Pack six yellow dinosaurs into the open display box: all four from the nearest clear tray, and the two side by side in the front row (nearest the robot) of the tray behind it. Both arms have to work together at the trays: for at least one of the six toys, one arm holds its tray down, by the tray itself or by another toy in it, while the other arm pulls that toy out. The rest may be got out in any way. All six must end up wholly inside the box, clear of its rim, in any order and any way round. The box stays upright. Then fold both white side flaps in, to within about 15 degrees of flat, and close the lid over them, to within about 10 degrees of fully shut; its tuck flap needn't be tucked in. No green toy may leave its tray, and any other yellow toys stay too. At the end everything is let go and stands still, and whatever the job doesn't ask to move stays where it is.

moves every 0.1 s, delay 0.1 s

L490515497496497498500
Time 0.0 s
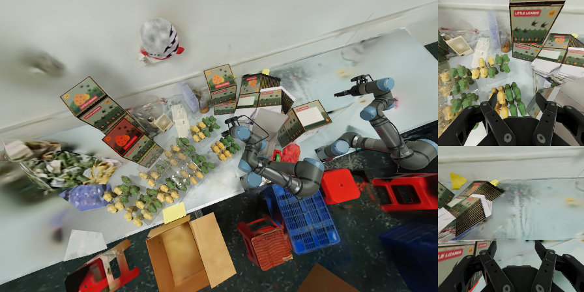C573 R731769437484588544595501532088 L518771362486589544593497536088

L466552486488491493500
L443598470476484487500
L438626455469480484500
L452620450469482485500
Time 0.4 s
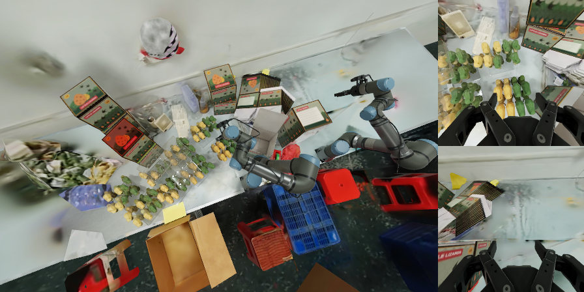C573 R731769437484588544595501532088 L505793355491596525587496549088

L473585460478488490500
L489540479489495495500
L498511495497499499500
hold
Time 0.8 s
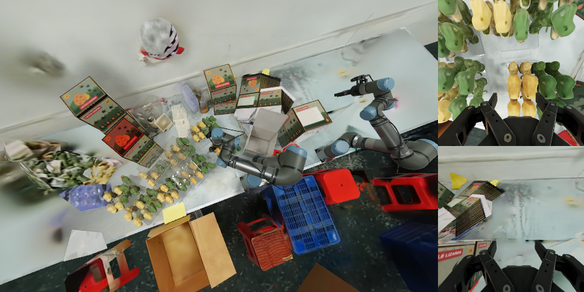C573 R731769437484588544595501532088 L496820343500600500580500561088

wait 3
R498499499
R492496495
R484491489
R477485483500501501500
R472481477
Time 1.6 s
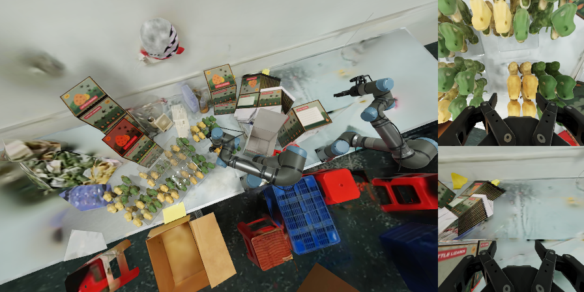C573 R726767434484588544595501532088 L496820343500600500580500561088

R470478472
R469475468501500502500
R472472467502500503500
R474471466503500505500
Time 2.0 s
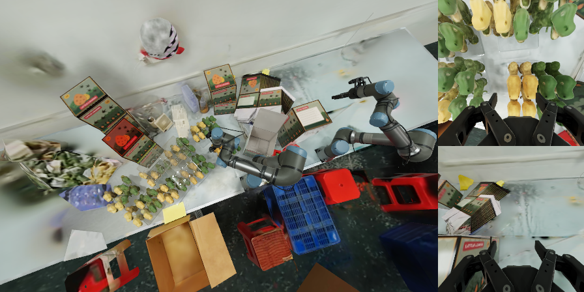C573 R715759423483588544595503531088 L496820343500600500580500561088

R478470467503500505500
R481471470503500506500
R485471474503499507500
R488473479504498509500
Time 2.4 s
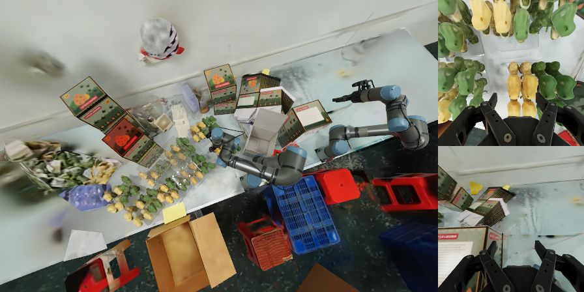C573 R708748412477585548595508531088 L496820343500600500580500561088

R490475483503498510500
R491478488503498509500
R491481491501498508500
R492484494501498508500
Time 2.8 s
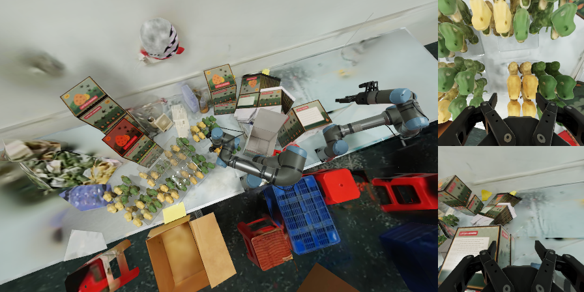C573 R704740407466580550592518535088 L496820343500600500580500561088

R494488497500499507500
R496492498501499504500
R499497500
hold
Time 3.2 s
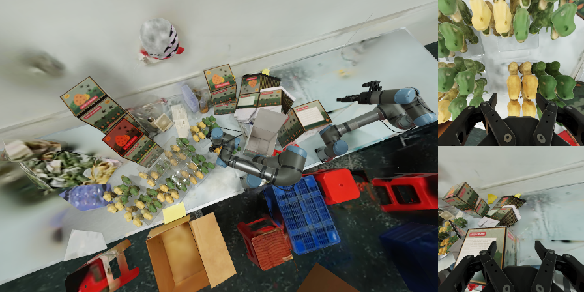C573 R702737406461577550591523536088 L496820343500600500580500561088

hold
hold
hold
R494500497500499499500
R476502490502496496500
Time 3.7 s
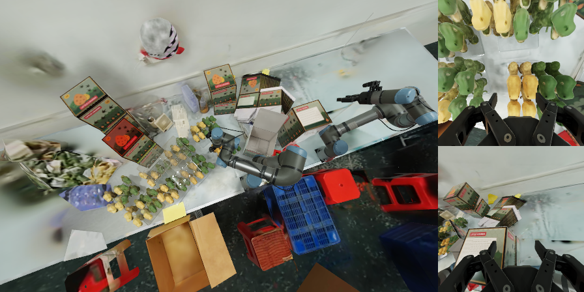C573 R702737406461577550590523536088 L496820343500600500580500561088

R450504477506491492500
R425508459511485488500
R408512439515481485500
R400518417518478483500
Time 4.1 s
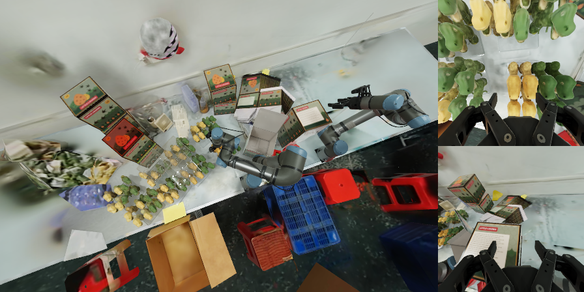C573 R679740393463576553585506552088 L496820343500600500580500561088

R400525395522475483500
R407531374525472484500
R444522413517481490500
R455526404517481492500
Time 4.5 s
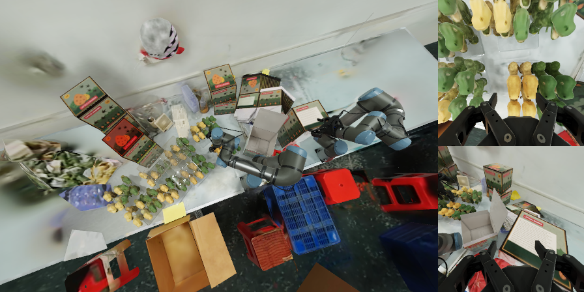C573 R646750353459568561563473573088 L496820343500600500580500561088

R463532387520478493500
R468529398518480494500
R483531401518481495500
R493536396519480496500
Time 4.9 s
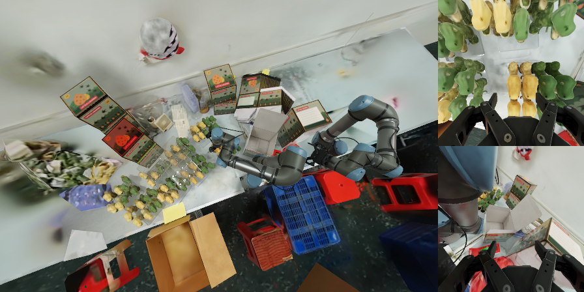C573 R637759322450559563545455577088 L496820343500600500580500561088

R499548364524474496500
R510542388519478498500
R514533415515483499500
R511522448509489500500
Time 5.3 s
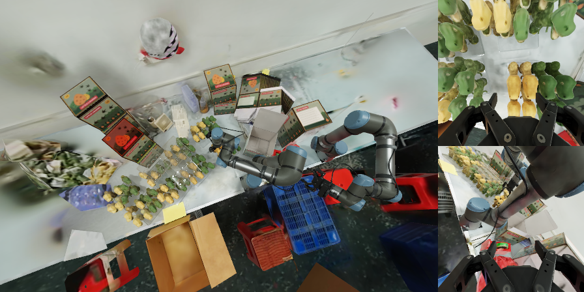C573 R638773282435546561522435573088 L496820343500600500580500561088

R505510476504495501500
R501502494
hold
hold
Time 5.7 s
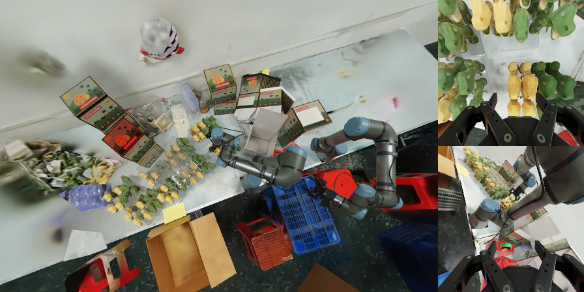C573 R640777273431542559518431570088 L496820343500600500580500561088

hold
R495501497499501500500
R482503490497503501500
R460506482493507502500
R436510476489511504500
R411515476485515506500
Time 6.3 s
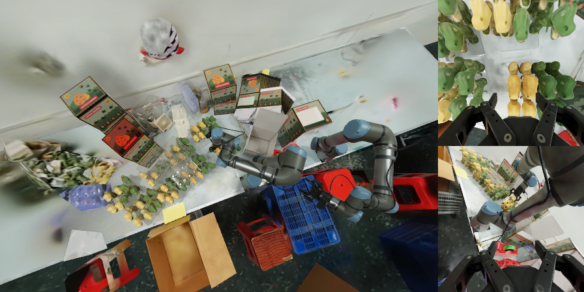C573 R628779267434545560525437574088 L496820343500600500580500561088

R389521483483517508500
R369528498483519511500
R355534518483520513500
R403524519489513509500
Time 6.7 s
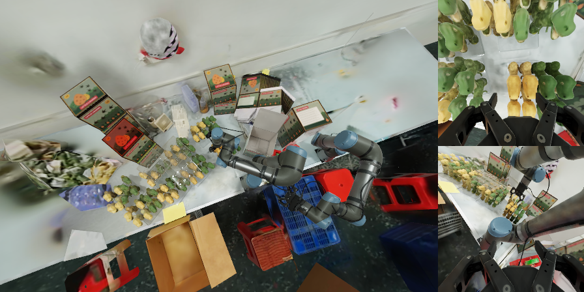C573 R584788265443551564549459577088 L496820343500600500580500561088

R401527535490513510500
R392533555490515512500
R404529551491514511500
R414530562493513511500
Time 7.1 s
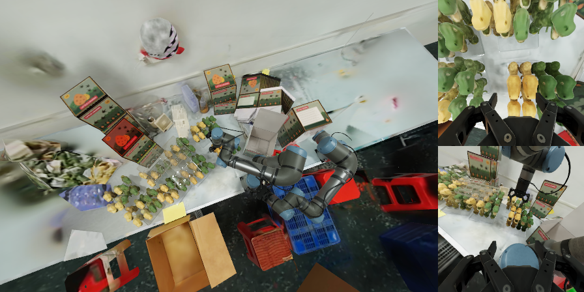C573 R546799282447552567567477570088 L496820343500600500580500561088

R416534577493514512500
R426529571494512511500
R443528570495511509500
R451526570497510509500
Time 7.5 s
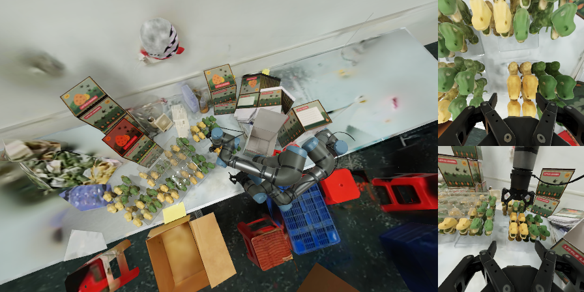C573 R523808302450551570578490562088 L496820343500600500580500561088

R445530584496512511500
R469520554498507507500
R487509524499503503500
R497502507
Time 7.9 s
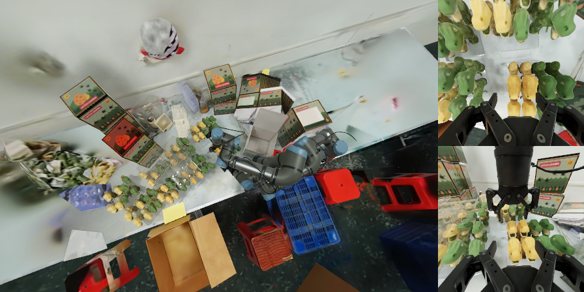C573 R508816325453548574585500553088 L496820343500600500580500561088

hold
hold
hold
R500502501500500500460 L500502500500500500460
R500503501500500500460 L500503500500500500460
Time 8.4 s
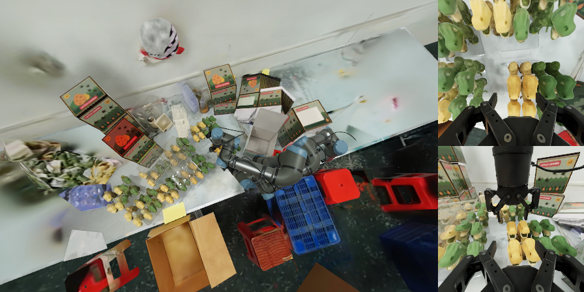C573 R508816325453548574585500553087 L496820343500600500580500561086

R500505500500500500460 L500507500500500500460
R500505500500500500460 L500508501500500500472
R500504500500500500460 L500507500500500500487
R500505500500500499460 L500506500
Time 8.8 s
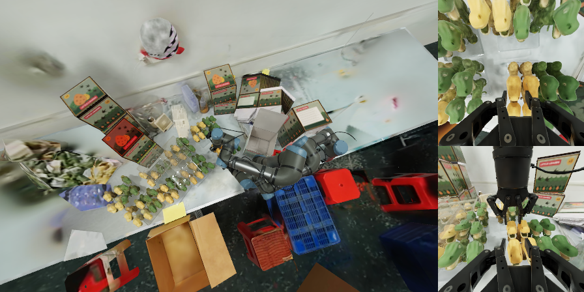C573 R508817325453548574585500553040 L496822344500600500580500561044

R500505500500500499467 L500506500
R500506500500500499483 L500507500
R499504500500500500493 L500506500
R500505500 L500506500
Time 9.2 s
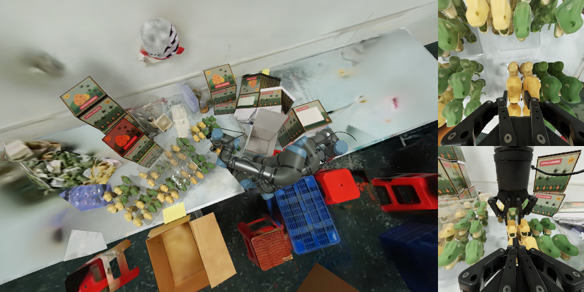C573 R508819325453549574585500553000 L496825344500600500580500561042

R500505500 L499505500
R500504501 L500505500
R500502500 L500505500
R500503500 L500505500
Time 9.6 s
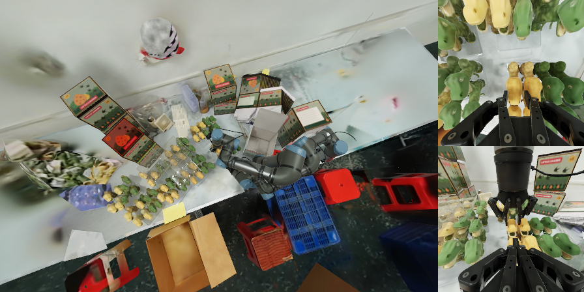C573 R508820325453548574585500553000 L496827344500600500580500561042

R500503500 L500504500
R500502500 L500503500
R500503500 L500502500
R500503500 L500503500
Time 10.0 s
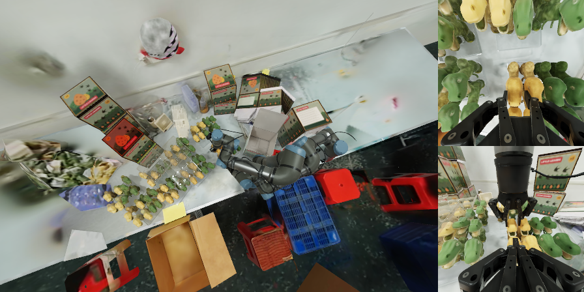C573 R508820325453548574585500553000 L496828344500600500580500561042

R500502500 L500503500
R500502500 L500504500
R500502500 L500503500
R500502500 L500503500
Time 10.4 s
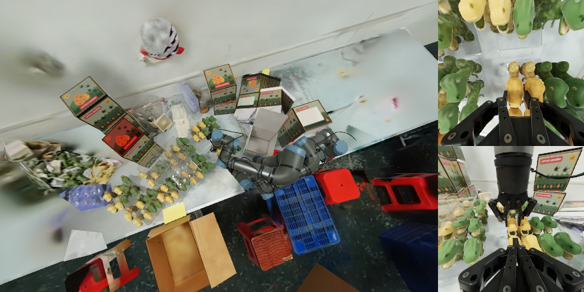C573 R508821325453549574585500553000 L496829344500600500580500561042

R500502500 L500503500
R500502500 L500503500
hold
R500502500 L500502500
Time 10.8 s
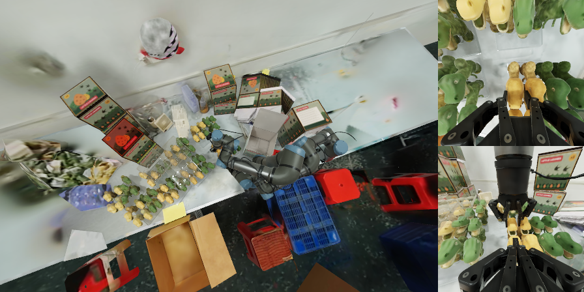C573 R508821325453548574585500553000 L496830344500600500580500561042

R500502500
R500503500 L500502500
hold
hold
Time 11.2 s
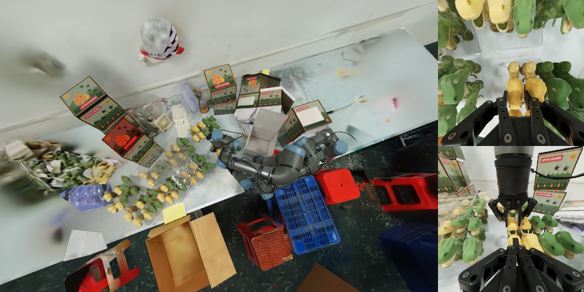C573 R508822325453549574585500553000 L496830344500600500580500561042

hold
hold
R500501500
hold
R500502500
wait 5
R500502500
R500503500
R500504500
R500504500
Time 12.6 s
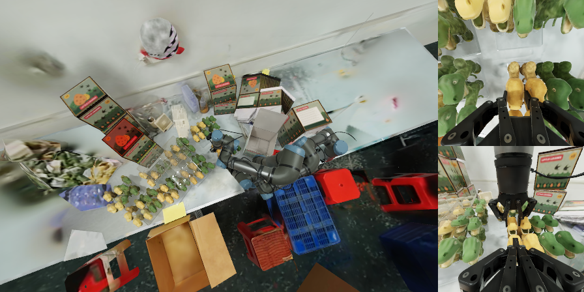C573 R508822325453548574585500553000 L496830344500600500580500561042

R500504500
R500503500
R500503500
R501503500
R501503500
R501503500
R500503500
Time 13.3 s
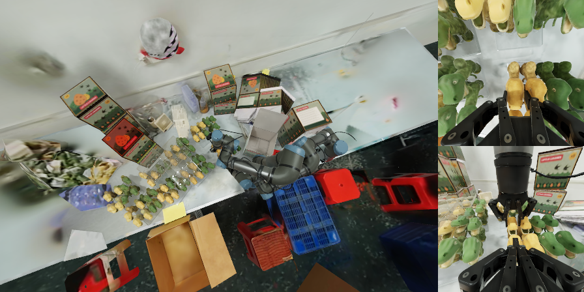C573 R508823325453548574585500553000 L496830344500600500580500561042

R500503500
R500503500
R501503500
R501503500
R501503500
R500503500
R500503500
R500503500 L500500500500500500460
R501503500 L500500500500500500460
R501503500 L500500500500500500460
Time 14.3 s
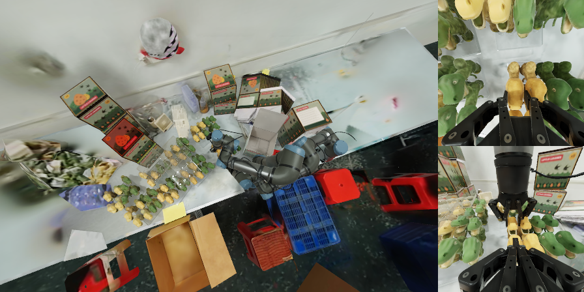C573 R508823325453548574585500553000 L496830344500600500580500561033

R501503500 L500500500500500500468
R501503500 L500500500500500500468
R501503500 L500500500500500500468
R501503500
R500503500
R500503500
R500503500
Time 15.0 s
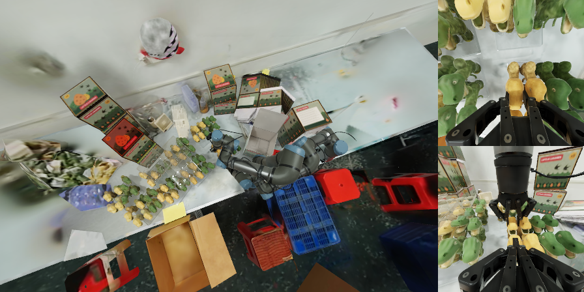C573 R508823325453548574585500553000 L496830344500600500580500561033

R501503500 L500496500
R501503500 L500492500
R501503500 L500488500
R500503500 L500486500
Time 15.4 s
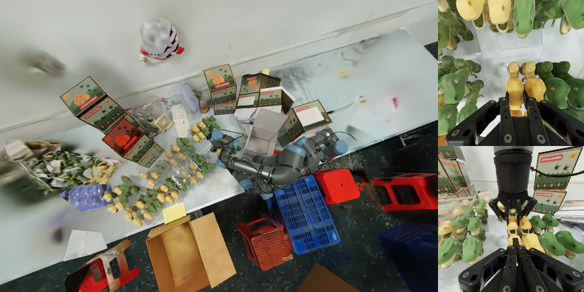C573 R508823325453548574585501553000 L496829344501600500580500561033

R500503500 L499486500
R501503500 L499487500
R501503500 L499491500
R501503500 L499491500
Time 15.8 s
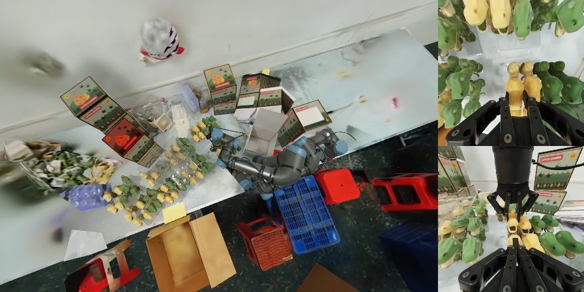C573 R508823326453548574585501553000 L496825344501600500580500561033

R500503499 L499491500
R500503499 L499489500
R500497499 L499488500
R501491500 L499486500
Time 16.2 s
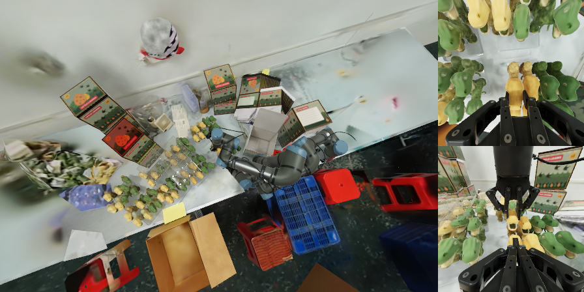C573 R508823326453548574585500553000 L496822344501600500580500561033

R501485500500500500540 L499485500
R500480500500500500540 L499485500
R499482500500500501540 L499489500
R499488499499500501540 L499494500
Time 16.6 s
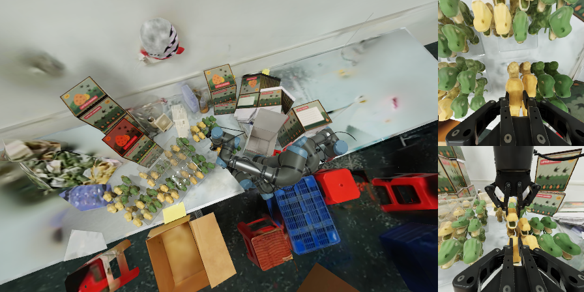C573 R508819325454548574585499553027 L496817344501600500579500561033

R500495500499500501540
R500494500500500501540
R500494500500500501534
R500494500500500500521
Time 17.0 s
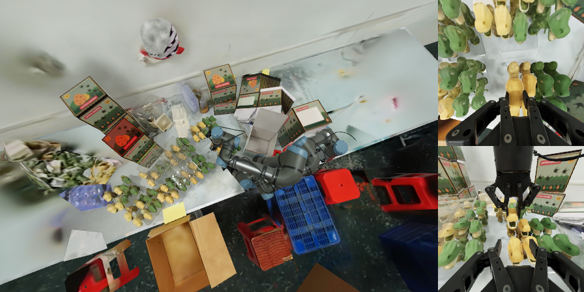C573 R508818326454548574585500553080 L496817344500600500580500561033

R500496500499500500508
R500497500
hold
hold
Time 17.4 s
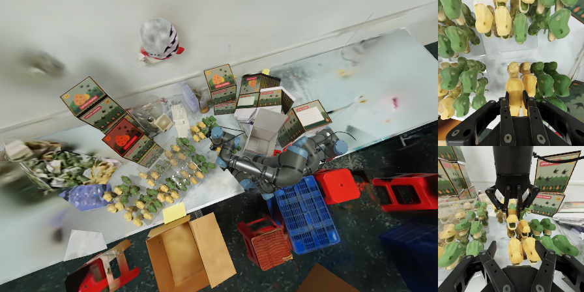C573 R508817325454549574585500553088 L496817344500600500580500561033

hold
R501492479498498502500
R506469423491491506500
R519435345480482511500
R518445373483485508500
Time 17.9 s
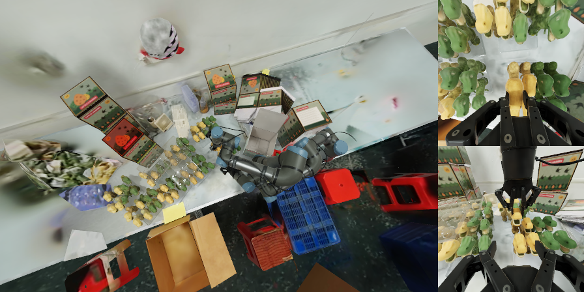C573 R510808302444553564579511561088 L496817344500600500580500561033

R539427339478481509500
R528456402487488505500
R566414322474477509500
R544449399485486504500
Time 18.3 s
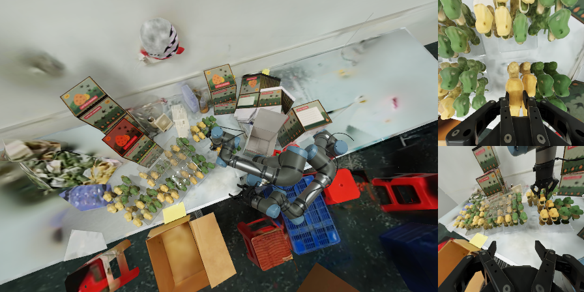C573 R521788259430558541565530569088 L496817344500600500580500561033

R593406327473474506500
R558446406485485503500
R610406349474475504500
R565448422486486501500
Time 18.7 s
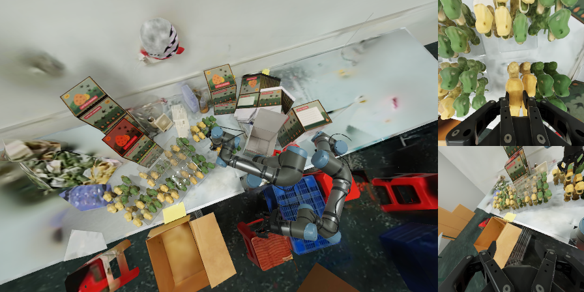C573 R549761209420560505544554572088 L496817344500600500580500561033

R611416383478477501500
R604426410481479500500
R592435422483482500500
R551464463491490500500
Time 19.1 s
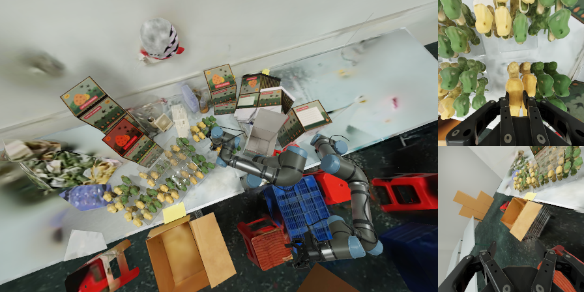C573 R588732171424556467525572565088 L496817344500600500580500561033

R517489488497497500500
R514491490
hold
hold
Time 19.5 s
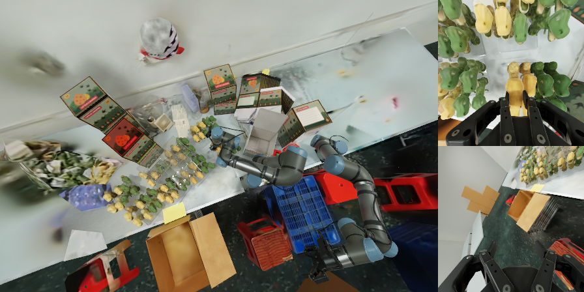C573 R592729168424555464523573564088 L496817344500600500580500561033

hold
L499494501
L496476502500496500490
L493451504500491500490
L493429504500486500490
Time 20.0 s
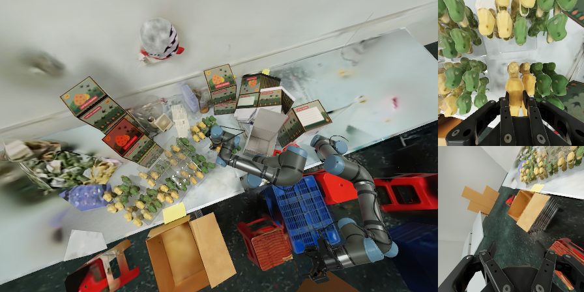C573 R592729168424555464523574564088 L494809344500600500577500564031

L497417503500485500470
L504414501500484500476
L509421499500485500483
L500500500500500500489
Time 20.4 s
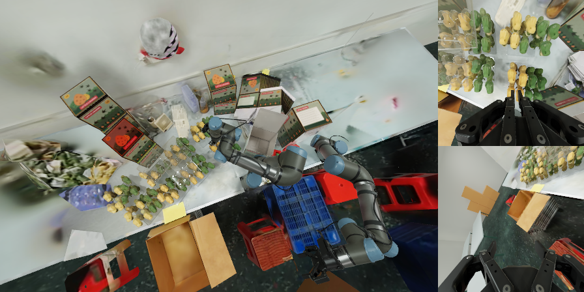C573 R592729168424555464523574564088 L494782345500600500565500576008

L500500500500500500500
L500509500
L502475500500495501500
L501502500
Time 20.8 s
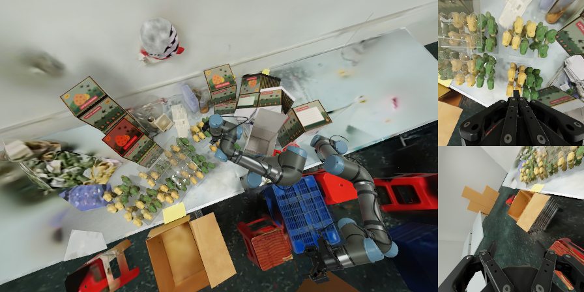C573 R592729168424555464523574564088 L495778344500600500563500578001

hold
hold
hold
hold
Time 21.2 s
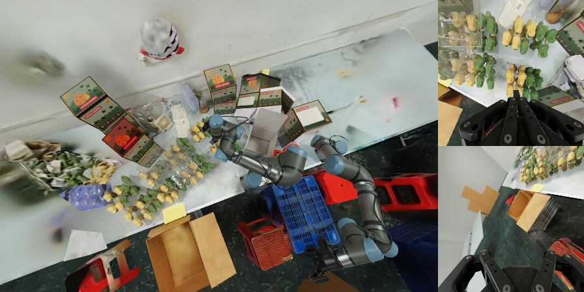C573 R592729168425555464523574564088 L495778344499600500563500578001

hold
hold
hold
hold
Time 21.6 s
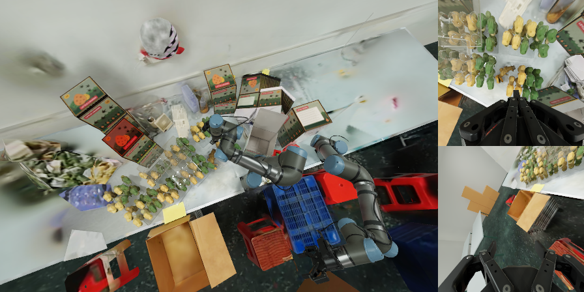C573 R592729168425555464523574564088 L495778344499600500563500578001

hold
hold
hold
hold
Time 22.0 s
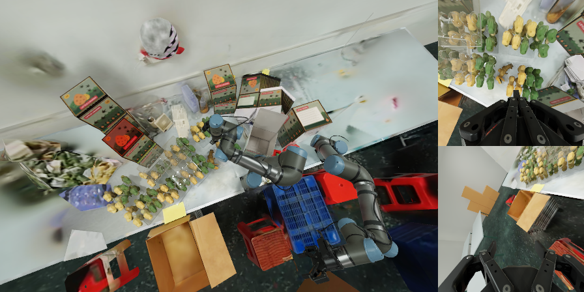C573 R592729168425555464523574564088 L495778344500600500563500578001

L499502500500501499500
L496507501500504499500
L491515502501508498500
L486523504501512498500
L483530504501515497500
L481537504501518497500
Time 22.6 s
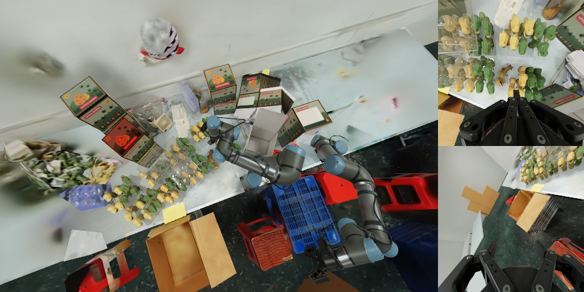C573 R592729168425555464523574564088 L491785345502600500572498569001

L480543503502520496500
L479548502503523496500
L480551501503524496500
L482554499503526496500
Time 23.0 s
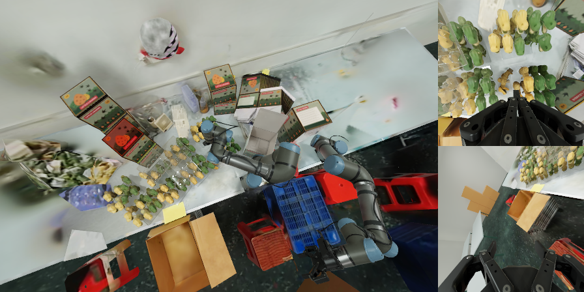C573 R592729168424555464523574564088 L483802346507600502588493547001

L484555498504526496500
L486555497504526495500
L489554496505525496500
L492553495505525496500
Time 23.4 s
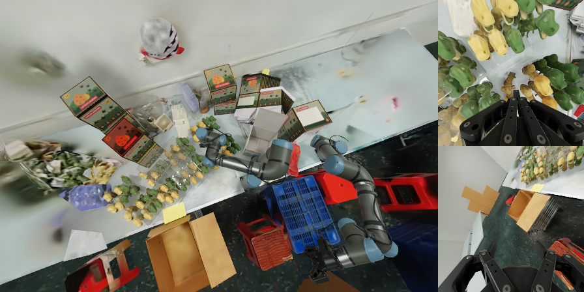C573 R592729168424555464523574564088 L478822345513599504598487515001

L495550494505524497500
L497546495505522497500
L499541495505520498500
L500536495505517498500
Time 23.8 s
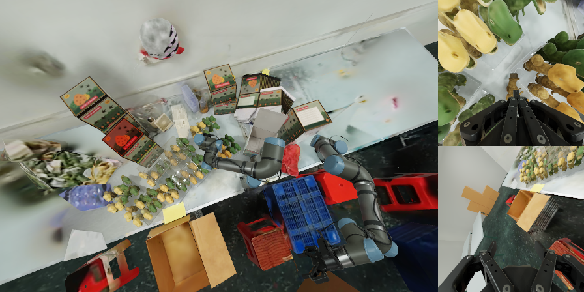C573 R592729168424555464523574564088 L477839343518598506598483486001

L501529495504514498500
L501521496503510498500
L501513498502506499500
L501506499
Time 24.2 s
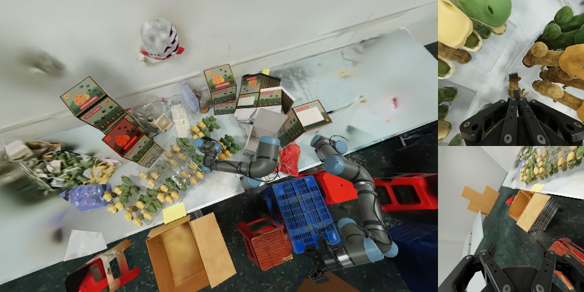C573 R592729168424555464523574564088 L477847342520598507594482472001

hold
hold
hold
hold
L500504501500500500540
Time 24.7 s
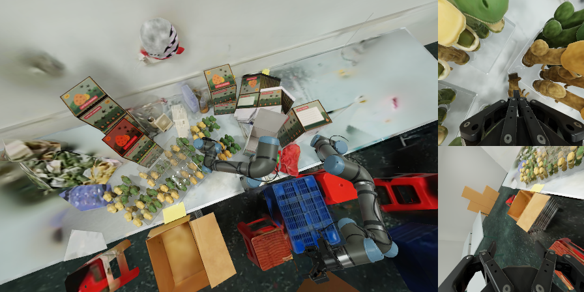C573 R592729168424555464523574564088 L477848342520598507594483471001

L500508501500500500540
L500512502500500500540
L501513501500500500536
L501513502500500500524
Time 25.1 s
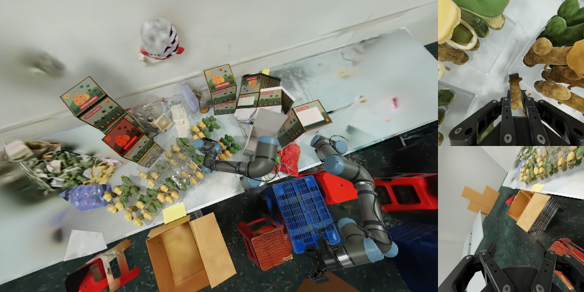C573 R592729168424555464523574564088 L477851342520598507594483471038

L501513501500500500512
L502513502
L503514501
L504515501
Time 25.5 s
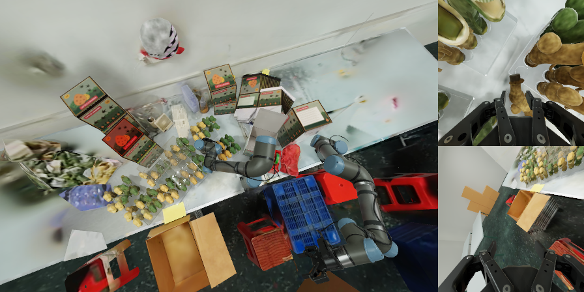C573 R592729168424555464523574564088 L478855342520598507594483471051

L503515501
L502510501
L502509501
L502509501
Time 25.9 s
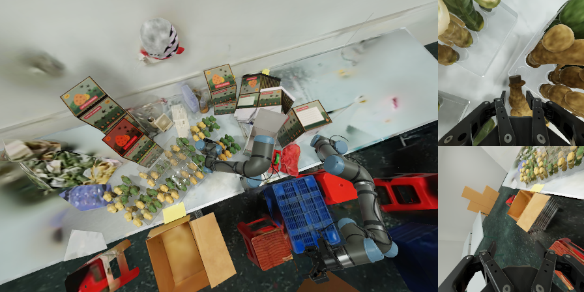C573 R592729168424555464523574564088 L479859343520598507594483471051

L503510501
L502509501
L502509501
L502509501
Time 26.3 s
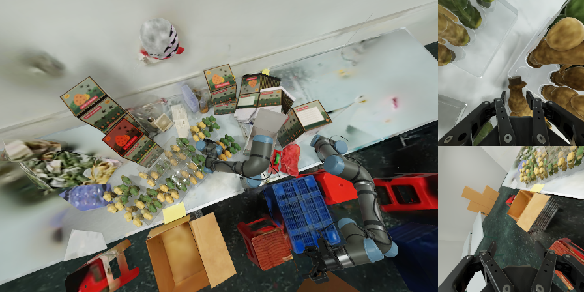C573 R592729168424555464523574564088 L479863343520598507594483471051

L502507501
L501505501
L501504501
L501503500499500500460
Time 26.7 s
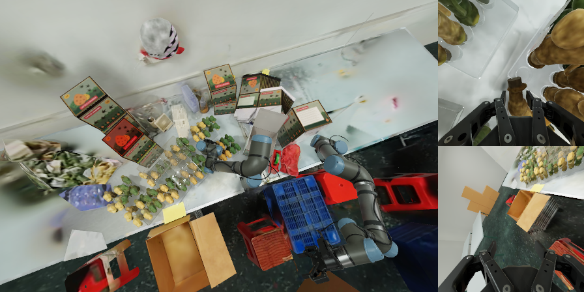C573 R592729168424555464523574564088 L480865343520598507594483471051

L501502500499500500460
L500501500500500500460
L500500500500500500460
L500500500500500500460
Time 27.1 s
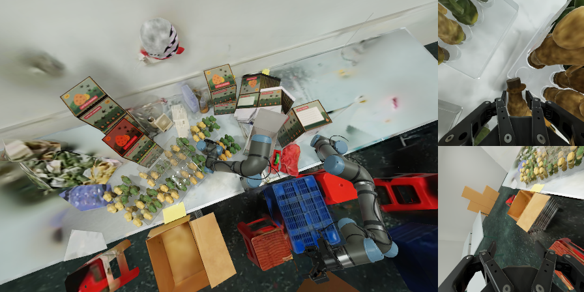C573 R592729168424555464523574564088 L480865343520598507594483471048

hold
hold
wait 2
L500495500
L500489500
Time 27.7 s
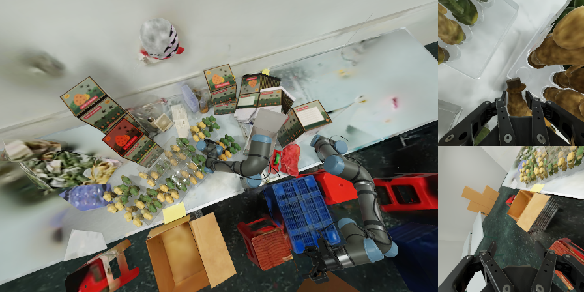C573 R592729168424555464523574564088 L480865343520598506594483471048

L499484500
L499483500
L499489500
L499495500
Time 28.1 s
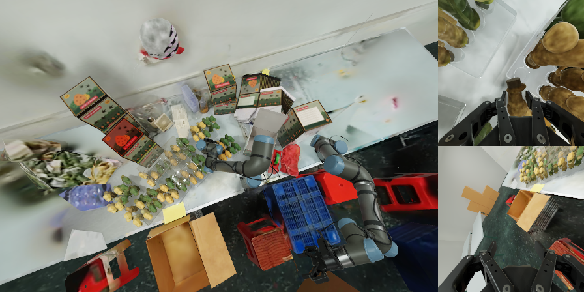C573 R592729168424555464523574564088 L480860343520598506594482471048

hold
hold
L500497503503501500490
L501491510511504500490
L502483518521507500490
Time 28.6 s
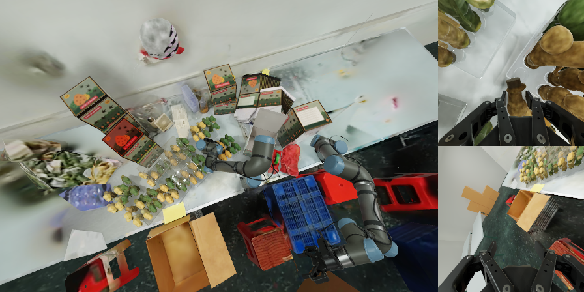C573 R592729168424555464523574564088 L480859344520597510594484469048

L501475524529509502490
L499469525531509505490
L497468522527508507490
L496476514518506507490
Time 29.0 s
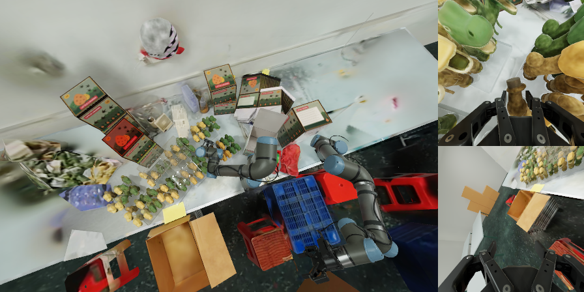C573 R592729168424555464523574564088 L480849353519589542590502456048

L498488506509503504490
L500497501503501501490
hold
hold
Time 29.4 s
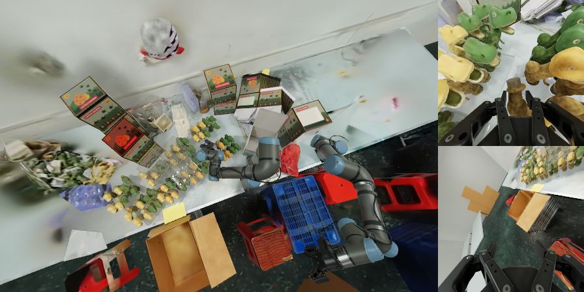C573 R592729168424555464523574564088 L479846354517586548589508454048

hold
hold
L499487501500500502490
L500455502501500505490
L507415502501501509490
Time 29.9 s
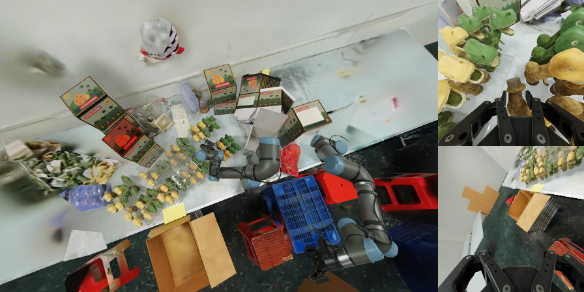C573 R592729168424555464523574564088 L479843354516586548588509454048

L519391502502501512490
L529394501501501512490
L527425500501500509490
L515464499500500504490
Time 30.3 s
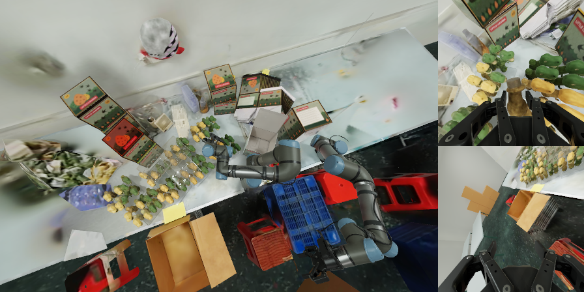C573 R592729168424555464523574564088 L487805355504587550586523454048

L505492499
hold
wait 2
L500501493498501501490
L502504474493503506490
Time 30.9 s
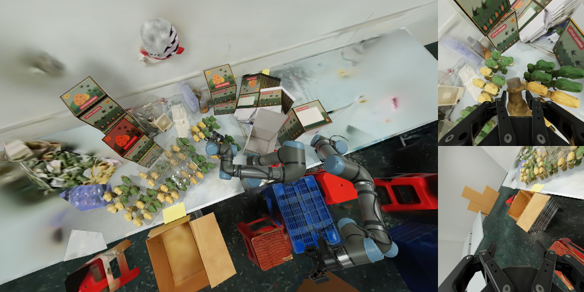C573 R592729168425555464523574564088 L488803354503587549585523453048

L505507446485507512490
L511509421477510516490
L517509405471512516490
L524507399467512514490
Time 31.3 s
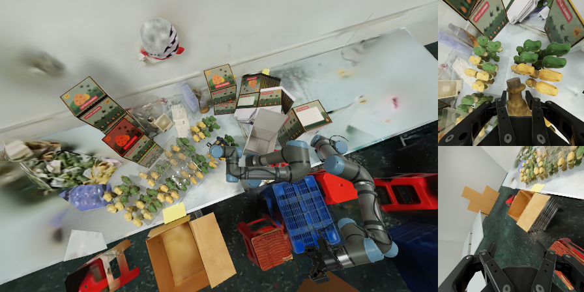C573 R592729168425555464523574564088 L492805330492596527575524439048

L530505401466512511490
L532501412469510506490
L529500431475508503490
L520499456484504500490
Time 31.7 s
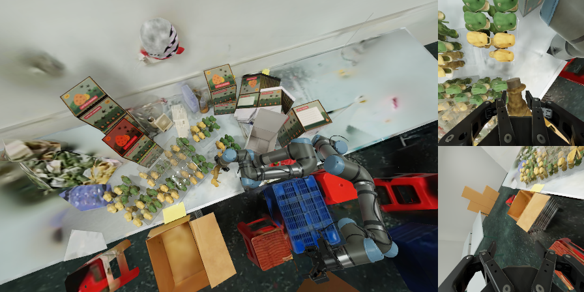C573 R592729168425555464523574564088 L502806297483598490565503424048

L510500481492502500490
L503500495
hold
hold
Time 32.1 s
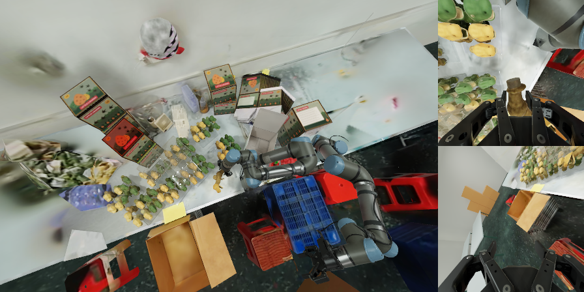C573 R592729168425555464523574564088 L505806292483597483563498423048

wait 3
L497517497500502497490
L492559491500508488490
L497609486501514477490
L515638486503518471490
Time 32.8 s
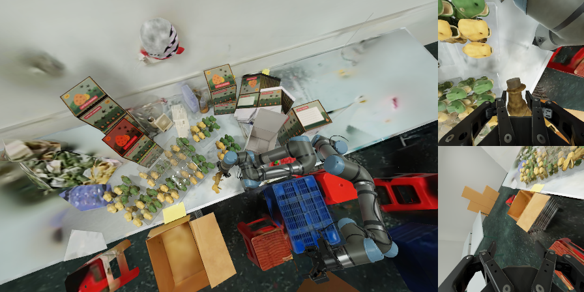C573 R592729168425555464523574564088 L503824290494599484556490417048

L535629491505518473490
L536589497505513481490
L521541500503507490490
L506510500501501497490
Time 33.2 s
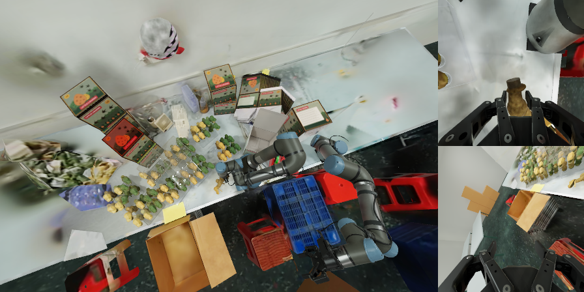C573 R592729168425555464523574564088 L513860288518598489537483409047

hold
hold
hold
hold
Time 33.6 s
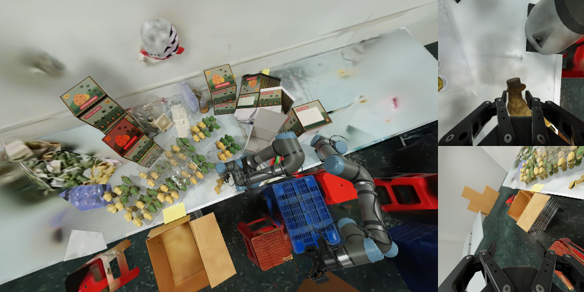C573 R592729168425555464523574564088 L513860287518598489537483409047

L500504501
L500508500
L500512500
L500512500
L500509500
L501506501
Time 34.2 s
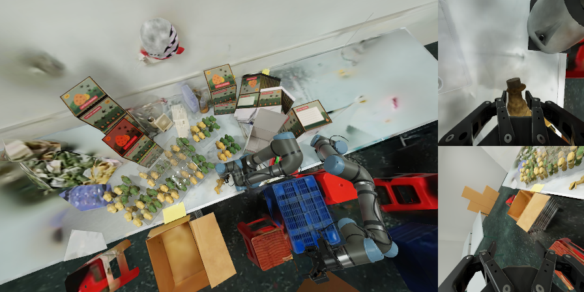C573 R592729168425555464523574564088 L513864287518598489537483409047

L501503500500501500540
L501502500500501500540
L500501500500500500540
L500501500500500500532
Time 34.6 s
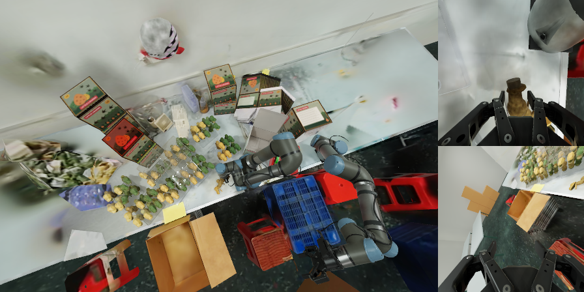C573 R592729168425555464523574564088 L513865288518598489536483408068

L500501500500500500520
L500500500500500500508
hold
hold
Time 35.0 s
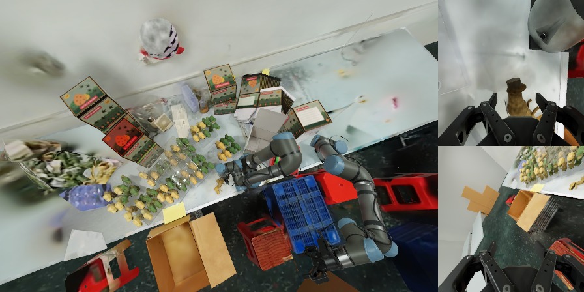C573 R592729168425555464523574564088 L514865288518598489537483409088

hold
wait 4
L498495499
L497490498
L496487498
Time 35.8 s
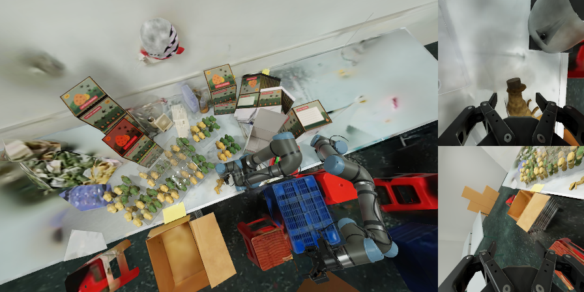C573 R592729168425555464523574564088 L513863287518598489537483409088

L496487498
L496487498
L496486497
L497486497
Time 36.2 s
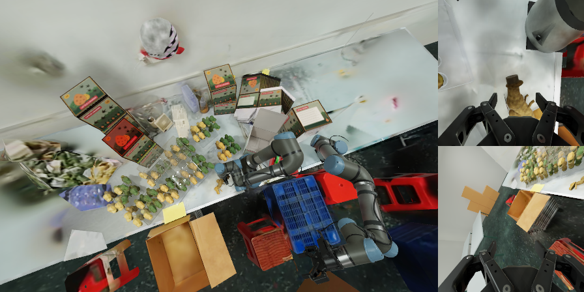C573 R592729168425555464523574564088 L512859287518598489537483409088

L496487497
L496487498
L496487498
L498491498
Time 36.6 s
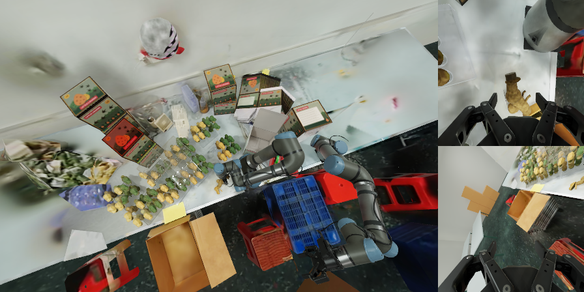C573 R592729168425555464523574564088 L510854286518598489537483409088

L499496499
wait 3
L499499498500500499500
L494497495502498496500
L486494489505496491500
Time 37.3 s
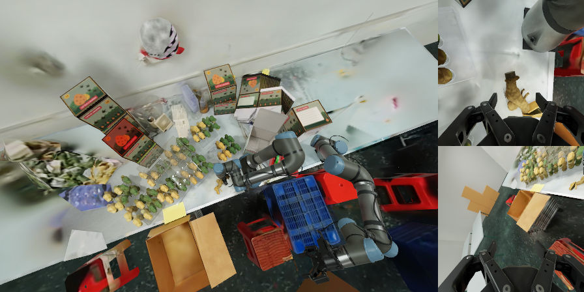C573 R592729168425555464523574564088 L510853285519598489537483409088

L478492483509494487500
L472492476511493484500
L469495470514491482500
L466499465515490481500
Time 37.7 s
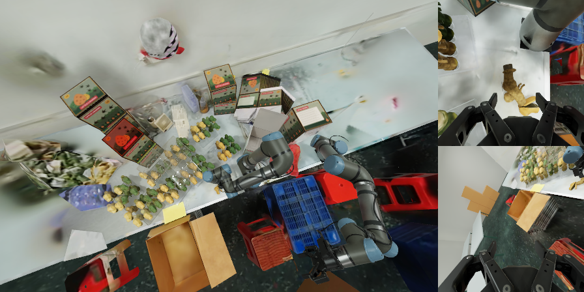C573 R592729168425555464523574564088 L500850277537593504542487410088

L466504461517489482500
L468509460517489484500
L473512460517490486500
L479514464515491488500
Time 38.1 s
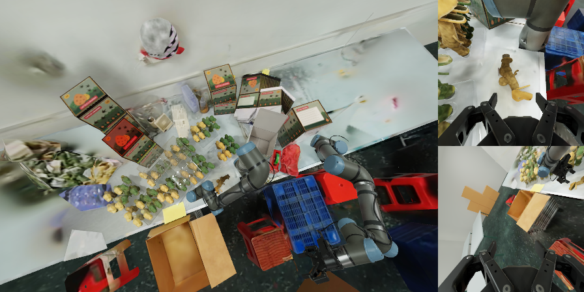C573 R592729168425555464523574564088 L488852263554579529552495415088

L485512471512493491500
L491509482507495494500
L496504492503498498500
L499501499
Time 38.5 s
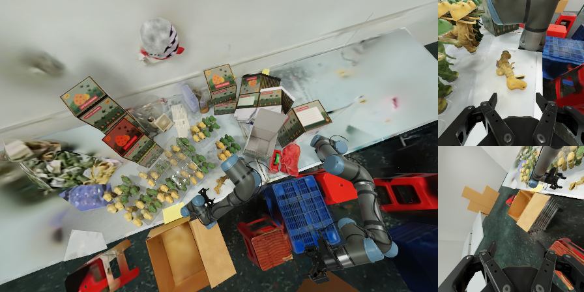C573 R592729168425555464523574564088 L484855255558571540557500418088

hold
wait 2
L504504502
L508508503500499500500
L510511503500498500500
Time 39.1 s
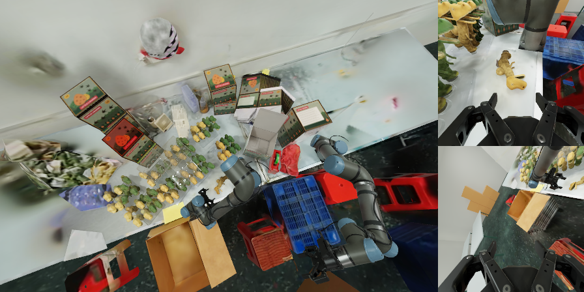C573 R592729168425555464523574564088 L485857255557571541558500418088

L510510502
L510510503500498500500
L511510503500498500500
L510510504
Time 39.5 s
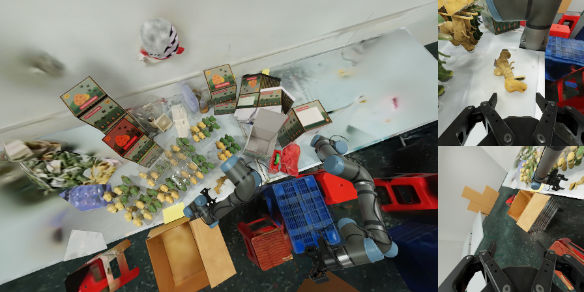C573 R592729168425555464523574564088 L489860256557571542560500420088

L508509504
L507509505
L507509505
L507509506
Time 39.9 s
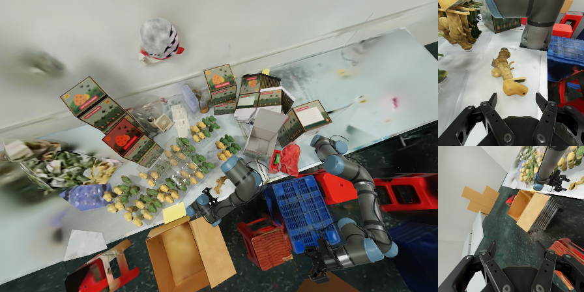C573 R592729168425555464523574564088 L492864258556571543560500420088

L507508505
L505506504
L504505503
L504505503
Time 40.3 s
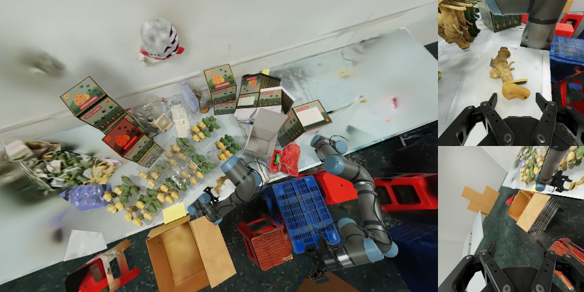C573 R592729168425555464523574564088 L494866260556571542560500420088

L505506503
L504505503
L503504502
L502502501500500500460
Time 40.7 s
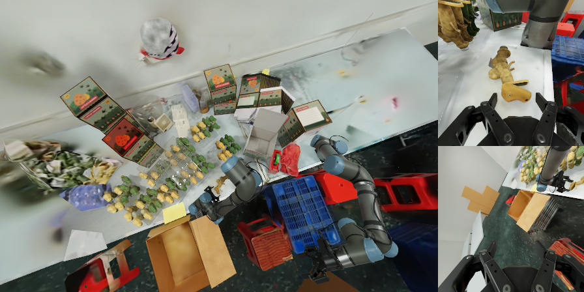C573 R592729168425555464523574564088 L495868261556571542560500420088

L501501501500500500460
L500501500500500500460
L500500500500500500460
L500500500500500500460
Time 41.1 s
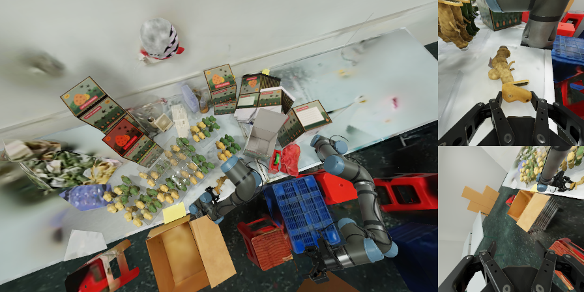C573 R592729168425555464523574564088 L495868261556571542560500420066

L500500500500500500460
L500501500500500500460
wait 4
L500495500
L500489500
L500484500
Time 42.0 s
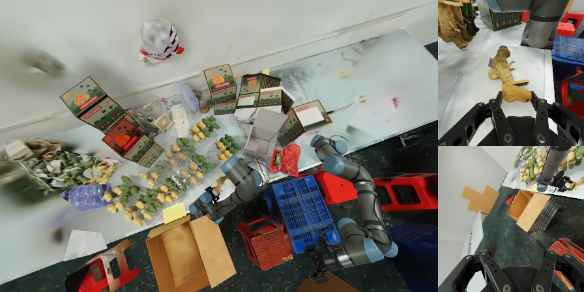C573 R592729168425555464523574564088 L496867261556571543560500420066

L500484499
L500490499
L500495499
hold
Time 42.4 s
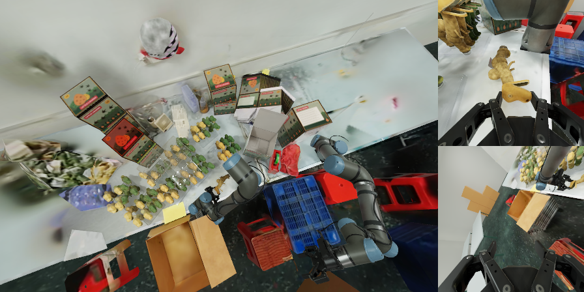C573 R592729168425555464523574564088 L496863261556571543561500420066

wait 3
L498496495496500500490
L493486481484502503490
L485468462468502507490
L476444446453501513490
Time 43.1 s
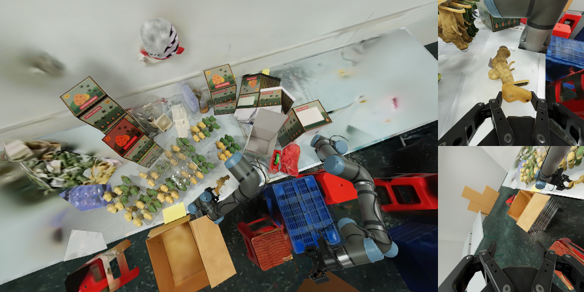C573 R592729168425555464523574564088 L494859256555577533560492420066

L471419440445497519490
L470395443441493525490
L476379453444489530490
L486377467451487532490
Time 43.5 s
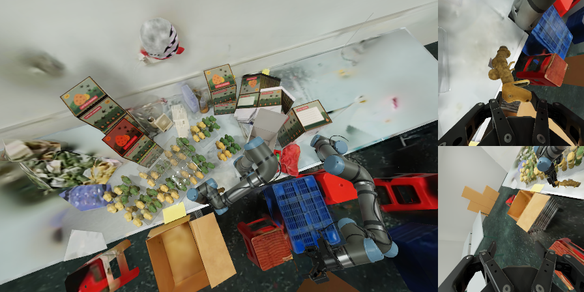C573 R592729168425555464523574564088 L483823234530590468573457447066

L496394480463488530490
L501429491477492521490
L502468497490496510490
L500493500497499502490
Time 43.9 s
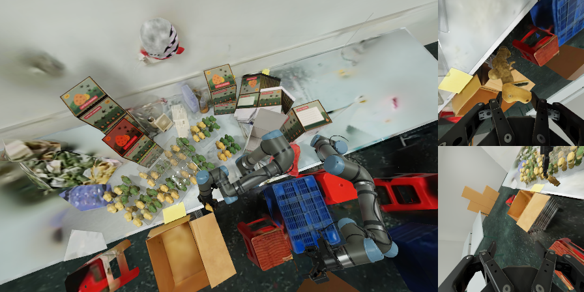C573 R592729168425555464523574564088 L483794229510579440589465470066

hold
hold
hold
hold
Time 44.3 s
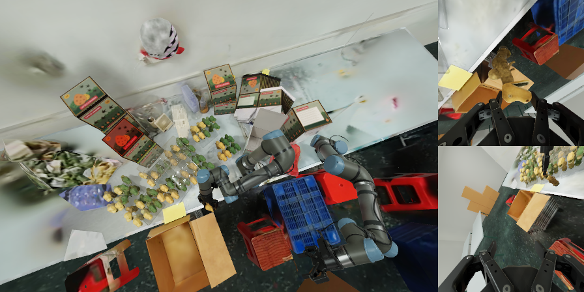C573 R592729168425555464523574564088 L482794229511579439589465470066

L499506506499500501490
L497519520497501505490
L497536540493502510490
L502549556491503515490
L511556565490503518490
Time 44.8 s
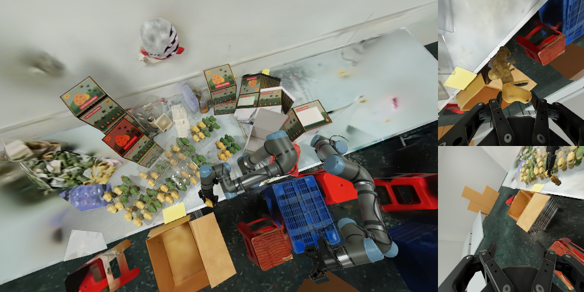C573 R592729168425555464523574564088 L482805240501575434592473471066

L520556564492503520490
L527551557493504520490
L528539543496504518490
L521525526497503512490
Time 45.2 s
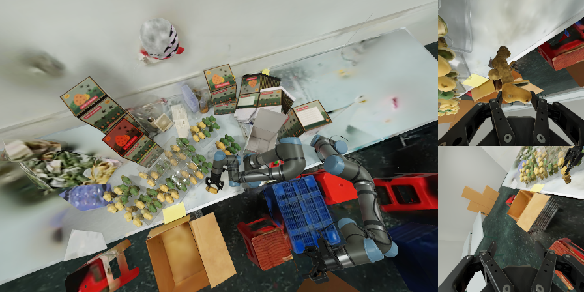C573 R592729168425555464523574564088 L490823262480566428594493468066

L510510511499501506490
L503503502
hold
hold
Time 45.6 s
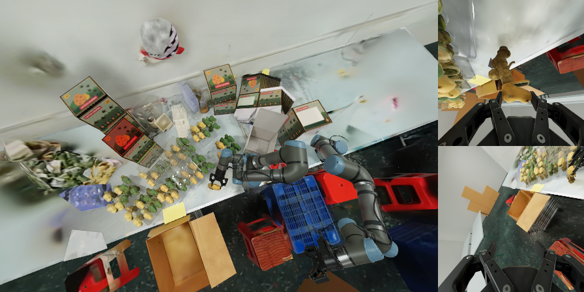C573 R592729168425555464523574564088 L493826264476565427594498467066

hold
hold
L500504500
L500508500
L500510500
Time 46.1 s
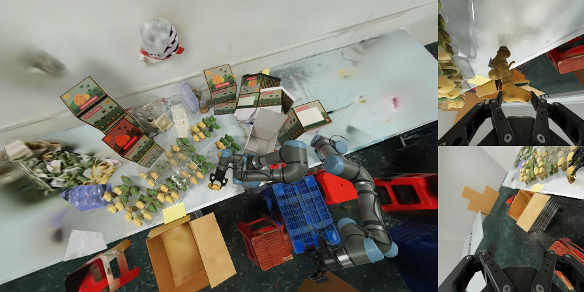C573 R592729168425555464523574564088 L493827264476565427594498467066

L500508500
L500506500
L500505500
L500503500
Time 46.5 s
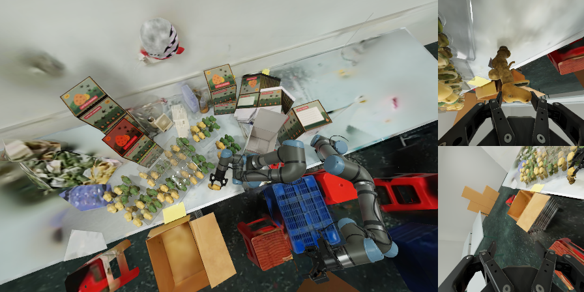C573 R592729168425555464523574564088 L493829264476565427594498467066

hold
L500501500500500499522
L500501500500500499522
L500501500500500499522
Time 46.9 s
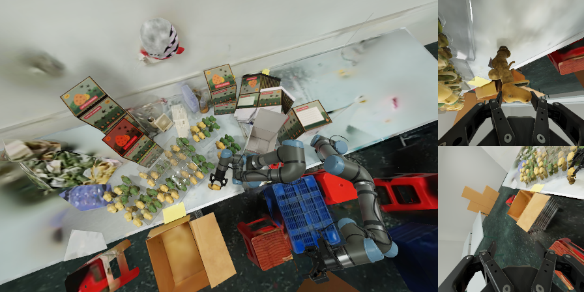C573 R592729168425555464523574564088 L493830264477565427594497467073

L500499500500500500515
hold
hold
hold
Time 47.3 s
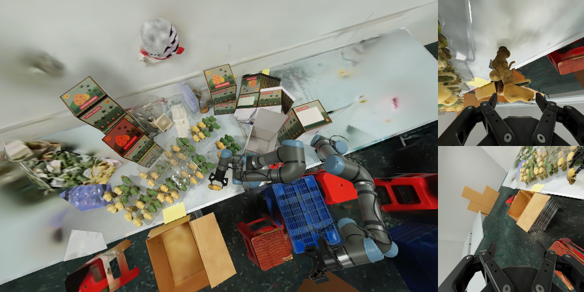C573 R592729168425555464523574564088 L493830264477565427594497467088

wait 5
L501497504
L502493507
L503489509
L503489509
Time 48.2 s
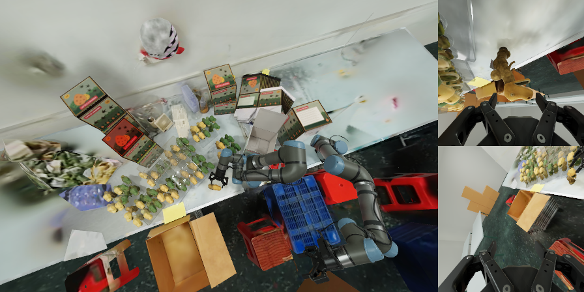C573 R592729168425555464523574564088 L493828266477565428594497467088

L503489509
L503489509
L503489509
L503489509
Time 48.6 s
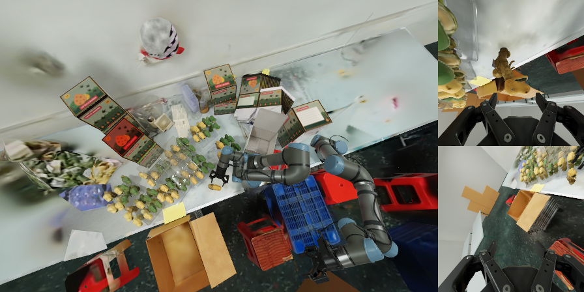C573 R592729168425555464523574564088 L494824269477565428594497467088

L503489509
L503489509
L501493506
L500497503
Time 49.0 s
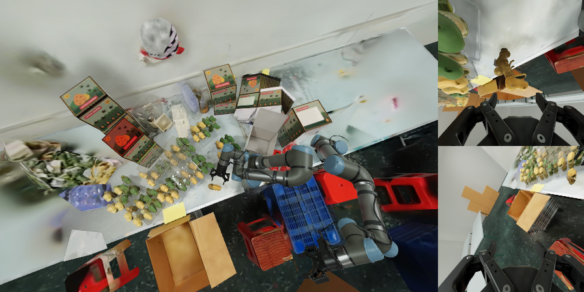C573 R592729168425555464523574564088 L495820273477565428594497467088

hold
hold
L500502498502497501500
L501506495507491502500
L503511491515481504500
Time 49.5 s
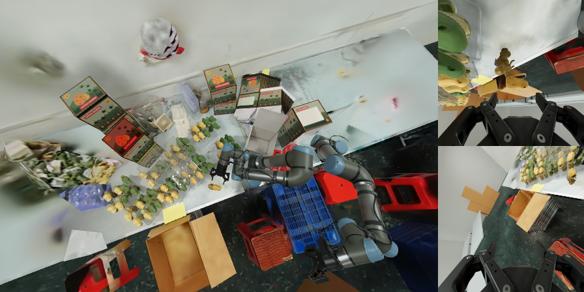C573 R592729168425555464523574564088 L495821272479567429596499470088

L504514488522471507500
L505515487527461510500
L506513489529454512500
L505507492530449513500
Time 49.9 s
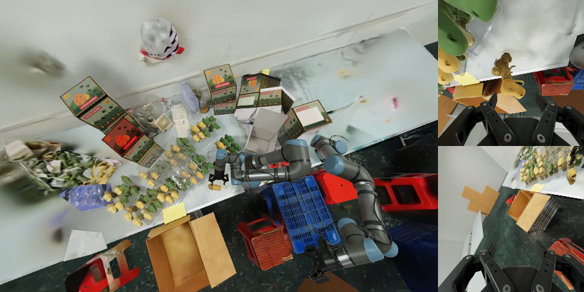C573 R592729168425555464523574564088 L497826268498585448598512516088

L502500495530447514500
L498494497528447514500
L495489498525450513500
L493486498521456511500
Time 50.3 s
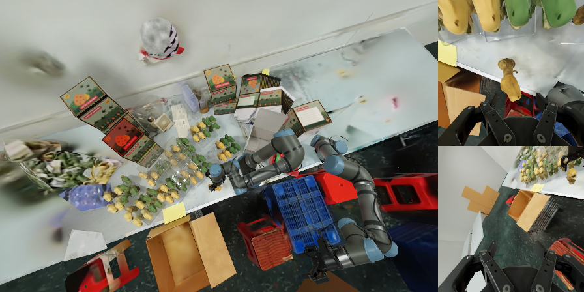C573 R592729168425555464523574564088 L497825266505598484564509576088

L493486498516465508500
L495490499510478505500
L497495500505490502500
hold
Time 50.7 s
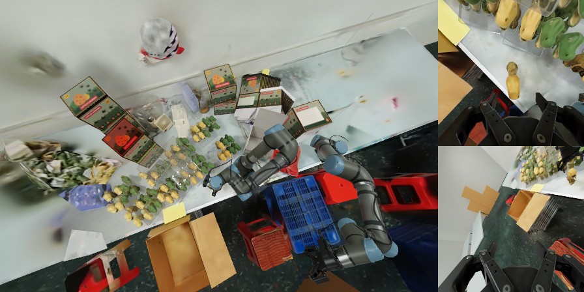C573 R592729168425555464523574564088 L495821266500600500535500594088

hold
hold
hold
L500504499500498500471
L500507499500497500471
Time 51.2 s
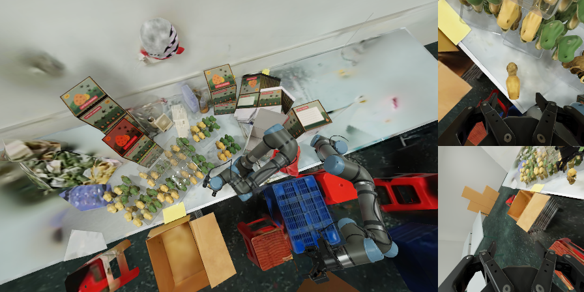C573 R592729168425555464523574564088 L495821266500600500535500594087

L500510499500496500472
L501510499500496500488
L501511499
L501511499
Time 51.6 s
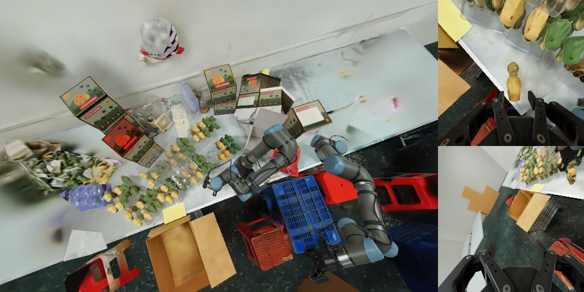C573 R592729168425555464523574564088 L495824265500600500530500595058

L500512500
L500512500
L500509501
L500508501
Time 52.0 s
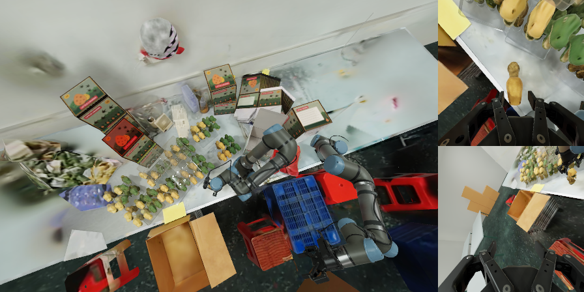C573 R592729168425555464523574564088 L495828265500600500530500595058

L500508501
L500508500
L501506500
L501504500
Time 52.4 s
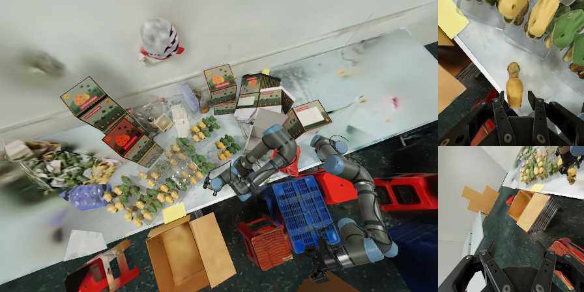C573 R592729168425555464523574564088 L495830265500600500530500595058

L501503500500500500460
L500501500500500500460
L500501500500500500460
L500501501500500500460
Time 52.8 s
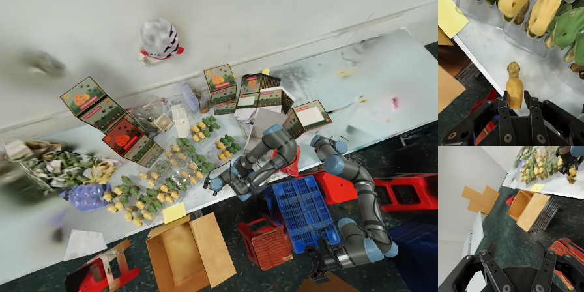C573 R592729168425555464523574564088 L495831265500600500530500595033

L500501501500500500468
L500501501500500500468
L501501500500500500468
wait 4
L500497500
L500493500
L500489500
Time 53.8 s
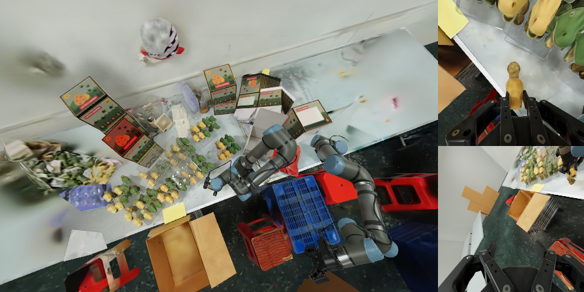C573 R592729168425555464523574564088 L495830265500600500530500596033

L500487500
L500487500
L500488500
L500492500
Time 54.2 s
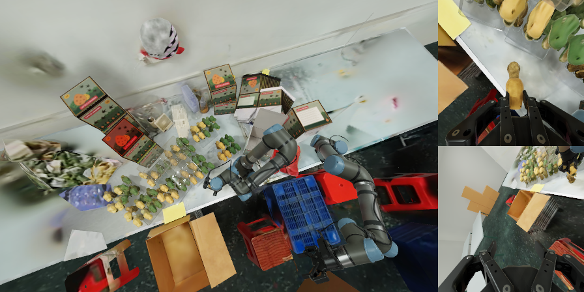C573 R592729168425555464523574564088 L495826265500600500530500596033

L500496500
hold
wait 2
L499494503
L498481512500499500490
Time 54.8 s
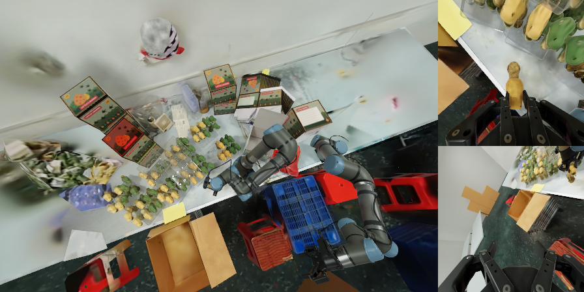C573 R592729168425555464523574564088 L495825265500600500530500595033

L497461525500496500490
L500441539500494500490
L508426552500493500490
L520416561500493500490
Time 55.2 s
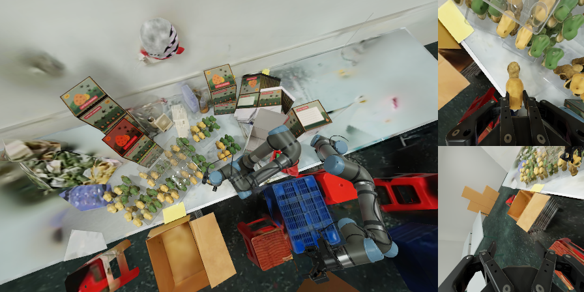C573 R592729168425555464523574564088 L495806278500600500524500597033

L535411565500492500490
L550412564500491500490
L562417557500491500490
L568427547500492500490
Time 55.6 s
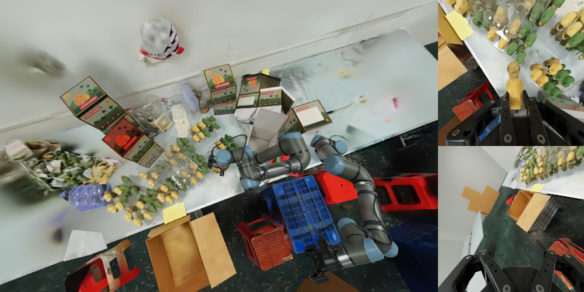C573 R592729168425555464523574564088 L508778298500600500515500599033

L566440535500494500490
L556456523500495500490
L537473513500497500490
L516488505
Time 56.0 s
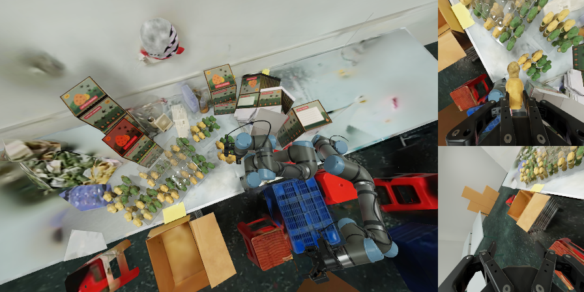C573 R592729168425555464523574564088 L532756311500600500507500600033

L504497501
hold
hold
hold
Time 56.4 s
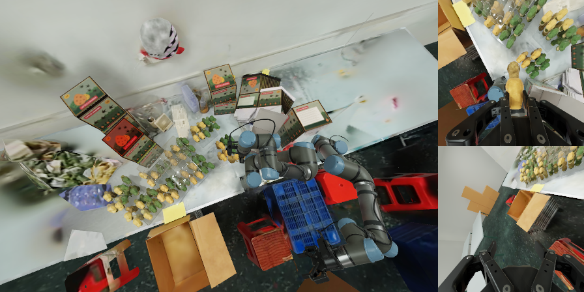C573 R592729168425555464523574564088 L533756311500600500507500600033

hold
L500501502
L502501506500502500490
L504502511500504500490
L506504517500506500490
L509505522500507500490
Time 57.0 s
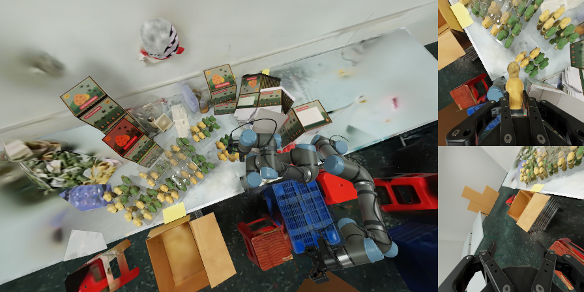C573 R592729168425555464523574564088 L534756314500600500510500600033

L513506527500509500490
L518507530500511500490
L523508533500512500490
L529509534500512500490
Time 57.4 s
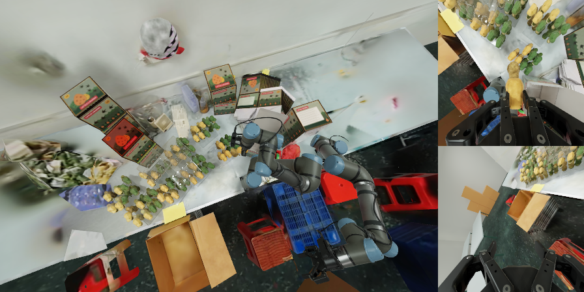C573 R592729168425555464523574564088 L541758325500600500524500597033

L534509534500512499490
L539510532500513499490
L542510530500513499490
L545510526500512500490
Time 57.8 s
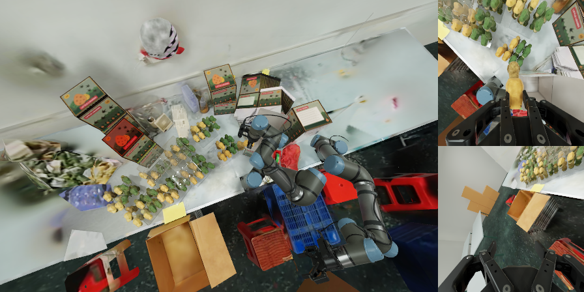C573 R592729168425555464523574564088 L554761336500600501539499592033

L545509521500511500490
L544509516499510500490
L540508512499509500490
L535507509499507500490
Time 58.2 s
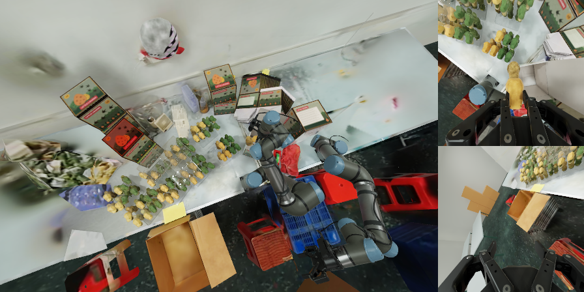C573 R592729168425555464523574564088 L570764343500600500551500586033

L526506505500506500490
L516504503500503500490
L507503501
L502501501
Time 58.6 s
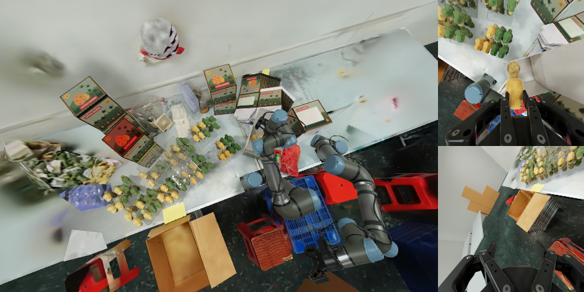C573 R592729168425555464523574564088 L577765344500600500555500584033

hold
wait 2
L501508502
L507525506500497500490
L515551511500494500490
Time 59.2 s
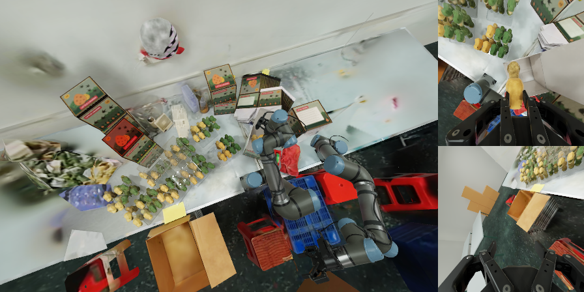C573 R592729168425555464523574564088 L578768345500600500554500584033

L525574511500490500490
L532591506500489500490
L538599497500488500490
L539599488500488500490
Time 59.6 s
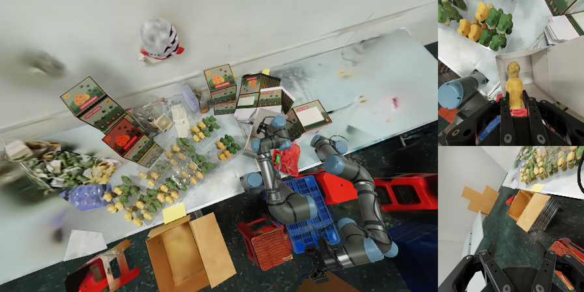C573 R592729168425555464523574564088 L588798348500600500543500590032

L535590480500489500490
L527573478500491500490
L517547483500495500490
L508521492
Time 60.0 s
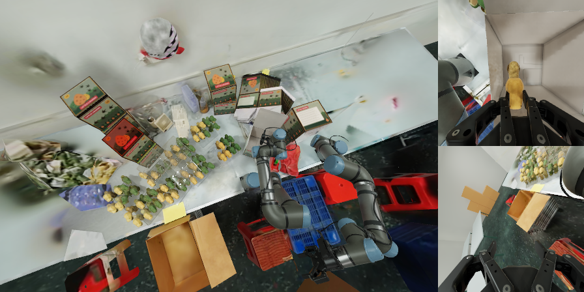C573 R592729168425555464523574564088 L599826341500600500532500595032

L502505498
hold
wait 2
L500504499
L500507499
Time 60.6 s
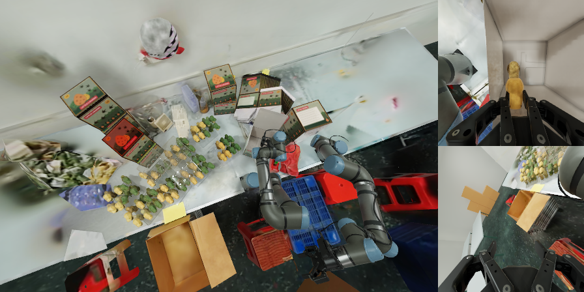C573 R592729168425555464523574564088 L600827341500600500532500595032

L500508500
L500506500
L500504500
L500503500
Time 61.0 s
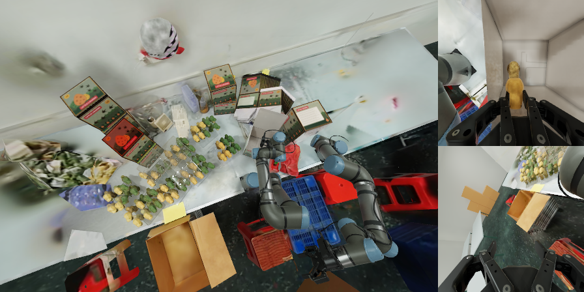C573 R592729168425555464523574564088 L600830340500600500532500595032

hold
hold
L500501500499500500514
L500501499499500500510
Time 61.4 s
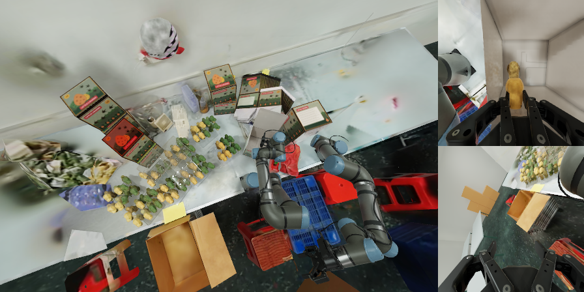C573 R592729168425555464523574564088 L600830341500600501532499595032

L500501499500500500510
hold
hold
hold
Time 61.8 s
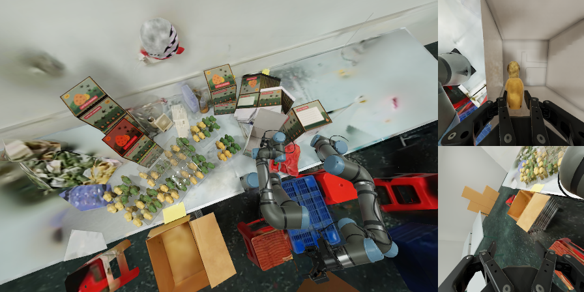C573 R592729168425555464523574564088 L600830340500600501532499595042

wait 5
L500495500
L500491500
L500487501
L500487501
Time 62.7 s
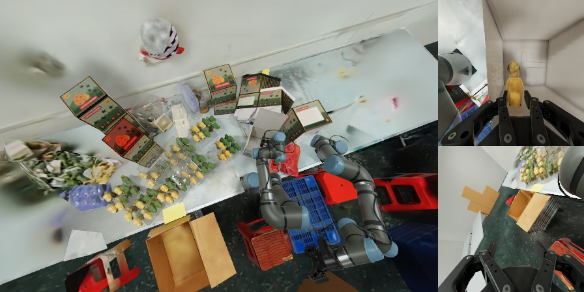C573 R592729168425555464523574564088 L600828340500600500532500595042

L500487501
L500487500
L500487500
L500486500
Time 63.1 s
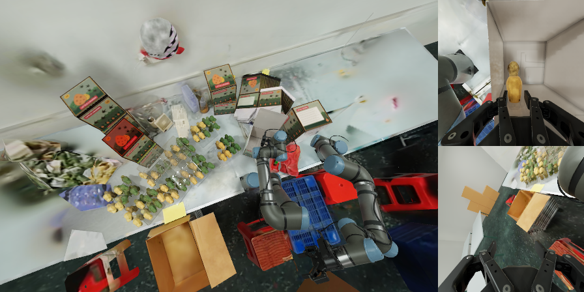C573 R592729168425555464523574564088 L600824340500600500532500595042

L500491501
L500496501
hold
hold
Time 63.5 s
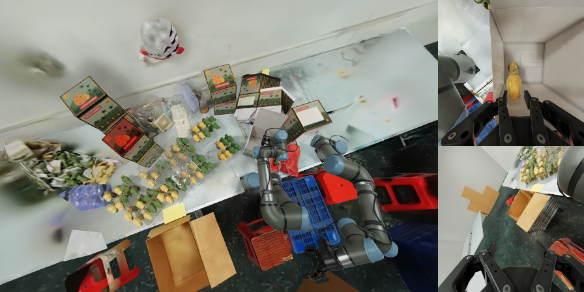C573 R592729168425555464523574564088 L600821341500600501532499595042

L497498501
L490494505500502500500
L479488509500504500500
L468482513500506500500
L458478514500507500500
L452474513500509500500
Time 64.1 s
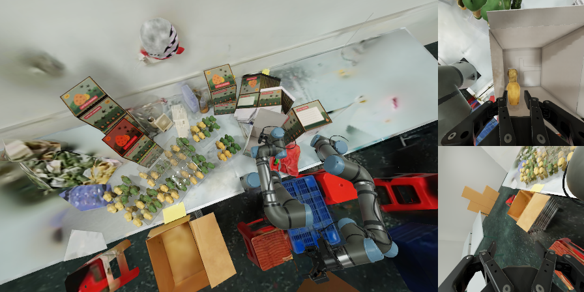C573 R592729168425555464523574564088 L590816345500600500538500593042

L448473509500510500500
L447472505500510500500
L449473500500509500500
L454474497500508500500
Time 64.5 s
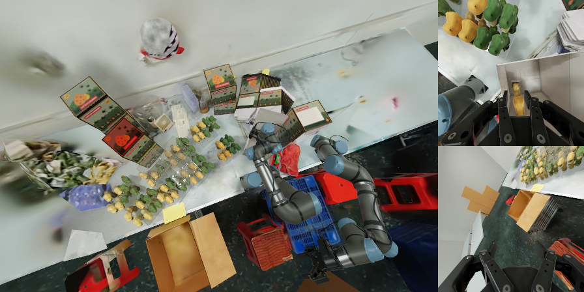C573 R592729168425555464523574564088 L571806347500600500549500587042

L462478494500507500500
L471483494500506500500
L482490495500504500500
L492495498
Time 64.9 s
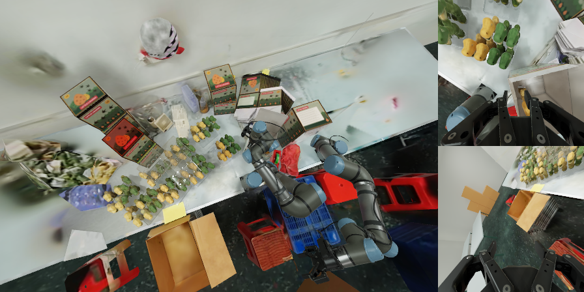C573 R592729168425555464523574564088 L559800345501600500555500583042

L498498499
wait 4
L496501502
L485505507500503500500
L469511514500506500500
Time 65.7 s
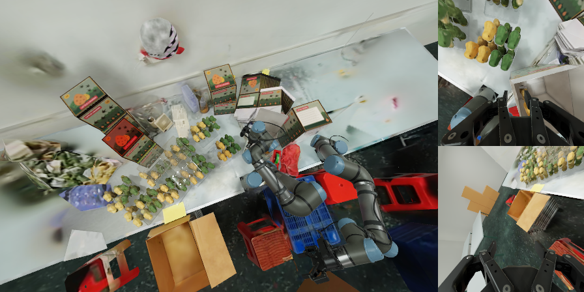C573 R592729168425555464523574564088 L557800346500600500556500583042

L453518519500509500500
L441523519500511500500
L433527516500512500500
L429531511500513500500
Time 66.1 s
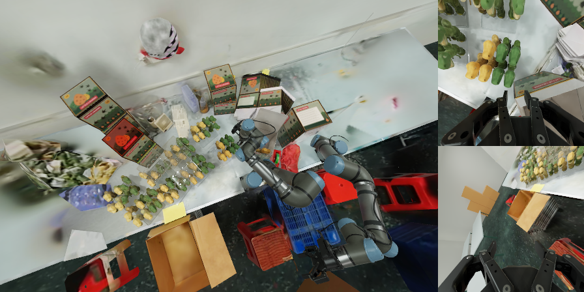C573 R592729168425555464523574564088 L537806352500600500566500575042

L428533505500513500500
L433532499500512500500
L441528495500510500500
L455523493499508500500
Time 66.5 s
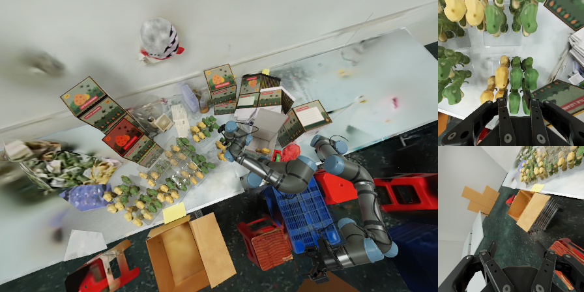C573 R592729168425555464523574564088 L513817353500600501577500564042

L472516494499505499500
L488508497
L497503499
hold
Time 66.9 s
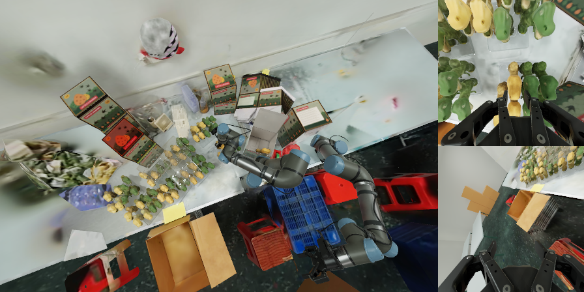C573 R592729168425555464523574564088 L506821351501600500580500561042

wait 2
L501505502501502500500
L501509503500504500500
L501513502500504500500
L501513501
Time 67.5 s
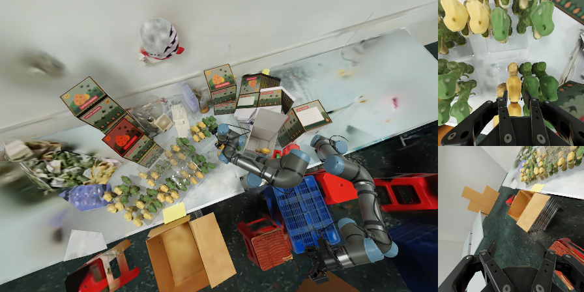C573 R592729168425555464523574564088 L506823352500600500582500558042

L501513500
L501512500
L501508500
L501508500
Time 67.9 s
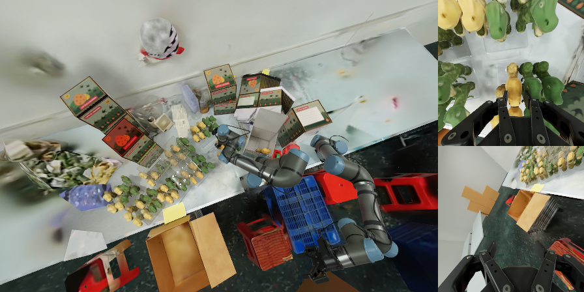C573 R592729168425555464523574564088 L506827352500600500582500557042

L500509500
L501510500
L501507500
L501504499
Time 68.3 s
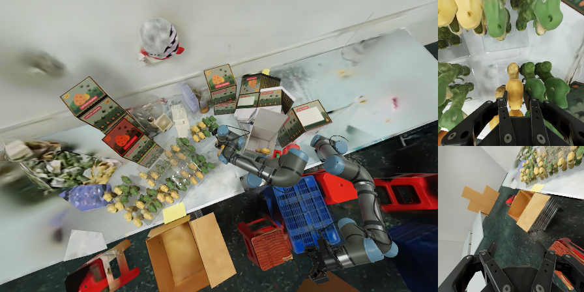C573 R592729168425555464523574564088 L506830352500600500582500557042

L501503499500499500460
L501502499500500500460
L500501500500500500460
L500500500500500500468
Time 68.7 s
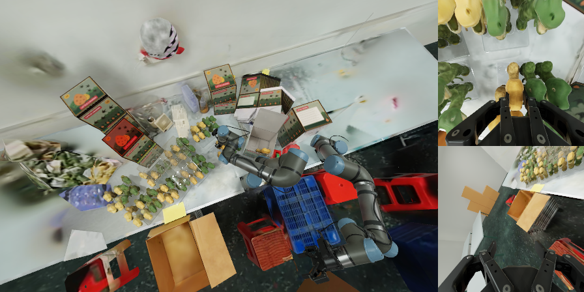C573 R592729168425555464523574564088 L506830352500600500582500557033

L500501500500500500468
L500500500500500500468
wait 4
L500500500496500505490
L500499499493500510490
L499498499491500513490
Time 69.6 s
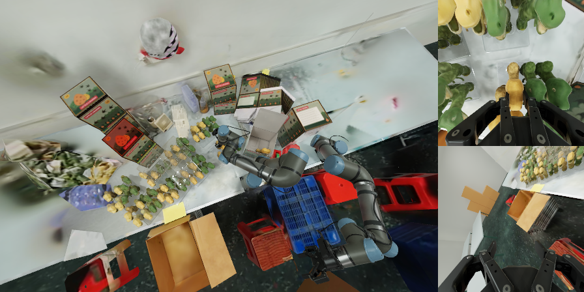C573 R592729168425555464523574564088 L506830352495600496582507557033

L499499499491500512490
L499498500494499508490
L500498500498499504490
L500494500501500499490
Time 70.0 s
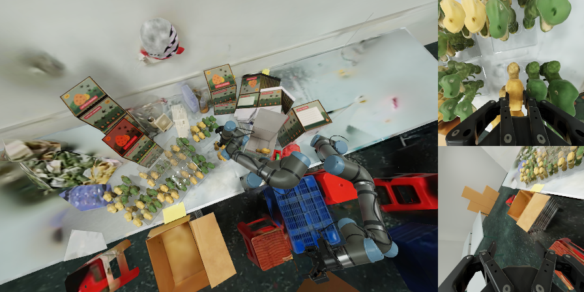C573 R592729168425555464523574564088 L505829352484598488580520556033

L500489500502500497490
L500485501503500496490
L500483501504500496490
L500489501502500498490
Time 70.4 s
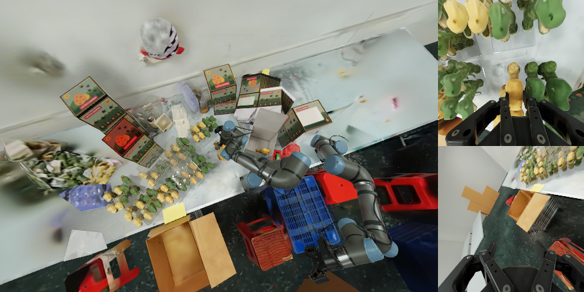C573 R592729168425555464523574564088 L506825352488599491581514557033

L499494500
hold
hold
hold
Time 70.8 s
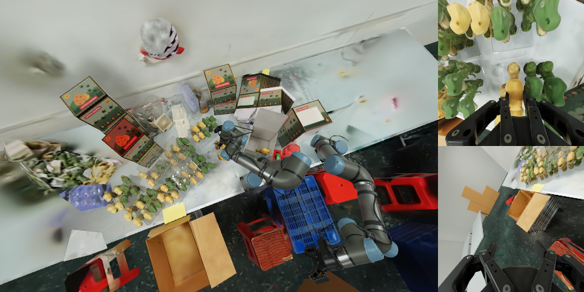C573 R592729168425555464523574564088 L506824352489599492581514557033

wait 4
L498494502501499500490
L495477505502496499490
L491454508503492497490
L490432508504489496490
L492417506504487496490
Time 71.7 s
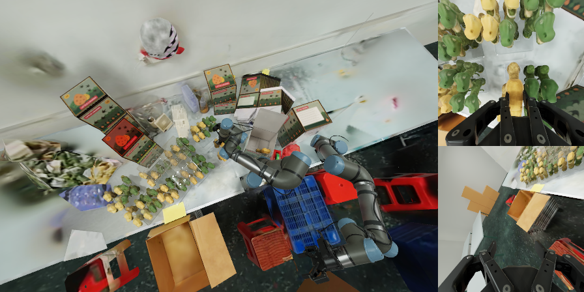C573 R592729168425555464523574564088 L503810354492600494576510564033

L498410503504486496490
L504410499504485496490
L509420496504486495490
L511436494504489496490
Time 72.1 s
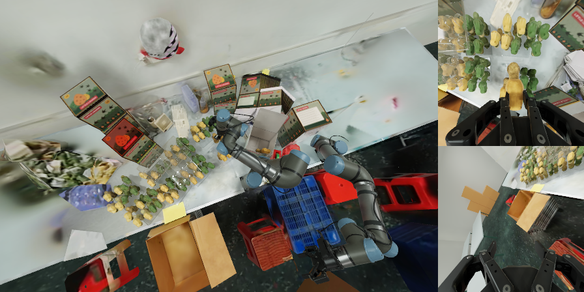C573 R592729168425555464523574564088 L503778354498600498564503577033

L509459496502493497490
L505483498501497499490
L502496500
hold
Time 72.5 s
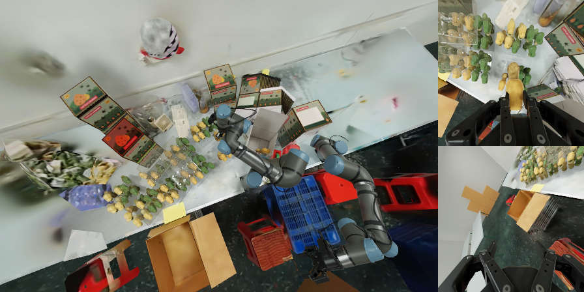C573 R592729168425555464523574564088 L505767353500600500559500581033

hold
hold
L506501503
L523500509
L548499517
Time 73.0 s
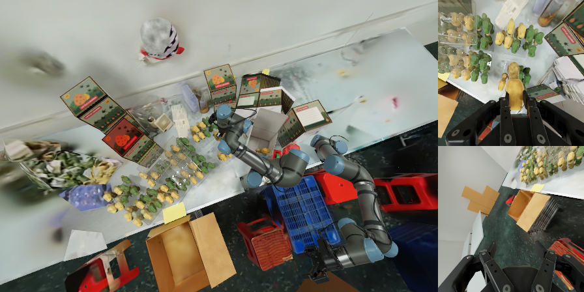C573 R592729168425555464523574564088 L508767354500600500559500581033

L574497521
L593497518
L605498510
L611499498
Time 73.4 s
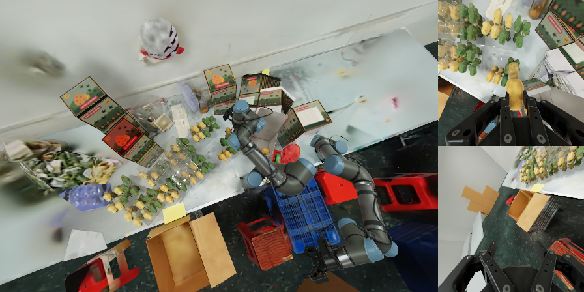C573 R592729168425555464523574564088 L533766360500600500559500581033

L609499486
L602500475
L588501468
L572502465
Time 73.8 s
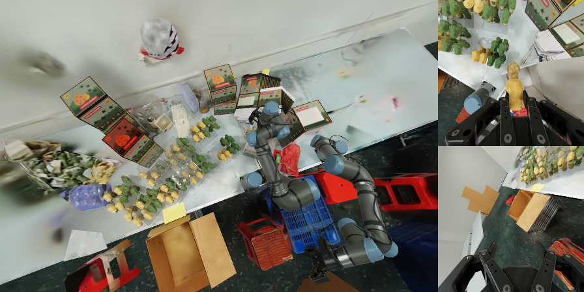C573 R592729168425555464523574564088 L576766353500600500559500581033

L552501469
L532501479
L513501490
L503501497
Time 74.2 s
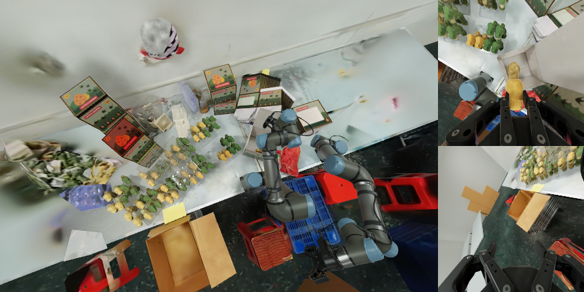C573 R592729168425555464523574564088 L589766345500600500559500581033

hold
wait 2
L499507502
L494525508500497500490
L488549514500493500490
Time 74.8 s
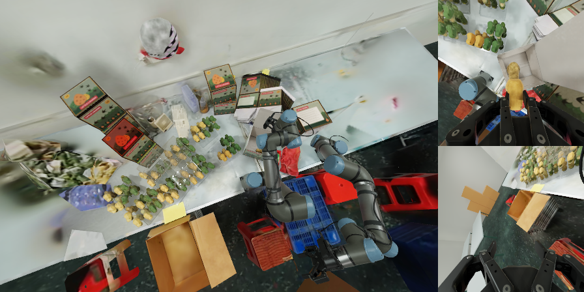C573 R592729168425555464523574564088 L589769346500600500559500581033

L483572516500488500490
L480588513500486500490
L480597507500485500490
L481597500500486500490
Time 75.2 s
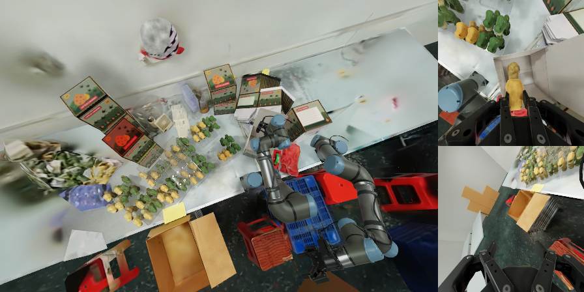C573 R592729168425555464523574564088 L582799350500600500545500589033

L485589494500487500490
L489571491500489500490
L494546492500493500490
L498520496500497500490
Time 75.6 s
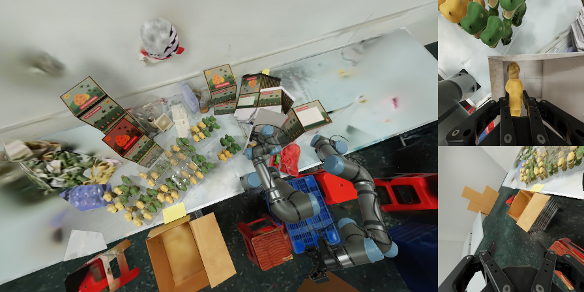C573 R592729168425555464523574564088 L578826348500600500532500595033

L499505499
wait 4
L500503500
L500507500
L500508500
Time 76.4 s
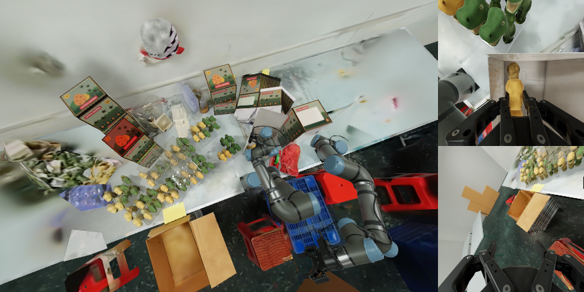C573 R592729168425555464523574564088 L578828348500600500532500595033

L500507500
L500504500
L500504500
hold
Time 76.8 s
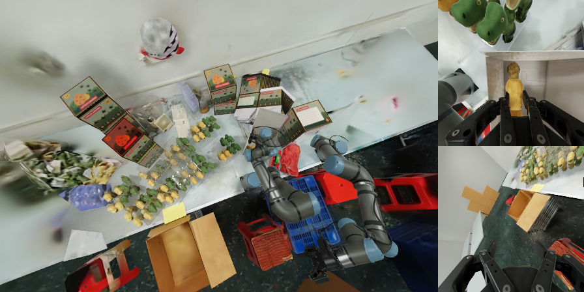C573 R592729168425555464523574564088 L578830348500600500532500595033

hold
L500501500500500500514
L500501500500500500510
L500501500500500500510
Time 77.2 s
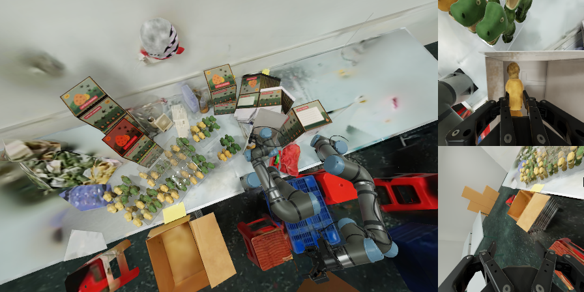C573 R592729168425555464523574564088 L578830348500600500532500595039

hold
hold
hold
hold
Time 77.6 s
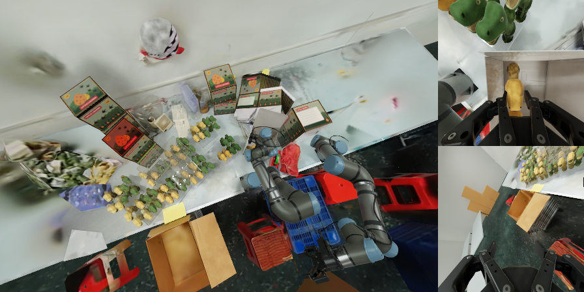C573 R592729168425555464523574564088 L578830348500600500532500595043

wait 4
L500495500
L500491500
L500487500
L500486501
L500486501
L500486501
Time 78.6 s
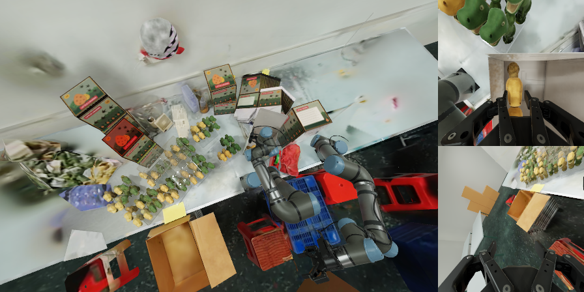C573 R592729168425555464523574564088 L578826348500600500532500595043

L500486500
L500486500
L500490500
L500495500
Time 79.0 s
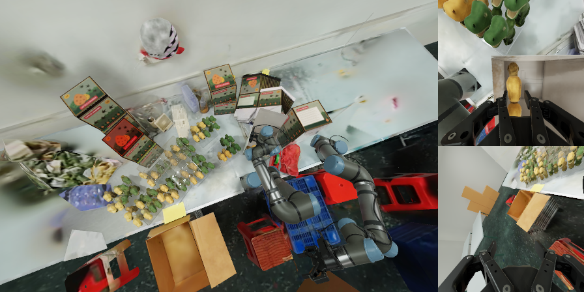C573 R592729168425555464523574564088 L578822348500600500532500595043

hold
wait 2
L497496500
L489488500500503500500
L478476500500506500500
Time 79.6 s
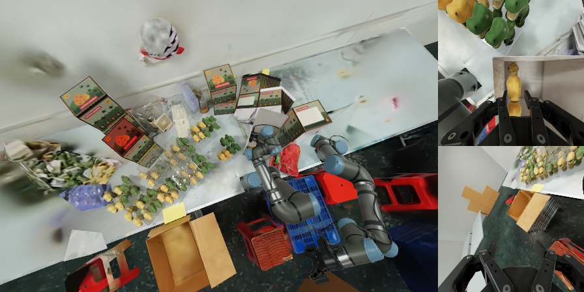C573 R592729168425555464523574564088 L577820347500600500532500595043

L469465498500508500500
L465460494500509500500
L465458489500509500500
L469461487500509500500
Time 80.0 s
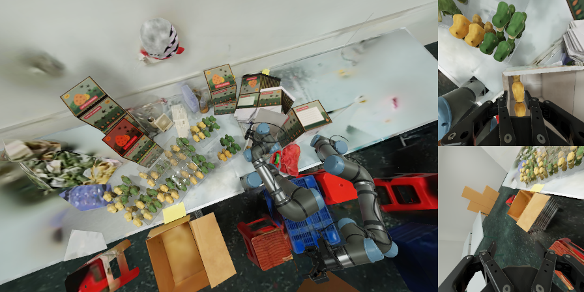C573 R592729168425555464523574564088 L565807346500600500543500590043

L476468488500507500500
L486480491500505500500
L494491496
L498497498
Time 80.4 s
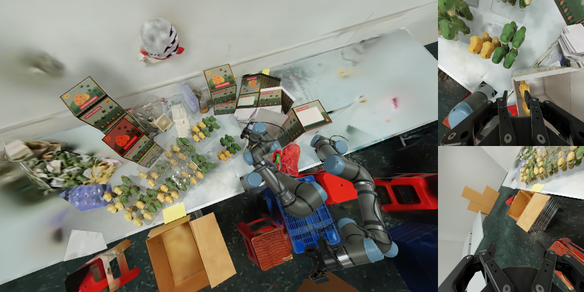C573 R592729168425555464523574564088 L559798342501600500549500587043

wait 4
L497501501
L491504501500502500500
L481508502500504500500
L471514502500507500500
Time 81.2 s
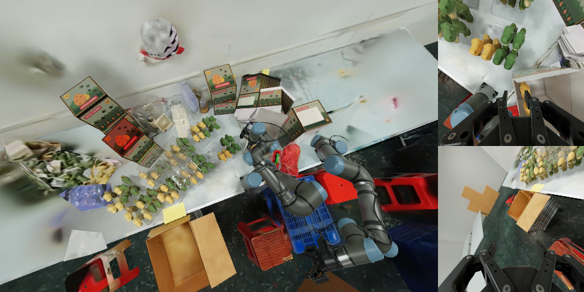C573 R592729168425555464523574564088 L556799342500600500551500586043

L462518501500509500500
L455521498500510500500
L451523493500511500500
L448525489500512500500
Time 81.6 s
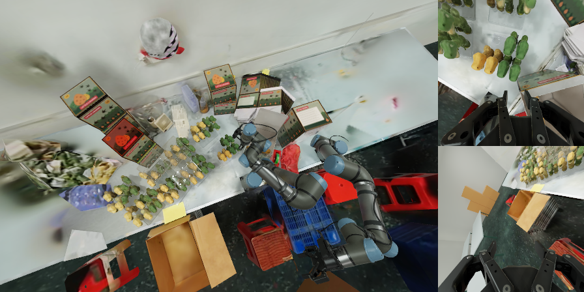C573 R592729168425555464523574564088 L543804342500600500559500581043

L448526484500513500500
L449525480500512500500
L453524477500512500500
L458523475500511500500
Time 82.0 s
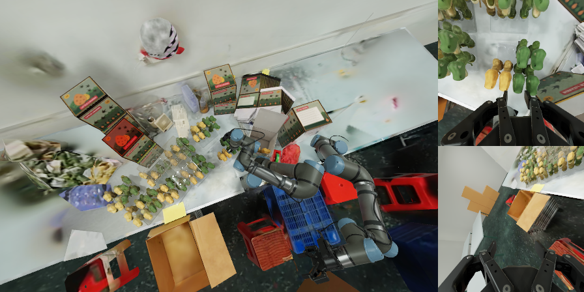C573 R592729168425555464523574564088 L522814335500600501572500569043

L465521476499510499500
L472518478499508499500
L479514482499506499500
L487509488500504500500
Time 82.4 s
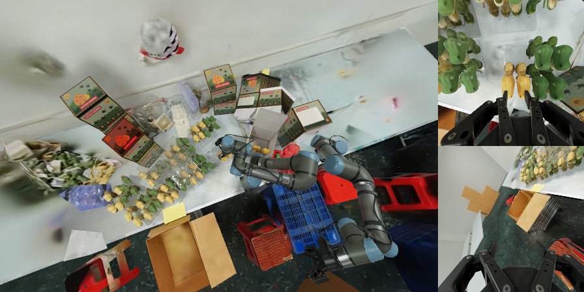C573 R592729168425555464523574564088 L511820327500600500580500561043

L495505494
L499502499
hold
hold
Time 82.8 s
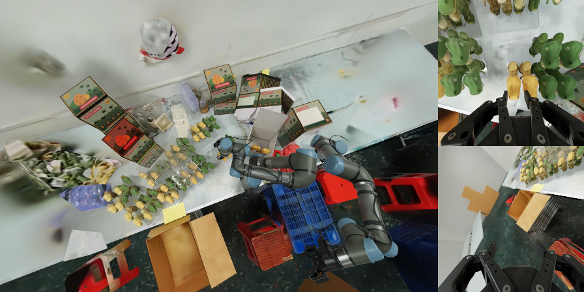C573 R592729168425555464523574564088 L510821326500600500581500559043

hold
L499505501
L498509502
L498512501
L499512501
L500513500
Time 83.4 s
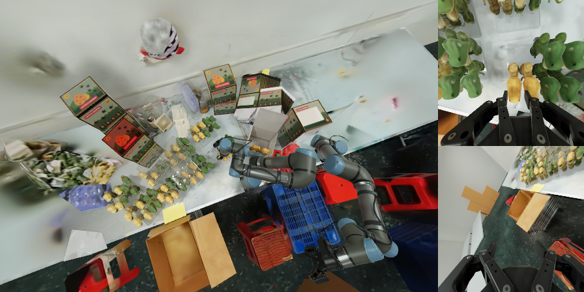C573 R592729168425555464523574564088 L509824326500600500580500559043

L501513500
L501509500
L501508500
L501508500
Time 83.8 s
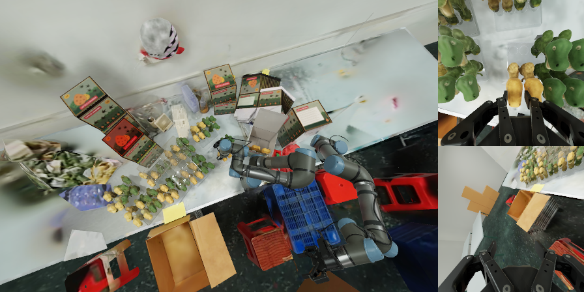C573 R592729168425555464523574564088 L509828326500600500580500559043

L501509500
L501506500
L500505500
L501503500500500500460
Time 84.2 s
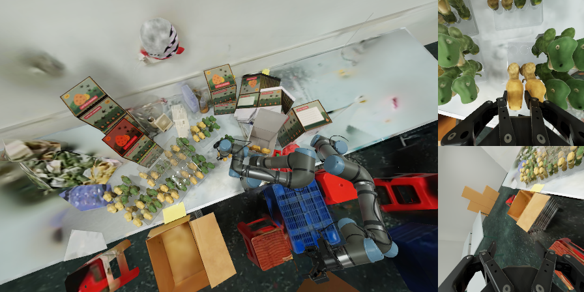C573 R592729168425555464523574564088 L509830326500600500580500559043

L500502500500500500460
L501501500500500500460
L500501500500500500468
L500501500500500500468
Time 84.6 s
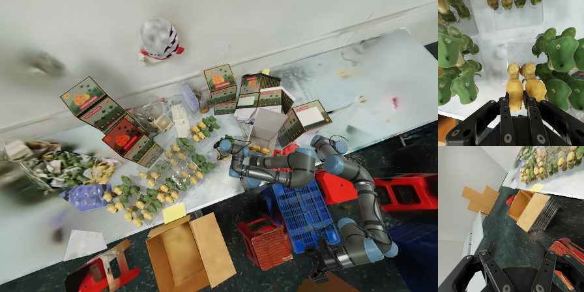C573 R592729168425555464523574564088 L509830326500600500581500559033

L501501500500500500468
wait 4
L500500499496500504490
L500499499493500509490
L499498499490500513490
L499498499491500513490
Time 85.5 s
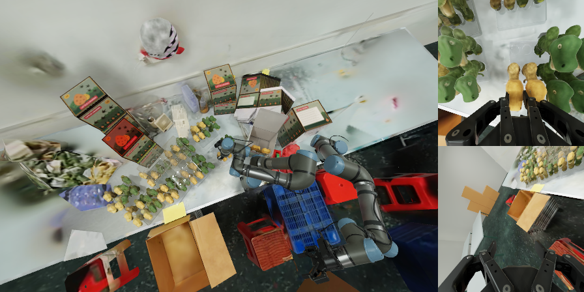C573 R592729168425555464523574564088 L509830326491599493580511559033

L500498499494500508490
L500498499498500503490
L501494499501500498490
L500489500502500497490
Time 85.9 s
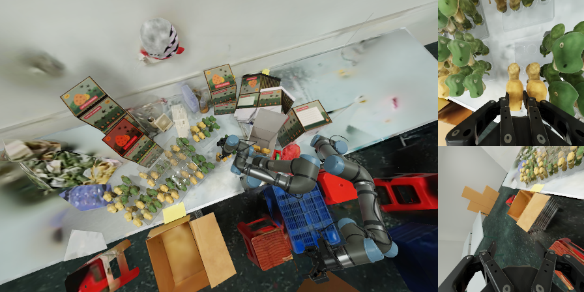C573 R592729168425555464523574564088 L509829326484598488579520558033

L500485500503500496490
L500484501503500496490
L500489500502500497490
L500494501
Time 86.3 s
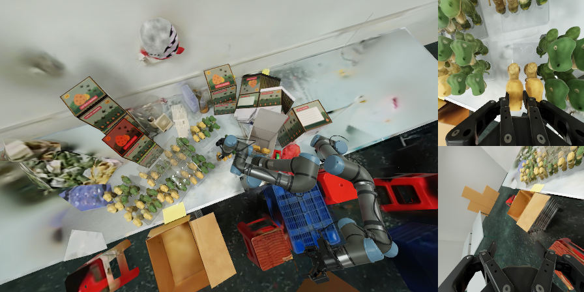C573 R592729168425555464523574564088 L509825326489599491580514559033

hold
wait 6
L498494501500499500490
L494477503501496499490
L490453505503492498490
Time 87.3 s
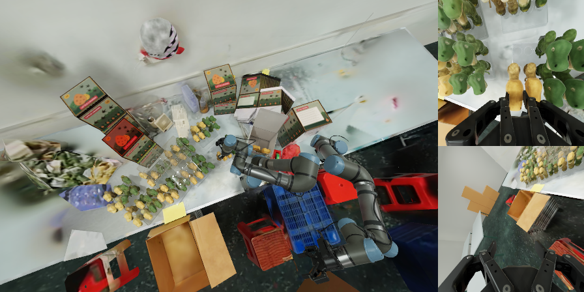C573 R592729168425555464523574564088 L508821327490599492579513560033

L489432506504489497490
L491418505504486496490
L496411504504485496490
L502412502505485495490
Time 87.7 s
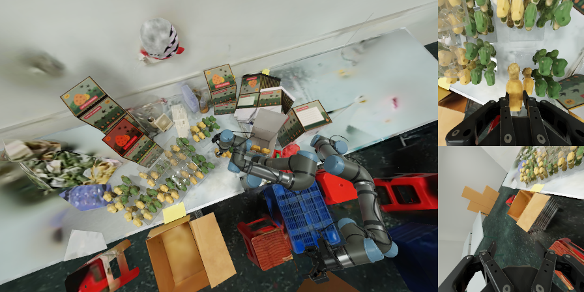C573 R592729168425555464523574564088 L505793328495600496569506572033

L507422500504487496490
L509438499503489496490
L507461499502493498490
L503482499501496499490
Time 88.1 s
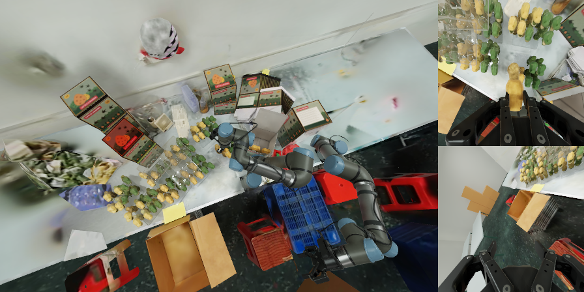C573 R592729168425555464523574564088 L508769329500600500558500582033

L501496499
L500500500
hold
hold
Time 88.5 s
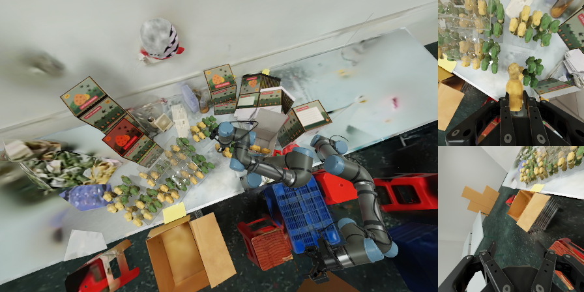C573 R592729168425555464523574564088 L508768329500600500557500582033

hold
L502501502
L509500511
L519499522500501500490
L531498534
L543497540500502500490
L555496545
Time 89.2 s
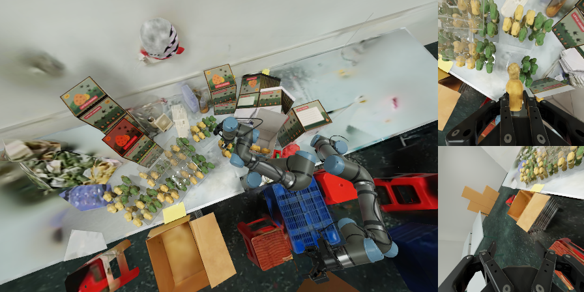C573 R592729168425555464523574564088 L518768339500600500558500582033

L565495544501502500490
L574495541
L580496534500502500490
L583496526500502500490
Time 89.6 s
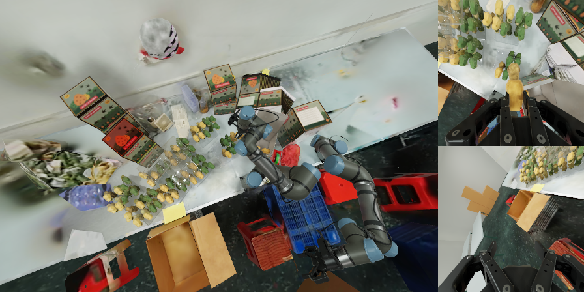C573 R592729168425555464523574564088 L539766352500600501559500581033

L582496517
L578496509500502500490
L570496503
L559497498
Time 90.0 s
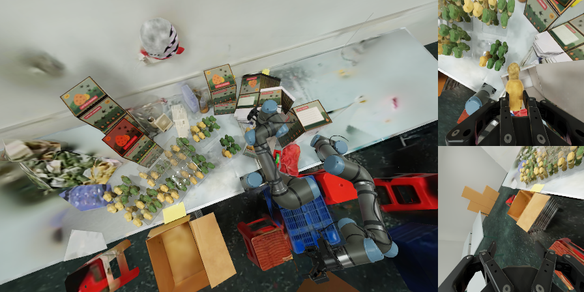C573 R592729168425555464523574564088 L572765359500600500562500579033

L545497495500501499490
L528498496
L513499498
L503500500
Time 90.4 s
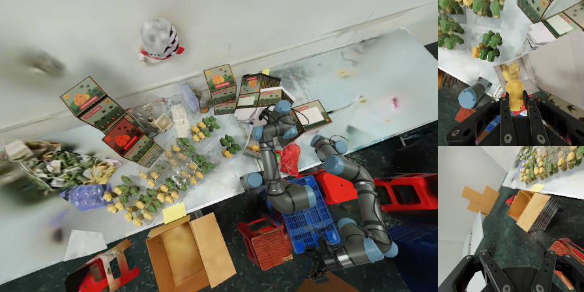C573 R592729168425555464523574564088 L584764357501600500562500578033

hold
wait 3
L502506502500499500490
L507525506500496500490
L515552510500492500490
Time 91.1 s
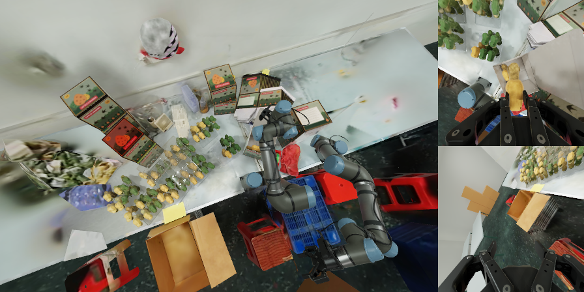C573 R592729168425555464523574564088 L584767358501600500561499579033

L523577510500488500490
L529592505500485500490
L533601496500484500490
L533601486500484500490
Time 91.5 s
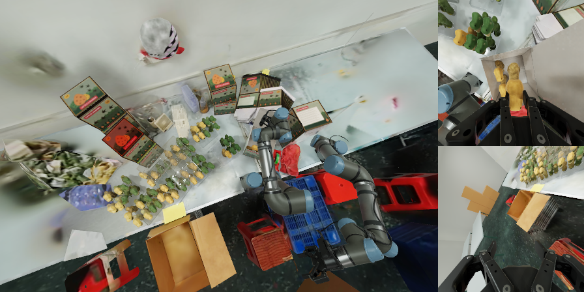C573 R592729168425555464523574564088 L594798361500600500547500588033

L530591478500486500490
L523572476500488500490
L515546481500493500490
L506521491500496500490
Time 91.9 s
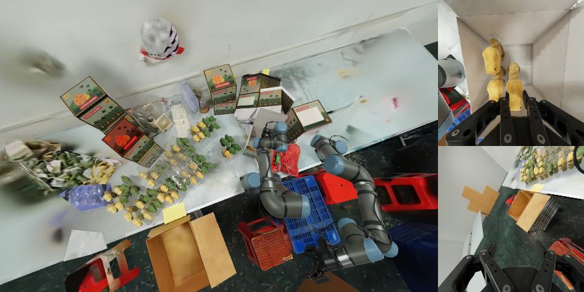C573 R592729168425555464523574564088 L603826353500600500533500595033

L502505498
hold
hold
hold
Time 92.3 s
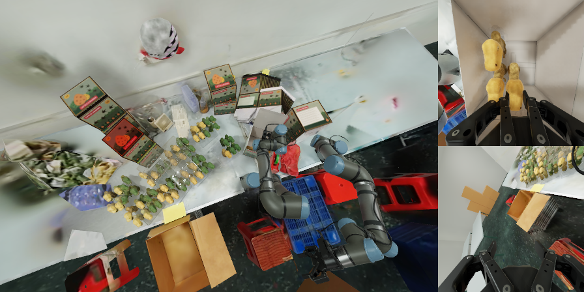C573 R592729168425555464523574564088 L603827353500600500532500595033

L500503500
L500507500
L500509499
L500508499
L500505499
L500503499
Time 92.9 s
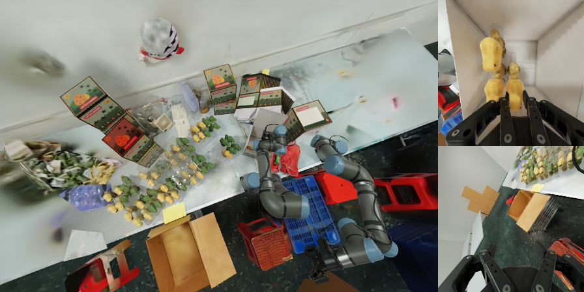C573 R592729168425555464523574564088 L603830353500600500532499595033

hold
hold
L500501499500500500514
L500501500500500500510
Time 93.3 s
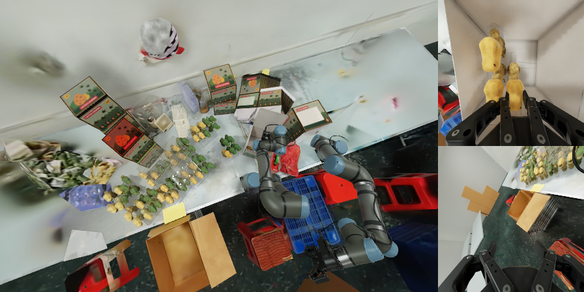C573 R592729168425555464523574564088 L603830353500600501532499595033

L500501500500500500510
hold
hold
hold
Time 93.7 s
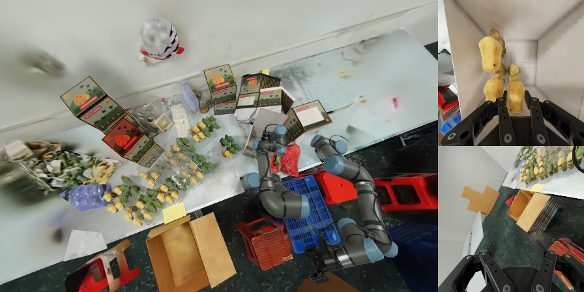C573 R592729168425555464523574564088 L603830353500600501532499595043

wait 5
L500495500
L500491500
L500487500
L500486500
L500486500
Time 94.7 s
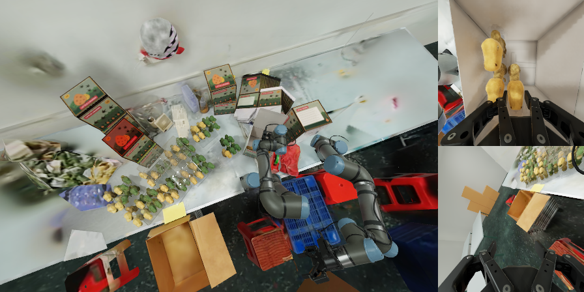C573 R592729168425555464523574564088 L603828352500600500532500595043

L500486500
L500486501
L500486501
L500491501
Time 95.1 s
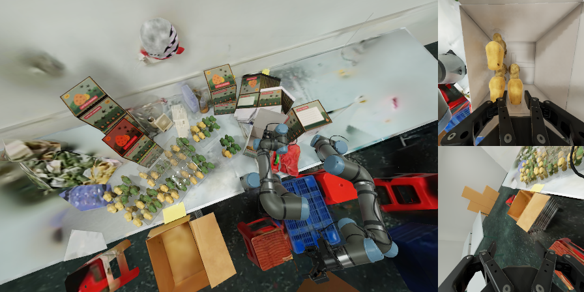C573 R592729168425555464523574564088 L603822352500600500532500595043

L500495500
hold
hold
hold
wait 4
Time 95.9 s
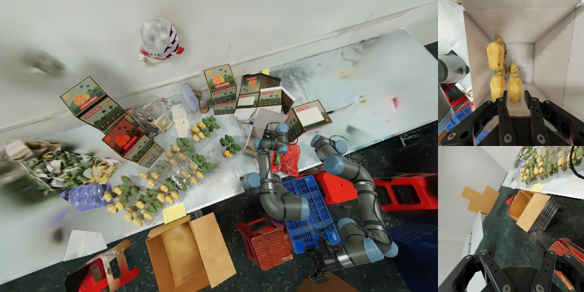C573 R592729168425555464523574564088 L603821352500600500532499595043

hold
L497499501
L490496502500502500500
L480491504500504500500
L470487505500506500500
L461483505500507501500
L454480503500508501500
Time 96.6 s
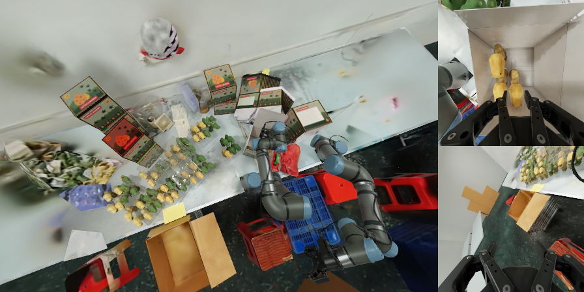C573 R592729168425555464523574564088 L594817354500600500537499593043

L450477499500509500500
L448476495500510500500
L449476491500510500500
L452477487500510500500
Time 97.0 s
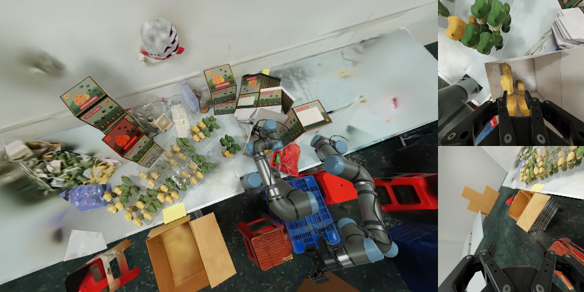C573 R592729168425555464523574564088 L575809353500600500548500588043

L456478484500510500500
L461480483500509500500
L467482483500508500500
L474485484500507500500
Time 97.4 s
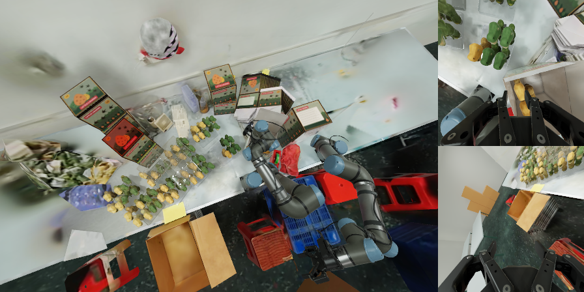C573 R592729168425555464523574564088 L561801347500600500558500582043

L481489487500505500500
L489494491500503500500
L495497496
hold
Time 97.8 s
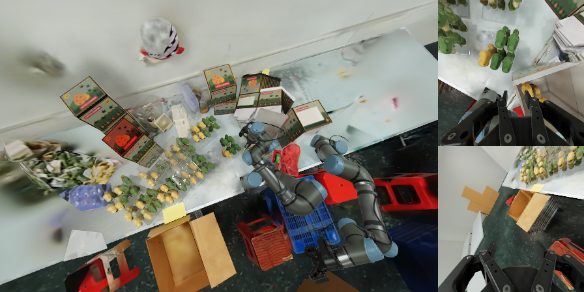C573 R592729168425555464523574564088 L556798343500600500562499579043

hold
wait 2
L497503500
L488508501500502500500
L476515501500505500500
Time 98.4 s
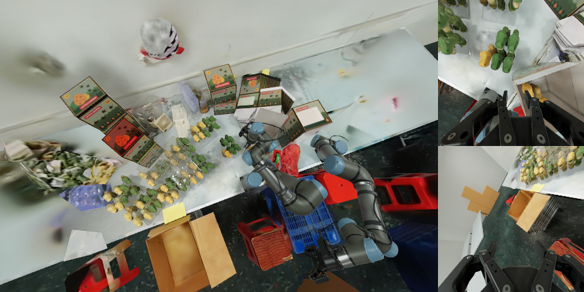C573 R592729168425555464523574564088 L555799343500600501562499578043

L464522499500507500500
L456527496500509500500
L452531492500509500500
L451532488499510500500
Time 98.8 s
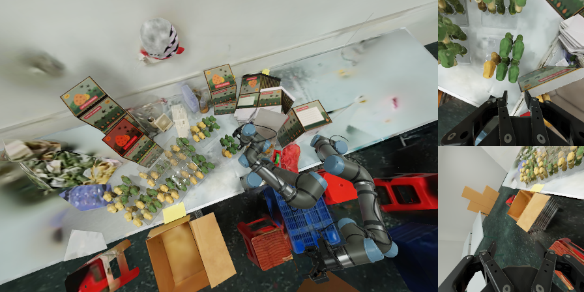C573 R592729168425555464523574564088 L540807342500600501570499571043

L452532483499509500500
L456530481500509500500
L464527480500508500500
L473521483500507500500
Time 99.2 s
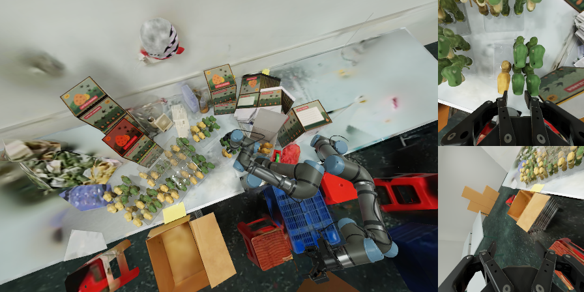C573 R592729168425555464523574564088 L525817337500600500577500564043

L484514489500504500500
L493506495
L499502499
hold
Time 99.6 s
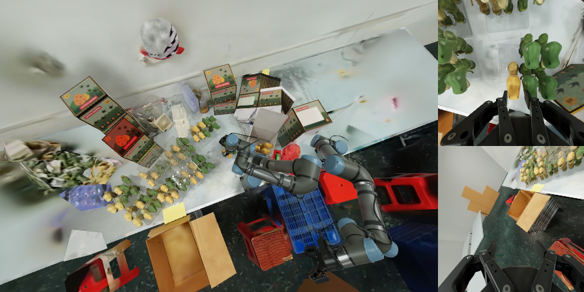C573 R592729168425555464523574564088 L520821333500600500580500560043

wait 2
L499505501
L497509501500501500500
L497512501
L499512501
L500512500
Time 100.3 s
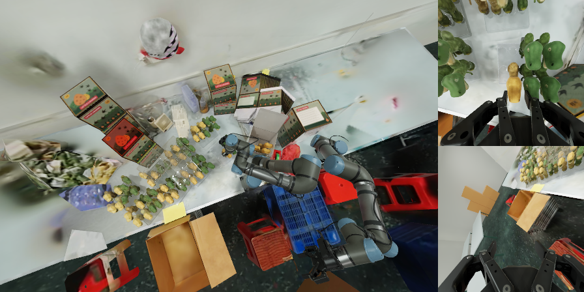C573 R592729168425555464523574564088 L519825333500600500580500560043

L500512500
L500508500
L500508500
L500508500
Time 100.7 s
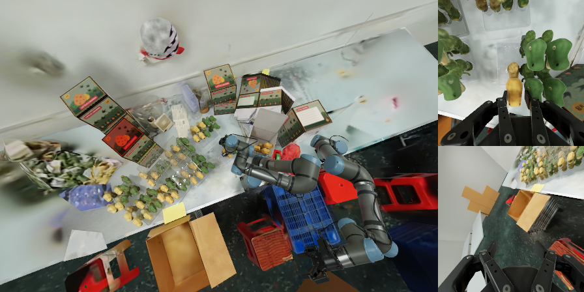C573 R592729168425555464523574564088 L519828333500600500580500560043

L500509500
L500506500
L500504500
L500502500500500500460
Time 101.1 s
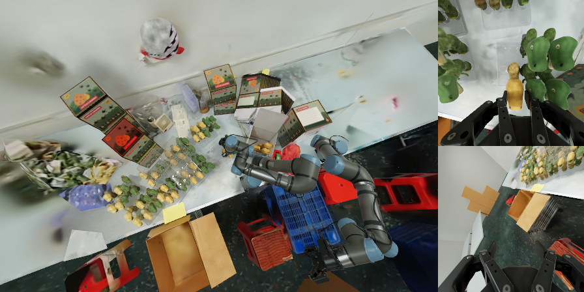C573 R592729168425555464523574564088 L519830333500600500580500560043

L500501500500500500460
L500500500500500500460
L500500500499500500467
L500500500499500500468
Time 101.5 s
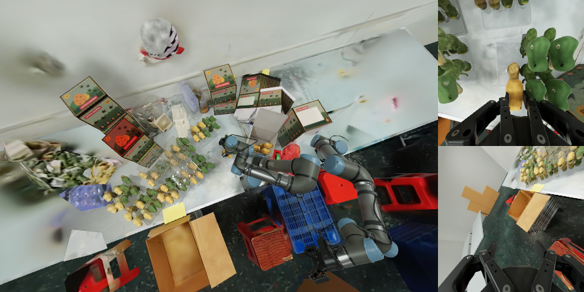C573 R592729168425555464523574564088 L519830333500600500580500560033

L500500500500500500468
hold
hold
hold
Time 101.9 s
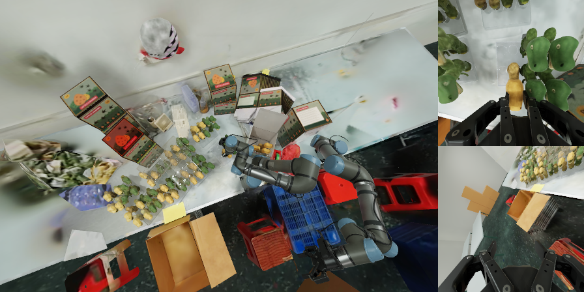C573 R592729168425555464523574564088 L519830333500600500580500560033

hold
L500500499496500504490
L499499499493500509490
L499498499490500513490
L499498499491500513490
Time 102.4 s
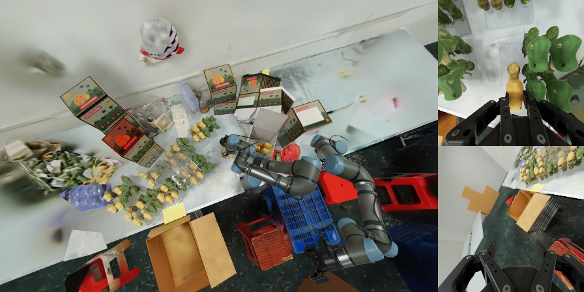C573 R592729168425555464523574564088 L519830333491599493580511559033

L499498500494500508490
L499498500498500503490
L500494500501500498490
L500489500502500497490
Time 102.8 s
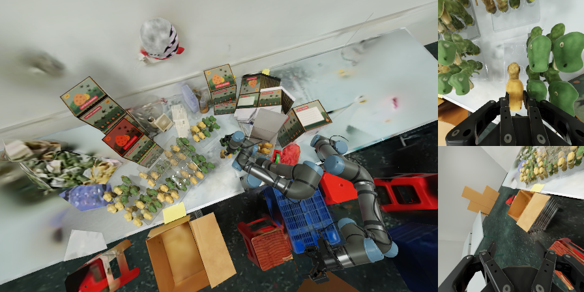C573 R592729168425555464523574564088 L519829333485598488579519558033

L500485500503500497490
L499484501503500497490
L500489501502500498490
L499494501
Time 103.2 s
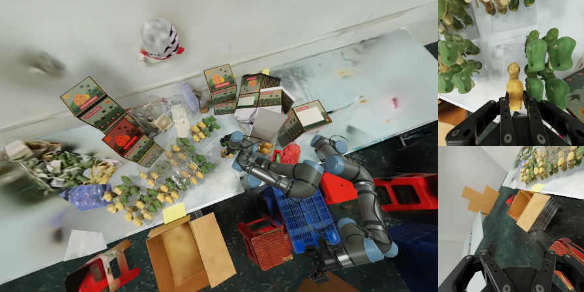C573 R592729168425555464523574564088 L519824333489599491580514559033

hold
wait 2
L498492501501499500490
L495476504502497499490
L491452506503494497490
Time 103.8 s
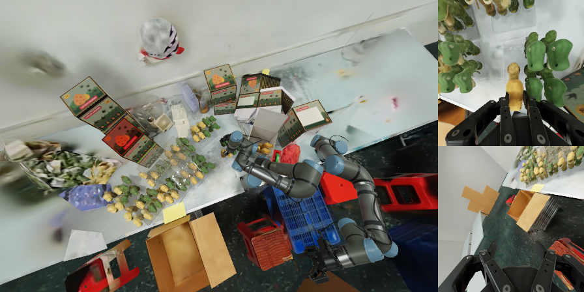C573 R592729168425555464523574564088 L518821333489599492579513560033

L490430508503490496490
L493415506504488496490
L498409504504487496490
L504411501505488496490
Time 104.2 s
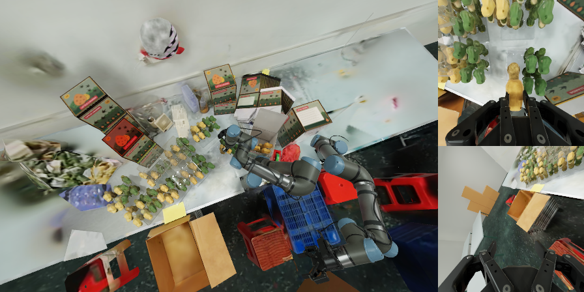C573 R592729168425555464523574564088 L516797335494600495572507569033

L508420499504489495490
L510437498504491496490
L508460498502494497490
L504483499501497499490
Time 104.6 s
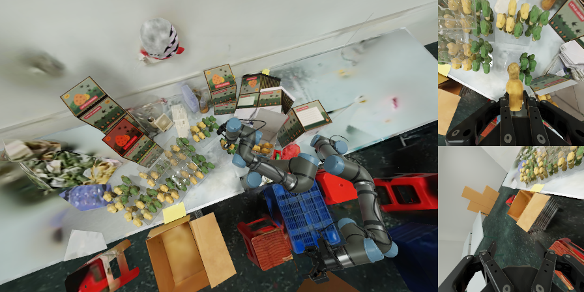C573 R592729168425555464523574564088 L519768335500600500562500578033

L501496500
hold
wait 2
L502500503
L509500509
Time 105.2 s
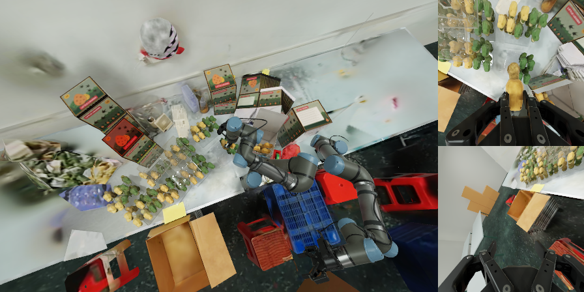C573 R592729168425555464523574564088 L519767335500600500561500579033

L520499518
L531499526
L542498532500501500490
L553499534
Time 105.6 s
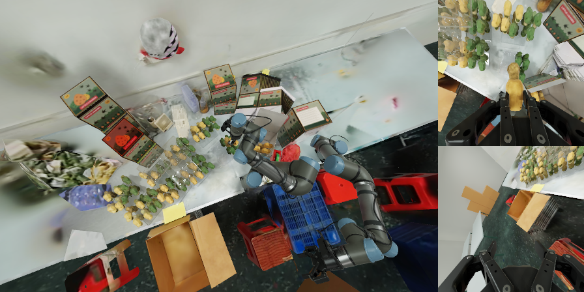C573 R592729168425555464523574564088 L529767343501600500562500579033

L562498534500502501490
L570499530
L574499524500502500490
L577499517
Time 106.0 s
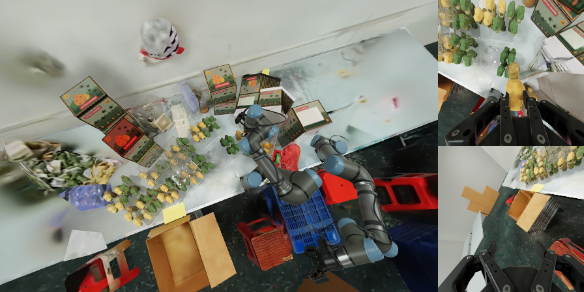C573 R592729168425555464523574564088 L553767355500600500563500578033

L576499510500502500490
L573499503
L564499498
L554499495500501500490
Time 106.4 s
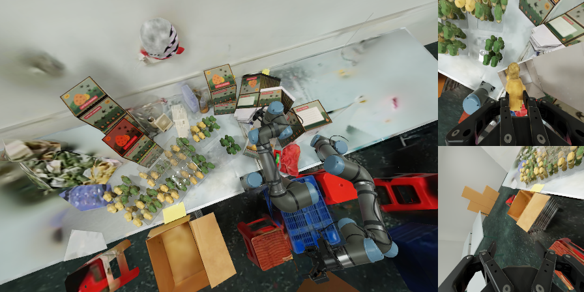C573 R592729168425555464523574564088 L580767357500600500564500576033

L541499494
L526499495
L511499498
L502499500
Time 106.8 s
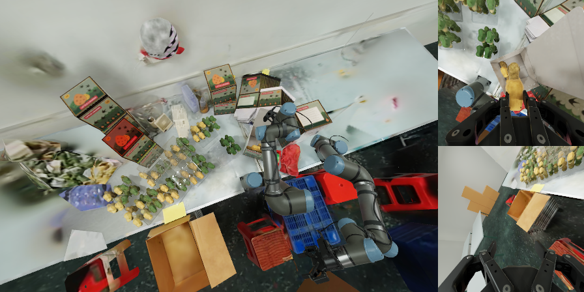C573 R592729168425555464523574564088 L591766355500600500565500576033

hold
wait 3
L499507502500499500490
L496525509500496500490
L491551516500491500490
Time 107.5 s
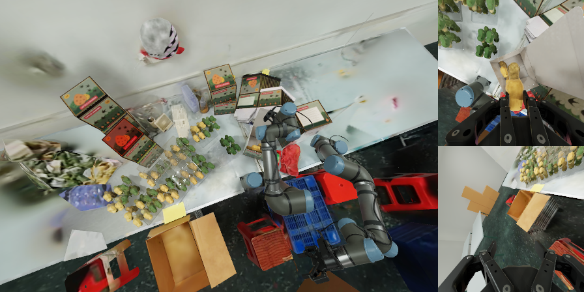C573 R592729168425555464523574564088 L590769356500600500564500577033

L487574520500486500490
L485590517500483500490
L485598510500482500490
L486598501500483500490
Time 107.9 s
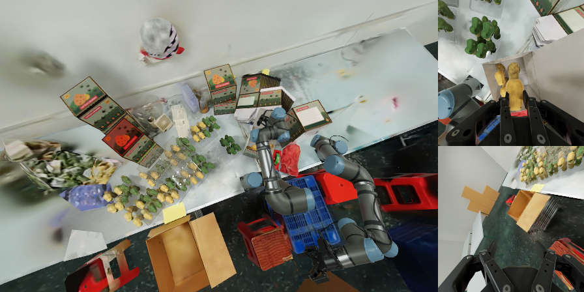C573 R592729168425555464523574564088 L585799363500600500548500588033

L488588493500484500490
L492570490500487500490
L495545491500491500490
L498520495500496500490
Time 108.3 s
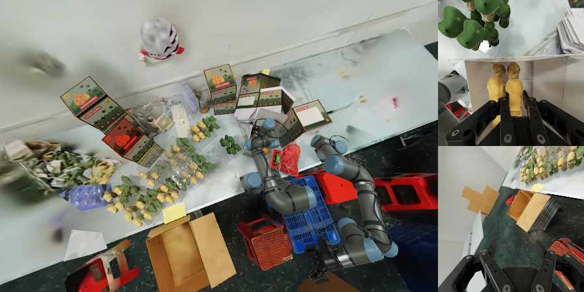C573 R592729168425555464523574564088 L582826360500600500533500594033

L500506498
L501500500
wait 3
L500504500
L500507500
L500509499
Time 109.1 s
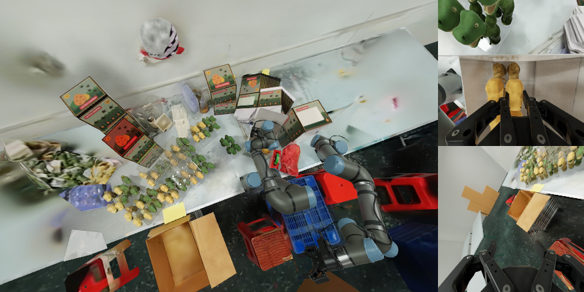C573 R592729168425555464523574564088 L582828360500600500532500595033

L500508499
L500505499
L500503500
hold
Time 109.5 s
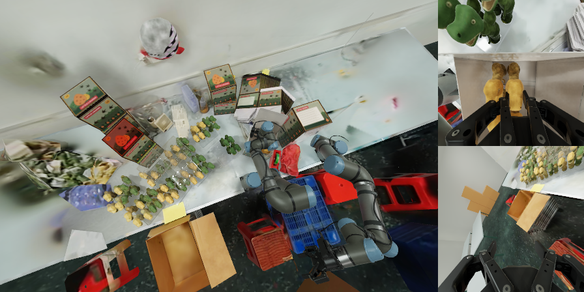C573 R592729168425555464523574564088 L582830360500600500532500595033

hold
L500501500500500500514
L500501500500500500510
L500501500500500500510
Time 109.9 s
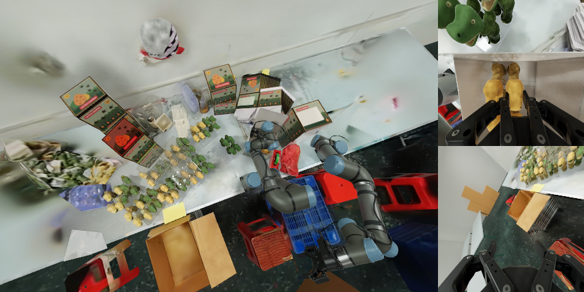C573 R592729168425555464523574564088 L582830360500600500532500595039

hold
hold
hold
hold
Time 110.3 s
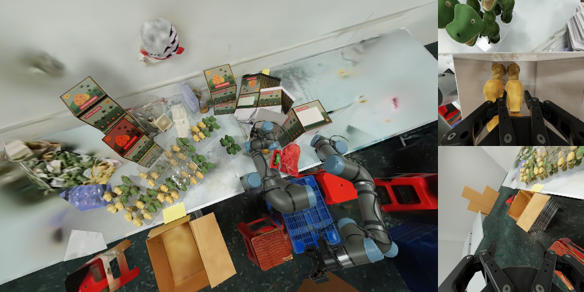C573 R592729168425555464523574564088 L582830360500600500532500595043

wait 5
L500495500
L500491500
L500487500
L500486500
L500486500
L500486501
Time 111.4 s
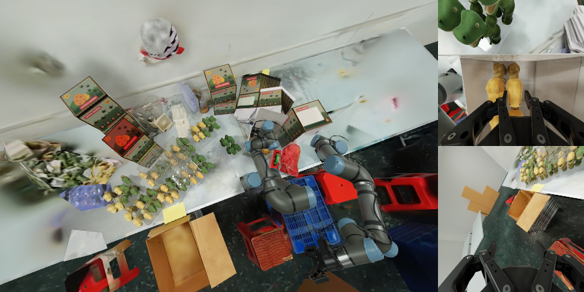C573 R592729168425555464523574564088 L582826359500600500532500595043

L499486501
L499486501
L500490500
L500495500
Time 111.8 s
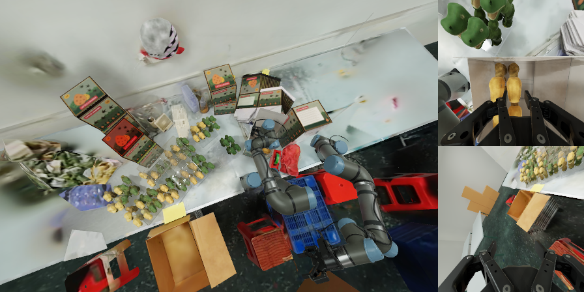C573 R592729168425555464523574564088 L582822360500600500532500595043

hold
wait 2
L495492502
L481476504500503500500
L465456504500505500500
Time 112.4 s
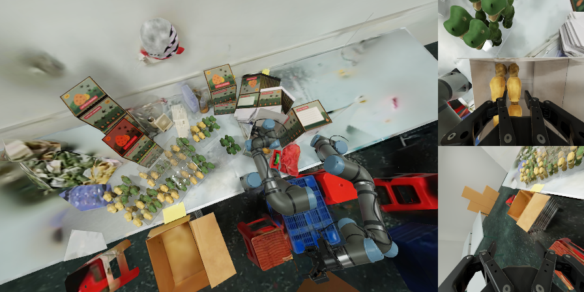C573 R592729168425555464523574564088 L580819360500600500532500595043

L455443501500507500500
L458444496500506500500
L470460495500504500500
L486481497
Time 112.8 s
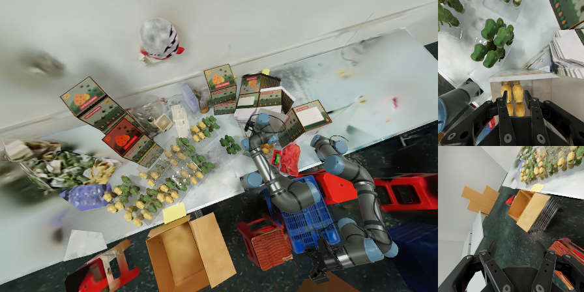C573 R592729168425555464523574564088 L565800360500600500539500592043

L496495499
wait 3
L497500502
L488500508500502500500
L474500517500504500500
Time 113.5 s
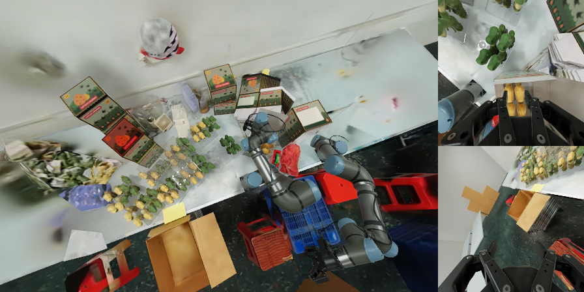C573 R592729168425555464523574564088 L563799360500600500540500592043

L458500525500507500500
L444502530501508500500
L430504532501510500500
L418507532500511500500
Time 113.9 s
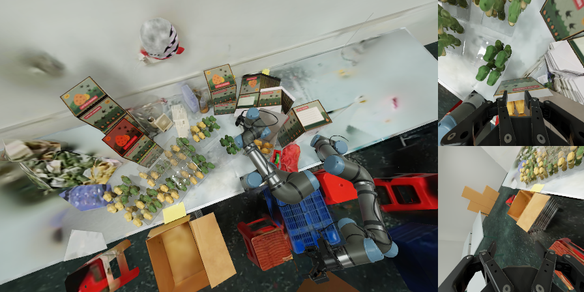C573 R592729168425555464523574564088 L545799370500600501549499587043

L407510529500512500500
L398515522500512500500
L392519514500513500500
L390523505500513500500
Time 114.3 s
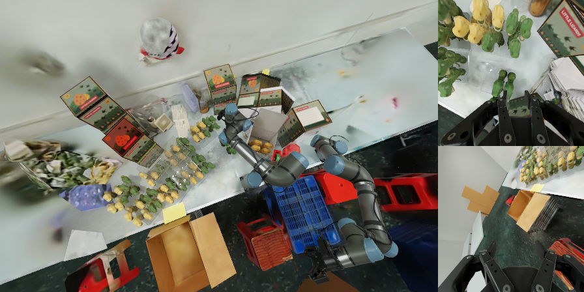C573 R592729168425555464523574564088 L514803378500600501560499580043

L392525496500513500500
L397528488500511500500
L405528482499511500500
L416527479499509500500
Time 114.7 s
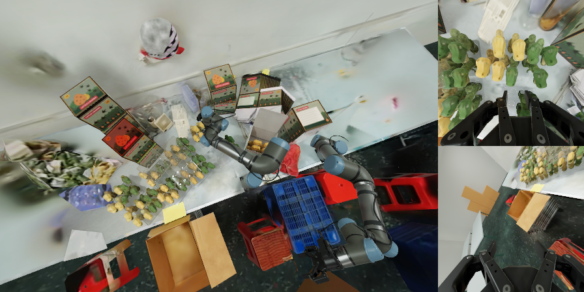C573 R592729168425555464523574564088 L472813375500600500573499569043

L431523478500508500500
L449519481500506500500
L469512487500504500500
L486506495
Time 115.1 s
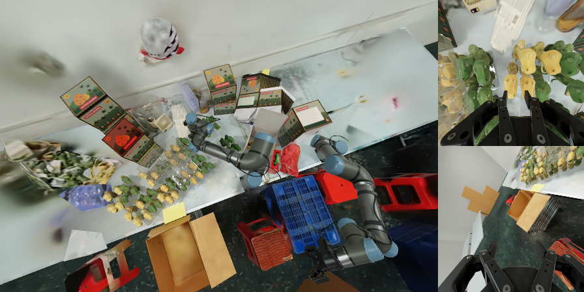C573 R592729168425555464523574564088 L452820369500600500578500563043

L496502499
hold
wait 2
L501505500
L503509501
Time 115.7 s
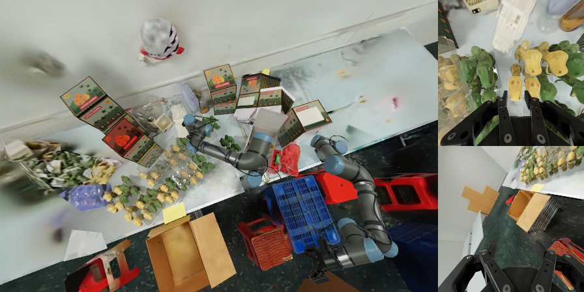C573 R592729168425555464523574564088 L450821368500600500578500562043

L503512500
L502513501
L501513500
L501513500
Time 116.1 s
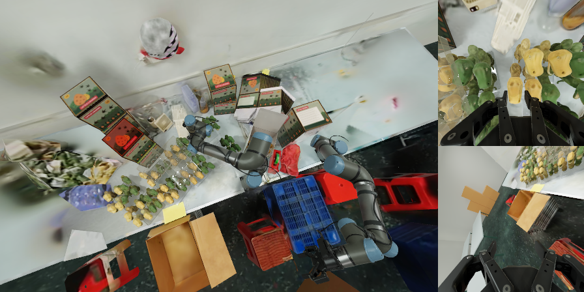C573 R592729168425555464523574564088 L451825368500600500579500562043

L501509499
L501508500
L501508500
L501509500
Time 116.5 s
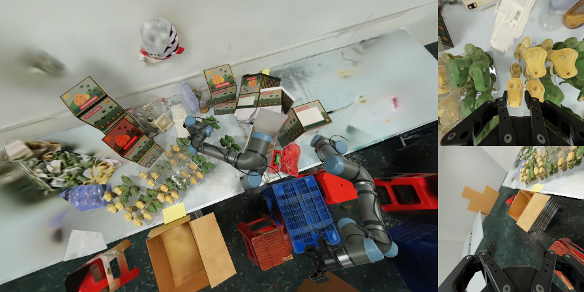C573 R592729168425555464523574564088 L451828368500600500579500562043

L501507500
L501505500
L501503500500499500460
L501502499500499500460
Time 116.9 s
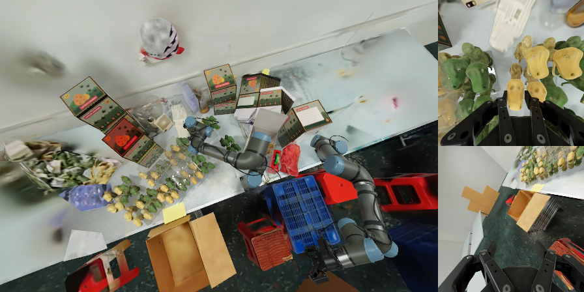C573 R592729168425555464523574564088 L451829368500600500578500562042

L501501499500500500460
L501501499500500500466
L501501499500500500466
L501501499500500500466
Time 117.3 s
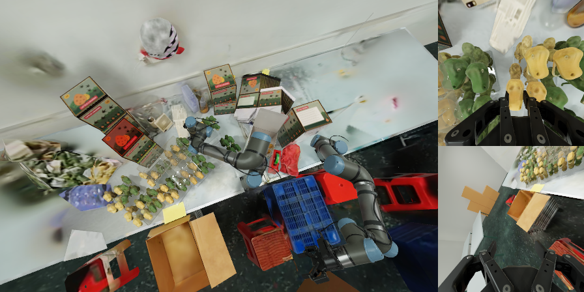C573 R592729168425555464523574564088 L451829368500600500578500562035

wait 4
L501500499496500504490
L501499499492500509490
L500499499490500512490
L500499498490500512490
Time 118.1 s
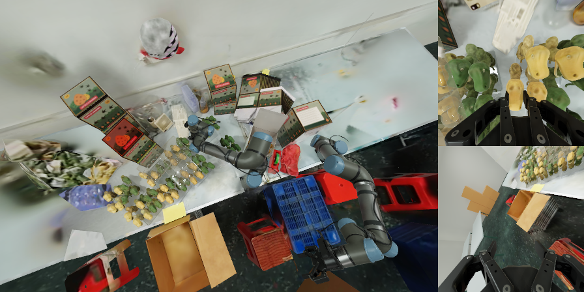C573 R592729168425555464523574564088 L450829368491599493578512562034

L500499499494500507490
L501498499497499503490
L502494499501499498490
L502490499502499497490
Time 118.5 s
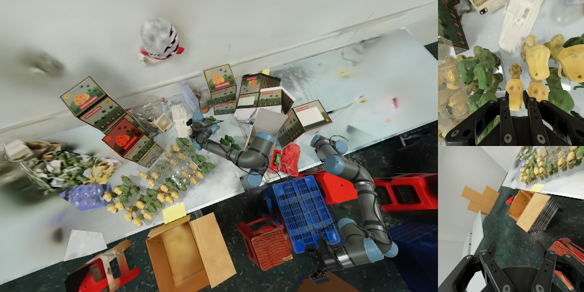C573 R592729168425555464523574564088 L450828368485598488577519561034

L501485499503500496490
L500484500503500496468
L500488500502500498468
L501495500501500499468
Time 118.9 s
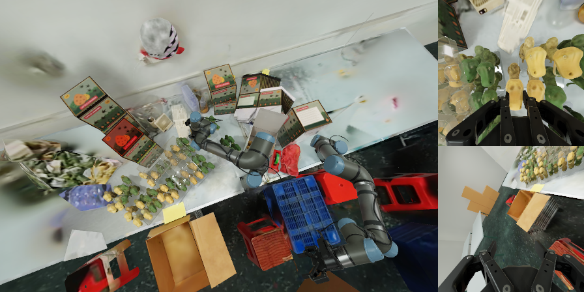C573 R592729168425555464523574564088 L450823368490599491577514562033

L501499500
hold
hold
L499494501501499500490
L494478503502496499490
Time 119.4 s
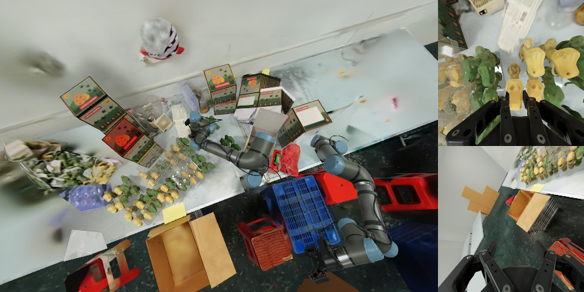C573 R592729168425555464523574564088 L451823368490599491577513562033

L488456506503491498490
L485435508504487497490
L487423507504484496490
L492416504505483496490
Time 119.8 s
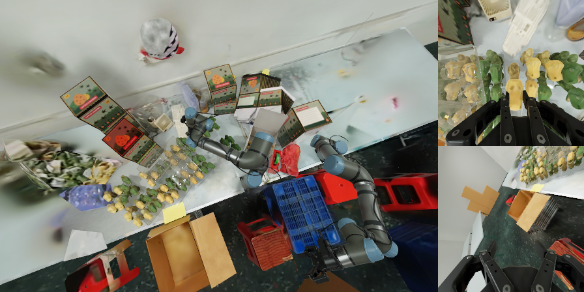C573 R592729168425555464523574564088 L446803370494600495568508573033

L498416500505482496490
L504424497504484496490
L507439496503487497490
L506462497502492498490
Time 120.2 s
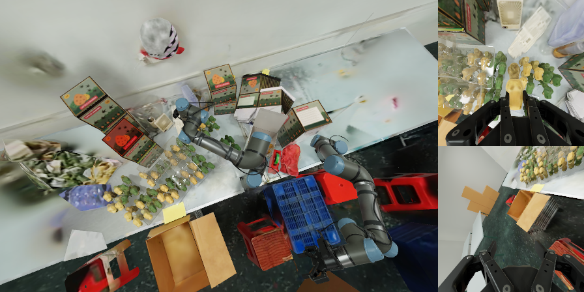C573 R592729168425555464523574564088 L447774370499600499553501585033

L503484499501496499490
L501495500
hold
hold
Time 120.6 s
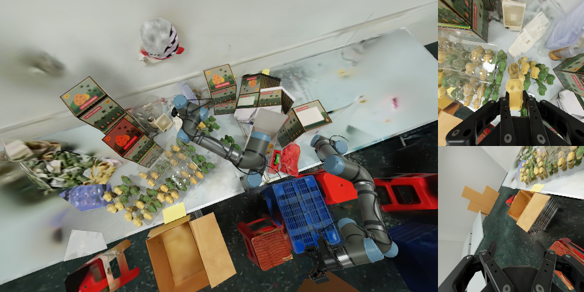C573 R592729168425555464523574564088 L448770369500600500550500587033

hold
L507499505
L529496517
L562491533501500500490
L597487544502500501490
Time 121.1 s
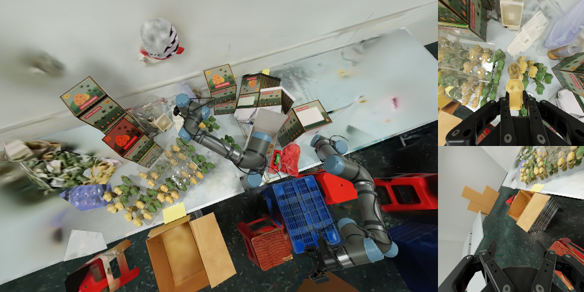C573 R592729168425555464523574564088 L457769375500600500550500587033

L625486546
L647487539503500500490
L600492522
L607494510
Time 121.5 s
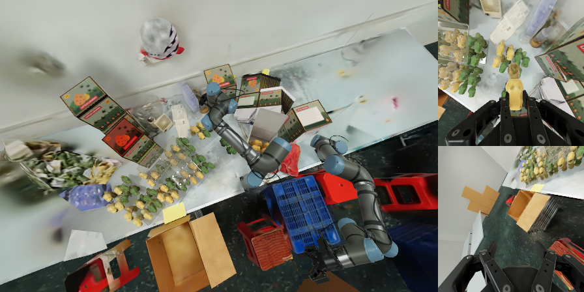C573 R592729168425555464523574564088 L503764389500600503550497587033

L621496499502500500490
L609497497
L603500484
L606503471501500498490
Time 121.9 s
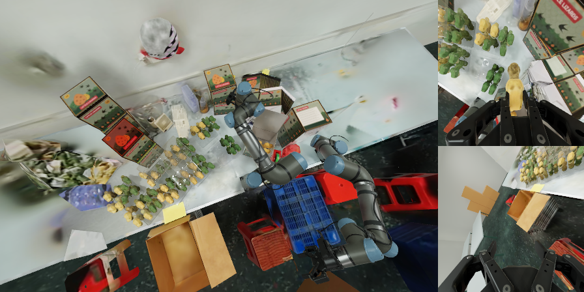C573 R592729168425555464523574564088 L537764389500600505549496587033

L637506453
L613508447502500497490
L589510448
L563509456
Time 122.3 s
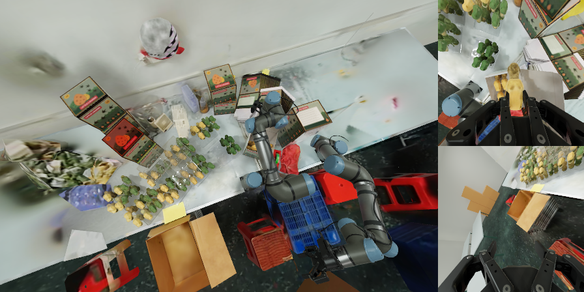C573 R592729168425555464523574564088 L581766371503600507550493587033

L538506471
L516503487
L503501497
L499501500
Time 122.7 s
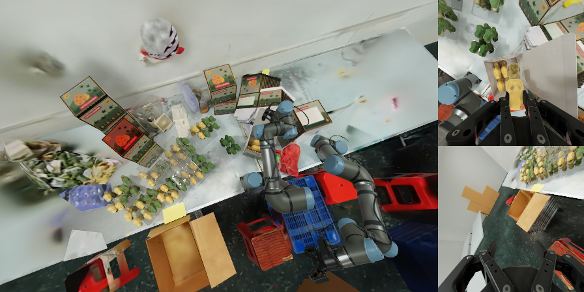C573 R592729168425555464523574564088 L591768364503600507550492586033

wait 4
L502507502500500499490
L506524509500498499490
L513550516500495499490
L520574519500493500490
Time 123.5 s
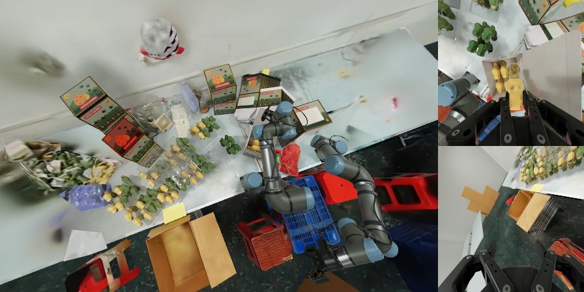C573 R592729168425555464523574564088 L592775367504600507547492588033

L525592514500492500490
L528599506500491500490
L529598495500491500490
L526588487499492500490
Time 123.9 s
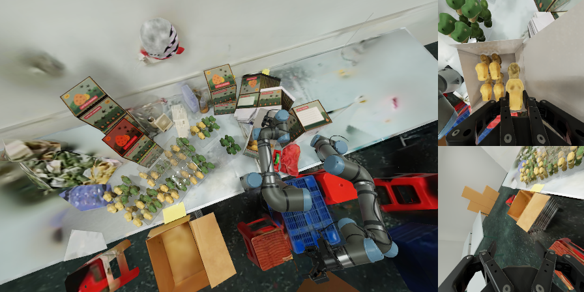C573 R592729168425555464523574564088 L602810370503600508538491592033

L521570483499493500490
L513545487500495500490
L506520493
L501505498
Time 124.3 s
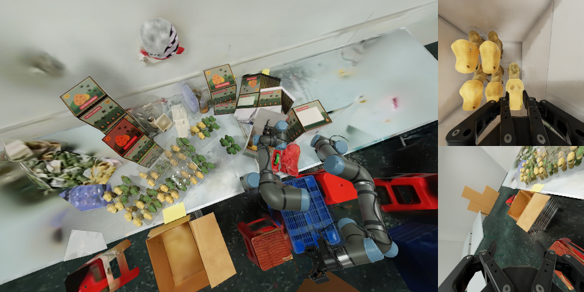C573 R592729168425555464523574564088 L607829365503600508532492594033

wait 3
L500504500
L500507500
L500509500
L500507500
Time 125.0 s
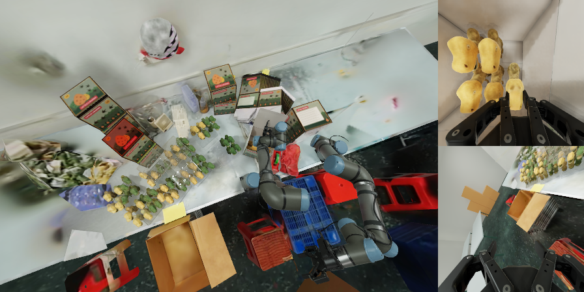C573 R592729168425555464523574564088 L607830365503600508532491594033

L500505500
L500503500
hold
hold
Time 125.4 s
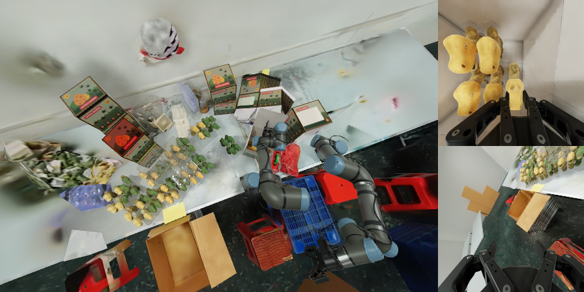C573 R592729168425555464523574564088 L607832365503600508532491594033

L500501500499500500514
L500501500499500500510
L500500500500500500510
L501499501
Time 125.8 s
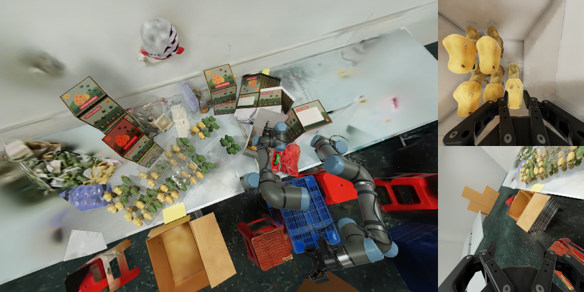C573 R592729168425555464523574564088 L607832365503600507532492595044

hold
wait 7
L500496500
L500491500
L500487500
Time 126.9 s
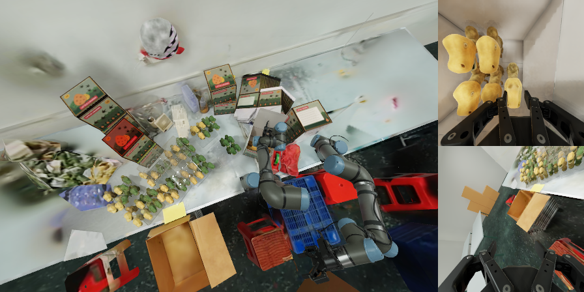C573 R592729168425555464523574564088 L607831365503600508532492595043

L500487500
L500487500
L500487500
L500486500
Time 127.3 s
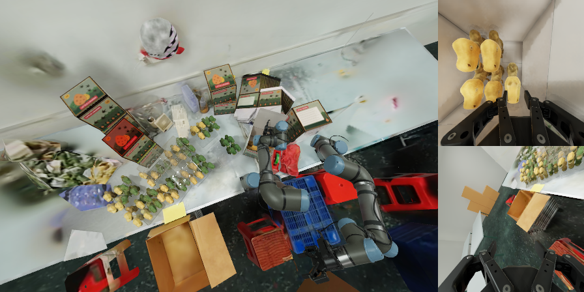C573 R592729168425555464523574564088 L607826365503600508532492595043

L500487500
L500492500
L499496500
hold
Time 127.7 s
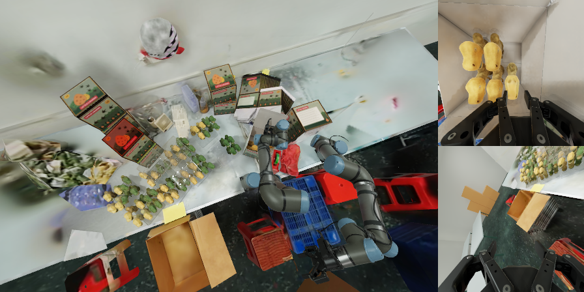C573 R592729168425555464523574564088 L607823365503600508532492595043

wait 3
L495497502
L483491506500502500500
L465481511499504500500
L449471513499505500500
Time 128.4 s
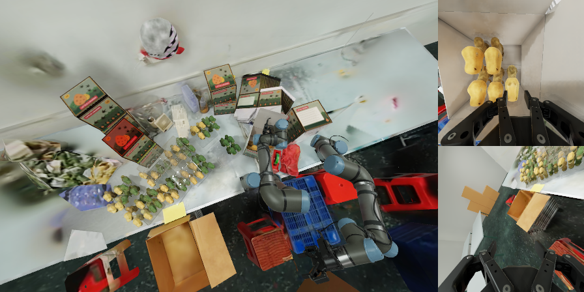C573 R592729168425555464523574564088 L602820367503600507534492594043

L438465511500506500500
L434462505501506500500
L436463500501507500500
L443466495500506500500
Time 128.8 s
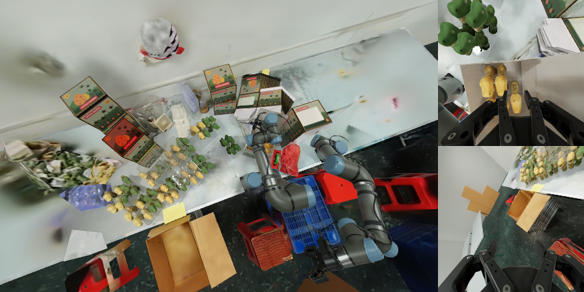C573 R592729168425555464523574564088 L582809369503600507540492591043

L455473493500505499500
L472482494
L488492497
L498498499
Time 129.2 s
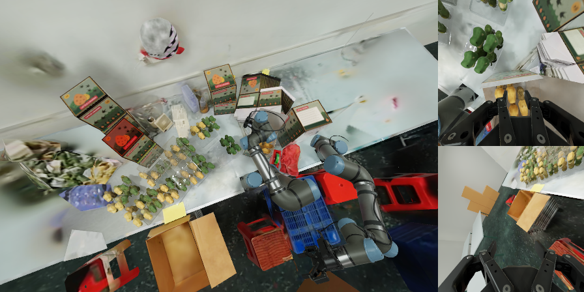C573 R592729168425555464523574564088 L566800367504600507544492589043

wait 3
L496501502
L485501509500502501500
L469502518500504501500
L450502526500507502500
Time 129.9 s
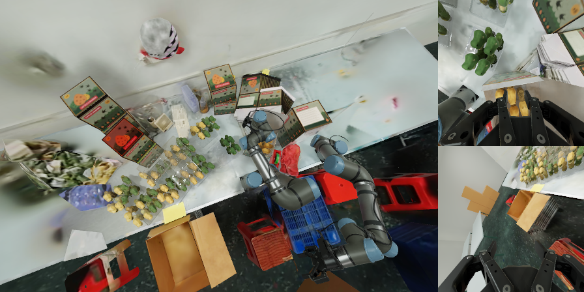C573 R592729168425555464523574564088 L562800370503600507547492588043

L434505529499508502500
L419508530499510503500
L407512527498510502500
L397516522498511502500
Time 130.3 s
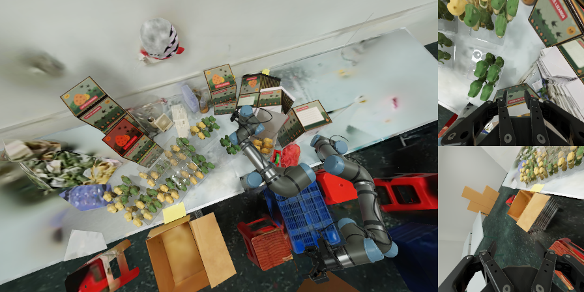C573 R592729168425555464523574564088 L539802379502600506555494583043

L391520514498511502500
L389524505498512502500
L391527496498511501500
L397528488498511501500
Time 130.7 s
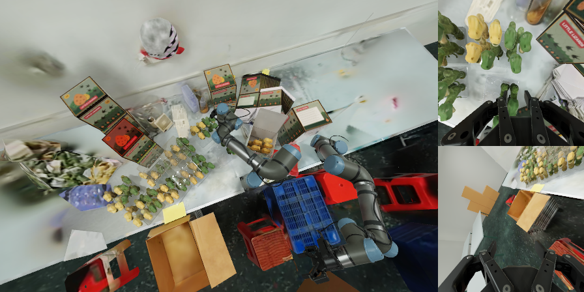C573 R592729168425555464523574564088 L495810383500600503568498573043

L408527483498509500500
L423524481498508500500
L442520483498506500500
L465513488499504500500
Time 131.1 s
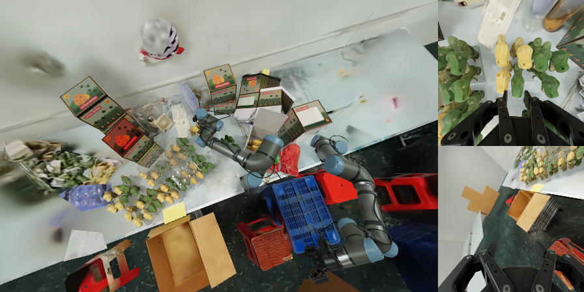C573 R592729168425555464523574564088 L469819377501600501574499567043

L484506495
L495501499
hold
hold
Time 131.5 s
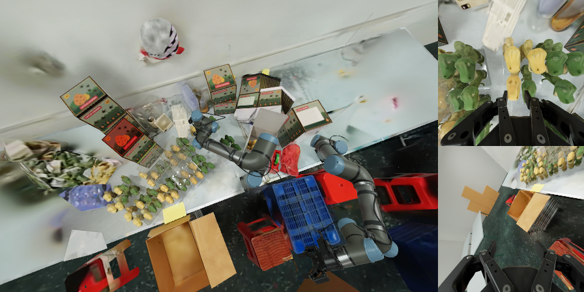C573 R592729168425555464523574564088 L462821375501600500576499565043

hold
L499504499500499500500
L499508498500497500500
L499512499
L500513499
L501513500
L501513500
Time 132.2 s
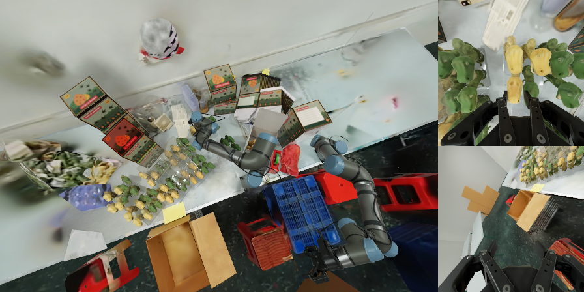C573 R592729168425555464523574564088 L462825375501600500574499567043

L501513500
L500514500
L501510500
L501507500
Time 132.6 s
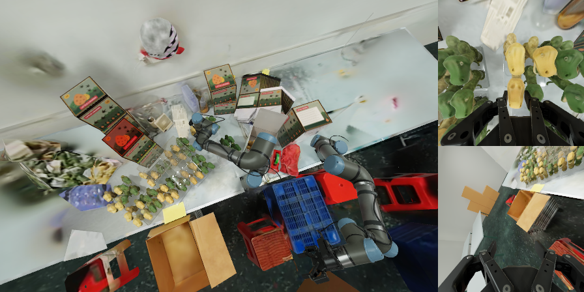C573 R592729168425555464523574564088 L462829375501600500574499567043

L501503500500500500460
L501502500500500500460
L500501500500500500460
L501501500500500500466
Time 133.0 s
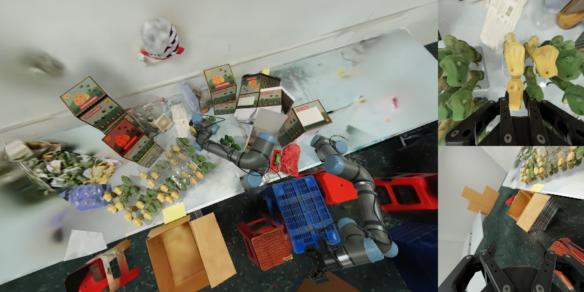C573 R592729168425555464523574564088 L462830375500600500574499567035

L501501500500500500466
L501501500500500500466
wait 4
L500500499495500502490
L500499499490500503490
L500498498485501505490
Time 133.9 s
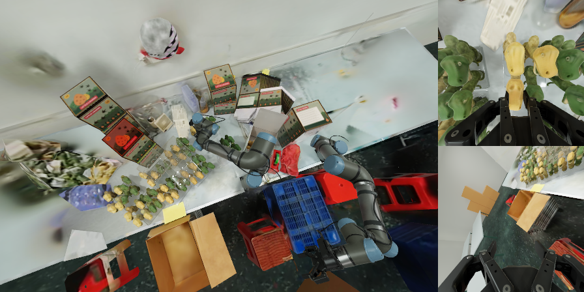C573 R592729168425555464523574564088 L462829375498600495574504567035

L500498498485501505490
L500497498487501502490
L501497498490500499490
L501496499496499493490
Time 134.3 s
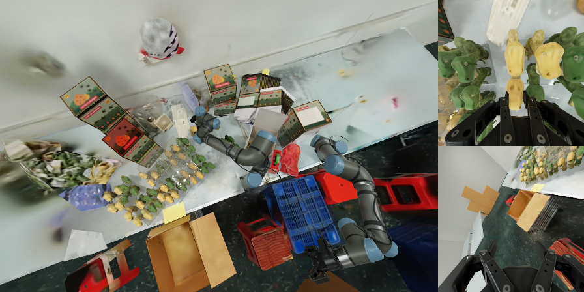C573 R592729168425555464523574564088 L462828374496598479575517564034

L501495500501498489490
L501494501505498486490
L501494500505498487468
L503496498504499492468
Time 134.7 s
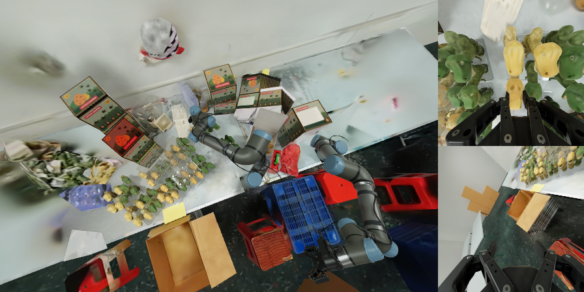C573 R592729168425555464523574564088 L463826374510598482575504566033

L504497496502499496468
L506499494
L503498496
L503498496
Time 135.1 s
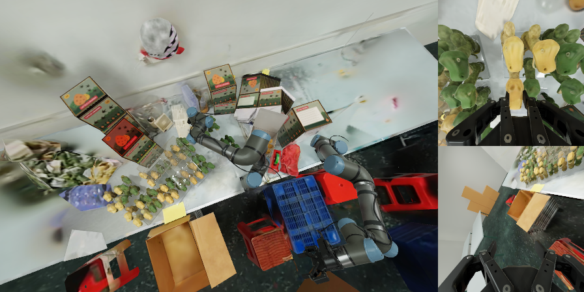C573 R592729168425555464523574564088 L464825373514598484575500567033

L502497496501500500490
L503497495
L503498495501500501490
L503497496
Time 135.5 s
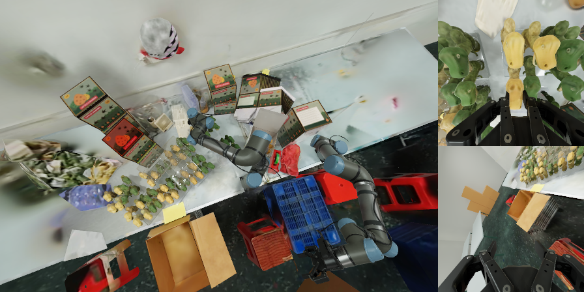C573 R592729168425555464523574564088 L465825372514598485575499567033

L502497496
L502494494503500502490
L503491491505500504490
L503491492505500504490
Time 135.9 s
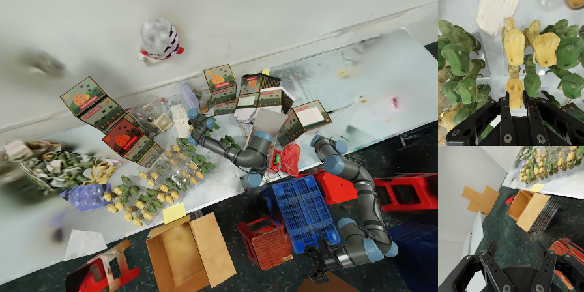C573 R592729168425555464523574564088 L466823369511599488575499567033

L501495496
hold
hold
hold
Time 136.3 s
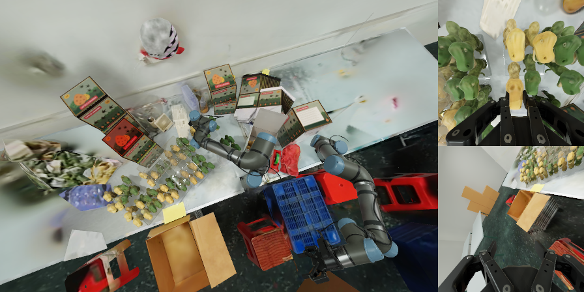C573 R592729168425555464523574564088 L466822368510599490575499566033

L497485501500496501490
L492447502502487504490
L489400500504476507490
L494370495506470509490
L504373490506470508490
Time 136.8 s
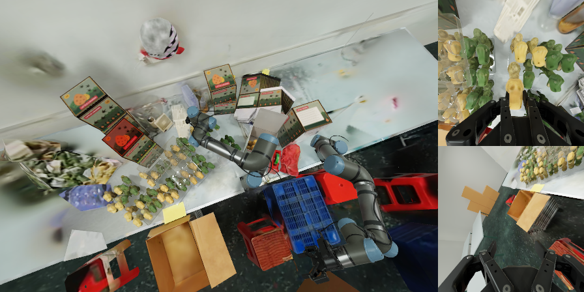C573 R592729168425555464523574564088 L463800369506600494561501579033

L509409490505478506490
L507456494503489502490
L502489498
hold
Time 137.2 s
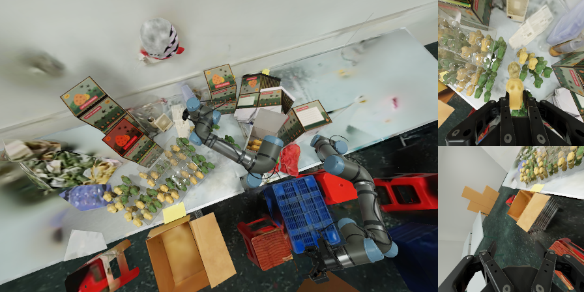C573 R592729168425555464523574564088 L465770366501600501540499592033

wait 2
L506500504
L523498514
L549495527500500501490
L576493537
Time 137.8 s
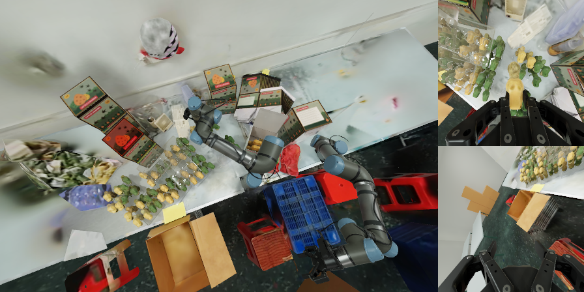C573 R592729168425555464523574564088 L472770370500600501540499592033

L599492541502500501490
L617492538
L632493529503500500490
L639495516503501500490
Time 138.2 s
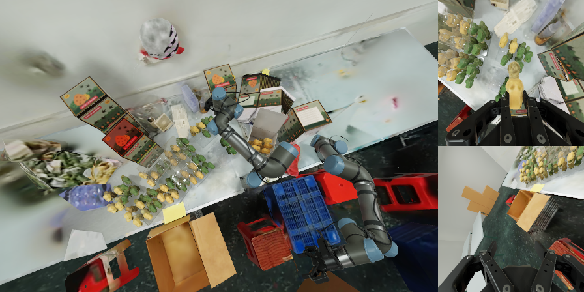C573 R592729168425555464523574564088 L512767384500600503540498592033

L641497500503501499490
L636498486
L627500472502500498490
L612503463
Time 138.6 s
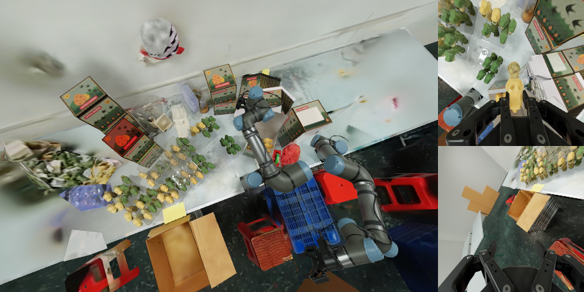C573 R592729168425555464523574564088 L561766382501600506541495591033

L594504458502500498490
L574504461
L554503467501500498490
L532503478
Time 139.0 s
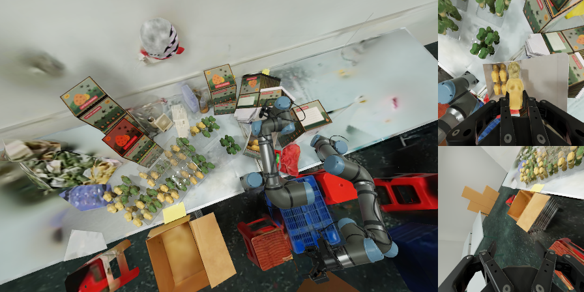C573 R592729168425555464523574564088 L591767368502600507541492591033

L514501489
L503501496
hold
hold
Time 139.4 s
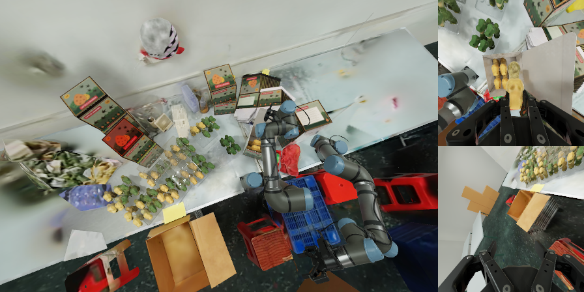C573 R592729168425555464523574564088 L594768365503600508541492591033

hold
L499507503
L496525511500499500490
L492551521500498500490
L489575526500496500490
L487592524500495500490
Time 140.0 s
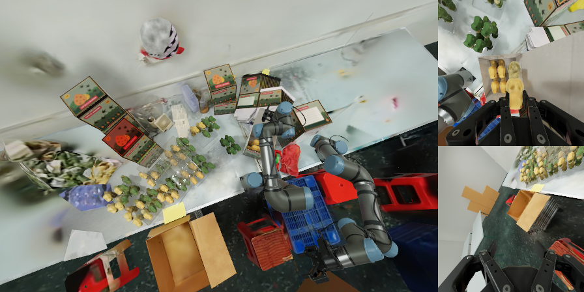C573 R592729168425555464523574564088 L592783371503600508539492592032

L486599516500495500490
L487599506499496500490
L490588498499496500490
L493571493499497500490
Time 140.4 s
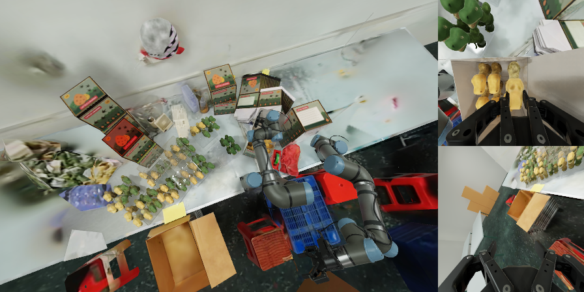C573 R592729168425555464523574564088 L587818375503600507534492594032

L495545493
L497520496
L499505499
hold
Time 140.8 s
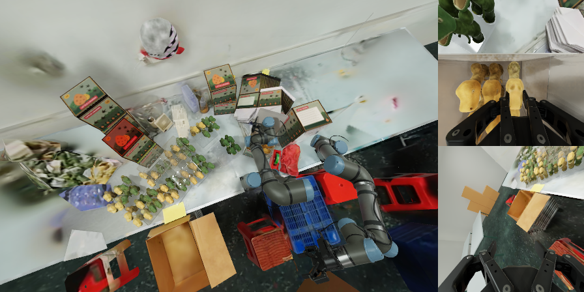C573 R592729168425555464523574564088 L586829373503600507532492594032

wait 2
L500504500
L500508500
L500509500
L500507500
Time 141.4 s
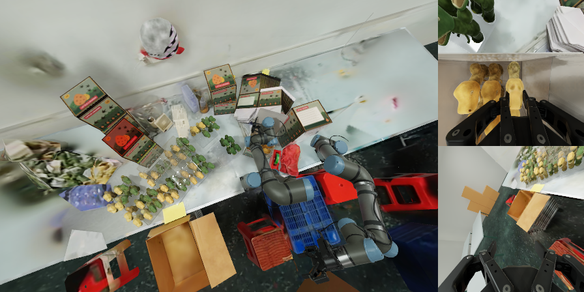C573 R592729168425555464523574564088 L586831373503600507532492594032

L500504500
L500502500
hold
hold
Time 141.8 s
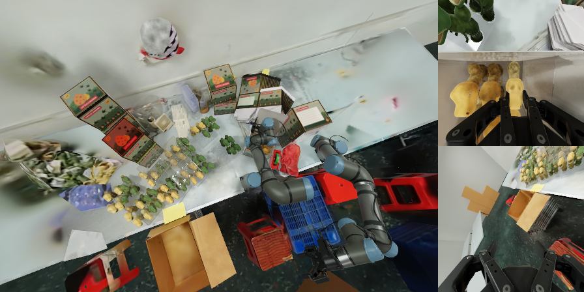C573 R592729168425555464523574564088 L586832373503600507532492594032

L500501500500499500514
L500501500500499500510
L500500500500500500510
hold
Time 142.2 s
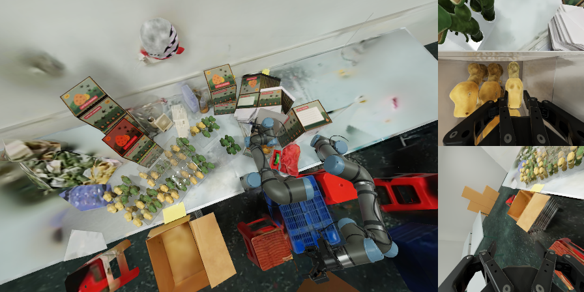C573 R592729168425555464523574564088 L586832373503600507532492595043

hold
hold
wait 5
L500496500
L500491500
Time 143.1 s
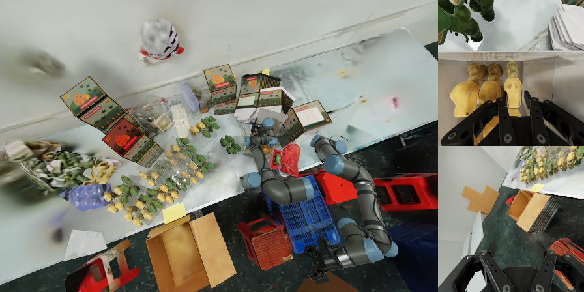C573 R592729168425555464523574564088 L586832373503600507532492594042

L500488500
L500487500
L500488500
L500487500
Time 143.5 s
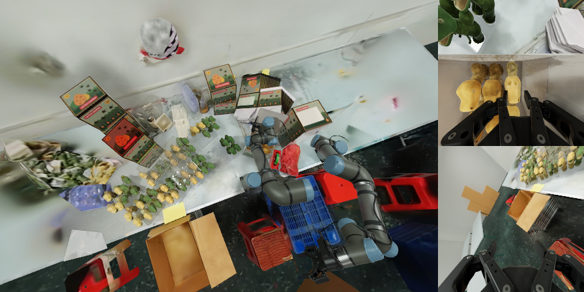C573 R592729168425555464523574564088 L586827373503600507532492594042

L500488500
L500487500
L500492500
L500496500
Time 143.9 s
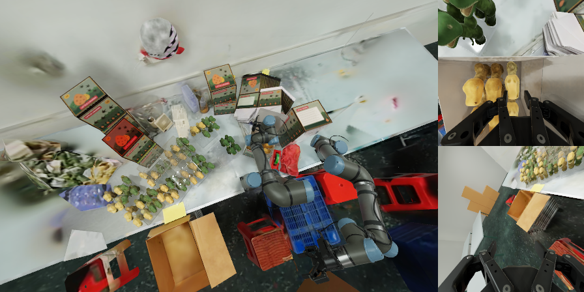C573 R592729168425555464523574564088 L586823373503600507532492594042

hold
hold
L508495495
L529481483499500500500
L554464465497500500500
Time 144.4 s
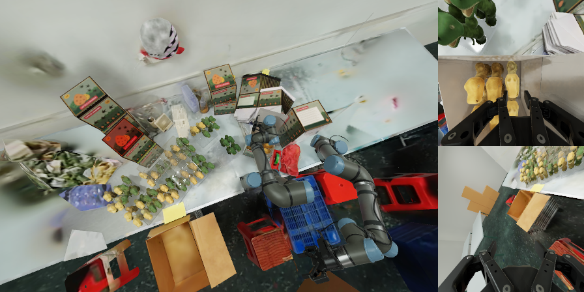C573 R592729168425555464523574564088 L588822372503600507532493594042

L568450446495500501500
L566447434495500502500
L552452434496500502500
L532468451
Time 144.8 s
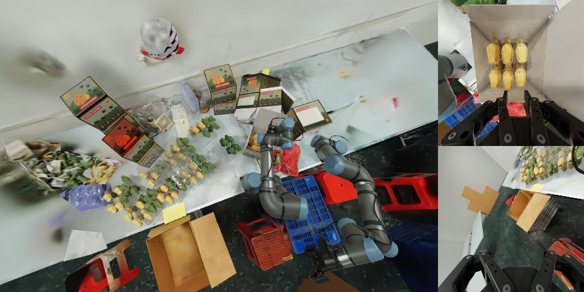C573 R592729168425555464523574564088 L613803350501600501532499595042

L514485476
L503497494
hold
hold
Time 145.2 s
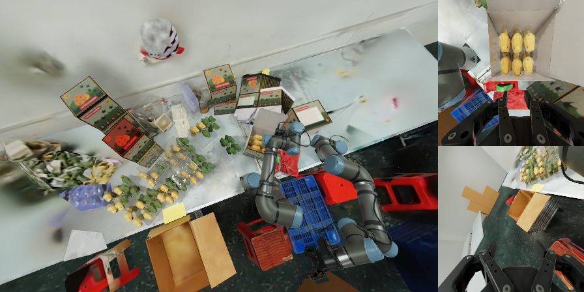C573 R592729168425555464523574564088 L616799344501600500532499595042

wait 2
L500505500500500501460
L499510501500500501460
L499515500500499501460
L499515500500499500476
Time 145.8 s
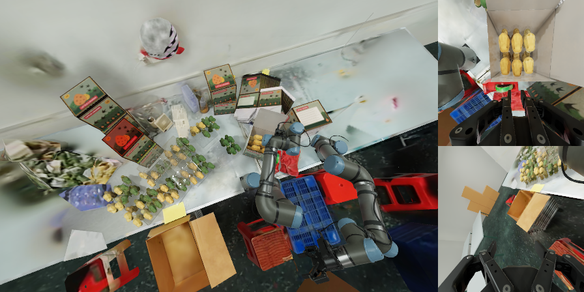C573 R592729168425555464523574564088 L616802344500600501532499595010

L499515500500500500490
L498514501
L498514501
L498514500
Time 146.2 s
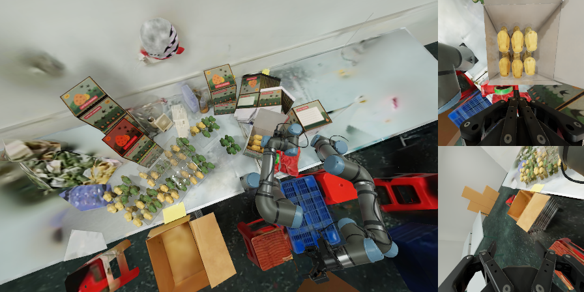C573 R592729168425555464523574564088 L615807344500600501532499595000

L496514501
L493513502
L490511503
L489510503
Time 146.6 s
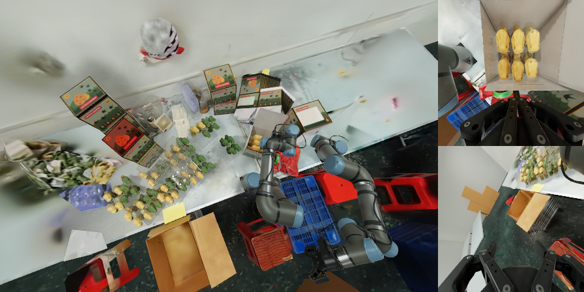C573 R592729168425555464523574564088 L613812345500600501532499595000

L489510503
L489511503
L493507502
L493507502
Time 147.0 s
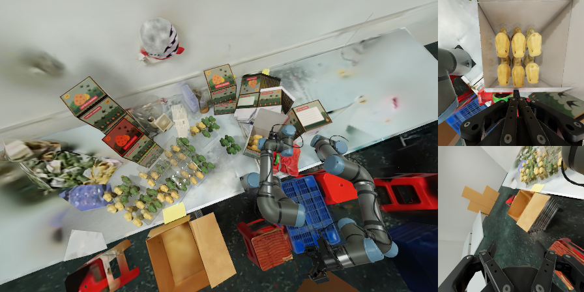C573 R592729168425555464523574564088 L610815346500600500532499595000

L494506502
L493508502
L493506502
L493506502
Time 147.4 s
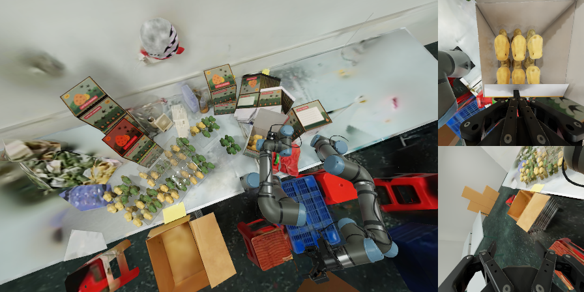C573 R592729168425555464523574564088 L608817347500600501532499595000

L493505502
L495504501
L496503501
L498501500
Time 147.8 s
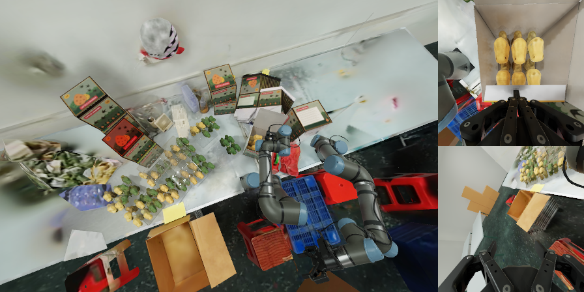C573 R592729168425555464523574564088 L606819347500600501532499595000

L498501500
L496496501
L494492502
L491488503
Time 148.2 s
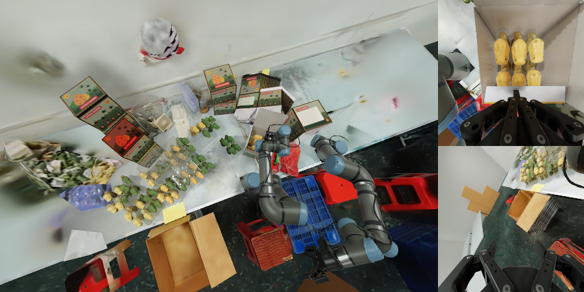C573 R592729168425555464523574564088 L604818348500600500532500595000

L490487503
L493491502
L497496501
hold
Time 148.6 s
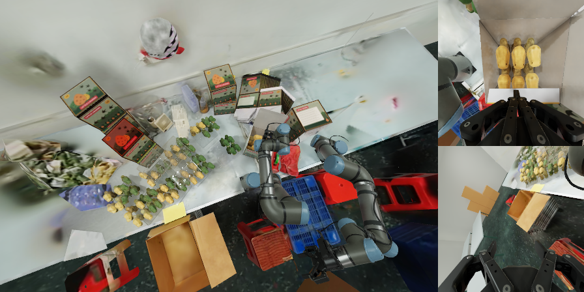C573 R592729168425555464523574564088 L602815348500600500532500595000

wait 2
L495498504
L481493514
L460486527
L440481535
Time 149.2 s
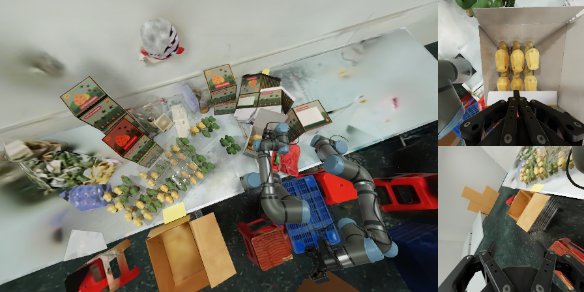C573 R592729168425555464523574564088 L596812353500600501532499595000

L426478536
L419478531
L420479523
L432483514
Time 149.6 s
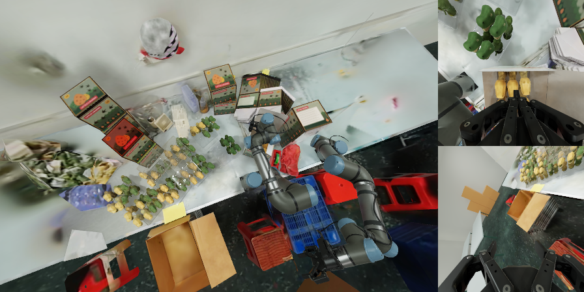C573 R592729168425555464523574564088 L568804364500600501532499595000

L455489507
L480495503
L495499501
hold
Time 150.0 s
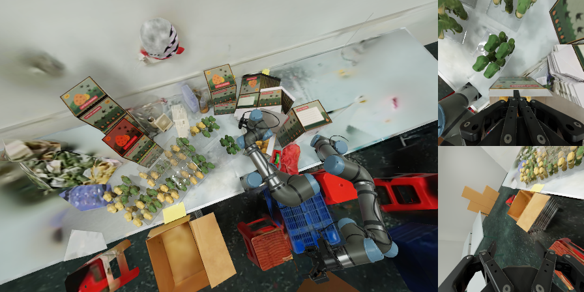C573 R592729168425555464523574564088 L557802366500600501532499595000

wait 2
L501505499
L502510499
L502515499
L502515499
L502515499
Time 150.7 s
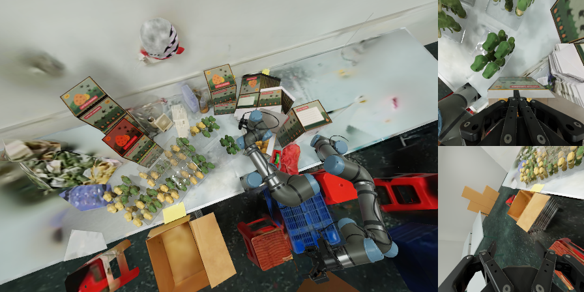C573 R592729168425555464523574564088 L557806366500600501532499595000

L503514499
L505513499
L508512498
L510511496
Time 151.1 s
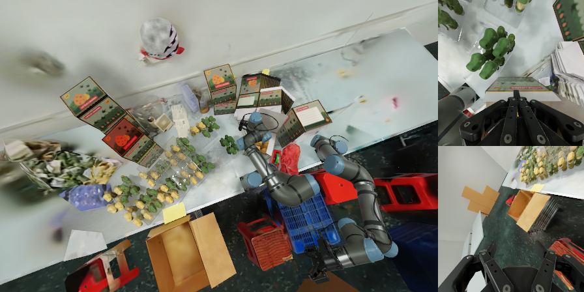C573 R592729168425555464523574564088 L559811366500600500532500595000

L512510496
L512511496
L511511496
L507507497
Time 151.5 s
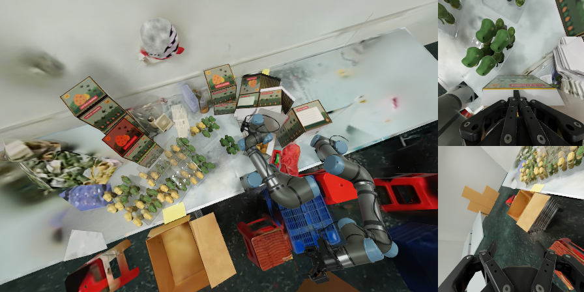C573 R592729168425555464523574564088 L563814364500600500532500595000

L506506498
L507506498
L508508497
L508506497
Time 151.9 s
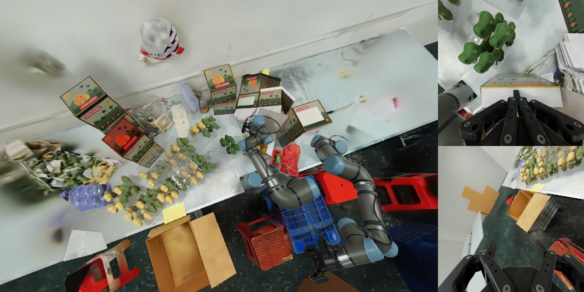C573 R592729168425555464523574564088 L565817363500600500532500595000

L507506498
L507505498
L505504498
L504503499
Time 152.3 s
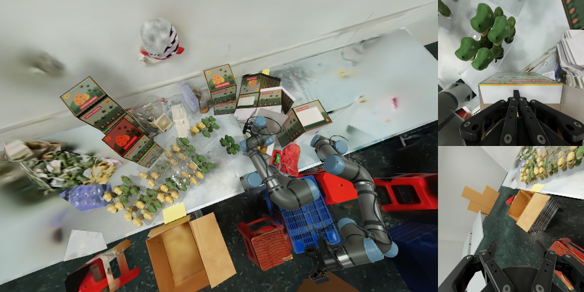C573 R592729168425555464523574564088 L567818363500600500532500595000

L503502499
L503501499
L499496500
L496492501
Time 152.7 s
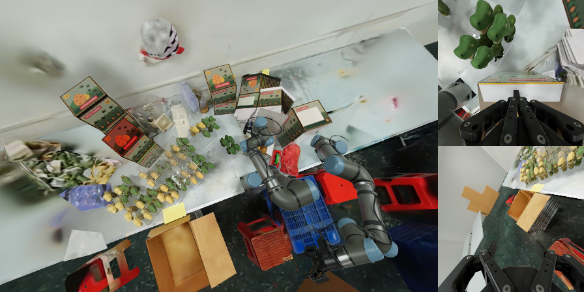C573 R592729168425555464523574564088 L568819363500600500532500595000

L493488503
L492488503
L495491502
L498496501
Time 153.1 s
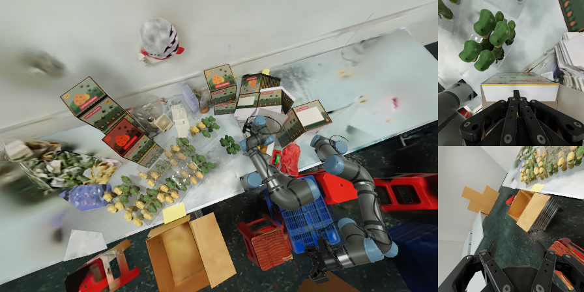C573 R592729168425555464523574564088 L565814363500600501532499595000

hold
hold
L500498502499500499500
L500494506497501498500
L500489511495501496500
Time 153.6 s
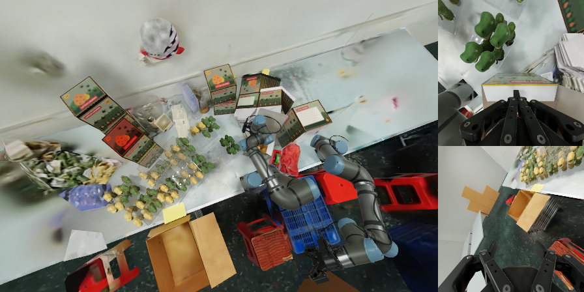C573 R592729168425555464523574564088 L565814364501600499532500595000

L499483518492502495500
L499479523490503493500
L499476529488504492500
L500476532487505491500
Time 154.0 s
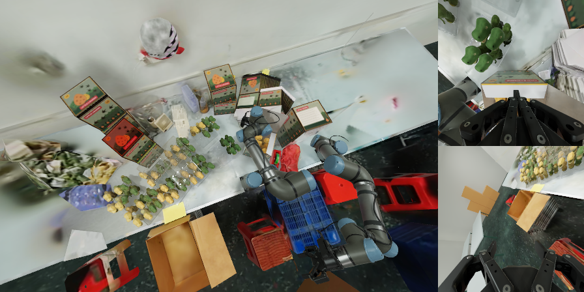C573 R592729168425555464523574564088 L564807372509599487536509593000

L500476536485505490500
L500478538484505489500
L500481540484504488500
L501485540484504488500
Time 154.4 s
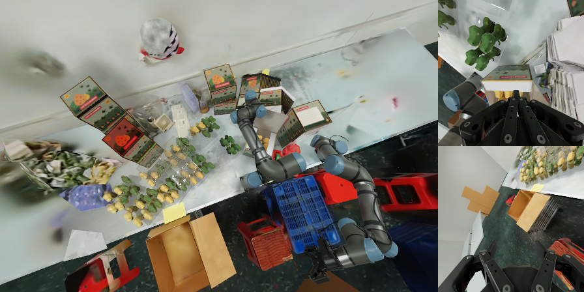C573 R592729168425555464523574564088 L564799383518594470542520588000

L501488538484503489500
L502492536485503489500
L503495533486503490500
L504498529487503490500
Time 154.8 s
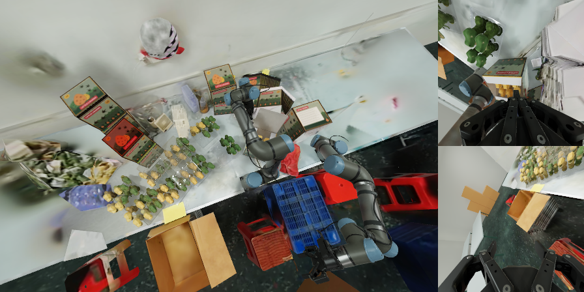C573 R592729168425555464523574564088 L565795399531581450550531581000

L504500524488502492500
L503501519490501493500
L503502514493501495500
L502501509496501497500
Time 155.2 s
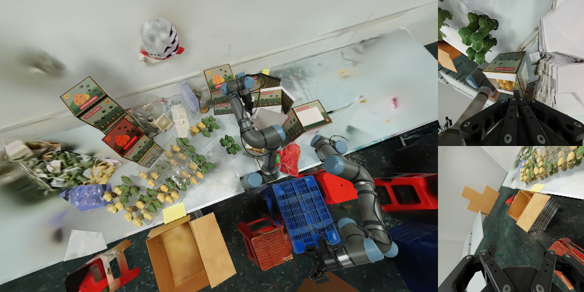C573 R592729168425555464523574564088 L566795406536571440555536575000

L501501504
hold
hold
hold
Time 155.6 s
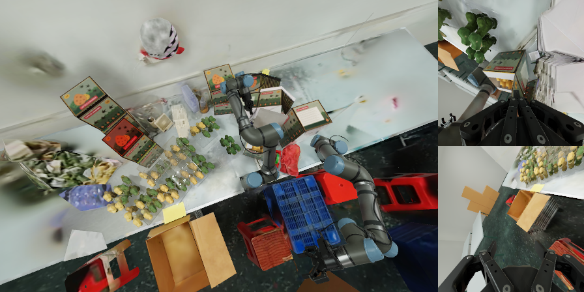C573 R592729168425555464523574564088 L566795407537570438556537574000

hold
L505501498
L510501496
L514500495
L514498495
L514499495
L514499495
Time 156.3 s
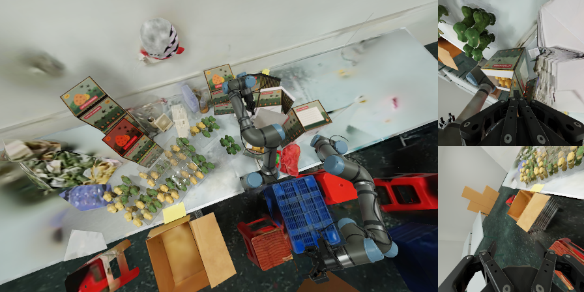C573 R592729168425555464523574564088 L570795406537569438556537574000

L514499495
L514499495
L514500494
L514499495500501500500
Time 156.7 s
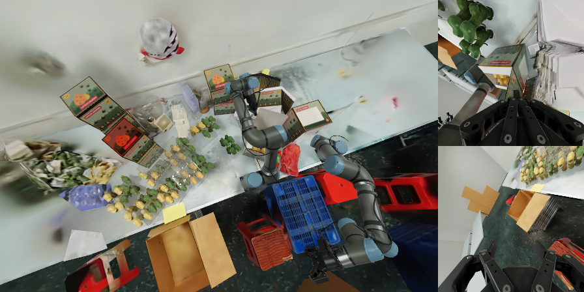C573 R592729168425555464523574564088 L576795404537569438556537574000

L513498493
L513497493
L510496489
L508495488
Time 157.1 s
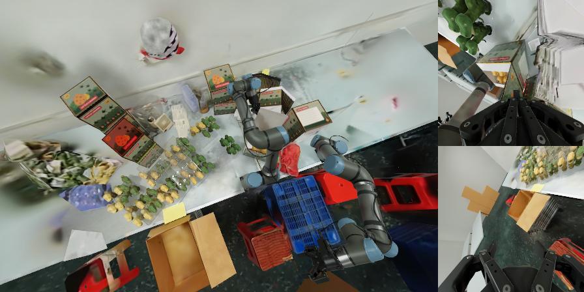C573 R592729168425555464523574564088 L580795402536569437557537574000

L504495486501499500500
L502496486502498500500
L499497484503498499500
L498497484503497499500
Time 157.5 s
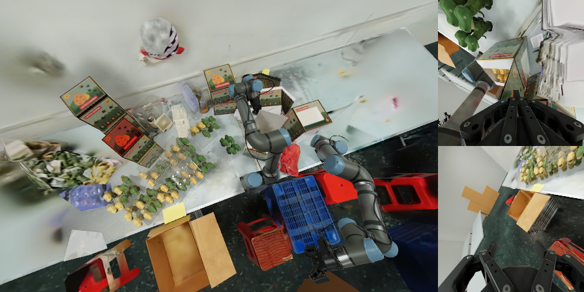C573 R592729168425555464523574564088 L581794396537570439556535575000

L498498489502498499500
L498499490502498500500
L498500488503498500500
L497500485504497499500
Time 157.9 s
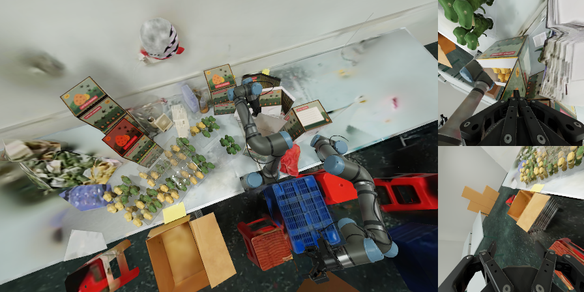C573 R592729168425555464523574564088 L580794392539571442554533577000

L498500485504497499500
L497501486504497499500
L498502486503498499500
L497503487503497499500
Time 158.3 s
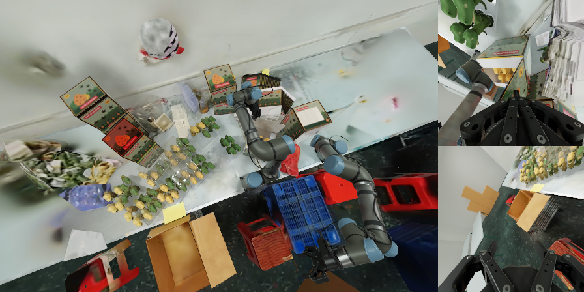C573 R592729168425555464523574564088 L579794387542573447552528581000

L497503487503497499500
L496503486505497502500
L496503487506498505500
L496504487507498508500
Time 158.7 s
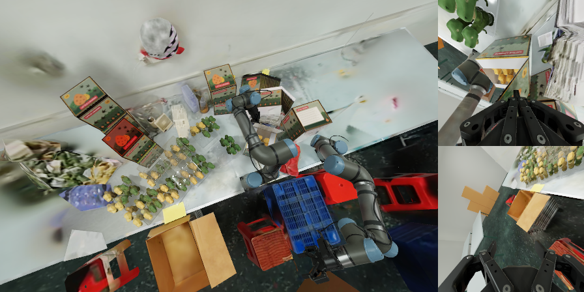C573 R592729168425555464523574564088 L578795382543577452549525584000

L495505487507497508500
L495506486507497508500
L495506487507498507500
L496507487507498508500
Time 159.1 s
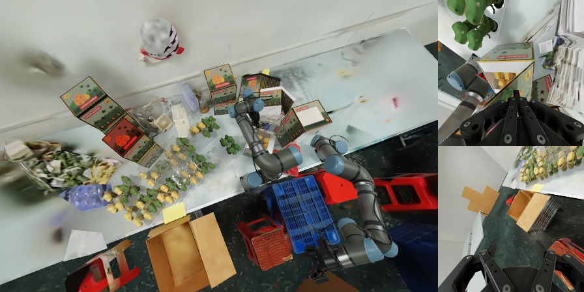C573 R592729168425555464523574564088 L577798377536584460544522587000

L496507487507498508500
L496508487507498508500
L496508487507498507500
L495509488507498507500
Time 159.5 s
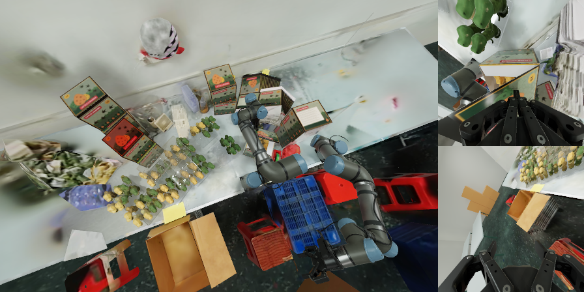C573 R592729168425555464523574564088 L575801373529591469540518590000

L495509487507498508500
L495510488507499508500
L496511488507499508500
L498507493504499505500
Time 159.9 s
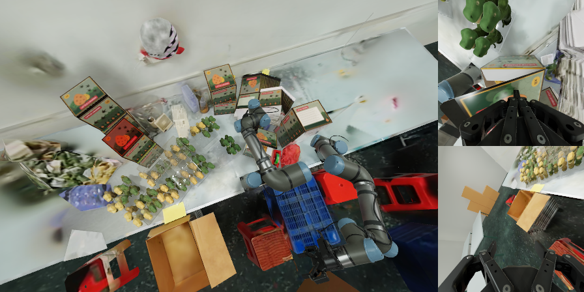C573 R592729168425555464523574564088 L573804369520595477537514592000

L498507493504499505500
L497508492505499505500
L497508492505499505500
L498508493505499505500
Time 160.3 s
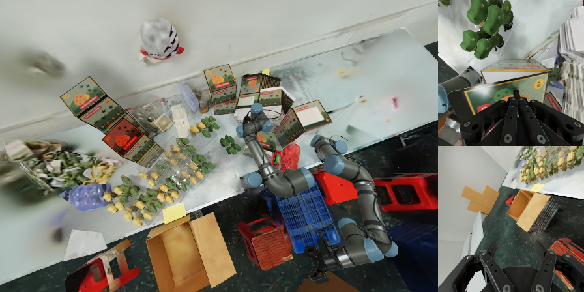C573 R592729168425555464523574564088 L573807366515598483535511593000

L497510493505499506500
L498509493505500505500
L498510493505500505500
L498511493505500505500
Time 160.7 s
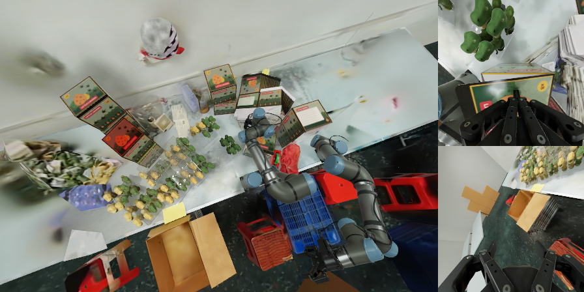C573 R592729168425555464523574564088 L572810364509599489534508594000

L498510494504499505500
L498510495504499505500
L498511495505500505500
L498511494505500505500
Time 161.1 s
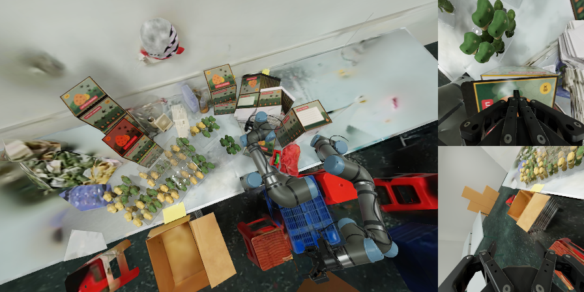C573 R592729168425555464523574564088 L571814362502600495533504594000

L499508495504500503500
L499508495503500501500
L499507496
L499504498
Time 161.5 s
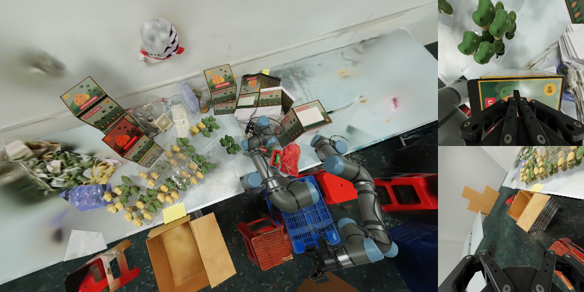C573 R592729168425555464523574564088 L571817360500600499533501594000

hold
hold
L500495500
L500489500
L500483500500500500540
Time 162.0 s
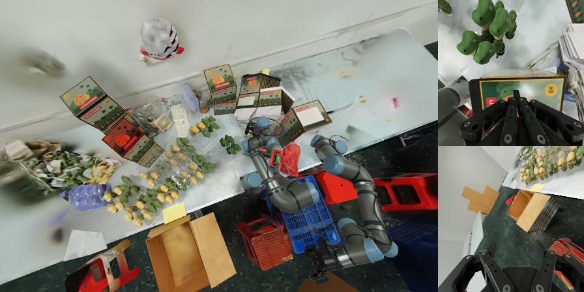C573 R592729168425555464523574564088 L571816360500600499533501594000

L500482500501500500540
L500488500501500500540
L500488500500500500540
L500487500500500500540
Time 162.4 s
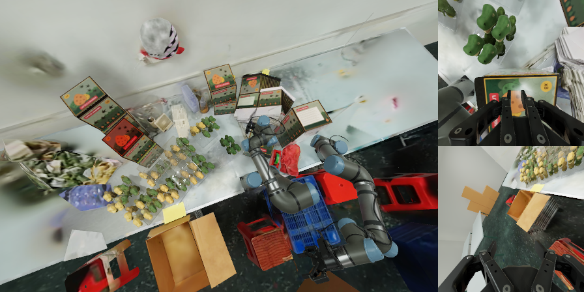C573 R592729168425555464523574564088 L571812360500600499533501594038

L500483501500500500540
L500483500500500500537
L500488500500500500525
L500495500500500500514
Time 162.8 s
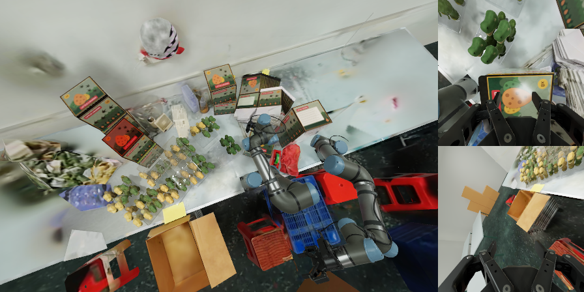C573 R592729168425555464523574564088 L571806360500600499533501594086

hold
hold
hold
hold
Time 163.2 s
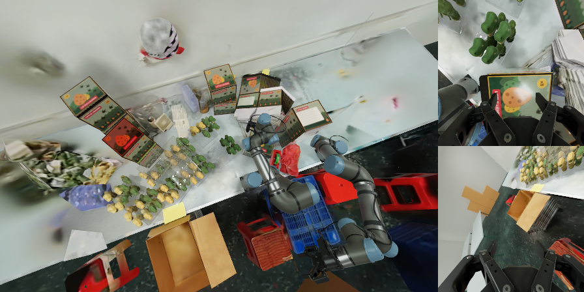C573 R592729168425555464523574564088 L571806360500600499533501594088

hold
hold
hold
hold
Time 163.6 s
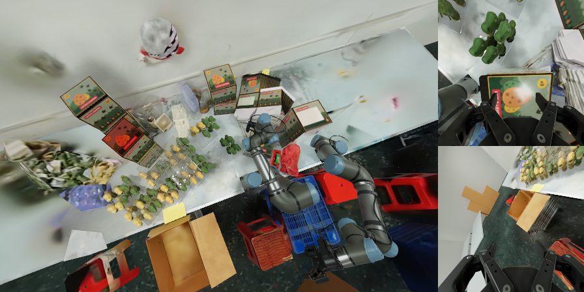C573 R592729168425555464523574564088 L571806360500600499533501594088

hold
hold
hold
hold
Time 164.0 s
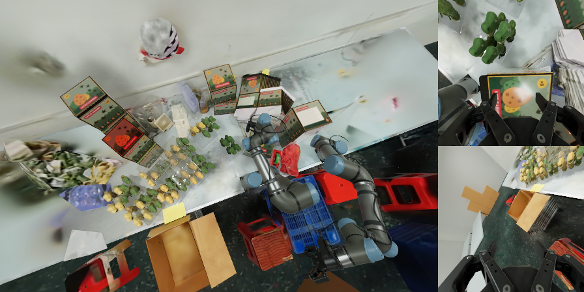C573 R592729168425555464523574564088 L571806360500600499533501594088

hold
hold
hold
hold
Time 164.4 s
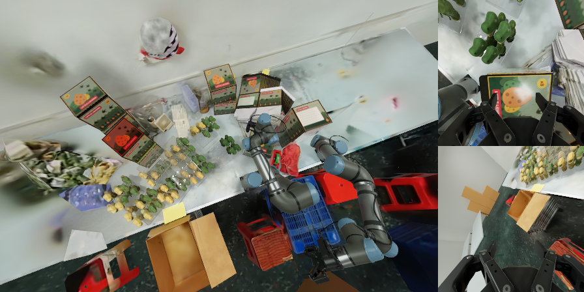C573 R592729168425555464523574564088 L571806360500600499533501594088

done
